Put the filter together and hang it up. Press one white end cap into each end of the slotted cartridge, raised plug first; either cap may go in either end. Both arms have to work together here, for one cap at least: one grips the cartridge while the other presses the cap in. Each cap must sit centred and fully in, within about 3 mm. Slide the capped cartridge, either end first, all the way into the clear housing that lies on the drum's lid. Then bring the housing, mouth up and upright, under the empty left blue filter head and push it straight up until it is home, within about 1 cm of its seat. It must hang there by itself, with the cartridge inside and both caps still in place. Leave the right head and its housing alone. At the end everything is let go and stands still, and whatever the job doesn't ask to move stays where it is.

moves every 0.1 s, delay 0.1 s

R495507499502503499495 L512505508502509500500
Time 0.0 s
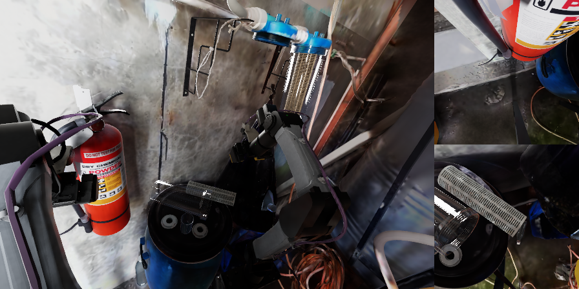C531 R546595390482588544592499539092 L428593318482586547593499537093

R491515498505506497495 L524509515504518500500
R480528487507506497490 L543520524506530499489
R474532480510506497492 L557522529509539499489
R470535474514505500487 L566526533511544498487
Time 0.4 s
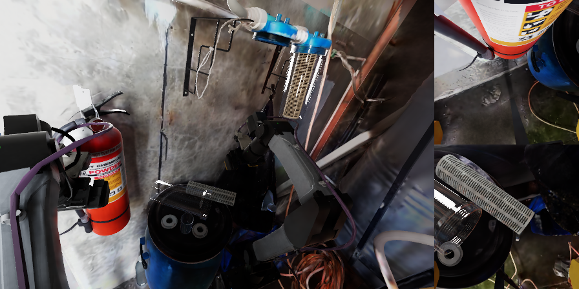C531 R539606384486589543591495541082 L439601323496587550599496515082

R469537475516505503490 L567527536511546497492
R468540475518504507487 L564530542512544497489
R467540477519503511492 L563530547513543496493
R465540477519502516492 L557531554515538497490
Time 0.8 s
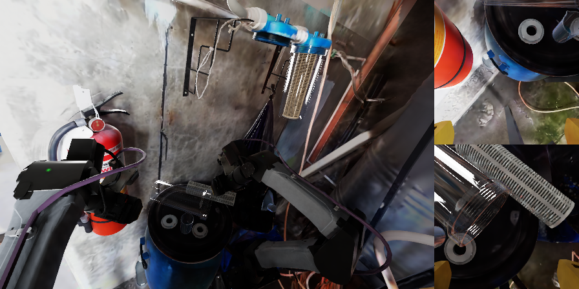C531 R527625369482585550587490548065 L460614331524584549594492468068

R463539478519501521495 L553530560517534497494
R463539481516501523500 L542534568518528498495
R465538485514500524500 L534534572520523498500
R471534494511501520500 L524534570521517499500
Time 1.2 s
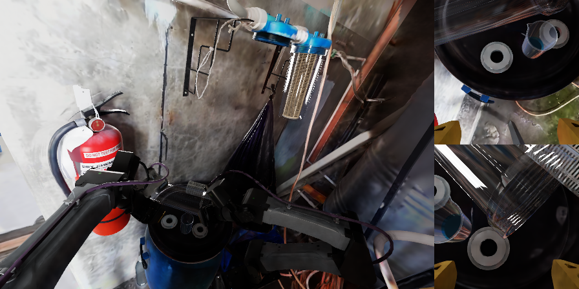C531 R517648356466575556582495556061 L473634350540580544580493440060

R477531501508501516500 L518531566521514499500
R488523508505503509500 L515532554517510499500
R496522509503504503500 L514533543514508498500
R499512508503503501500 L516533529510506498500
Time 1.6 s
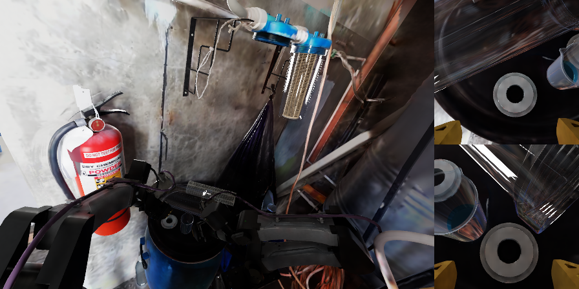C531 R515658356462572558582498557061 L475647363543577548576498436060

R499504507503503502500 L517532520507505498500
R498496507503503503500 L517528510503505498500
R499495507503503503500 L515526503500504498500
R501497506503503502500 L511515502500503498500
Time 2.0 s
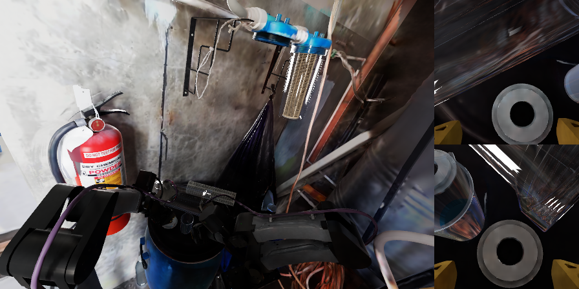C531 R514660356462572558582498557061 L479660365545577546574498433060

R501497506503503501500 L508507501
R502498504502502500500 L506501502
R502499503 L506501501
R502500502 L506501499
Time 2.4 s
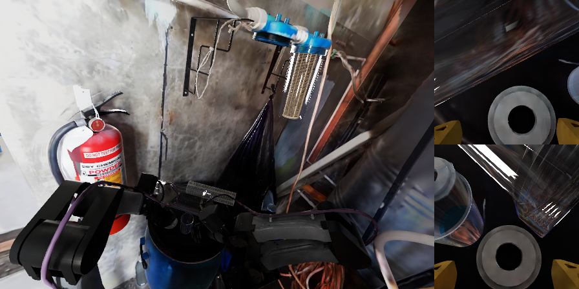C531 R515659357462571560583498555061 L479660366545576547574499432060

L506502499
L506502498
L505502498
L503501498
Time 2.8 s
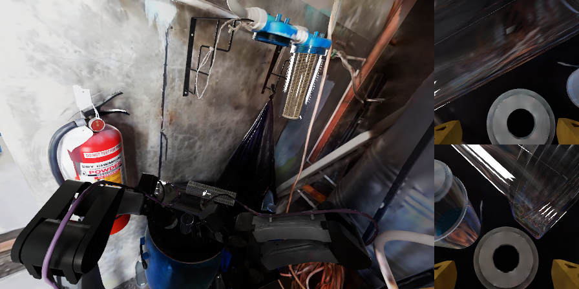C531 R515659357463571560584498555061 L480661366546576546573498432060

hold
hold
hold
hold
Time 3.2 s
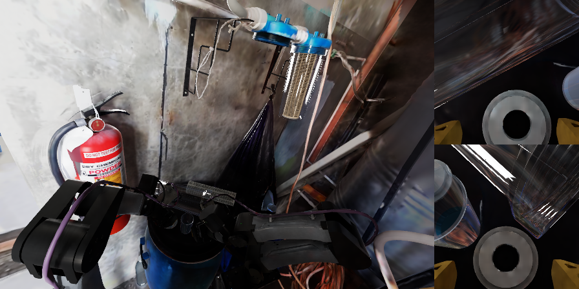C531 R515659357463571560584497555061 L480661366547575546573497431060

L502505499
L504510498
L505516497
L504518498
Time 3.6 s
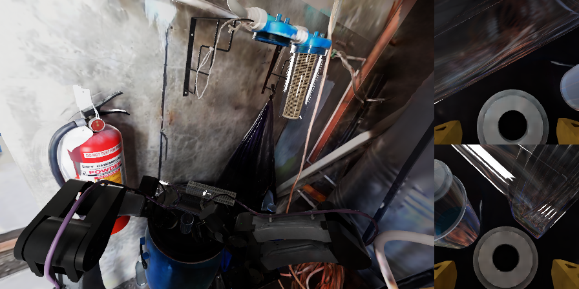C531 R515659357463571560584497555061 L482664364548576545572496431060

L502516502
L500513504
L499508506503498501500
L498506506503498502500
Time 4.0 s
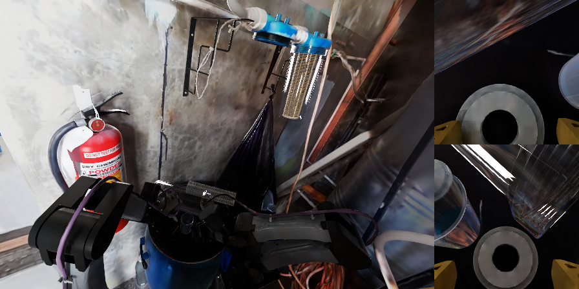C531 R515659357463571560584497555061 L483669364548575545572496431060

L497506503
L496505501
L496502501
L496501503
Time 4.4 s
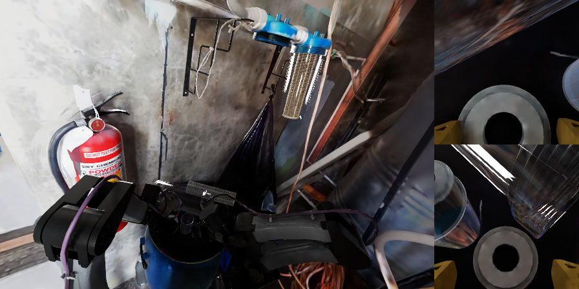C531 R515659357463571560584497555061 L483670364549575545572495431060

L496501502
L496501503
L496501502
L496501502
L497500501500499501485
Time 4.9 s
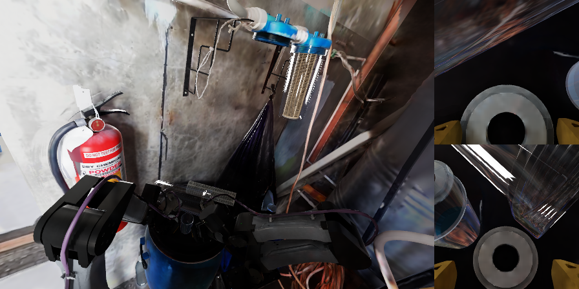C531 R515659357463571560584497555061 L483670364547575546573497431057

L498500501500500501485
L499500500500500500493
L499500500500500500495
L499500500500500500495
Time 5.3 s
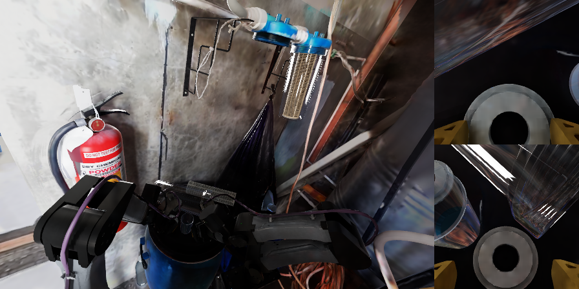C531 R515659357463571560584497555061 L483670364546576546573497432051

L499500500500500500495
L499498499499500500505
L499497498
L499495497
L498494495
L497495494500500500500
L497496493
L497498493
L498500494
L498500494
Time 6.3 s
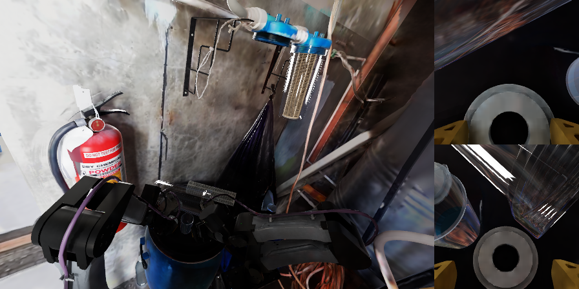C531 R515659357463571560584497555061 L482670363546575546573497432051

L498500494
L498500494
L498500494
L498500494
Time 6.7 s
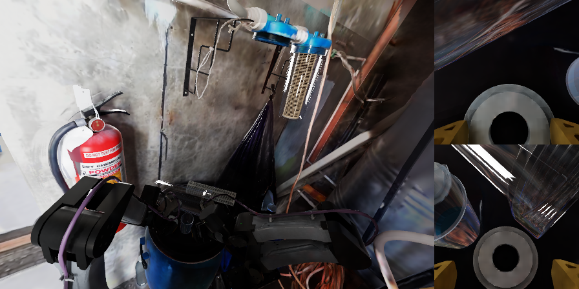C531 R515659357463571560584497555061 L482670363547575547573498432051

L498500495
L499500496499501500514
L499500497499501500509
L499500498
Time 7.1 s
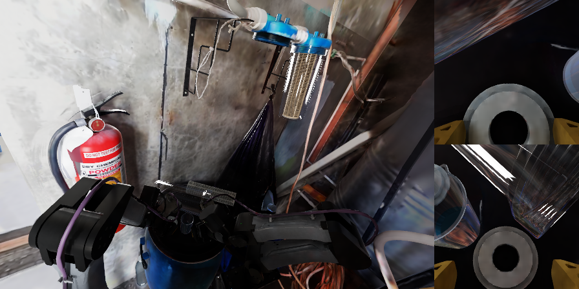C531 R515659357463571560584497555061 L482670362547575547573498431062

hold
hold
hold
hold
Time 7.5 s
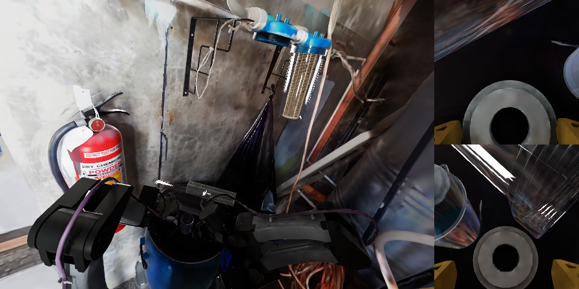C531 R515659357463571560584497555061 L482670362546576546573498431060

L501500499
L501500498498500499500
L501499497
L501497496497500500500
L501491496497500500500
L501486495496500500500
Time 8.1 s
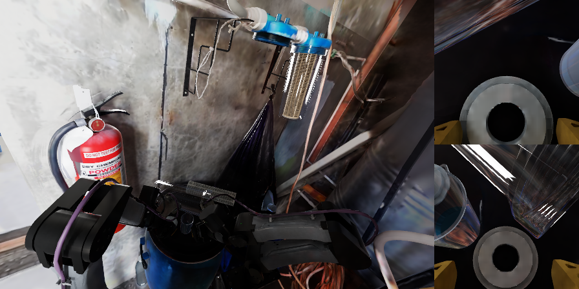C531 R515659357463571560584497555061 L482670360546577544572496431060

L499477496496500501500
L498467499498501501500
L493459499499501502500
L488458495498502504500
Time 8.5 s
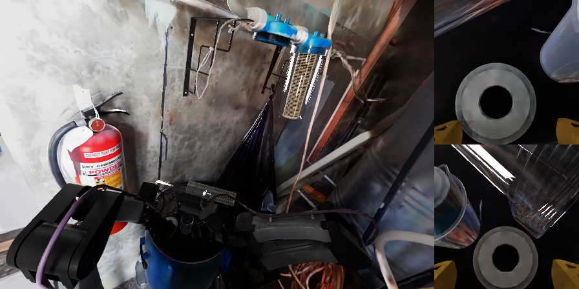C531 R515659357463571560584497555061 L480661357545580539573493432060

L484459491497502505500
L482461488496502506500
L484464494499501505500
L486466500502500504500
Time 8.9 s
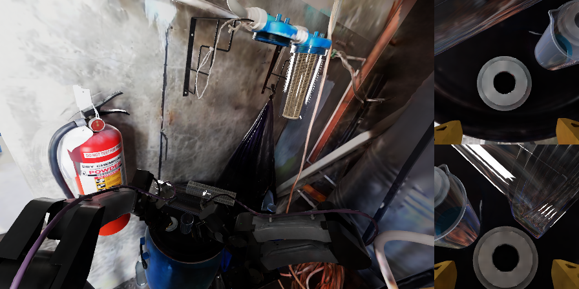C531 R515659357463571560584497555061 L475651354543583537573493432060

L491476504503500503500
L495484506503500503500
L498490507503501503500
L498490509504501502500
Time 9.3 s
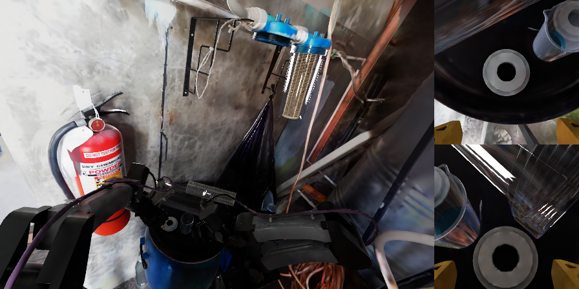C531 R515659357463571560584497555061 L473648352542584535573492432060

L498489511505500502500
L498489513506500502500
L498491511505500502500
L498494508504500502500
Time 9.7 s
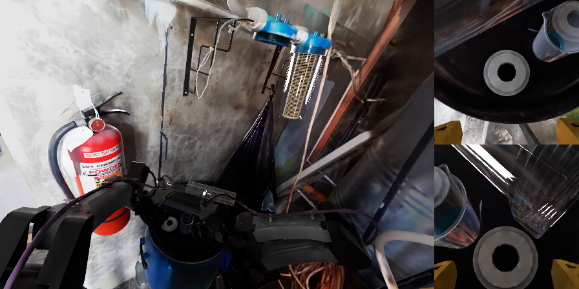C531 R515659357463571560584497555061 L473645354541583537572494431060

L499497506503500501500
L500498505
L500498504
L500499503
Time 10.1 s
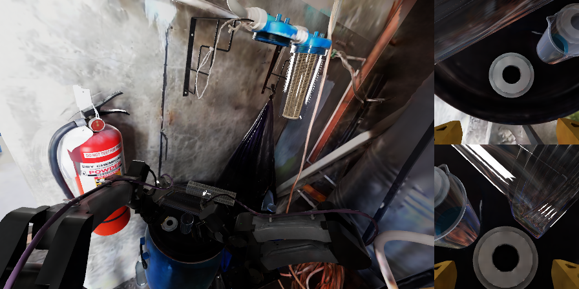C531 R515659357463571560584497555061 L473645355541583538573496431060

L500499502
hold
hold
hold
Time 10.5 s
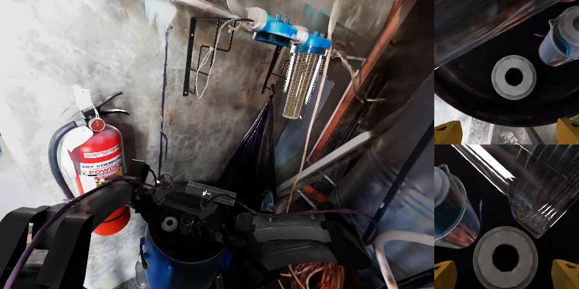C531 R515659357463571560584497555061 L473645355541583539572497431060

hold
R499506501
R498511503
R496516506
R493518508501500503500
R489514508502499505500
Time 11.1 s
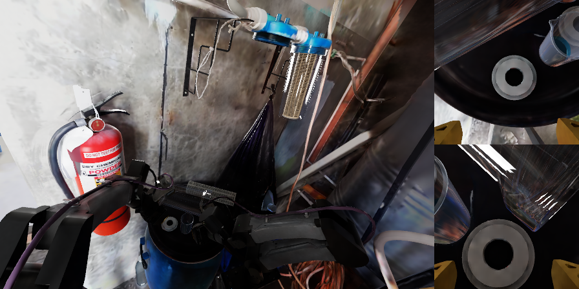C531 R517667358467574559584494554061 L473645355541583539572497431060

R485509508503499507500
R484502508503499508500
R489503505502499506500
R492500504502499505500
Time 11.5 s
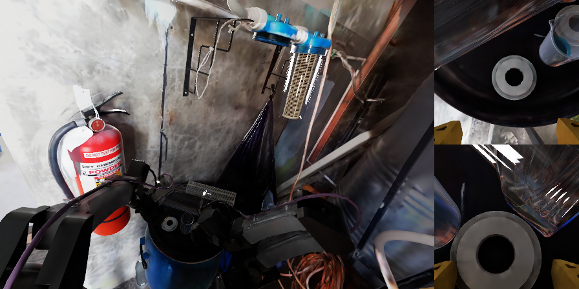C531 R515670360465572560584496554061 L473645355541583539572497431060

R495500502501499503500
R497500501
R497500500
R498500500
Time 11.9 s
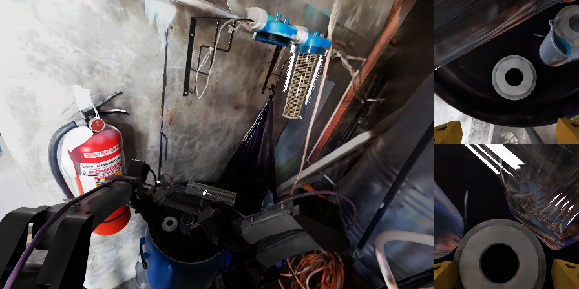C531 R514670360464571560584497554061 L473645355541583539572497431060

R498500500
hold
hold
R499500500500500501485
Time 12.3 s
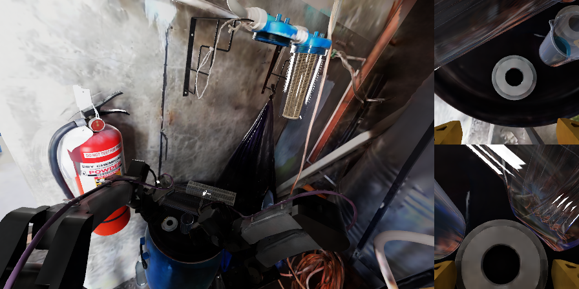C531 R514670360463571560584498555057 L473645355541583539572497431060

R499500500500500500485
R500500500500500500492
hold
hold
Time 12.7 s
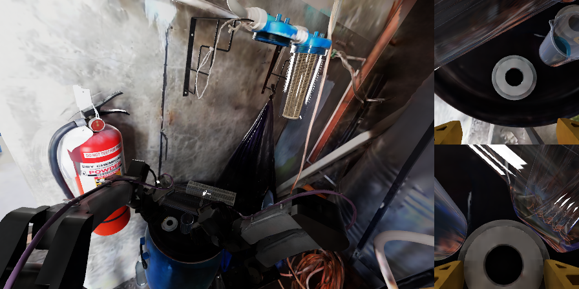C531 R514670360462571560584498555050 L473645355541583539572497431060

hold
R505501497499502498506
R509502494499503497500
R515501488498503495500
R520499484498503493500
R522493481497502492500
R522486482496502492500
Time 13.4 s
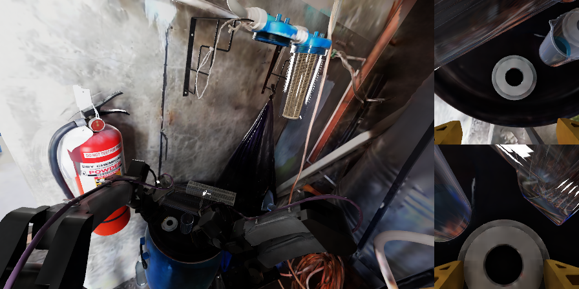C531 R517669354464574556582497557050 L473645355541583539572497431060

R517477480488503494500
R510468478480503496500
R501458475468505502500
R498453472458507506500
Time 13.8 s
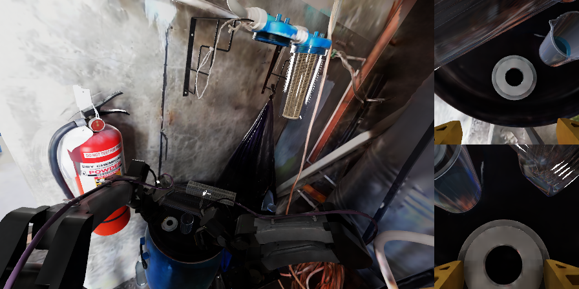C531 R517660350464581546583505556050 L473645355541583539572497431060

R491441478454510514500 L506494506506497499500
R483432481452510520500 L512489511513493498500
R476423489454509526500 L521477518523488493510
R471419493455507530500 L528470521529483489510
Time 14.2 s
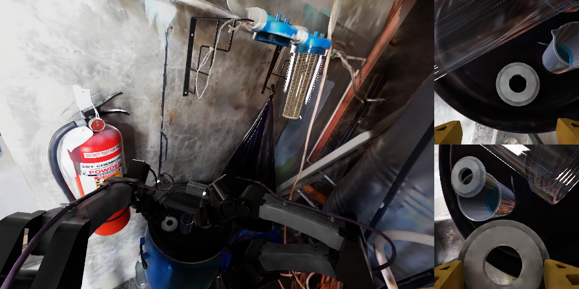C531 R513639352452586520585540533050 L475642357541578548574502433064

R470413497457504534500 L530459525533480481512
R470407500459501538500 L529451527535478474507
R474406504463499539500 L526443525535478467510
R478405506466497540500 L524438520534478462507
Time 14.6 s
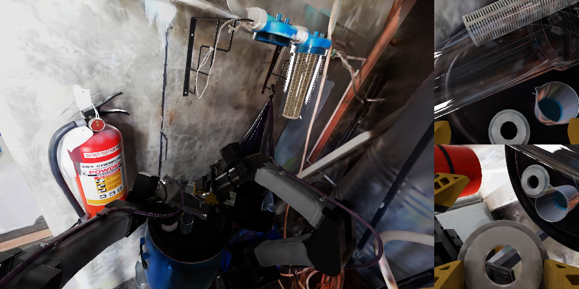C531 R505615361427568498568573505050 L487635360545553572583505445079

R484422508473497532500 L521432512532481457508
R490437510480497525500 L517428506530484453505
R494458500486497517500 L513426498528488449505
R496472493490497511500 L510426491526491447500
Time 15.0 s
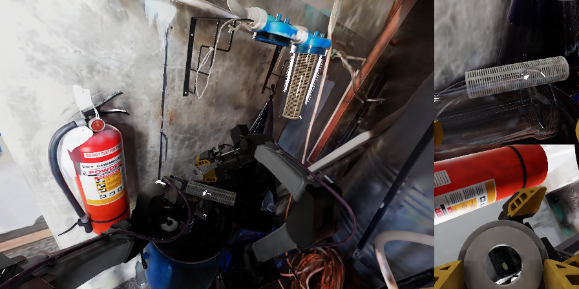C531 R501597369412546488547588489050 L496619361547511587587482455089

R497481488492497507500 L507431484523495446500
R498484490494498505500 L504437481519498446500
R498485491495498504500 L499446480515500452500
R499486492496498504500 L496453481513501458500
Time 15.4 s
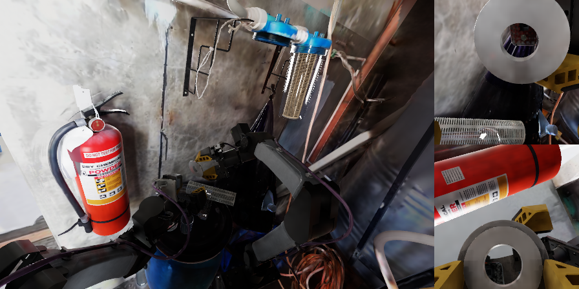C531 R501595367411542485544589486050 L501604357545477586573454450089

R499488493497498503500 L492467486509500470500
R499492495498499502500 L492481491505499480500
R499497497 L492491494502499487500
L495498496501499491500
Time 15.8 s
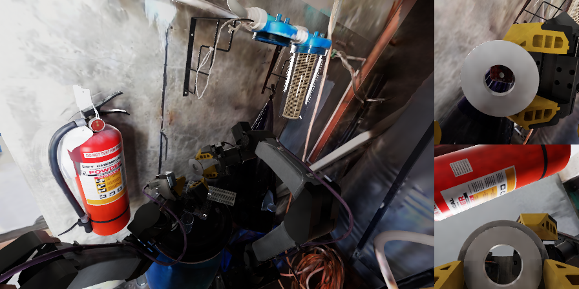C531 R501593366410540484542589484050 L500596355540464584564446446089

L497502497500499494500
L497504497499499495500
L498503498499499496500
L498501499499499497500
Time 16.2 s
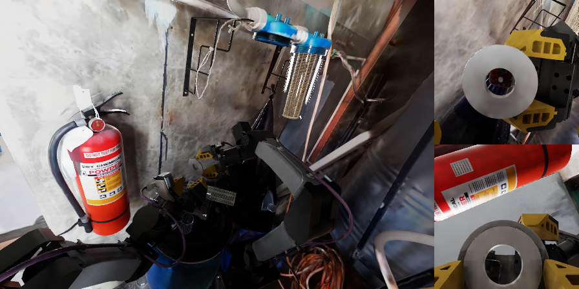C531 R501593366410540484542589484050 L499597354538462584562443446089

hold
hold
hold
L501502500
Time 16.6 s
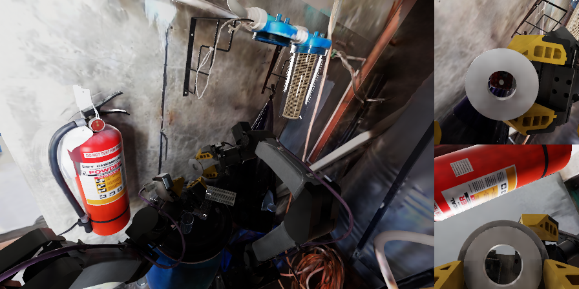C531 R501593366410540484542589484050 L499597354537462585562442447089

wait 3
L501496507
L501492515
L502487523
L503482529
L504484525
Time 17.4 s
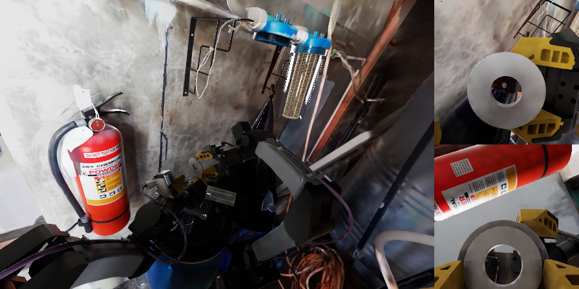C531 R501593366410540484542589484050 L499595359535462586562441448089

L505489520500502502500
L505494512499503502500
L504495508500502502500
L502495506
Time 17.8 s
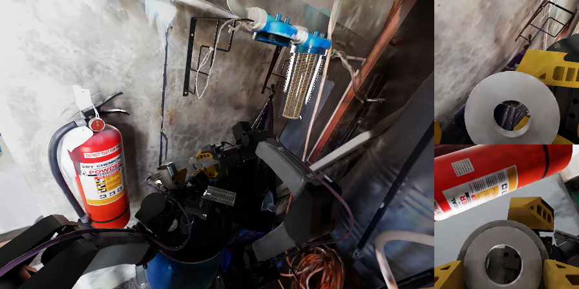C531 R501592366410540484542590485050 L500593362536463586562441449089

L502494505
L502493505
L501492505
L501494504
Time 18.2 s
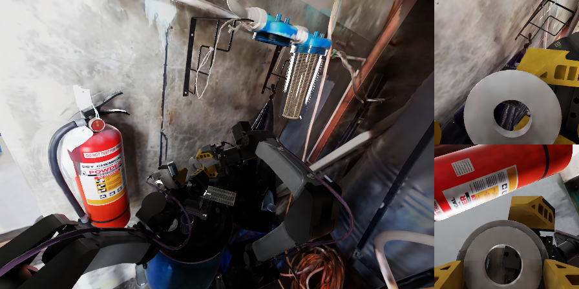C531 R501592366410540484542590485050 L500592363536462585562441448089

L501498502
L501501501499501501465
L501501501499501501465
L500500501500500500483
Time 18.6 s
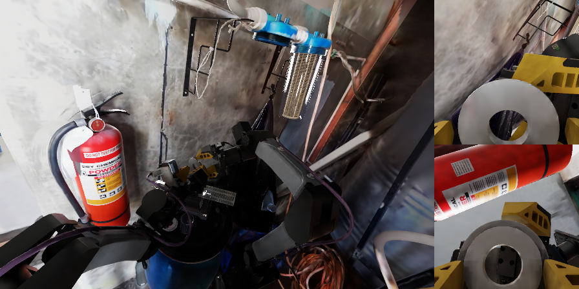C531 R501592366410540484542589485050 L500592364538463585562442447065

L500499500500500500490
L500499500500500500490
L500499500500500500490
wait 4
R501500500500500500517
R501500500500500500517
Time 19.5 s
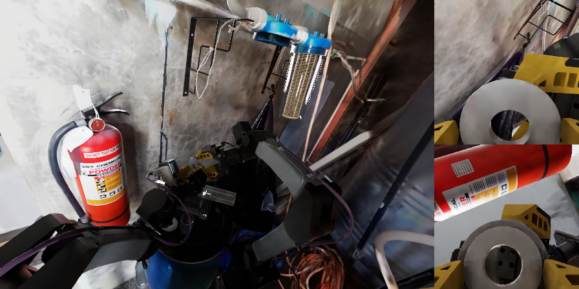C531 R501593366410540484542589485060 L500592364538464585562442448065

R500500500500500500510
hold
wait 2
R505499506
R510498513
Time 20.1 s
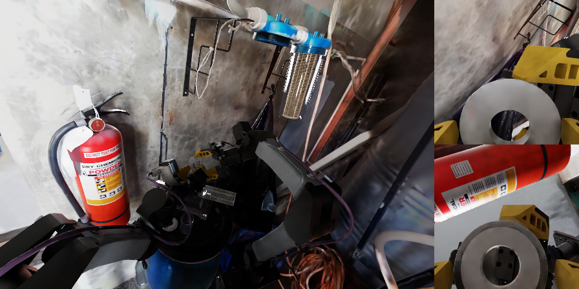C531 R501593366410540485542589485065 L500592364538463585562442448065

R517502523505498499500 L497501502499499506490
R521505531510497498500 L495501505497497512490
R526518530520493495506 L490502508494495523490
R529529527528491491506 L488502509492494530490
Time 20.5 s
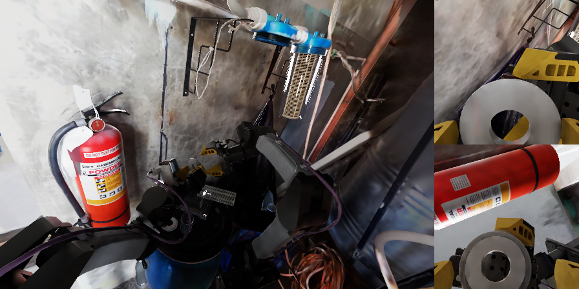C531 R509596376411545489546589496069 L498592365539471587570447451065

R533540525536487486508 L486508507488495536490
R536548526541484482505 L486519506484497540490
R539556526540480479508 L484529502480499542490
R541561528539477476506 L482534498477501542490
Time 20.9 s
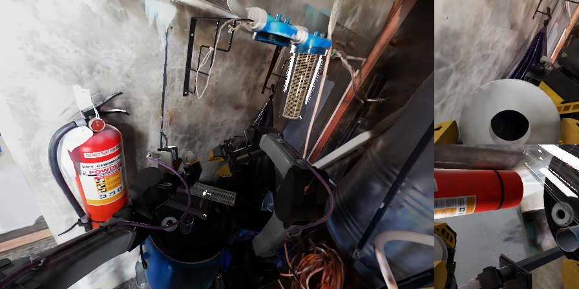C531 R518606382419558498555578529077 L492589367540489591584466459065

R542561529539473475508 L480535491475503541490
R544560529539471475505 L478534484474505539490
R545559529537468474505 L475534476472508537490
R547558529535466474500 L473534470470510535490
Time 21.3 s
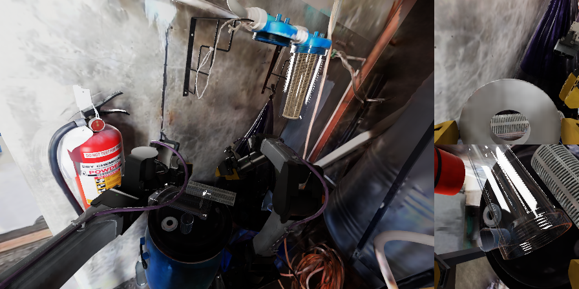C531 R530623388434575503558548566085 L484594365539524589592489462065

R546556528531464473500 L472534463468512531490
R547555525528463473500 L472535457466513528490
R541547521523466476500 L473538453463514524490
R536540517518470479500 L473538448461514520490
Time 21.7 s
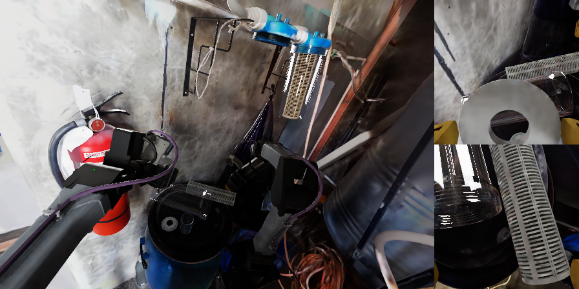C531 R543638395451587508538513591087 L473596356534556576590504457065

R525527513512479486500 L479533449464514514490
R516518508506487491500 L484527452467513509490
R509513505502494495500 L494522463477511505490
R506511502499497497500 L500516475485509502490
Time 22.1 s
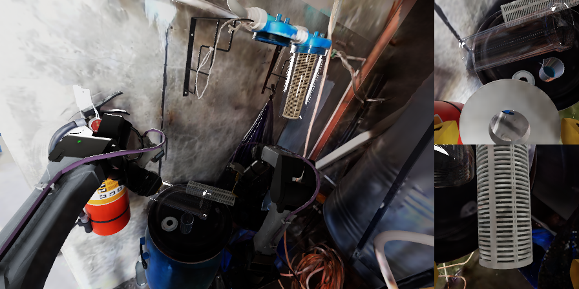C531 R548642398459590511523498597087 L465601345531579553587500450065

R505511501498499498500 L504512484491507501490
R505510500497500498500 L503508492495505500490
R504509500497500498500 L502505496497503500490
R503505500 L502504498497502500490
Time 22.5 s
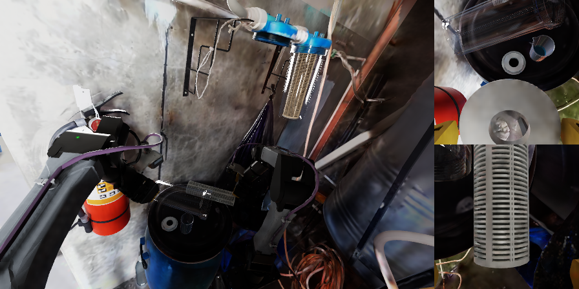C531 R549644398460591509521499598087 L466603341532582547584498446065

R501502500 L501503499
L501502500
hold
hold
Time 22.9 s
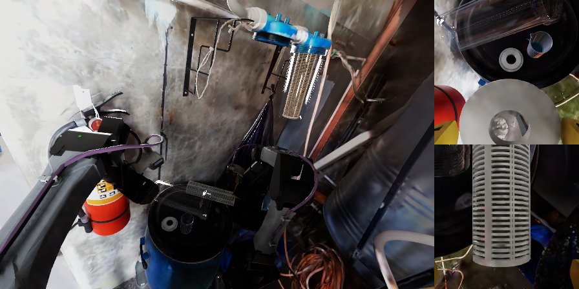C531 R549645398461592509521500598087 L466604341532583545584497445065

hold
R497506505502501500500
R495513510504502500500
R490524510504503499500
R486531509503503499500
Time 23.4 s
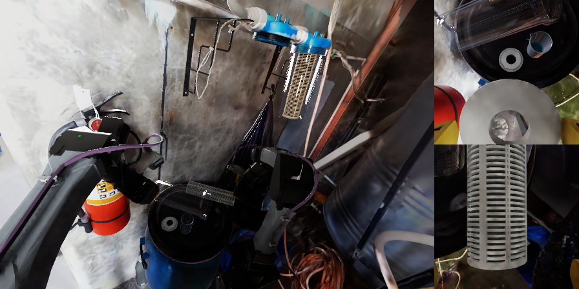C531 R549648399461592511522497597087 L466604341532583545584497445065

R483532507501502500500
R482530507
R485525506501502500500
R486521504
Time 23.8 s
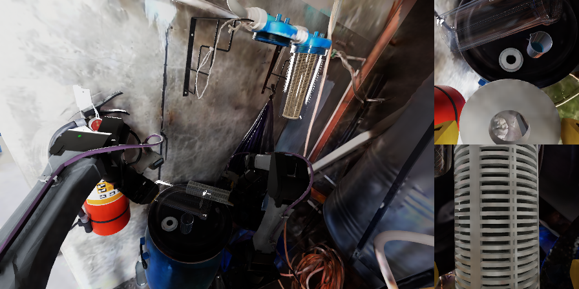C531 R545658399462592510522499598087 L466604341532583545584497445065

R489516503500501500500
R491512501
R493508500
R494504498499501500500
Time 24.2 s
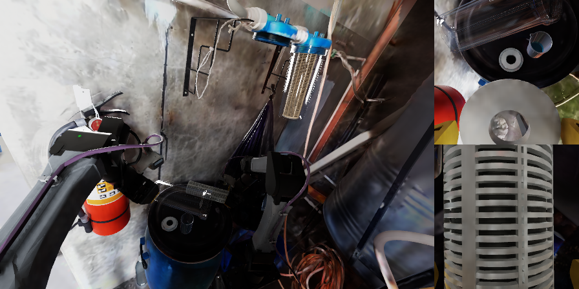C531 R543663399462592510522499598087 L466604341532583545584497445065

R495502499
R495501499
R495501499
R495501499
R495501499
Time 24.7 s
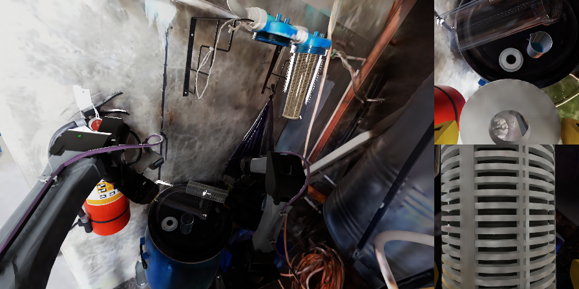C531 R542663399462592509522499598087 L466604341532583545584497445065

R496501500
R498501500499501501465
R499501500500501500465
R500500500500500500481
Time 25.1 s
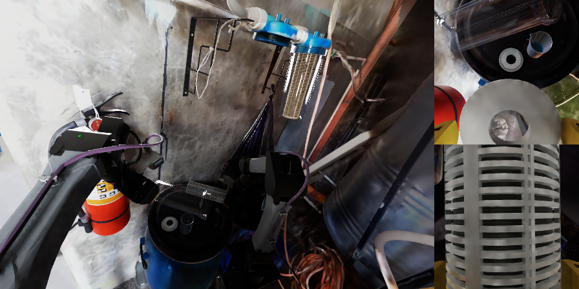C531 R542663399462592509523500597064 L466604341532583545584497445065

R500500500500500500488
R500500499500500500488
R500500500500500500488
R502493494497500500490
R505485487495499501490
R507472485493503502490
R508458481490506503490
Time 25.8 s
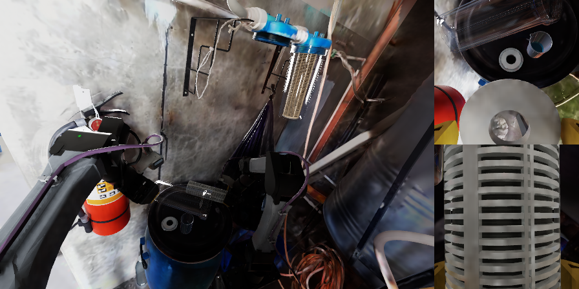C531 R542663398462592506523503597064 L466604341532583545584497445065

R502445477486516506490
R495434476484525509490
R483430468478535512490
R473430462473541515490
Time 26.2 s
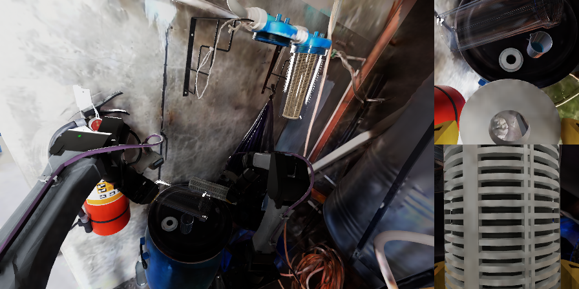C531 R542648391459591501546520587064 L466604341533583545584497445065

R464432458468544516490
R458432457466543516490
R453430460464541516490
R451429462463541516490
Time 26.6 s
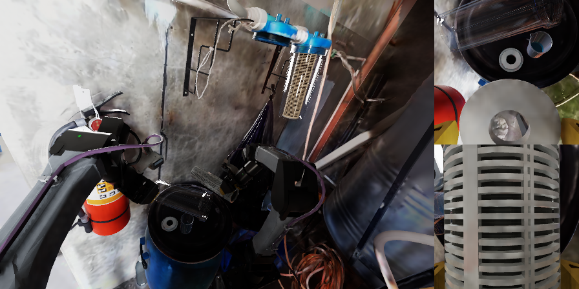C531 R532634382450587493569544558064 L466604341533583545584497445065

R449428464462539516490
R448427464460537515490
R446426467459534515490
R445425470457531514490
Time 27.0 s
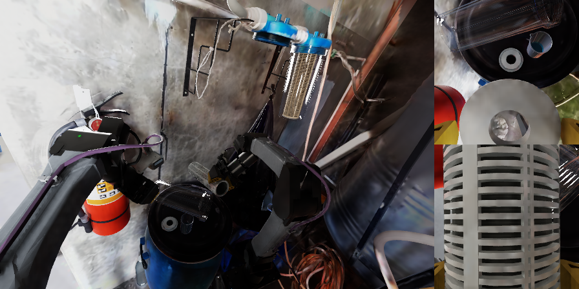C531 R516618374438577484576564513064 L466604341533583545584497445065

R445427472455528512490
R445430475453526510490
R446440478450523506490
R449446479448520503490
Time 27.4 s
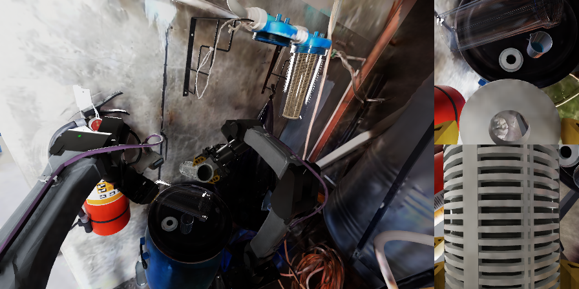C531 R499600368428564473569565469064 L466604341533583545584497445065

R454455482449518498490
R457461483449517495490
R462472485452515491490
R465479487454514489490
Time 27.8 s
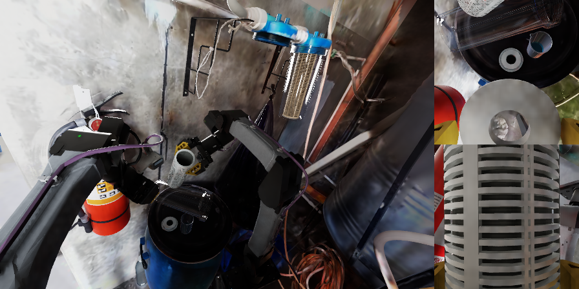C531 R483592365426553459564538433064 L466604341533583545584497445065

R469490492463510491490
R472499495471508493490
R480512498482504499490
R485521500491502503490
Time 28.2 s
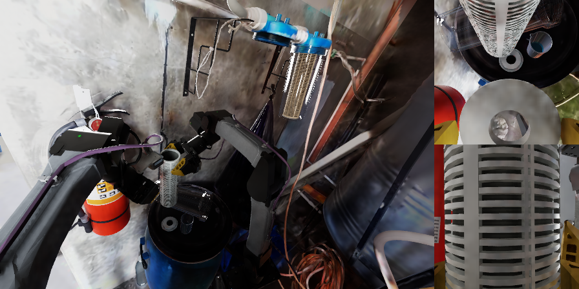C531 R475596363428549451560507420064 L466604341533583545584497445065

R495530500495500505490 L502498504498500502490
R501529499498499506490 L504496508496500504490
R505519499500499508490 L508494512492500506490
R507511500501499509490 L509496513489499509490
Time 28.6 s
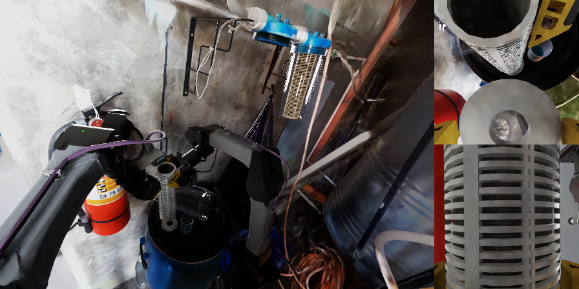C531 R475613363431549447559496419064 L468601345532584544583498444065

R506501499502499509490 L508498512487498511490
R506495499501500509490 L506499510486497512490
R504487499502500509490 L504501506485496512490
R503482499502499509490 L502501504486496512490
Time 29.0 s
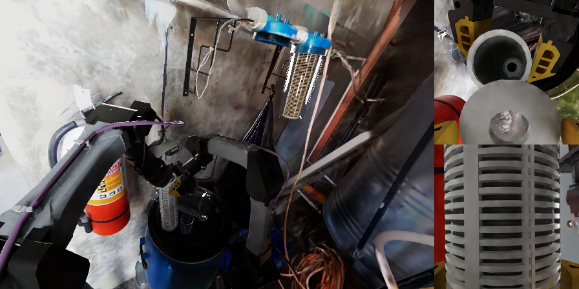C531 R476620362431549446559494420064 L473597353526589536582499443065

R502479499502499509490 L500504500487496511490
R503479499502499509490 L498505497488497510490
R503479499502500509490 L496507492490497508490
R503479499502500508490 L495507491492498506490
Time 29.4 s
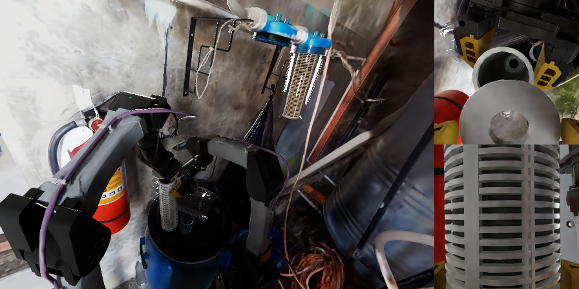C531 R476620363431548446560496420064 L475596356520593530583500444065

R502481499501500507490 L494507490494498505490
R501486498501500505490 L495506492495499505490
R500492498500499503490 L496505494496499504490
R500497499 L496505494496499504490
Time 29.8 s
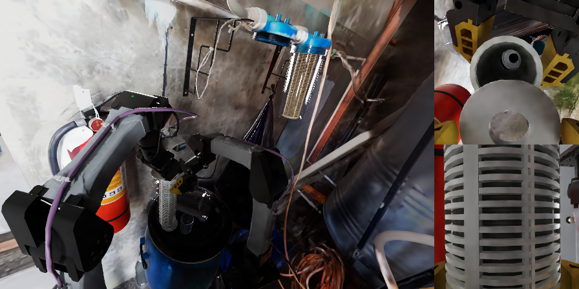C531 R476615362428545447560501420064 L474597354518594528584500445065

L497504496497500503490
L498504497498500503490
L499502497
L499501497
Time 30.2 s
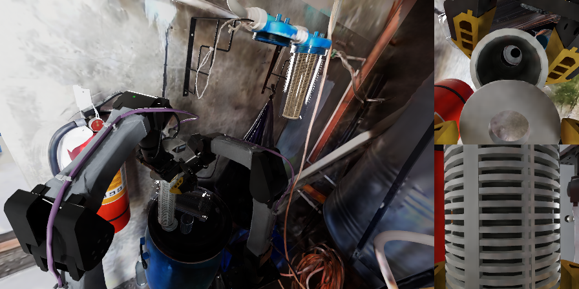C531 R477615362428544447560502420064 L474597354515595526584502445065

L499501498
L499501498
L500501498
L500501498
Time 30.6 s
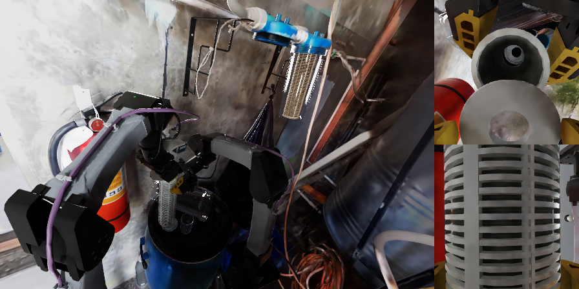C531 R477615362428544446560501420064 L474597354515595526584502445065

L500501498
L500501498
L500501498
L500501498
L500501498
R501502501 L500501498
R503503501500499501490 L500501498
R505505501 L501503498
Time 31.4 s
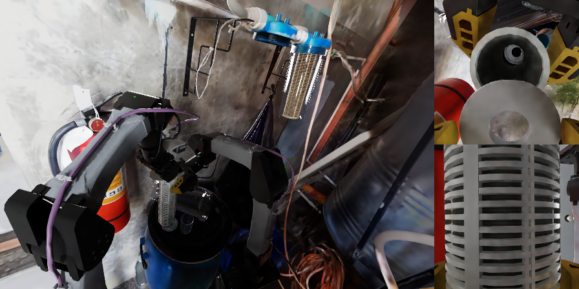C531 R477615362428544447560502420064 L474597354515595526584502445065

R506507501500499502490 L503504499
R506509500 L506507500
R507511499497499501490 L508509501
R508513498496499500490 L508509502
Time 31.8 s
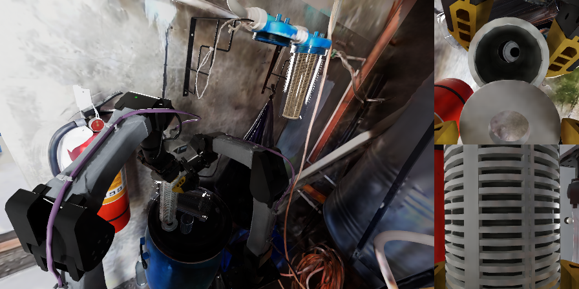C531 R478615364427544448560506420064 L475599353515596525583501445065

R508515497494499500490 L507507505
R507516497494500499490 L504504506
R505517497493500498490 L502503507503499499490
R503515497493500497490 L501501508504499499490
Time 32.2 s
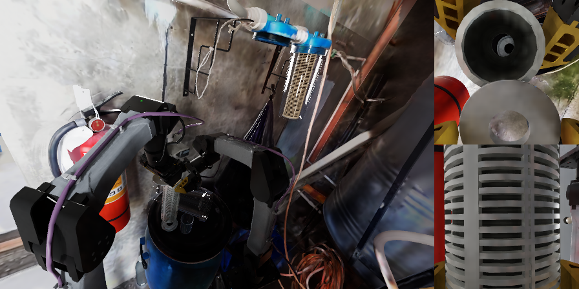C531 R480616365426543448560506420064 L476600352514597522584500445065

R502513497494500498490 L502499509504500499490
R501513497494500498490 L502498509505500499490
R501513497494500498490 L502498509505500499490
R501513496494500498490 L502498509505500499490
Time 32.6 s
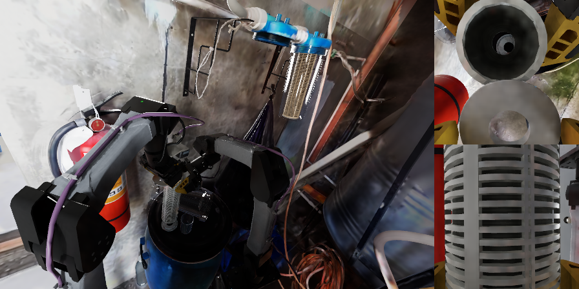C531 R480616365426543448560506420064 L476601352514597521584500445065

R501513496494500498490 L502498509505500499490
R501511497495500498490 L501497508504500499490
R500507499497500499490 L501496505503500499490
R499502500 L500497502
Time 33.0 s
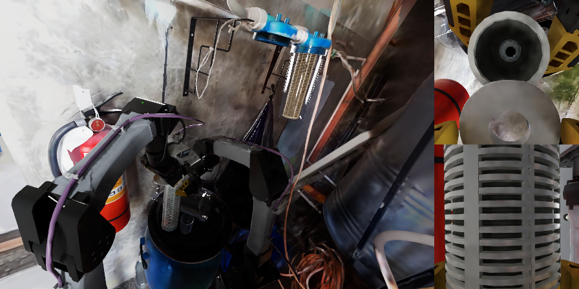C531 R481619364427542446560501420064 L477601354515596524584501445065

L500497501
L500498500
L500498499
L500498499
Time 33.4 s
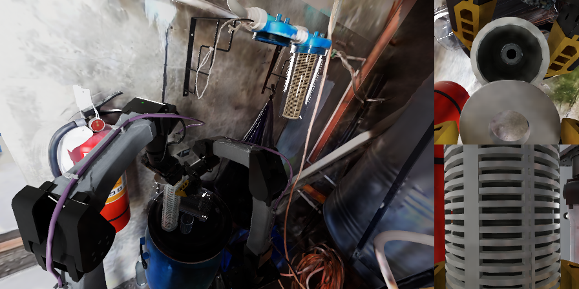C531 R481619364427541446560500420064 L477601354515596525584501445065

L500498499
L500498499
L500498499
L500498499
hold
L500498499
R500501501
R499502501 L499498499
R499504502499500499490
R499505502
R498505502
R498504502499500499490
R499504503
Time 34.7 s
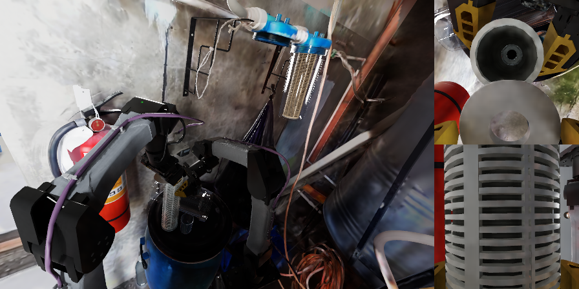C531 R480620364427541445560499420064 L477600354515596525584501445065

R499504503
R499504502
R500504502
R501505501 L501503501
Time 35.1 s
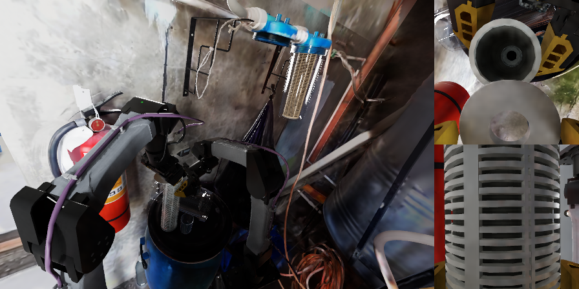C531 R480621364427540445560498420064 L477600354515596525584501445065

R501506500 L502505502
R502507499502500500490 L503509505
R502508499 L504512507
R503507499 L506516509
R503508498504500499490 L507518511
R503508498504500498490 L508517511
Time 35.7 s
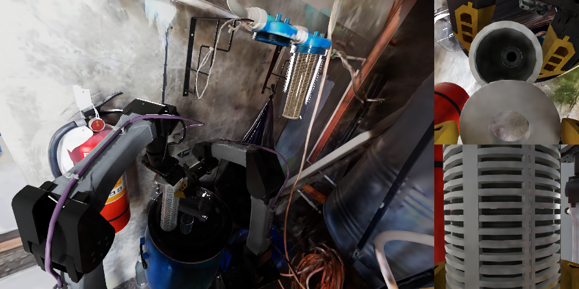C531 R480621364425537444559499420064 L477603355515596525584501445065

R504508499505500497490 L508515511
R504508500505500497490 L506513509
R504508500505500496490 L505511507
R504508500505499496490 L504511505
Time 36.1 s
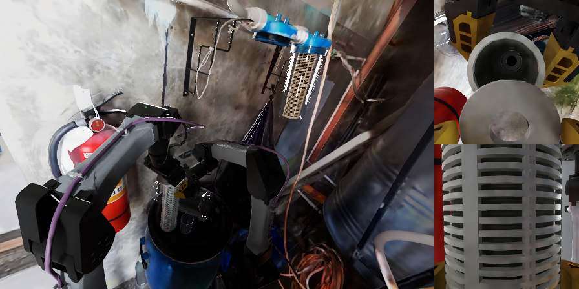C531 R480621364425536444559500420064 L478604356516595526584501445065

R503508500504500496490 L504510505
R503507501504500496490 L504511504
R503507501504500496490 L504510504
R502506501503500496490 L503509504
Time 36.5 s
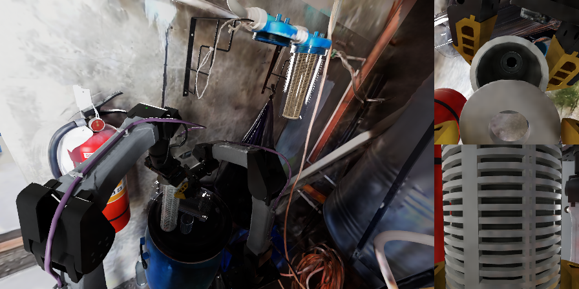C531 R480621363425536445559500420064 L479605357516595526584501445065

R502506501503500496490 L502506504
R502506501503500496490 L501505503
R502506502502500497490 L500504502
R501505501501500497490 L500504501
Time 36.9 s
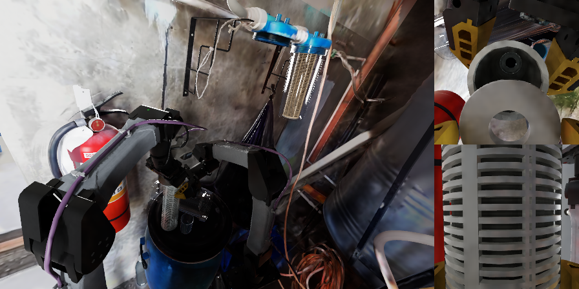C531 R480622363425538445560501420064 L479606357516595526584501445065

R501505501 L499503501
R501505501 L499502500
R501505501
R501505501
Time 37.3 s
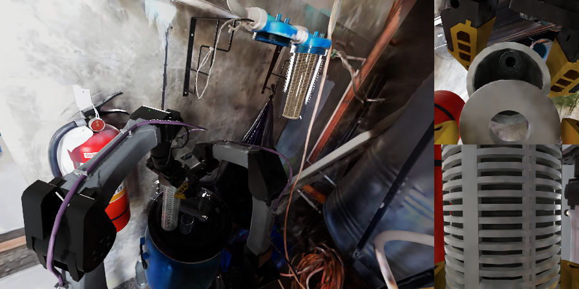C531 R480622363425538445560501420064 L479607358515596525584501445065

R501505501
R501505501
R501505501
R501505501
R501505501
R501505501 L501500502499500501490
R501505501 L502500504
R501505501 L504499507498500502490
R501505501 L505495508498500502490
R501505501 L505493507498500502490
R501505501 L504495504497500502490
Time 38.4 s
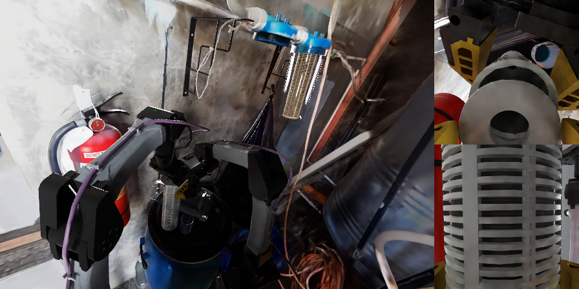C531 R480622363425538445560501420064 L481608362514596524583502445065

R501505501 L503498500497499502490
R501505501 L502499498497499502490
R501505501 L501497496
R501505501 L500496496
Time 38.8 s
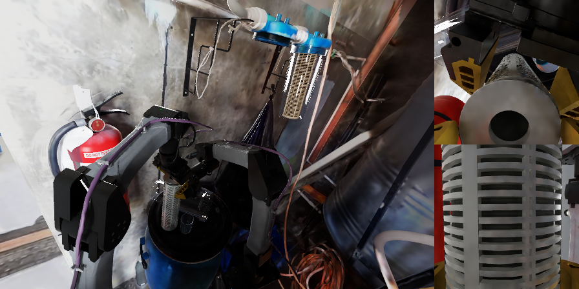C531 R480622363425538445560501420064 L482609363512597522583502445065

R501505501 L500496496
R501505501 L500496496
R501505501 L500498496
R501505501 L500500496
R501505501 L500503497500500500490
R501505501 L500506497
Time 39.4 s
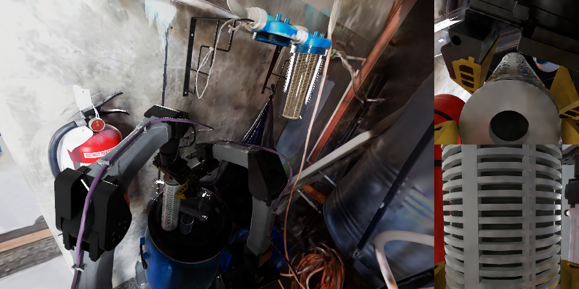C531 R480622363425538445560501420064 L482609363511597522584502445065

R501505501 L500509497502500498490
R501505501 L501512497502500498490
R501505501 L501513498502500497490
R501505501 L502515499501500497490
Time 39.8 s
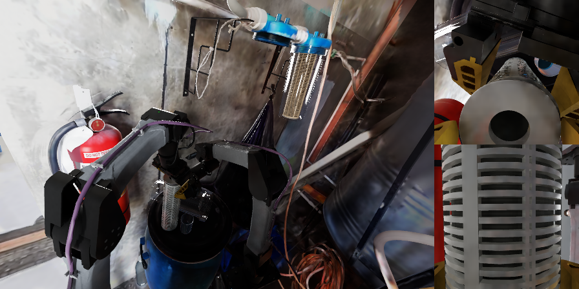C531 R480622363425538445560501420064 L482609364513595529584505445065

R501505501 L501515498
R501505501 L500515496496500499490
R501505501 L499515492493500500490
R501505501 L498515490492500500490
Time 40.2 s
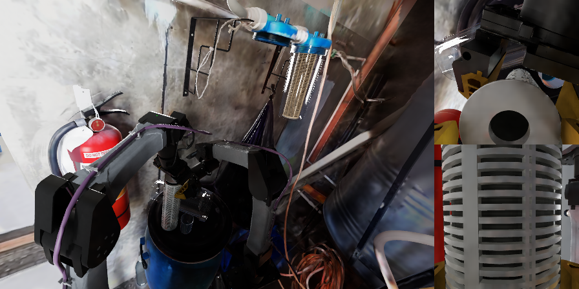C531 R480622363425538445560501420064 L483609366515593534584506446065

R501505501 L499515489492500500490
R501505501 L499515489492500500490
R501505501 L498515488492500500490
R501505501 L498514487491500500490
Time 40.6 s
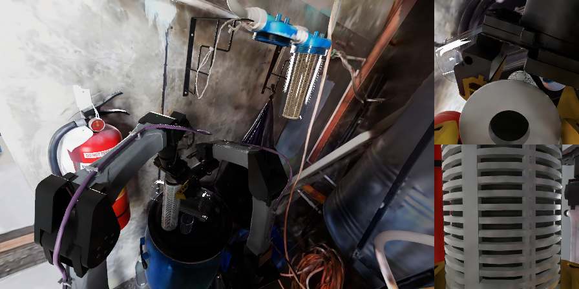C531 R480622363425538445560501420064 L483609366515593534584507446065

R501505501 L498514487491500500490
R501505501 L498514487491500500490
R501505501 L498514487491500500490
R501505501 L498514487491500500490
R501505501 L498514487491500500490
R501505501 L499511487491500500490
R501505501 L500507488491500500490
R501505501 L500502488491500500490
R501505501 L499496488491500500490
R501505502 L499491488492500500490
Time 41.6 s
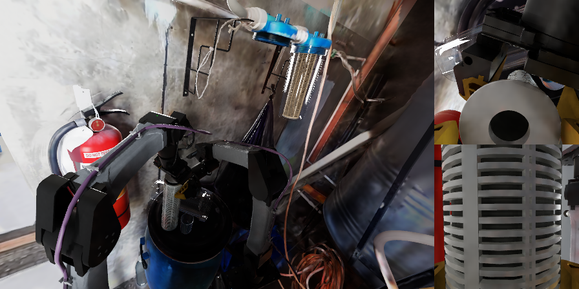C531 R480622363426538445560502420064 L483609366514594532584506446065

R501505502 L498486487494501500490
R501505502 L496482485497501499490
R501505502 L493479484
R501505502 L489478479502501498490
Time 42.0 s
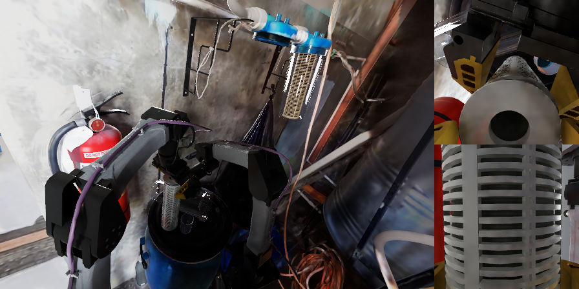C531 R480622363426538445560502420064 L481609361512597523584503446065

R501505502 L486474477505501497490
R501505502 L485473476506501497490
R501505502 L486474476507502497490
R501505502 L493479485506502497490
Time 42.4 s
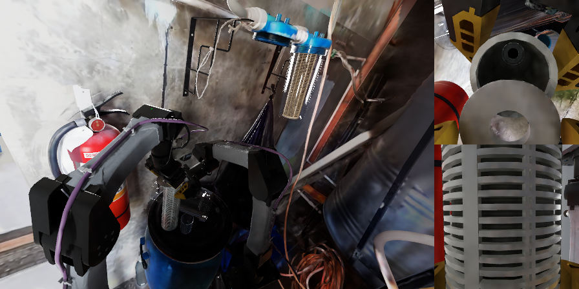C531 R480622363426538445560502420064 L477605355511597522585502447065

R501505502 L497484492506503497490
R501505502 L499486497506503497490
R501505502 L500486499506503497490
R501505502 L500485500507502497490
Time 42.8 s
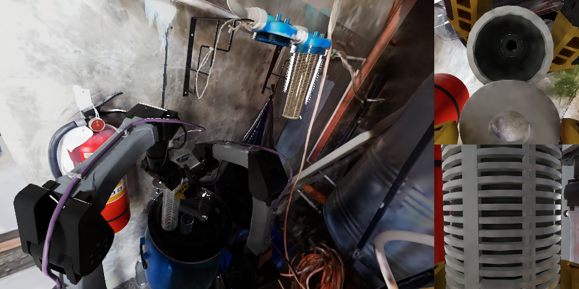C531 R480622363426538445560502420064 L476605353511597521585502447065

R501505502 L500484500507502497490
R501505502 L500485501507502497490
R501505502 L500488501506501498490
R501505502 L501492503504501498490
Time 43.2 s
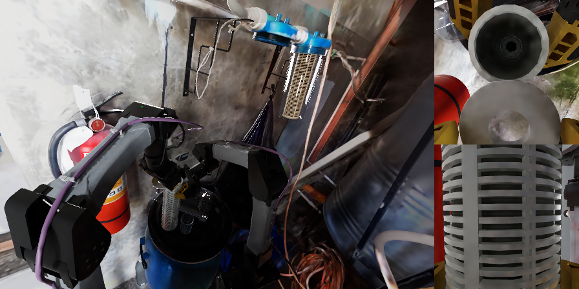C531 R480622363426538445560502420064 L476603351514596524584502446065

R501505502 L502495505503500499490
R501505502 L501497505
R501505502 L501498505
R501505502 L501500504
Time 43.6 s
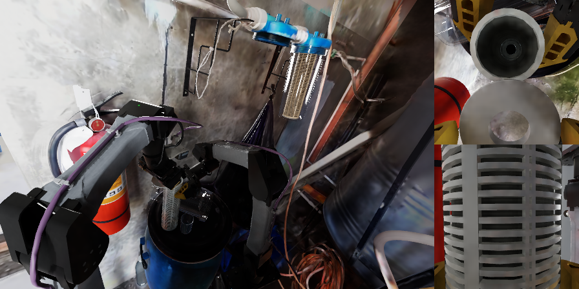C531 R480622363426538445560502420064 L476602352514596525584502445065

R501505502 L501500503
R501505502 L500500502
R501505502
R501505502
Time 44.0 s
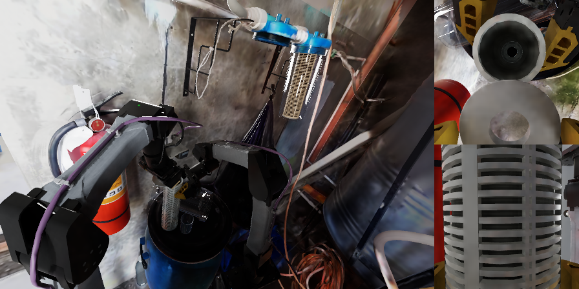C531 R480622363426538445560502420064 L476601353515595527584503445065

R501505502
R501505502
R501505502 L502504503
R501505502 L503506506
R501505502 L506511510
R501505502 L507515512
R501505502 L508518513
R501505502 L508520511497500501490
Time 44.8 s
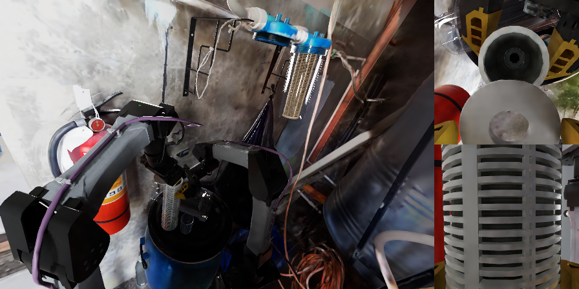C531 R480622363426538445560502420064 L477602356515594529584503446065

R501505502 L507518506496500501490
R501505502 L505515503496500501490
R501505502 L504513501496500501490
R501505502 L503512499496500501490
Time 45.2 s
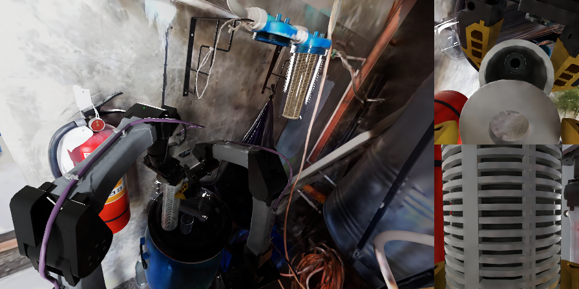C531 R480622363426538445560502420064 L478603358516594529584503445065

R501505502 L503513499496500501490
R501505502 L503512499496500501490
R501505502 L503511499496500501490
R501505502 L502507500
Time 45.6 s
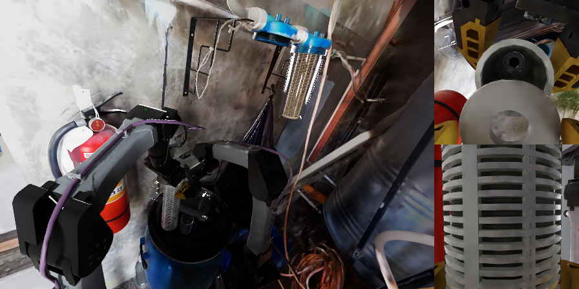C531 R480622363426538445560502420064 L478605357515595527584502445065

R501505502 L500503499
R501505502
R501505502
R501505502
R501505502
R501505502 L501500501
R501505502 L502500503498500501490
R501505502 L505500506497500502490
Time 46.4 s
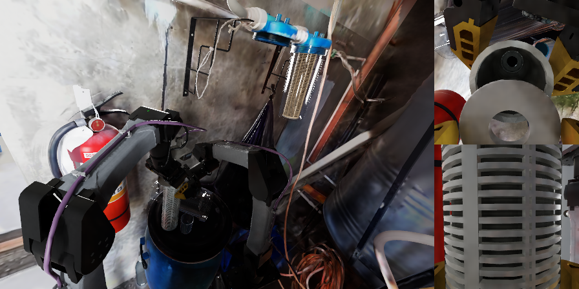C531 R480622363426538445560502420064 L479607358515596525584501445065

R501505502 L506499509496500503490
R501505502 L505497507497500503490
R501505502 L502497505497499504490
R501505502 L500498501497499504490
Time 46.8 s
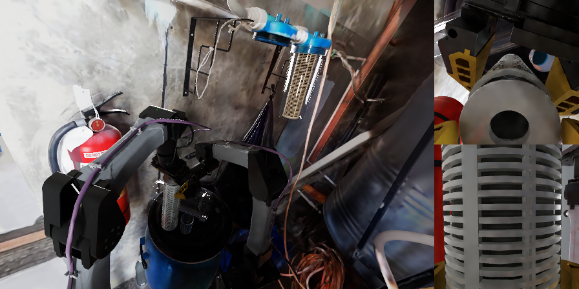C531 R480622363426538445560502420064 L482608362514596523583501444065

R501505502 L499500500497499503490
R501505502 L497499498498499503490
R501505502 L496498498
R501505502 L496496498
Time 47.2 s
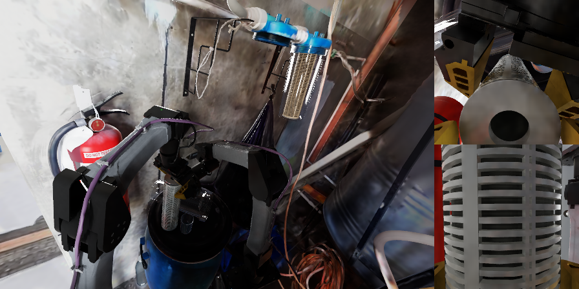C531 R480622363426538445560502420064 L483609363513597521583501445065

R501505502 L497496498
R501505502 L497498498
R501505502 L497500498
R501505502 L497504498
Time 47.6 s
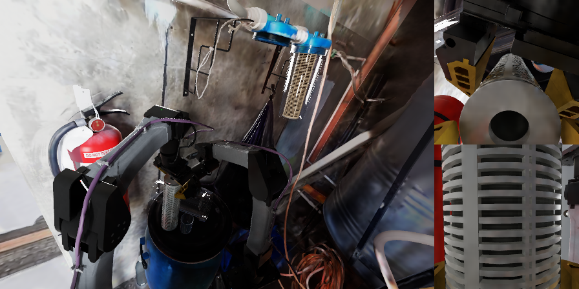C531 R480622363426538445560502420064 L483608363512597521584501445065

R501505502 L497507498500500501490
R501505502 L498510498501500500490
R501505502 L498510498503500498490
R501505502 L498509498504500498490
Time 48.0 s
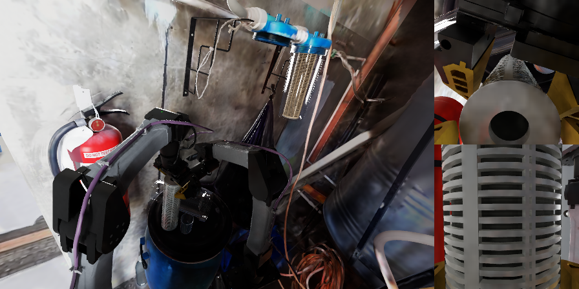C531 R480622363426538445560502420064 L483610363513596524583502445065

R501505502 L498510499503500498490
R501505502 L498509499
R501505502 L498510499
R501505502 L498511498
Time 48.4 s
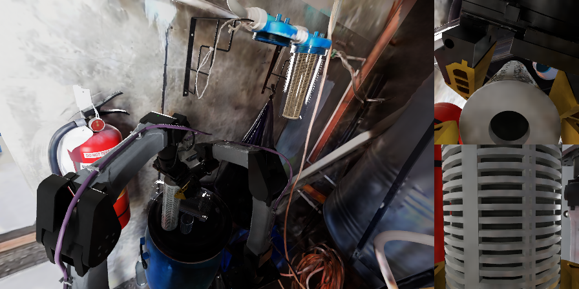C531 R480622363426538445560502420064 L483610363514595528584504445065

R501505502 L498510498
R501505502 L498510498
R501505502 L498510498
R501505502 L498510498
R501505502 L498510498
R501505502 L498510498
R501505502 L498510498497500500490
R501505502 L498510498497500500490
R501505502 L499510498497500500490
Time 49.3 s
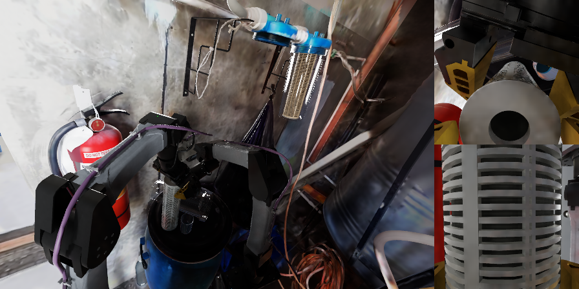C531 R480622363426538445560502420064 L483610363515595529584504445065

R501505502 L499510498496500500490
R501504502 L499510498496500500490
R501505502 L498511497496500500528
R501504502 L498511495495500500528
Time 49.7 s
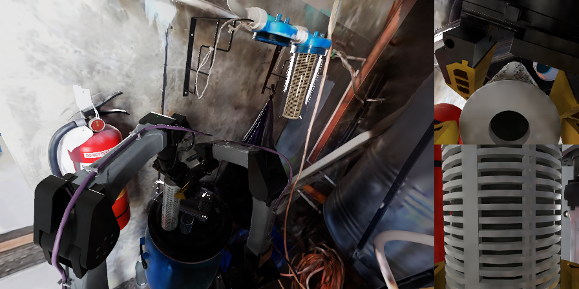C531 R480622363426538445560502420064 L482612362514595527584504446083

R501505502 L499501495496500500518
R501505502 L503491497497501499500
R501505502 L502480494500503496500
R501504502 L501469492504504493500
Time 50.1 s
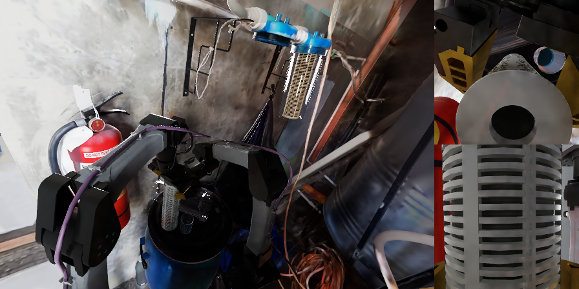C531 R480622363426538445560502420064 L481612362513596524584502446092

R501504502 L493462479510505489500
R501505502 L484458467515505486500
R500500500498501497490 L476459456517504486500
R499496499497501496490 L477462455518504487500
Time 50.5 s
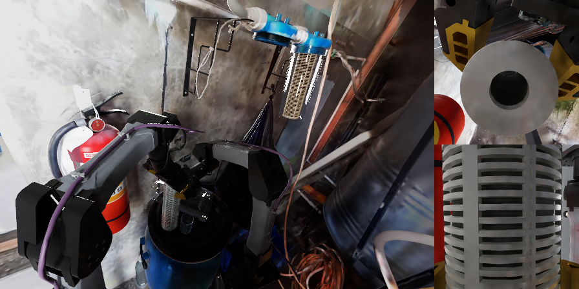C531 R480622363426538445560502420064 L476606353522593529584497446092

R497487497497501496490 L485472469515504490500
R496478496496501495490 L491481481511503493500
R495465494495501496490 L498487493508503496500
R494453491493501498490 L500489499507503497500
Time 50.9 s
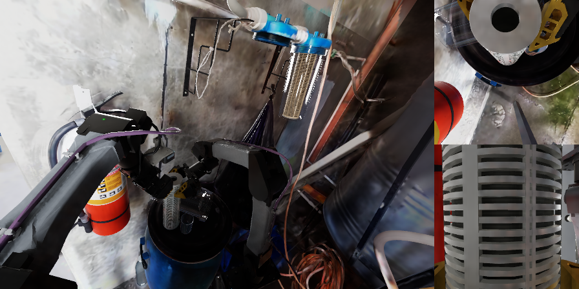C531 R480621364428546447559500419064 L470602344527589537585495448092

R492440489494500502490 L502488500507503498500
R490430489496499506490 L501486501508503498500
R494430492505497512490 L502486501508503498500
R499435495513495515490 L502486501508503498500
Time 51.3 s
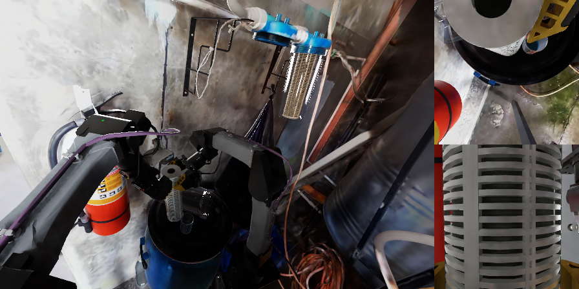C531 R478609365430553451559503419064 L471601344529588538584495447092

R510444502526494518490 L501487500507502499500
R518445507538491522490 L501491500504502499500
R528446511548489522490 L500495501
R533446517554489521490 L500497502
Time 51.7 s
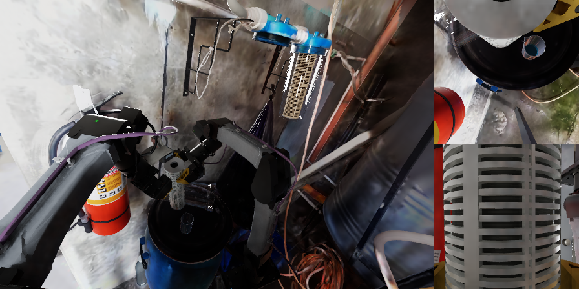C531 R484603367431561461562522425064 L471599344530586541583497445092

R538452517557486518490 L500498502
R540456513556484514490 L500498502
R545466508553482507490 L500498502
R549476504551481501490 L500498502
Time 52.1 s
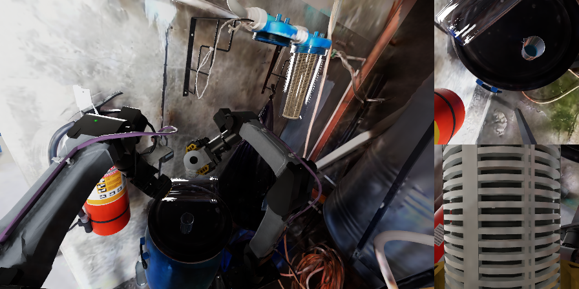C531 R499595375431572493566559454064 L471599344531586541583497445092

R554488500548478493490
R556495498546475488490 L500502501
R559503496541472482490 L500503500
R561510495538470478490 L500502500
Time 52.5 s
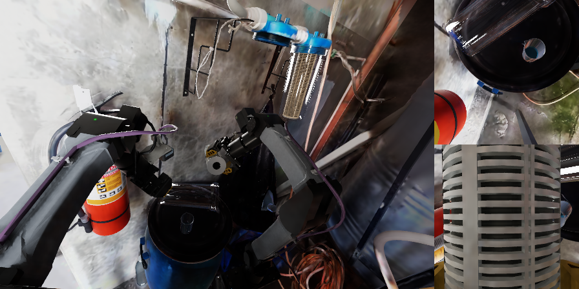C531 R524599378448583519584554494064 L471598344531586542583497445092

R561516493532466474490
R561519492527464471490
R559522491520461471490
R557524490515460470490
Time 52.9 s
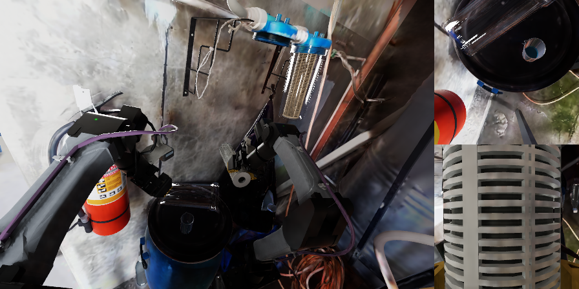C531 R545608377471592526595524521064 L471598345531586541583497445092

R553526489509457472490
R550526489505455474490
R545526489501453478490
R540527491499451481490
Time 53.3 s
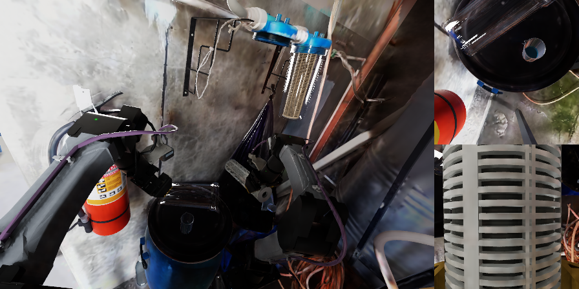C531 R569622370498599513582494556064 L471598345531586541583497445092

R530526495497449487490
R522526497496448492490
R510525500495450499490
R501527501494452504490
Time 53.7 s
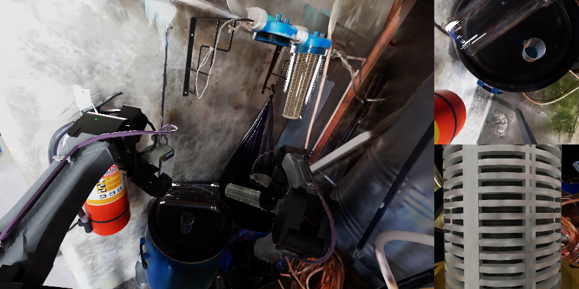C531 R579631366508600504554492584064 L471598345531586541583497445092

R493522503495463508490
R487517503497473510490
R485507505500484511490
R485502506502490511490
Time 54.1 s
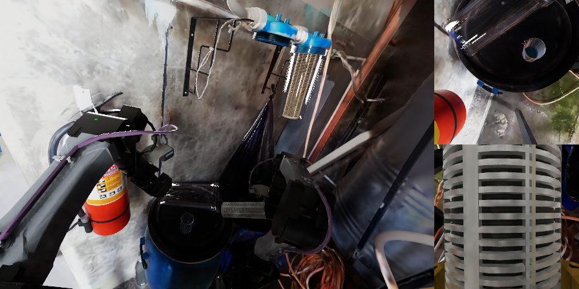C531 R581639365509600496527501596064 L471598345531586541583497445092

R485499506503494511490 L500501502502502502500
R484498506503496511490 L500502505503504504500
R484498505503497511490 L501509515506513510500
R484498505503498511490 L502515526509521516500
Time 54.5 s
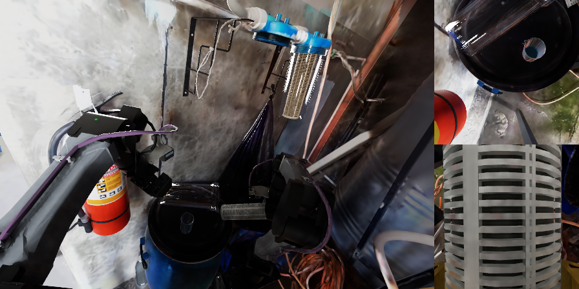C531 R581639365509600497524501597064 L471599346531586542580500440092

R485498504503499510490 L502530541512531524500
R485498504503499510490 L502541551513537529500
R486498504503500509490 L497549559515540533500
R488498504502500508490 L493551564516542535500
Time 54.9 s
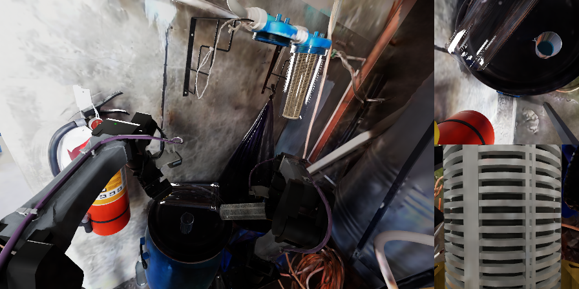C531 R580639365506600498523501597064 L472611356526589538558517420092

R490498503502500506490 L488552566517541536500
R493498502501500505490 L485552566517541536500
R496497501 L484553562515539535500
R497497501 L484552558514537533500
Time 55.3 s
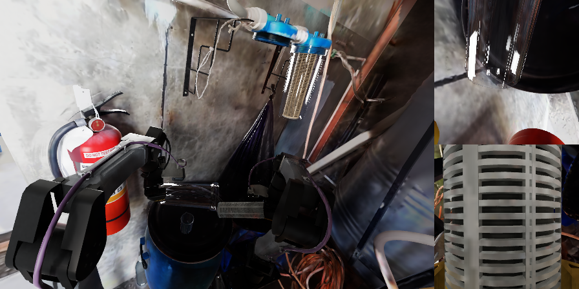C531 R578639366502600499523501597064 L468629374515591539514537408092

R497498500 L485548542509528526500
R498499499 L487544528504519519500
L491527516502511513500
L493514510502506509500
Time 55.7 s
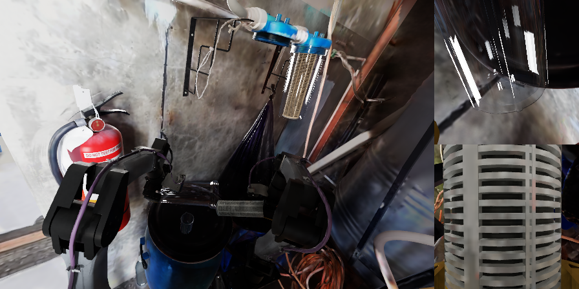C531 R577638366499600499523501597064 L466644384508591540485540410092

L494506505502503506500
L494505503501502505500
R502500501 L495505501501501504500
R502500500 L495506501500501504500
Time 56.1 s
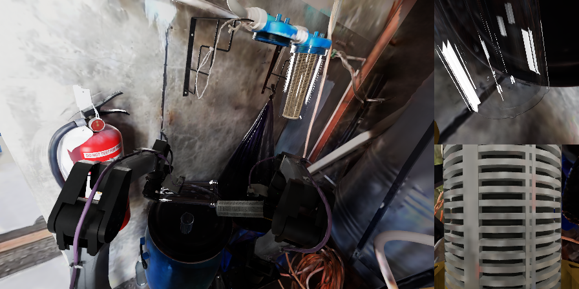C531 R577638366499600499523501597064 L466644385507591541482542411092

L495506500500500503500
L497505499
L498504499
L499503499
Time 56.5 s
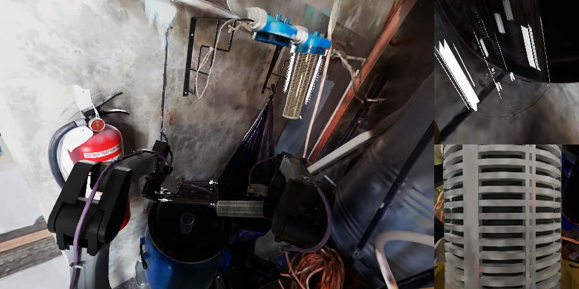C531 R577638366499600499523501597064 L465645385504591542480542411092

hold
hold
hold
hold
hold
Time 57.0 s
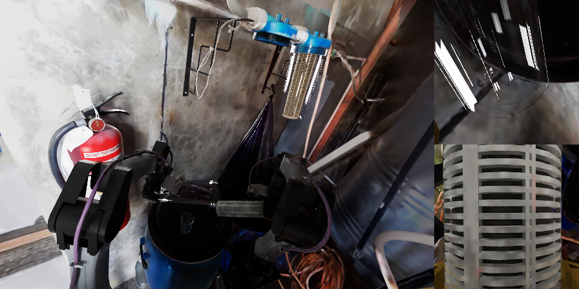C531 R577638366499600499523501597064 L464645385504591542480542411092

hold
hold
hold
R503500506501498499490 L501498503502493497500
R505500512502495499490 L503496507504487494500
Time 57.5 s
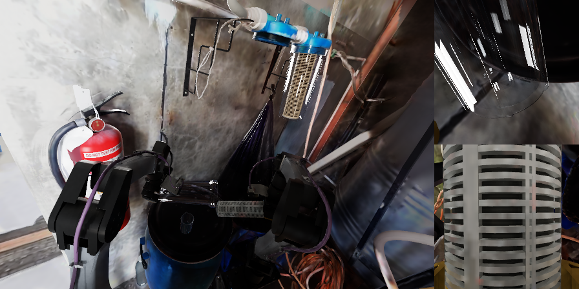C531 R577638366500600499522501598064 L464645385504591542482542411092

R509500518502493499490 L506494507506482492500
R512500523502492499490 L509493506507480491500
R515501527502492499490 L513493503507481491500
R516501528502493500490 L517489502508483492500
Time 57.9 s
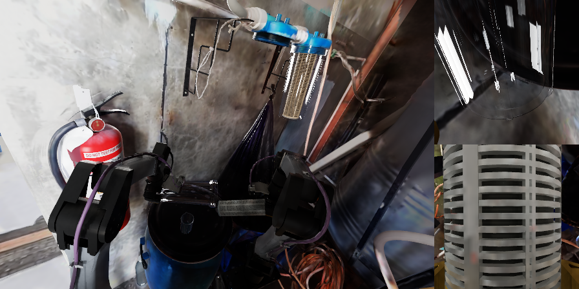C531 R580638372500600498514502599064 L466648385502590544500544410092

R516501527502494500490 L516487500507490494500
R515501525502495500490 L514485498506495496500
R512502521502497500490 L510482499506497497500
R510502518 L507480501506498498500
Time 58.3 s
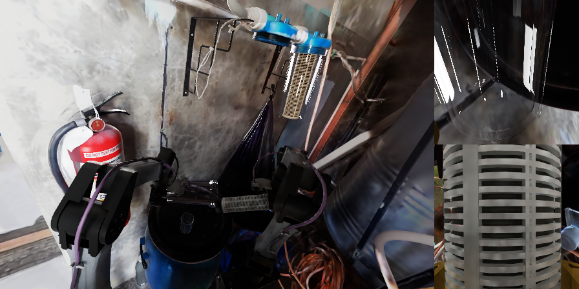C531 R584638378500600498510502599064 L469650384502590544505544410092

R507502512 L506479502506498498500
R504502508 L505479502506499498500
R503502505 L505479502506499499500
R502502505 L505479502506499499500
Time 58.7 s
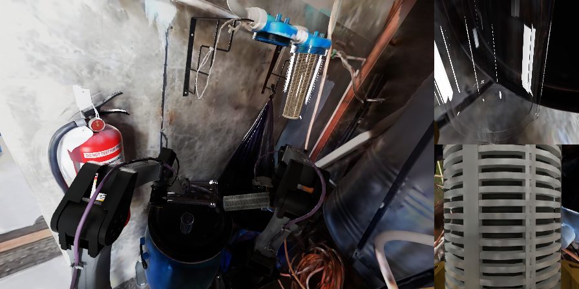C531 R585638380500600498509502600064 L469649384502589545506545411092

R502502504 L504482502505499499500
R502502505 L503489502503499499500
R502502504 L501496502
R501501503
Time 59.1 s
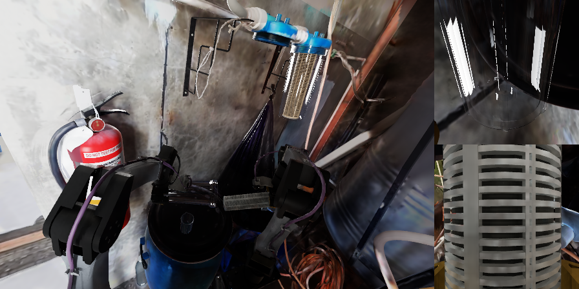C531 R586638381500600499510501600064 L470645384503587548507548413092

hold
hold
hold
hold
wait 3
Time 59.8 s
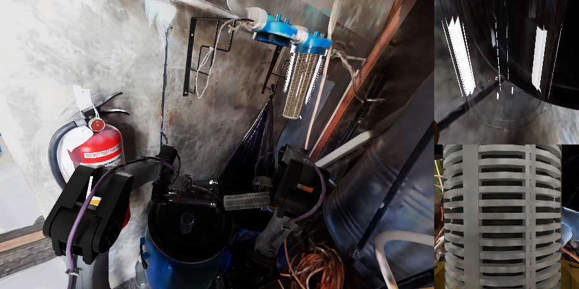C531 R586638381501600499510501600064 L470644384502587549507549413092

hold
L500502500
L500502500
L497504506502502500500
L494507513504503500500
L489513516504502500500
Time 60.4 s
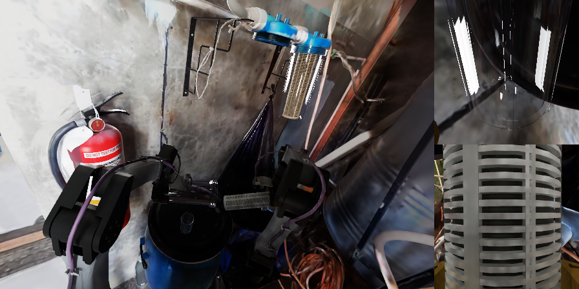C531 R586638381501600499510501600064 L470643387503585552507552415092

L485522516
L483528511499500500500
L486530507497500500500
L492528501495501499500
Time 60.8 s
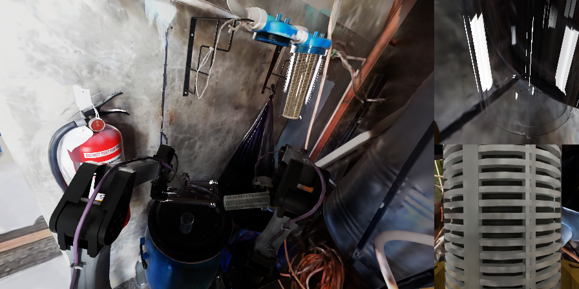C531 R586638381500600499510501600064 L467647391501585553508553416092

L495527498494502499500
L495522496495502499500
L496517497497502499500
L496514497497502499500
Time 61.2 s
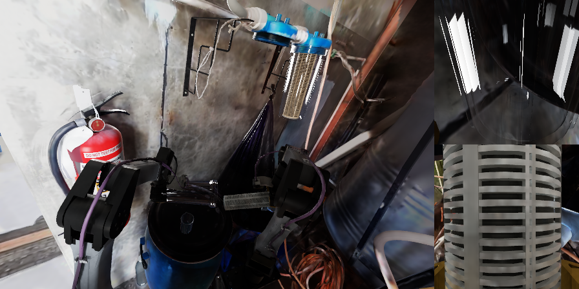C531 R586638381500600500510500600064 L466650391501586551508551414092

L496514496497502499500
L496514496497502499500
L496514496497502499500
L497514495497502499500
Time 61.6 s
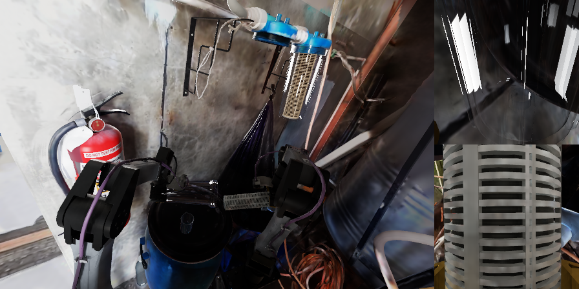C531 R586638381500600500510500600064 L466651391501586552508551415092

L499511495497501499500
L501506497
hold
hold
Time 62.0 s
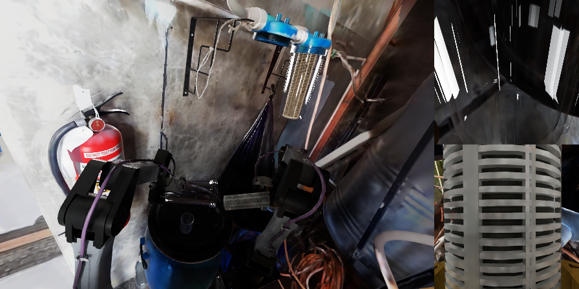C531 R586638381500600500510500600064 L465654390502587549507549413092

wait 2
L500500501
L500501502
L500502503501500500500
L500503504
L500503505
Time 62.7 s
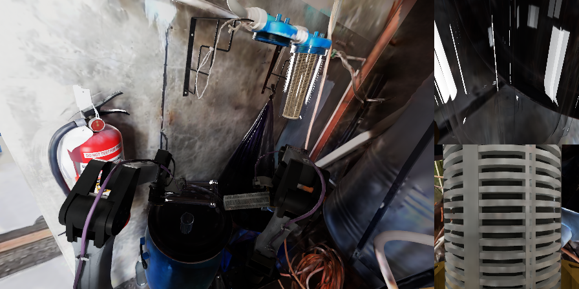C531 R586638381500600500510500600064 L466654390502587550507549413092

L500504505
L500505504
L500504504
L500504504
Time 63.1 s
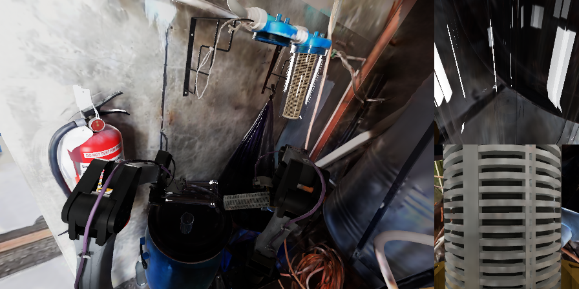C531 R586638381500600500510500600064 L466656391503587550507549413092

L500504504
L500504504
L500503503
L499502501
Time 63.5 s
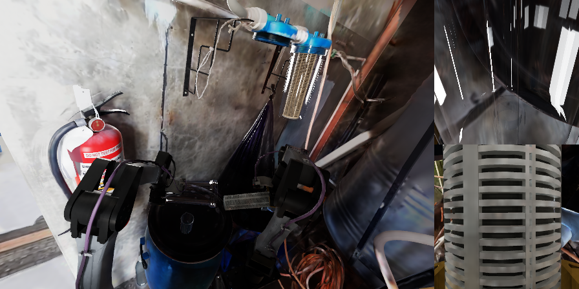C531 R586638381500600500510500600064 L466657392503587550507550413092

hold
hold
hold
hold
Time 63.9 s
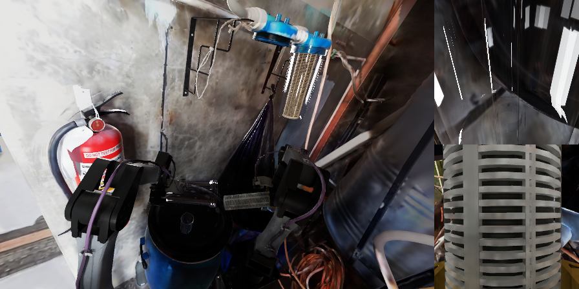C531 R586638381500600500510500600064 L466657392503587550507550414092

hold
L499501500499500500467
L500501500499500500467
L500500500499500500468
L500500500499500500469
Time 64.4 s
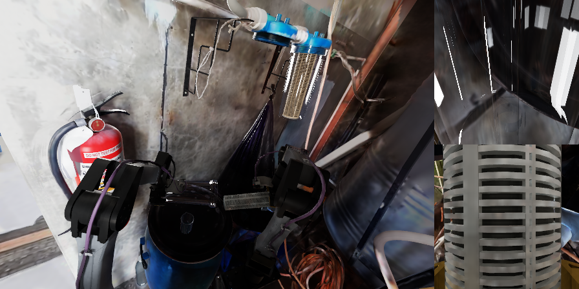C531 R586638381500600500510500600064 L466657392503587550507550413092

L500500500499500500469
hold
hold
hold
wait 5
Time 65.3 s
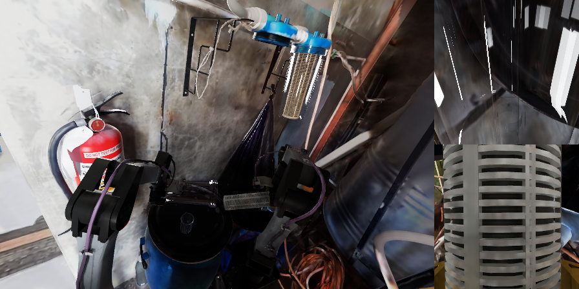C531 R586638381500600500510500600064 L466657392503587549507549413092

L502500500500501499490
L504499500500502497490
L504498500500503496490
L504498499500505495490
L504498499500506495490
L504498499500507496490
L504498498500508497490
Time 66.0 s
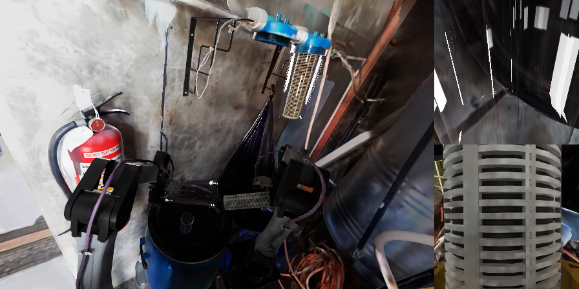C531 R586638381500600500510500600064 L465657392508587549504549413092

L504498498500509498490
L504498498500510498490
L504498498500510498490
L503498498500509499490
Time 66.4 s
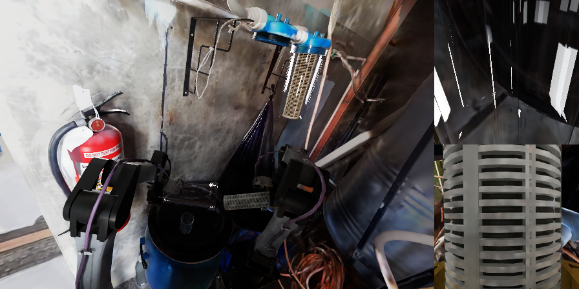C531 R586638381500600500510500600064 L465657392512587548499549413092

L501498499500508499490
L500498500500506501490
L499498500500504502490
L499499500501502503490
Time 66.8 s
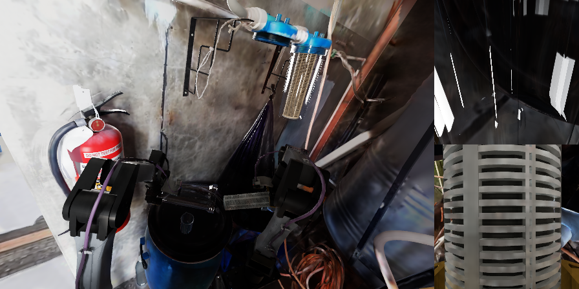C531 R586638381500600500510500600064 L465657393514587548494549413092

L498499500501502504490
L500500499501502504490
L501500499501502504490
L501500499501502504490
L501500499501502504490
L500500499501502504490
L500500499501502503490
R498500503499501500490 L500500499500501502490
R496500507500502500490 L500500500500500500490
R494501510
R492502510499501500490
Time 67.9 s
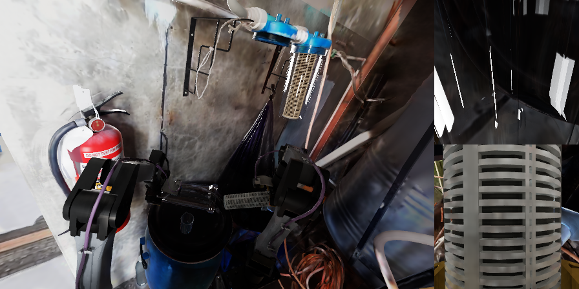C531 R585638383500600499511501599064 L465657393514587548494549413092

R491502510
R491501508500501500490
R488502507501503501490
R484503507502504502490
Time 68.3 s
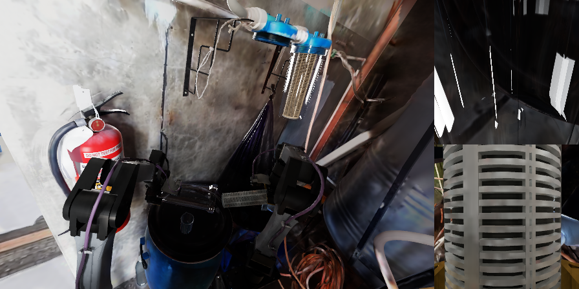C531 R583639385500600499511501599064 L465657393514587548494549413092

R477505509503503504490
R471508510504503505490
R468512511505502507490
R467516510505501509490
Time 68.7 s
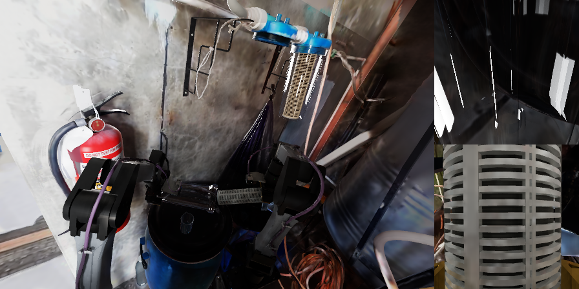C531 R575640387495600501511500599064 L465657393514587548494549413092

R469518510505501510490
R469519511506501511490
R470521511506501512490
R471522510506501513490
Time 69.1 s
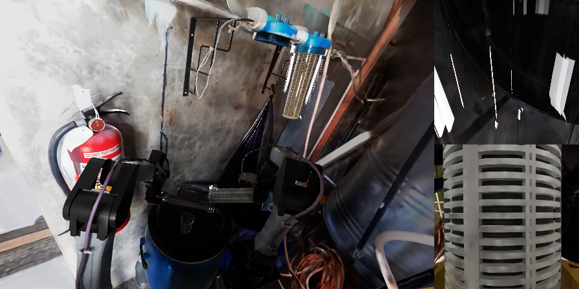C531 R567645388486599502510499599064 L465657393514587548494549413092

R469522512506501513490
R470523512506501512490
R470523512505501512490
R471524511505502512490
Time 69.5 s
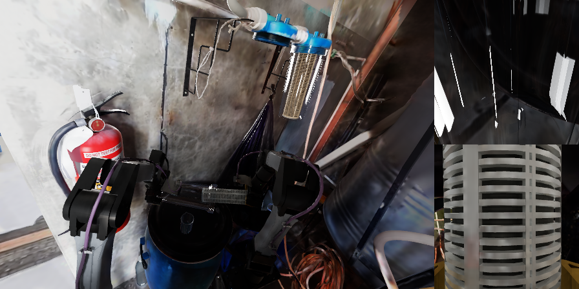C531 R560651389476597504509498600064 L465657393514587548494549413092

R471524512504502512490
R471523512505503511490
R471523512505503511490
R471523511505503510490
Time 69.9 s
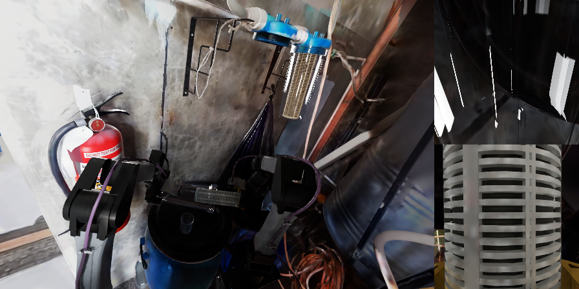C531 R553656389468595504509499600064 L465657393514587548494549413092

R472522510504503509490
R474523508503502508490
R480522502500502505490
R485520496498501503490
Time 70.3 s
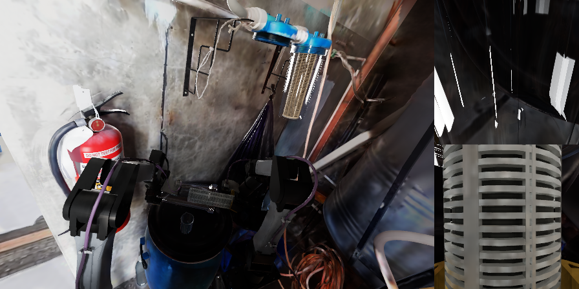C531 R546662389461592504508500600064 L465657393514587548494549413092

R491515497
R495513498
R497512499
R497512498
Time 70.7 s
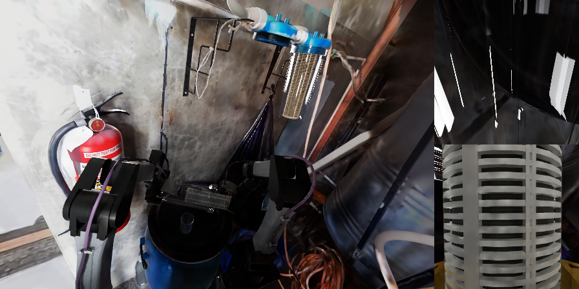C531 R544663389460591503509500600064 L465657393514587548494549413092

R497512498
R498512497
R499511498
R501508499
R501507500
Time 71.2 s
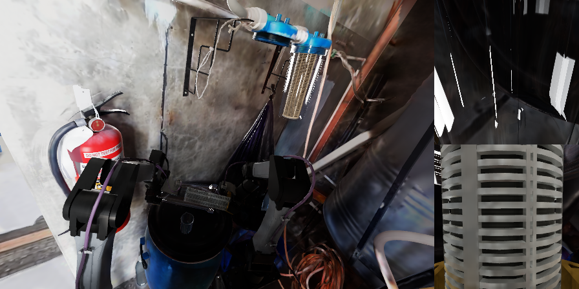C531 R543664389458591503509501600064 L465657393514587548494549413092

R502506500
R502505500
R503504500
R503504500
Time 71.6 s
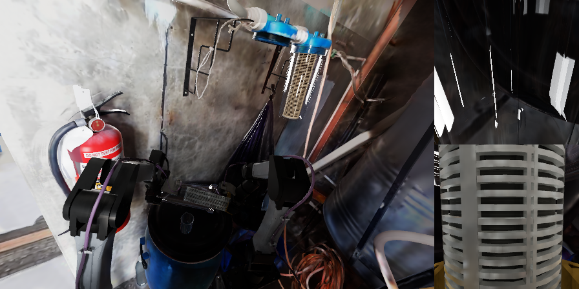C531 R543664389458591503509501600064 L465657393514587548494549413092

R503504500
R503504500
R503504500
R503504500
R503504500
R502504500
R503504500
R501503499500498499520
R499503497500497500520
R501498493500494505514
R504489490501492510500
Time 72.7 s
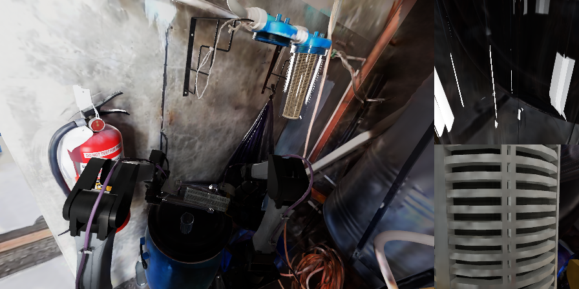C531 R543666388459591502508501600082 L465657393514587548494549413092

R509483489502491515500
R513479486501492519500
R516476486501493521500
R516474487501494521500
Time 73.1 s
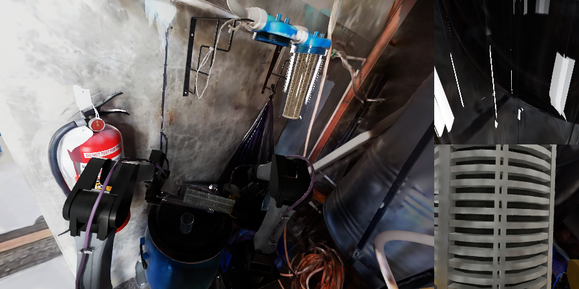C531 R550665386448585502505501600082 L465657393514587548494549413092

R516473492503495520500
R516471497504497518500
R515474501504499515500
R514478503503501512500
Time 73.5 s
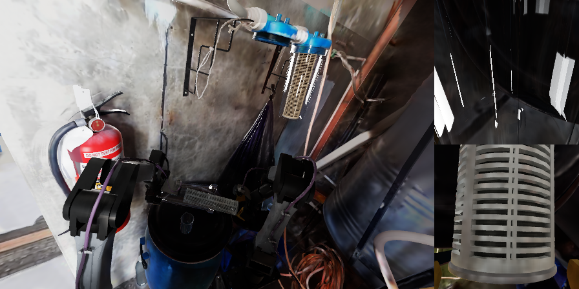C531 R557662386439579503506500600082 L465657393514587548494549413092

R508482503502501509500
R503484503501502506500
R499483502501501505500
R498483501501501505500
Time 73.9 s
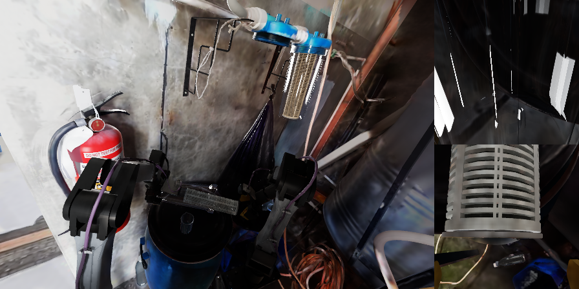C531 R559662387438578505508500600082 L465657393514587548494549413092

R498483501502500505460
R498483501502500505460
R498483501501501505475
R498483501501501505494
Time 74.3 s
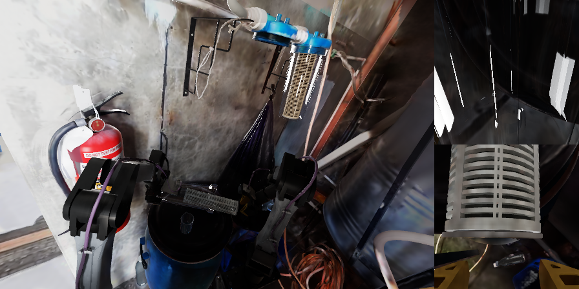C531 R559662387437578505508500600040 L465657393514587548494549413092

R498484500501501505500
R498487499501500504500
R498491497
R499494498
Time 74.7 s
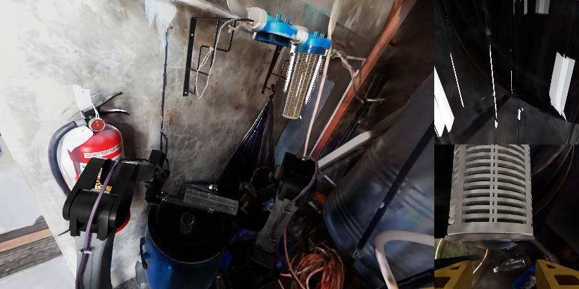C531 R559659387434575505509501600039 L465657393514587548494549413092

R497496503501501500500
R494498509502504500500
R487498512503504501500
R481499514503505502500
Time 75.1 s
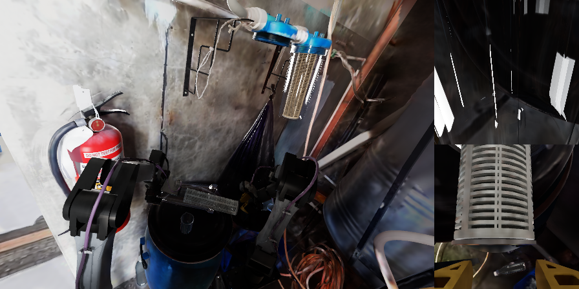C531 R557657388433574508511499599039 L465657393514587548494549413092

R472500514504503505500
R466502513504503509500
R462503512504503512500
R460503513505503514500
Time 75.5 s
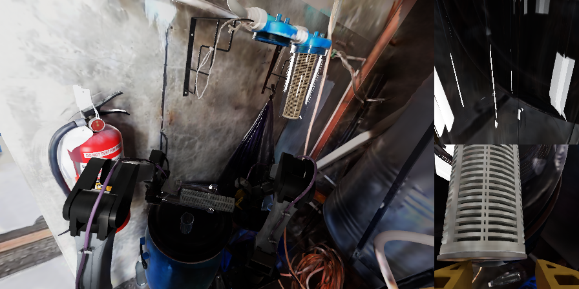C531 R547657391427568510511497599039 L465657393514587548494549413092

R460502513505503515500
R461502513505503515500
R463502511504502515500
R464503510503501514500
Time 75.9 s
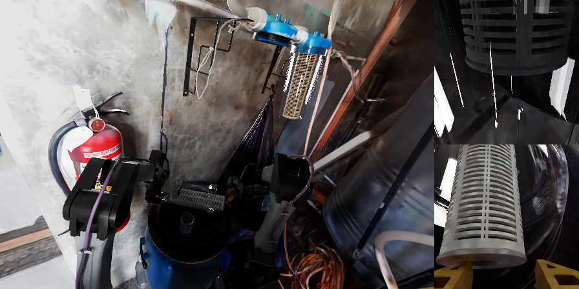C531 R536657393419557512512496599039 L465657393514587548494549413092

R468506507501501511500
R472510503500501508500
R474512499498500505500
R478512498497500502500
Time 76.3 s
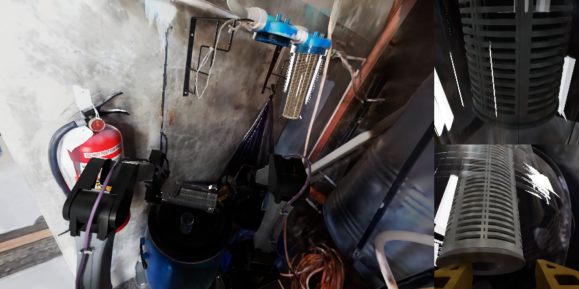C531 R528657393415552512511496599039 L464657393513587548494549413092

R483511496498499501500
R486512493498498500500
R490511493
R491510495
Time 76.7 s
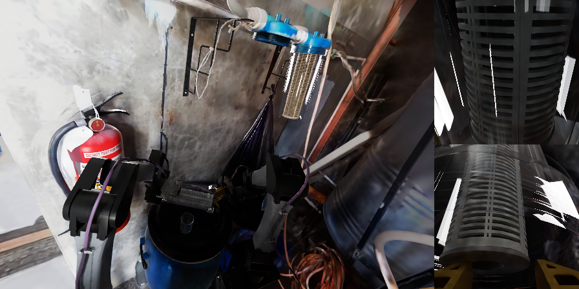C531 R526658392415551510511498599038 L464657393513587548494549413091

R492510495
R492510495
R492510495
R492510495
R493508496
R495506499 L503500499
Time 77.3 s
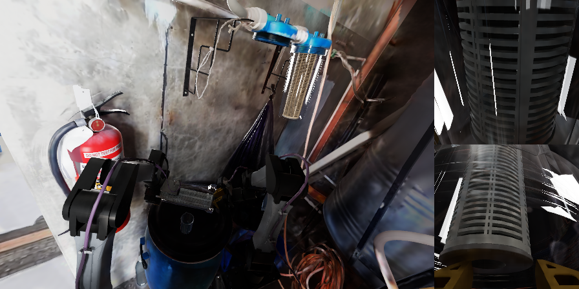C531 R525659391415551509510499599038 L463657393512587548494549413091

R496505500 L504500499
R496505500 L504500499
R497505500 L504500499
R497505500 L505500499
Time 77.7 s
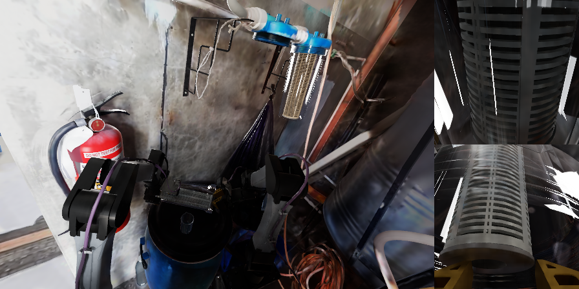C531 R525659391415551509510499599038 L463657393511587548494549413091

R497505500 L505500499
R497505500 L505500499
R497505500 L504500499
R497505500 L504500499
R497505500 L504500499
R497505500 L504500499
R497505500 L504500499
R503504499 L502500500
R509504499 L500500500500500500490
R519501499500500500500 L503499501501500498490
R528497499 L506497501501501496490
R532483504501506502500 L505495501502500496490
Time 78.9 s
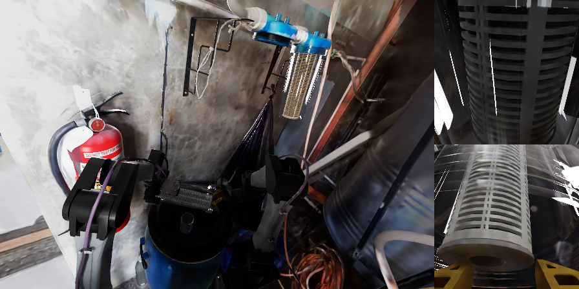C531 R529659390415552509511500599038 L465657393514587548493549413091

R530469510504509503500 L502494502503499496490
R523448514508514506506 L496492503504498497490
R519427519513518507506 L494491503505497497490
R517413520514522510508 L493488505506496497490
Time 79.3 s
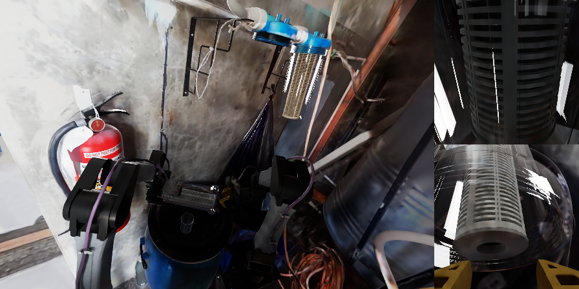C531 R535645393415547524524492597044 L467657392517586548493550413091

R517412518513523513505 L493485507507495496490
R518416514511523515507 L494481509510494494490
R519417513511522516505 L495476512513493492490
R520414509512520516507 L497471513515491490490
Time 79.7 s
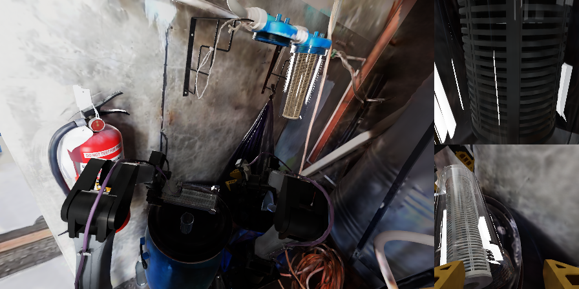C531 R538619396418531547545484588053 L468657392519584551495552415091

R521411506514519515505 L499466515517490488490
R523410502514519515507 L500461516519490487490
R524408498515519515505 L503456518521490485490
R524405494517518516507 L507447521525490482490
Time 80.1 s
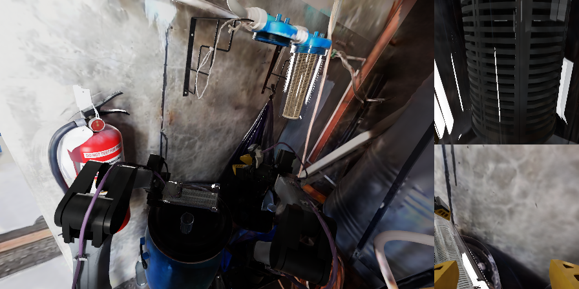C531 R542598395423516562559484579060 L468657390521581555502556417091

R525401491519518516505 L511439524528491479490
R525397486520518517506 L515428526533491475490
R526394482521518517500 L518418528537492471490
R526391476523518519500 L516409528540491469490
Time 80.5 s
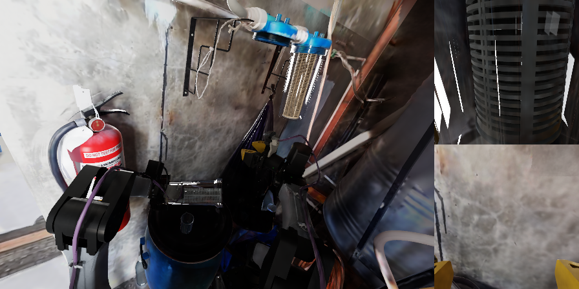C531 R547572390431493572572487568067 L475657387532571563519560422091

R526391472524518520500 L513400530543490468490
R526393467525517523500 L509396531544488469490
R526393462526515525500 L505392531544486469490
R525395456528512526500 L505389531542481465490
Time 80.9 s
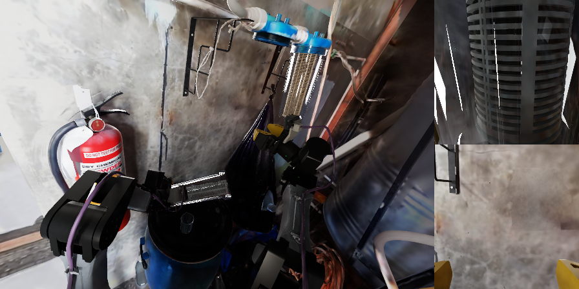C531 R552551384441473576580492559067 L481655385539558571536562430091

R523397451529509527500 L505388531539476462490
R517409450528506524500 L511384532536472457490
R513422452527503521500 L513380534535467453490
R511445464521503516500 L518379534533466451490
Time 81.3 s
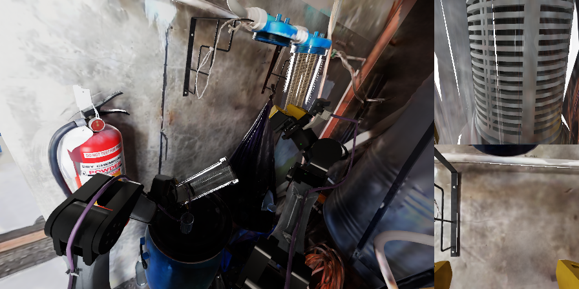C531 R555528373451448571583497555067 L493650385542545579560552439091

R510461475516503511500 L520380533532466450490
R510472484512504508500 L525385532528469454490
R511476488510505507500 L529387534526472457490
R511478490509506506500 L529385535524476462490
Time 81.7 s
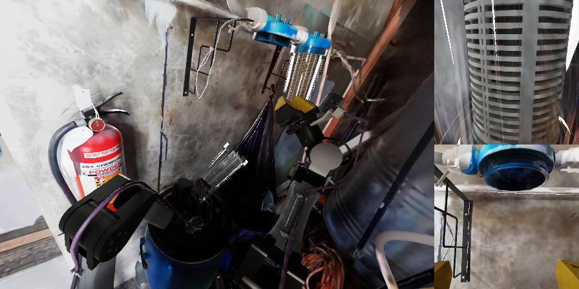C531 R555524369452442566582498558067 L511643385539536585580533449091

R512479491509507505500 L528387533520479465490
R510482492508506505500 L525385532518481468490
R509487495506505504500 L523384530516481469490
R507493498504503504500 L519380529517482472490
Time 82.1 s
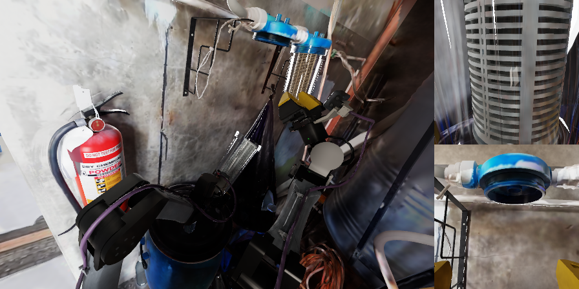C531 R557519366457437564584497554067 L530631387542533584585517450091

R505496500502502502500 L515377528518483474490
R503499500 L506373528520483477490
L498370528522483479490
L489369527523483480490
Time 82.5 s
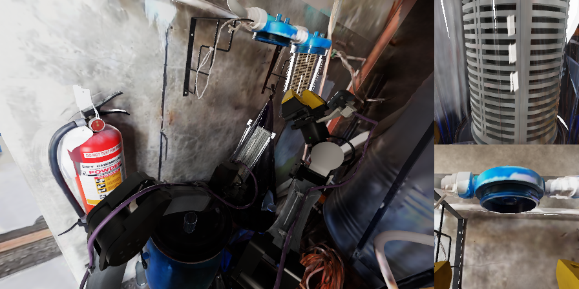C531 R558518366460434564585498552067 L543614388546533583585510449091

R498501500 L483368525524483480490
R498501500 L478371523525483479490
R498501500 L475373522526483478490
L473376520527483477490
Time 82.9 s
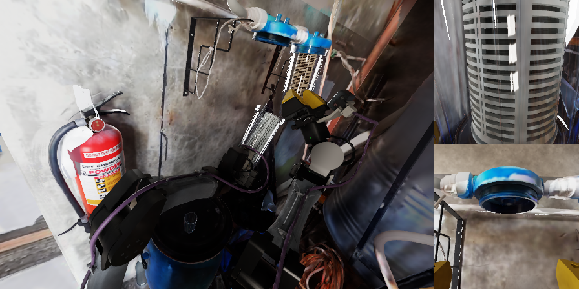C531 R558518366460434564585498552067 L546604389546533582585510449091

L473368520531483473490
L472369520532483472490
L472370520533483471490
L472370519534483471490
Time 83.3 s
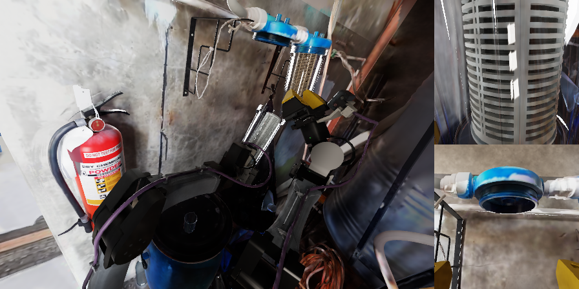C531 R558518366460434564585498552067 L546603389545537581585510448091

L472370519534483471490
L472371520534483471490
L472370519534483471490
L473372519535483470490
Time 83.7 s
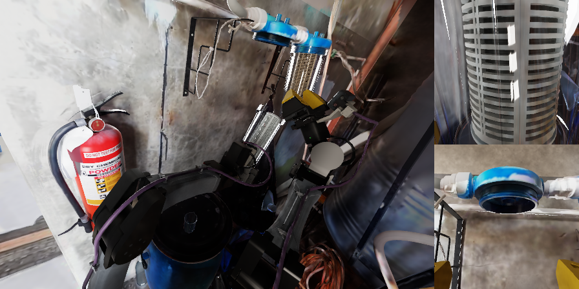C531 R558518366460434564585498552068 L545603389544538581585511449091

L476374518535484470490
L478376517535485469490
L480378516535486468490
L483380516535487467490
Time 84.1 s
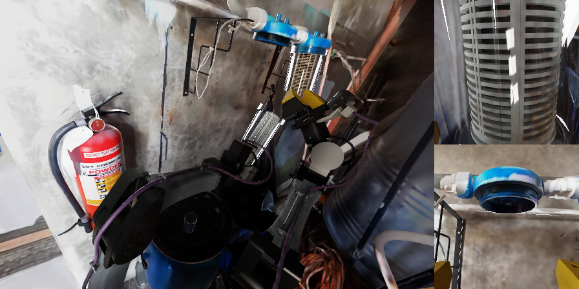C531 R558518366460434564585498552068 L544602390541539582586515450091

L484381515534488467490
L484381515534488466490
L484381515534488466490
L485382515535488466490
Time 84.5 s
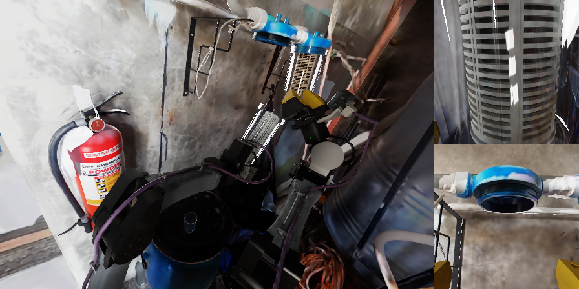C531 R558518367460435564585498552068 L544602390540540583586516451091

L486383515535489466490
L486384515535489465490
L486384515535489465490
L486384515535489465490
L486384515535489465490
L486383515535489465490
L487384515535489465490
L486384515535489465490
L486383515535489465490
L486384515534489465490
L500500500500500500490
hold
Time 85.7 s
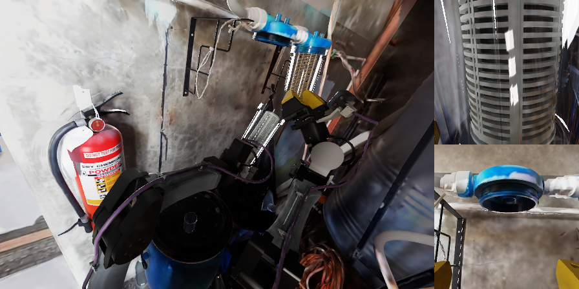C531 R558518366459435564585498552068 L543601389539541582586516451091

L500496502
L501497503504500498490
L502497504504500497490
L502498504505500497490
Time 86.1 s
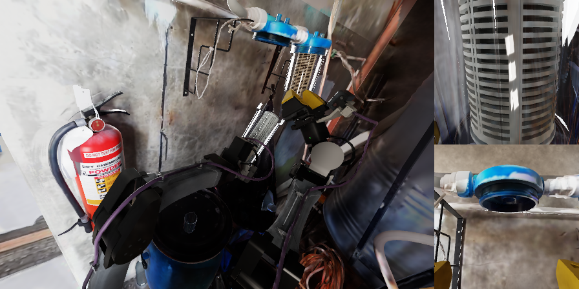C531 R558518366459435564585498552068 L543601389539543582586516451091

L502497504505500497490
L502497504506500496490
L501496504507500495490
L499498502507500495490
L497498501506500496490
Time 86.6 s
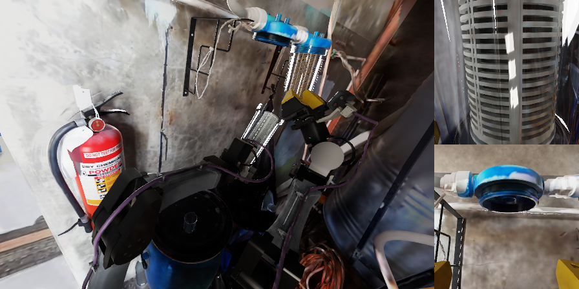C531 R558518366459435564585498552068 L542602389539541583586515452091

L496499499506501497490
L497500498506501497490
L498500497507501497490
L499499498508501496490
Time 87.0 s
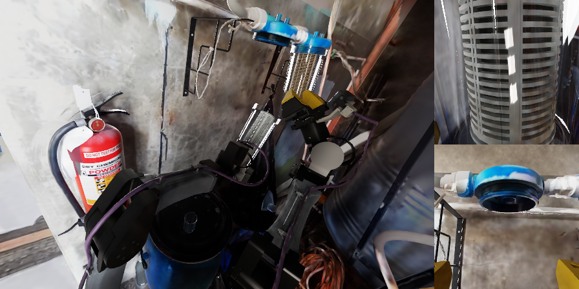C531 R558518366459435564585498552068 L540603389539537584587514453091

L499497499509501495490
L499495500510500494490
L498493501511500493490
L498493501512500493490
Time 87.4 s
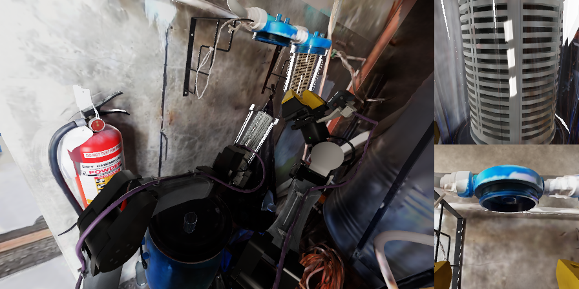C531 R558518366459435564585498552068 L539605388540530586588512454091

L497493500512500493490
L497493500511500494490
L497493499511499494490
L497493499511499494490
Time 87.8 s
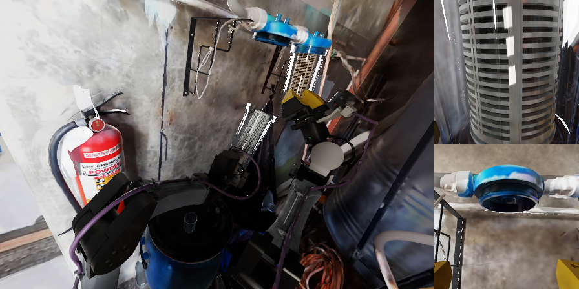C531 R558518366459435564585498552068 L537605389541522588589510456091

L496491499512499493490
L496490500512499493490
L496485502514498491490
L497480503515497490490
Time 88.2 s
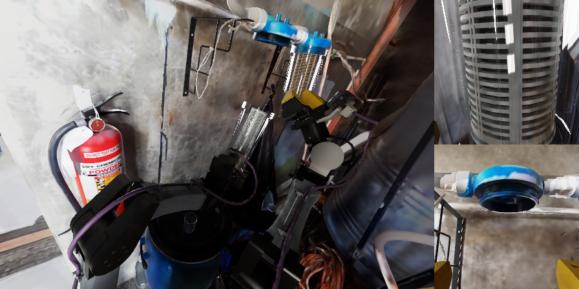C531 R558518366459435564585498552068 L536603389541511591591506458091

L499476504516497489490
L501477505516497490490
L503486507514497492490
L505498509511498495490
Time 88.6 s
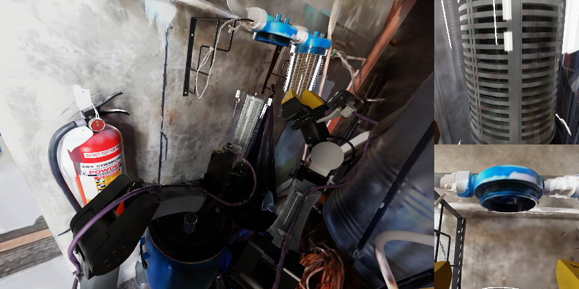C531 R558518366459435564585498552068 L535590390537490592593499462091

L510511512505498500490
L515522515500499504490
L519521516496500508490
L522515516494500510490
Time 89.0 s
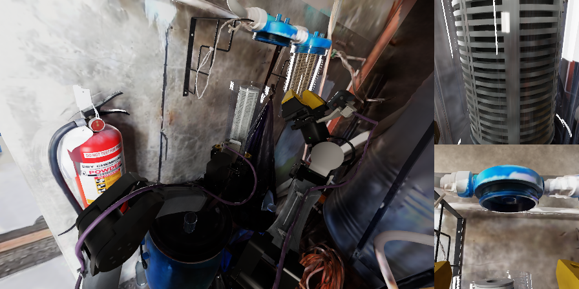C531 R558518366459435564585498552068 L535586392534484593594496465091

L523505513494501510490
L523501511495502510490
L523505509494502510490
L522510509493502511490
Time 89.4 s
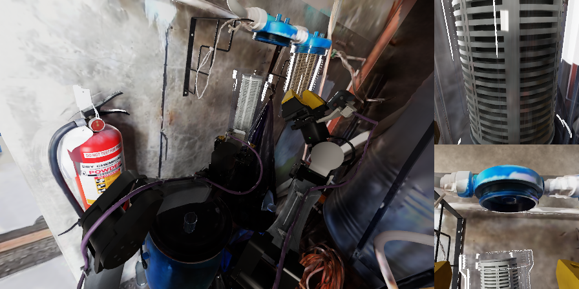C531 R558518366459435564585498552068 L536575394533481593594495466091

L522512508493502512490
L523512507493503511490
L523510505495503510490
L523507504497503508490
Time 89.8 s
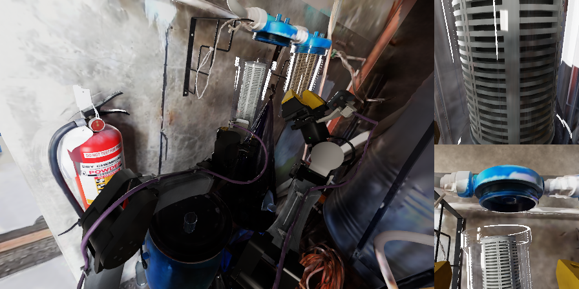C531 R558518366459435564585498552068 L536567395532481593594494466091

L522515504497503508490
L523523505496503509490
L524531505495503510490
L524532505495504511490
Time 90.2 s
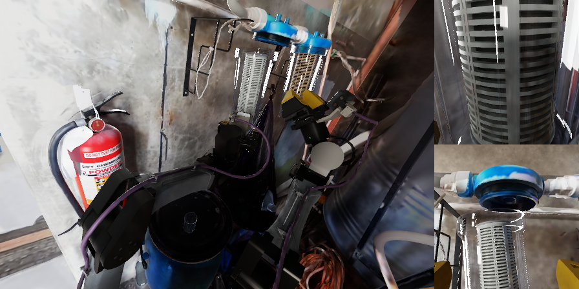C531 R558518366459435564585498552068 L536563395531478592594493467091

L524532505495504511490
L525532505495504511490
L523531506495503510490
L518527505495502509490
L510517503497502507490
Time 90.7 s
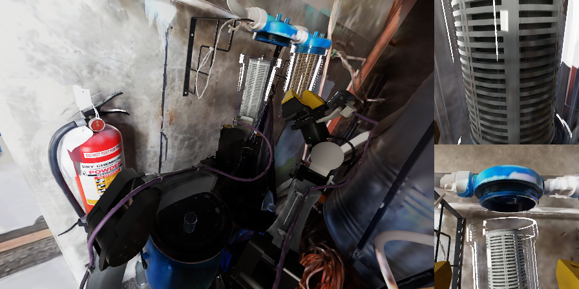C531 R558518366459435564585498552068 L541570396534484593594497465091

L502502500500501503490
L498489498503501499490
L496485498504500497490
L496485498504500496490
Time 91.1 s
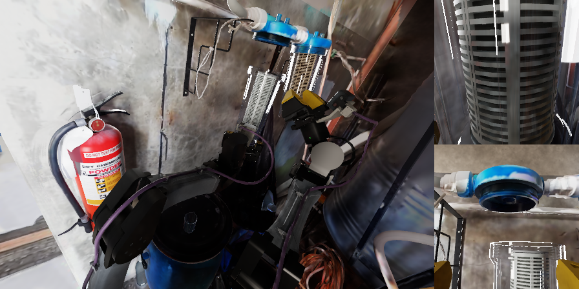C531 R558518366459435564585498552068 L543575396536490593593502464091

L496485498504500496490
L496485498504500496490
L496487498503500496490
L497489498502500497490
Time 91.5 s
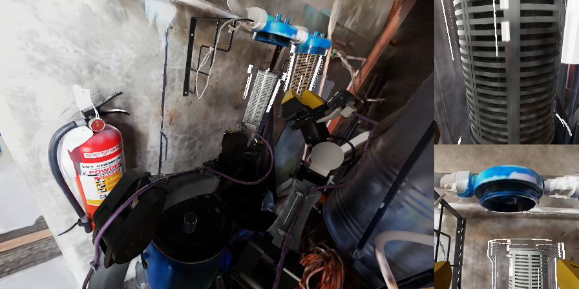C531 R558518366459435564585498552068 L543573396536487592593501464091

L498492498
L498495498
L498498499
L498499499
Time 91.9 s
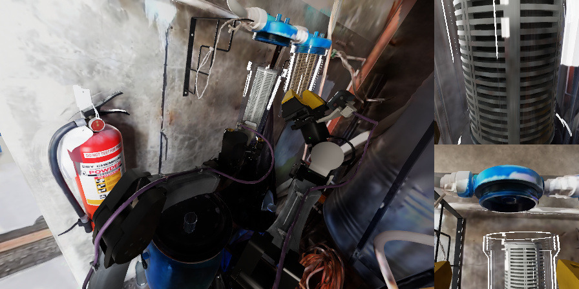C531 R558518366459435564585498552068 L542572396536486592593501464091

L499499498
L499499498
L499499499
L498499499
L499499499
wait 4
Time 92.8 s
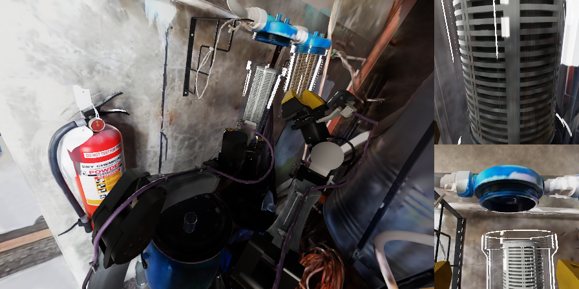C531 R558518366459435564585498552068 L542571396536485592593500464091

L500503500
L500503500
L501504500
L500502500
L499500499
L497495499501500500490
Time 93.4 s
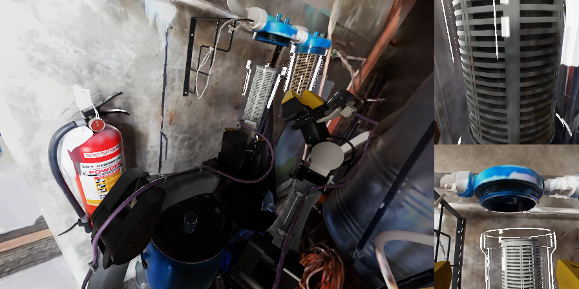C531 R558518366459435564585498552068 L542571395536486592593500464091

L496491497
L495487496502500499490
L494485496503500499490
L494484497503500499490
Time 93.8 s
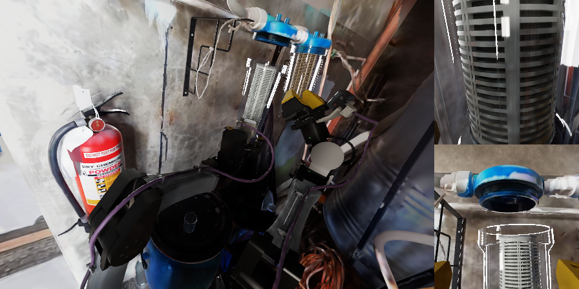C531 R558518366459435564585498552068 L541567394536484592593499464091

L493484498503500499490
L494486499
L494487500503499499490
L494490501
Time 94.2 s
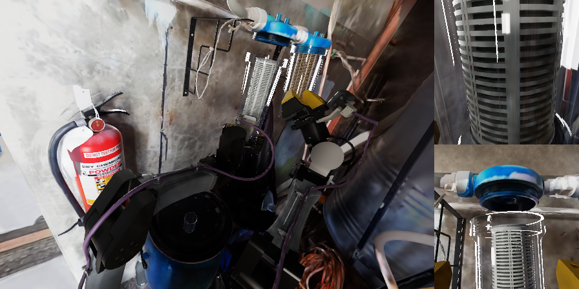C531 R558518366459435564585498552068 L540564393536482591593499463091

L495493502
L496495503
L496495503
L496496503
L496495503
L497496503
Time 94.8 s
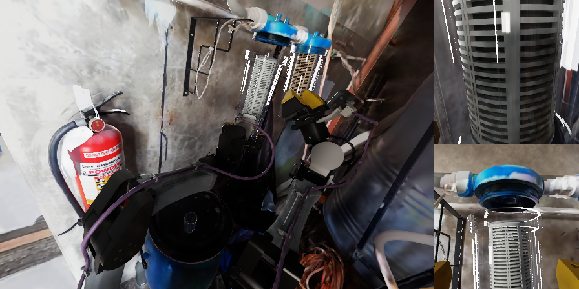C531 R558518366459435564585498552068 L540563393536481592593498463091

L498496502
hold
hold
L501502501
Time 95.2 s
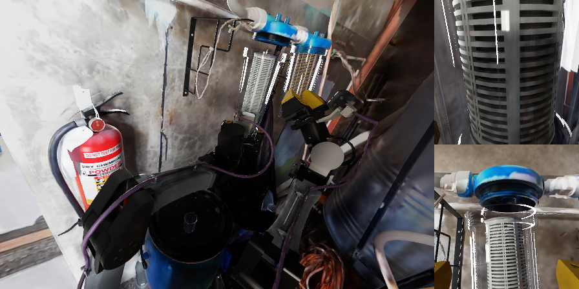C531 R558518366459435564585498552068 L539562393535480592593498464091

L501502501
L501502501
L501502501
L501502500
L501502501
L501502501
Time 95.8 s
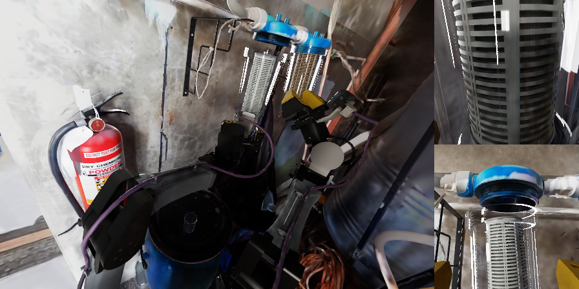C531 R558518366459435564585498552068 L539562393535480592593499464091

L501502501
L501502501
L501503501
L501503501
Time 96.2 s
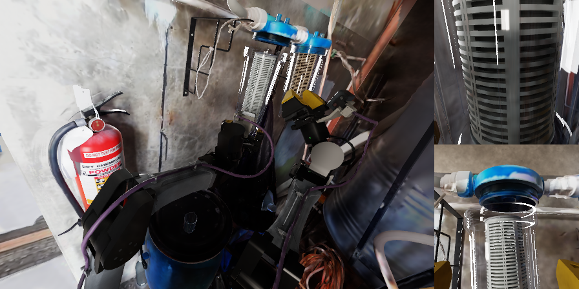C531 R558518366459435564585498552068 L539562393535480591593499464091

L501503501
L502505501498500501490
L502507501496500502490
L502507501496500502490
L502507501495500503490
L502506501494500503490
L502505501494500503490
L501505500494500503490
L502505500494500503490
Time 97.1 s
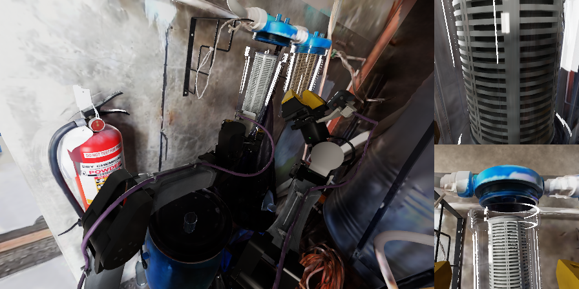C531 R558518366459435564585498552068 L539561394535482592593500464091

L502505499494500503490
L501504499494500502490
L501502498495500502490
L501501498495500501490
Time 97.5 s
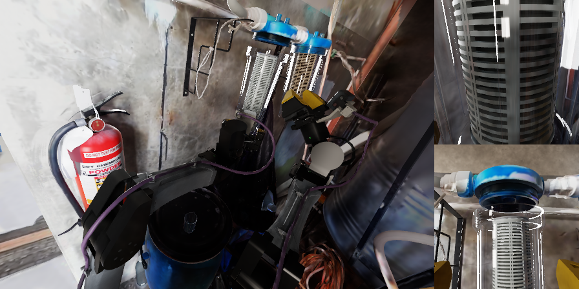C531 R558518366459435564585498552068 L539562394536485592593501464091

L501498497496500500490
L500496497
L500497497
L501499497
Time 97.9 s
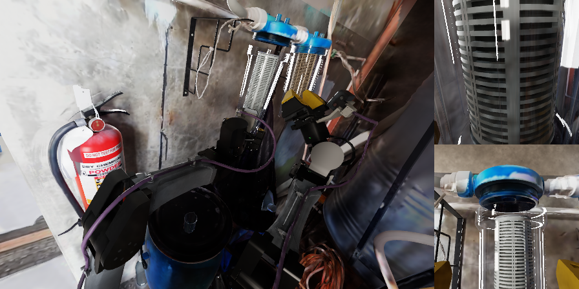C531 R558518366459435564585498552068 L539560394536486592593501464091

L501501497
L501501497
L501501497
L500501497
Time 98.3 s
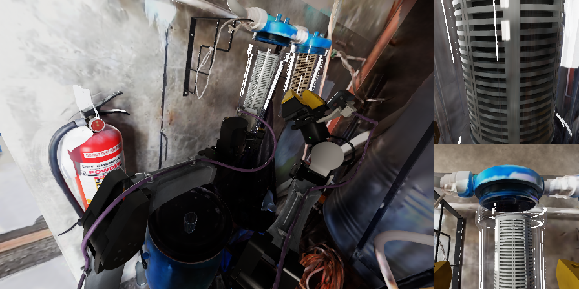C531 R558518366459435564585498552068 L539561394536487592593501464091

L499500498
L499499498
L498498498
L499496498
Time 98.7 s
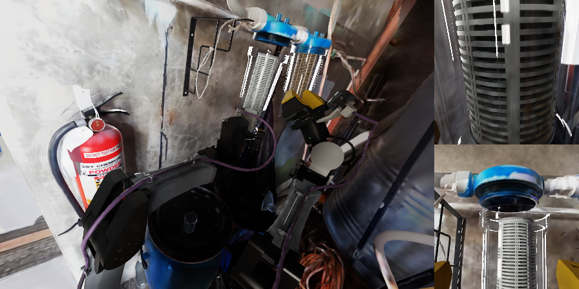C531 R558518366459435564585498552068 L539562394536489593593501464091

L499495498
L499495498
L499496498
L499496498
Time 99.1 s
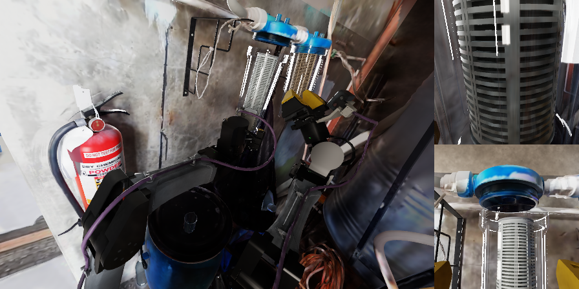C531 R558518366459435564585498552068 L539561394536489593593500464091

L499497498
L499495497502500499490
L498494497503500499490
L498492496503500498490
L498492495503500498490
L498493495503500498490
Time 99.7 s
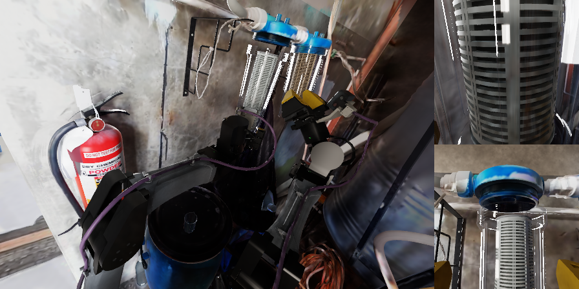C531 R558518366459435564585498552068 L539560393536488593593500464091

L498494495503500499490
L499497497
hold
L501503500
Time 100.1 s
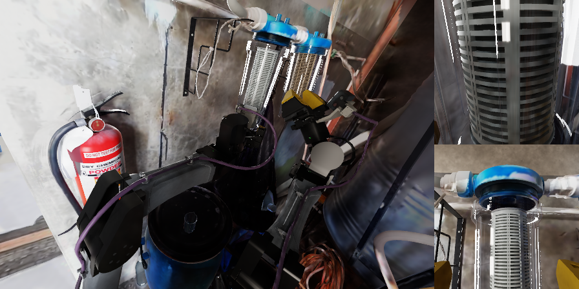C531 R558518366459435564585498552068 L538557392536486592593499464091

L501505501
L501505501500499501490
L501505501
L502503501499500502490
L502501501
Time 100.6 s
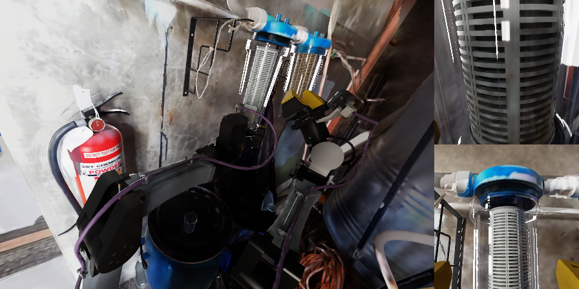C531 R558518366459435564585498552068 L538557392536486592593499464091

L502497501
L502494501
L501492501
L502493501
L501491502500500500490
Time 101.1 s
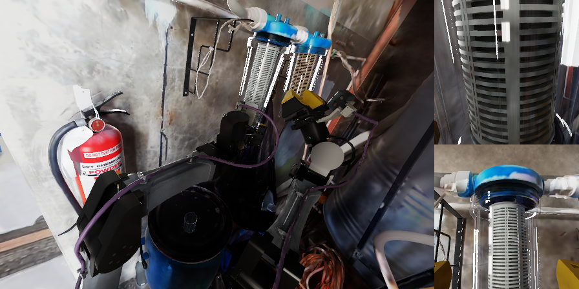C531 R558518366459435564585498552068 L538555391536487592593499464091

L501489502502500499490
L501490502
L501491502
L501491502
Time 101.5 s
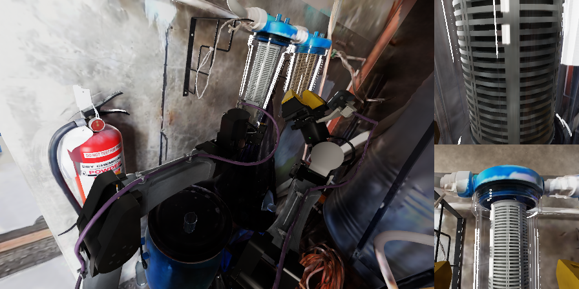C531 R558518366459435564585498552068 L538555391536488593593500464091

L501491502
L502491502
L501491502
L501492502
L502493502503500498490
L502493502503500498490
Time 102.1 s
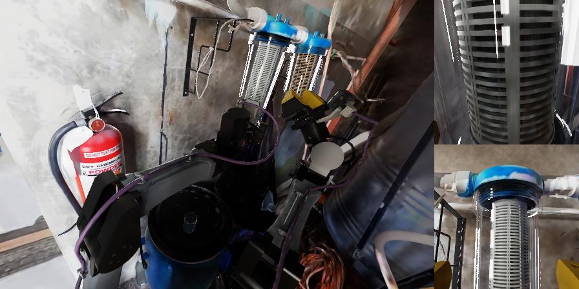C531 R558518366459435564585498552068 L538554391536488593593500464091

L501494502
L500495501
L500496500
L500496500
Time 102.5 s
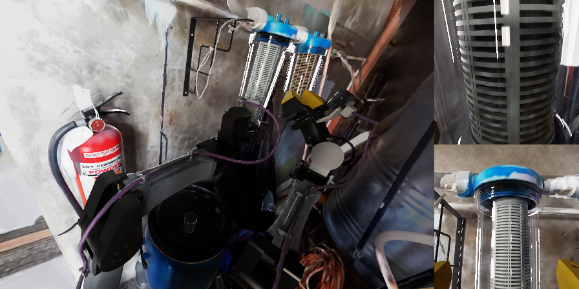C531 R558518366459435564585498552068 L538554392536487593593500464091

L500496500
L500496500
L500496500
L500496500
L500495500
L500495500
L500495500
L483445478519501484490
L466395455537502470490
L441356425552502457490
L416318395565503444490
L416320395563504446490
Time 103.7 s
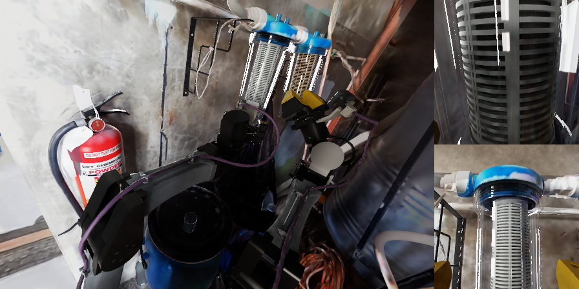C531 R558518366459435564585498552068 L538553392535481592593500464091

L416321396561504447490
L417322396560504447490
L417324397559505448490
L417327397558505448490
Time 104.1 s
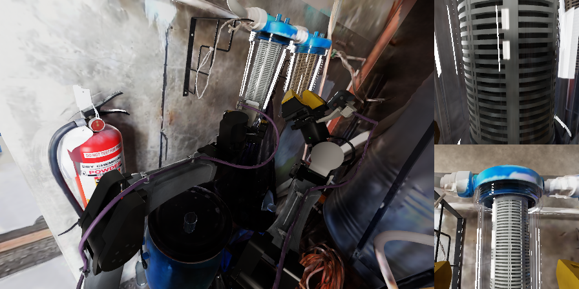C531 R558518366459435564585498552068 L538552392535478591593500464091

L417327397558505448490
L417327397558505448490
L417327398557505448490
L418328398557505449490
L418329399557505449490
L418330399557504449490
L418331400557504449490
L418332400557504449490
L500500500500500500490
L500500500
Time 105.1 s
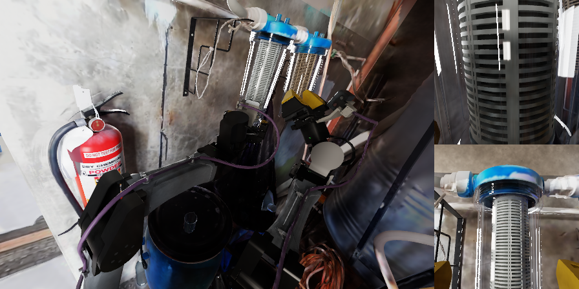C531 R558518366459435564585498552068 L538552391536480591593499463091

L499496499
L500494500504500497490
L500493500506500496490
L500493500507500496490
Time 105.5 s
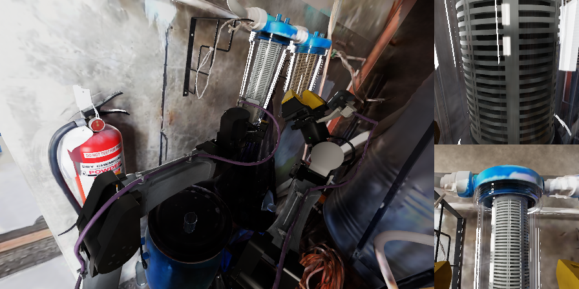C531 R558518366459435564585498552068 L538552390536484592593499463091

L500493500507500496490
L500493500508500496490
L500493500508499496490
L500492499508500495490
L500492499508500495490
L499492499508500495490
L499491499508500495490
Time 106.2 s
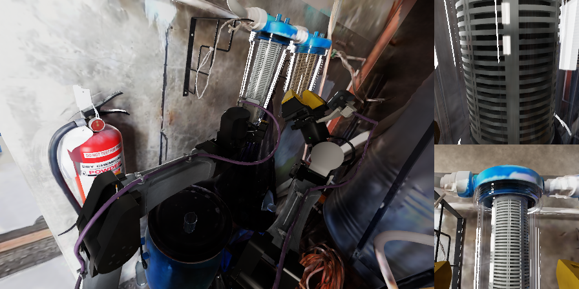C531 R558518366459435564585498552068 L538552390536484592593499463091

L500491500508499495490
L500490500508499495490
L500490501507499495490
L500490501507499495490
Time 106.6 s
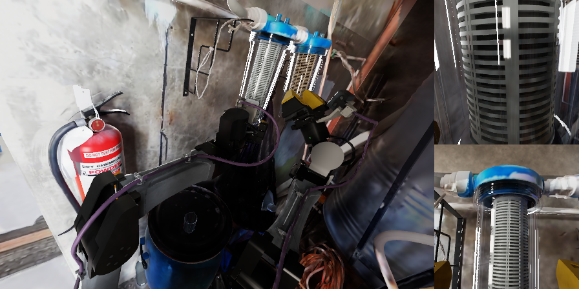C531 R558518366459435564585498552068 L538552390536483591593499463091

L500489500506499495490
L500489500506499495490
L500489500506499495490
L500489500506499495490
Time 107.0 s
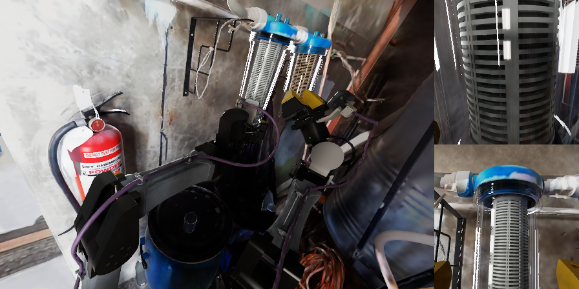C531 R558518366459435564585498552068 L538552390536482591593499463091

L505520508497499503490
L511551517489498511490
L512577520481497518490
L514602522474497524490
L513601522474497524490
L513600522474497524490
L511573518482497517490
L510546515490498510490
L506522509497499504490
L502499503504499497490
L502500504504499498490
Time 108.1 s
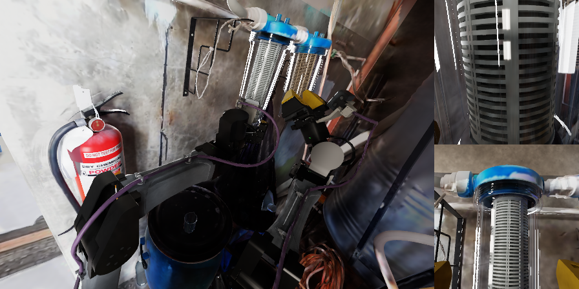C531 R558518366459435564585498552068 L538552390536482591593499463091

L502501504503499498490
L502501504503499498490
L502501504503499498490
L502501504503499498490
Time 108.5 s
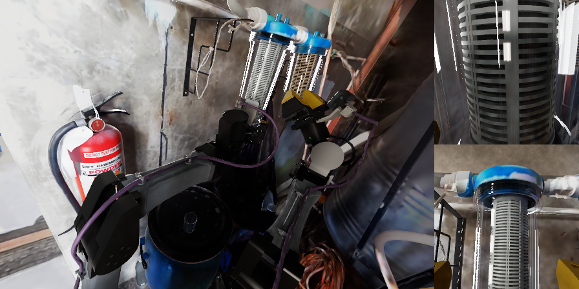C531 R558518366459435564585498552068 L538552390536481591593500463091

L502501504
L502501504
L502501504
L502500504
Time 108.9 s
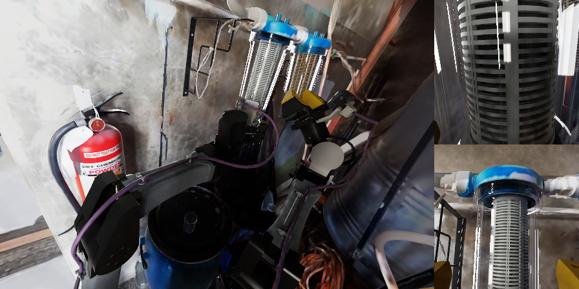C531 R558518366459435564585498552068 L538552390536480591593500463091

L502500504
L502500504
L502500503
L502499503
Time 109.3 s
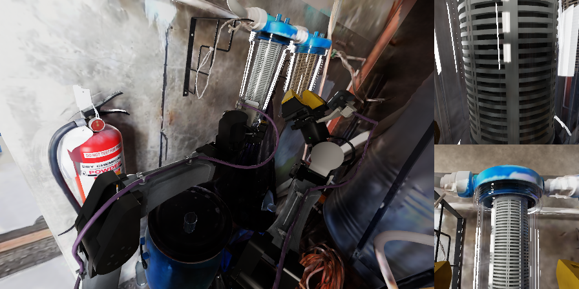C531 R558518366459435564585498552068 L538552390536479591593499463091

L501499502
hold
hold
hold
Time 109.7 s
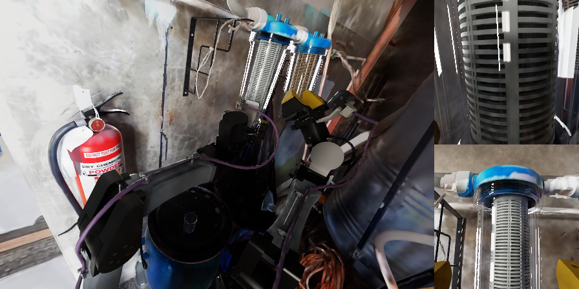C531 R558518366459435564585498552068 L538552391535478591593499464091

hold
L506532509491499507490
L512565518482498516490
L512561518485498514490
L512556518487498513490
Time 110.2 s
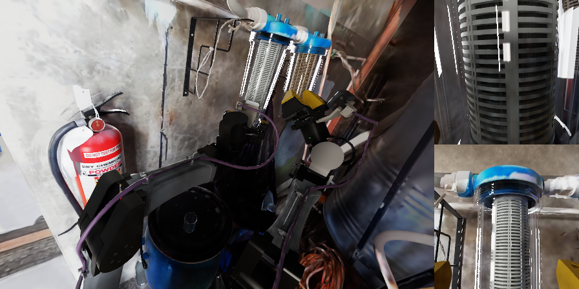C531 R558518366459435564585498552068 L538552391535478591593499464091

L511556517486498513490
L511556516486498513490
L509548514488499511514
L508540512490499509500
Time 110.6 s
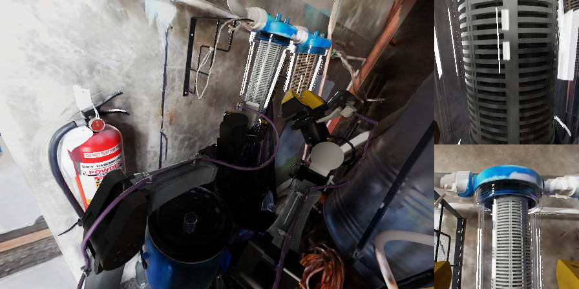C531 R558518366459435564585498552068 L539551392534475591594500465091

L506536505491499508500
L504537501491500507500
L500545492489500507500
L495548483489500507500
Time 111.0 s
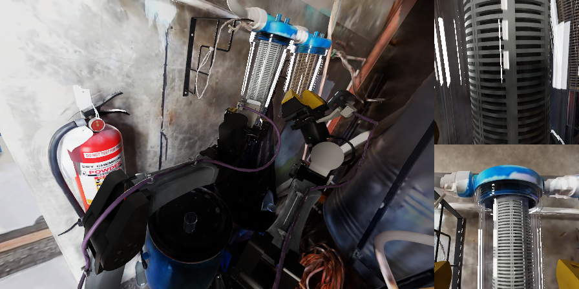C531 R558518366459435564585498552068 L539549387534467588593498464092

L489551471488499508500
L485552465489498508500
L482559462488497508500
L482564462487496509500
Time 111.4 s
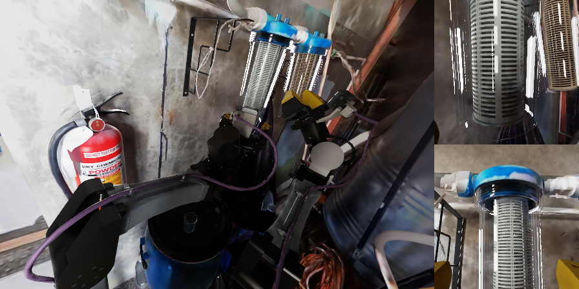C531 R558518366459435564585498552068 L534549372535460585592497460092

L484560470487496508500
L486553477489496507500
L493550495488495509500
L501552509485495512500
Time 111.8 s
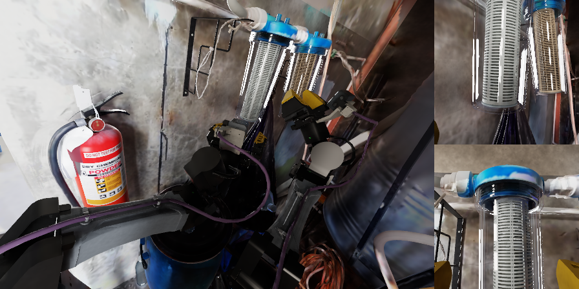C531 R558518366459435564585498552068 L526548356532452582591492459092

L508556519483496515500
L513560522481497517500
L514561522481497518500
L514562522481497518500
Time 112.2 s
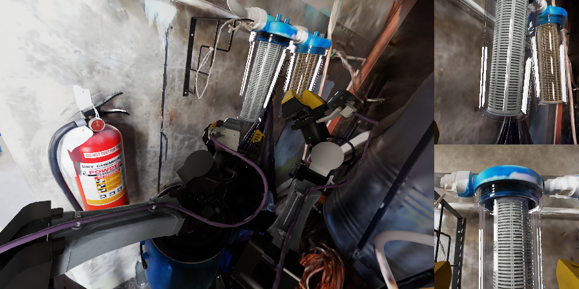C531 R558518366459435564585498552068 L525548356530451582591490461092

L514559521482498517500
L514551519483498516500
L514543516485499515500
L514537513487500513500
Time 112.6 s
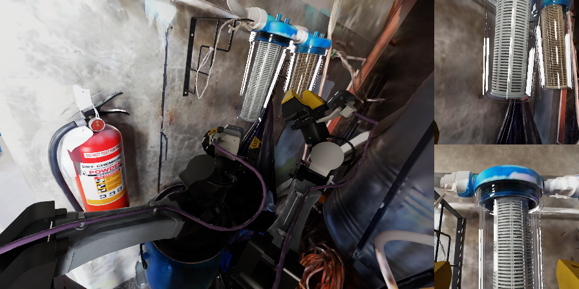C531 R558518366459435564585498552068 L525554357530457585592491463092

L513533512489500512500
L512529510490501511500
L510526509492500510500
L508521507493500509500
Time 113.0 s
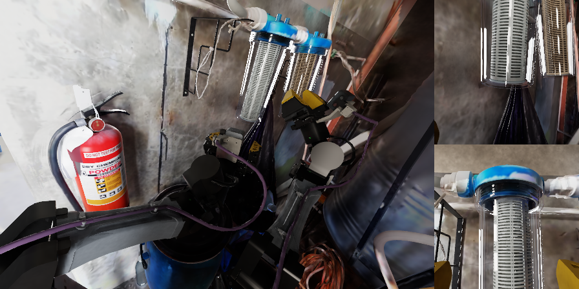C531 R558518366459435564585498552068 L527559359533464588593494463092

L506516505495500507500
L504510503497500505500
L502505502
hold
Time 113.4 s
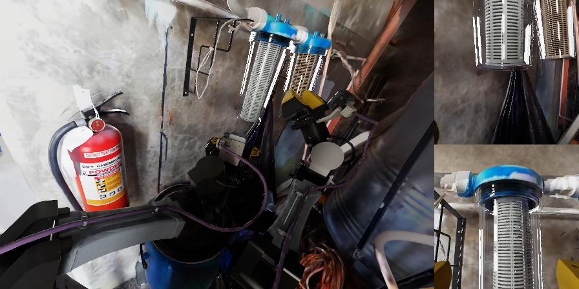C531 R558518366459435564585498552068 L529563360534470589593498463092

hold
L499498499
L499498499
L499498499
L499497499
L499497499
L499497499
L499497500
L498497500
L499497500
L499497499
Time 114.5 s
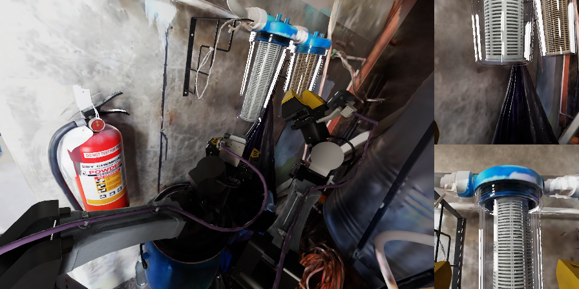C531 R558518366459435564585498552068 L528563360534470589593498464092

L499497499
L500497499
L500497499
L499497499
L500498499
hold
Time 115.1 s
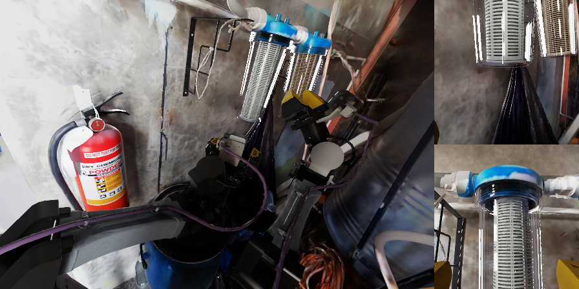C531 R558518366459435564585498552068 L528563360534470589593498464092

hold
hold
hold
hold
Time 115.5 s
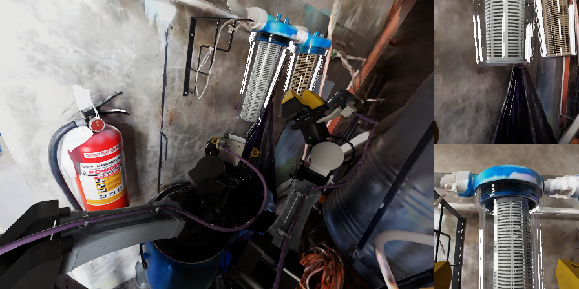C531 R558518366459435564585498552068 L528563360534469589593498464092

done
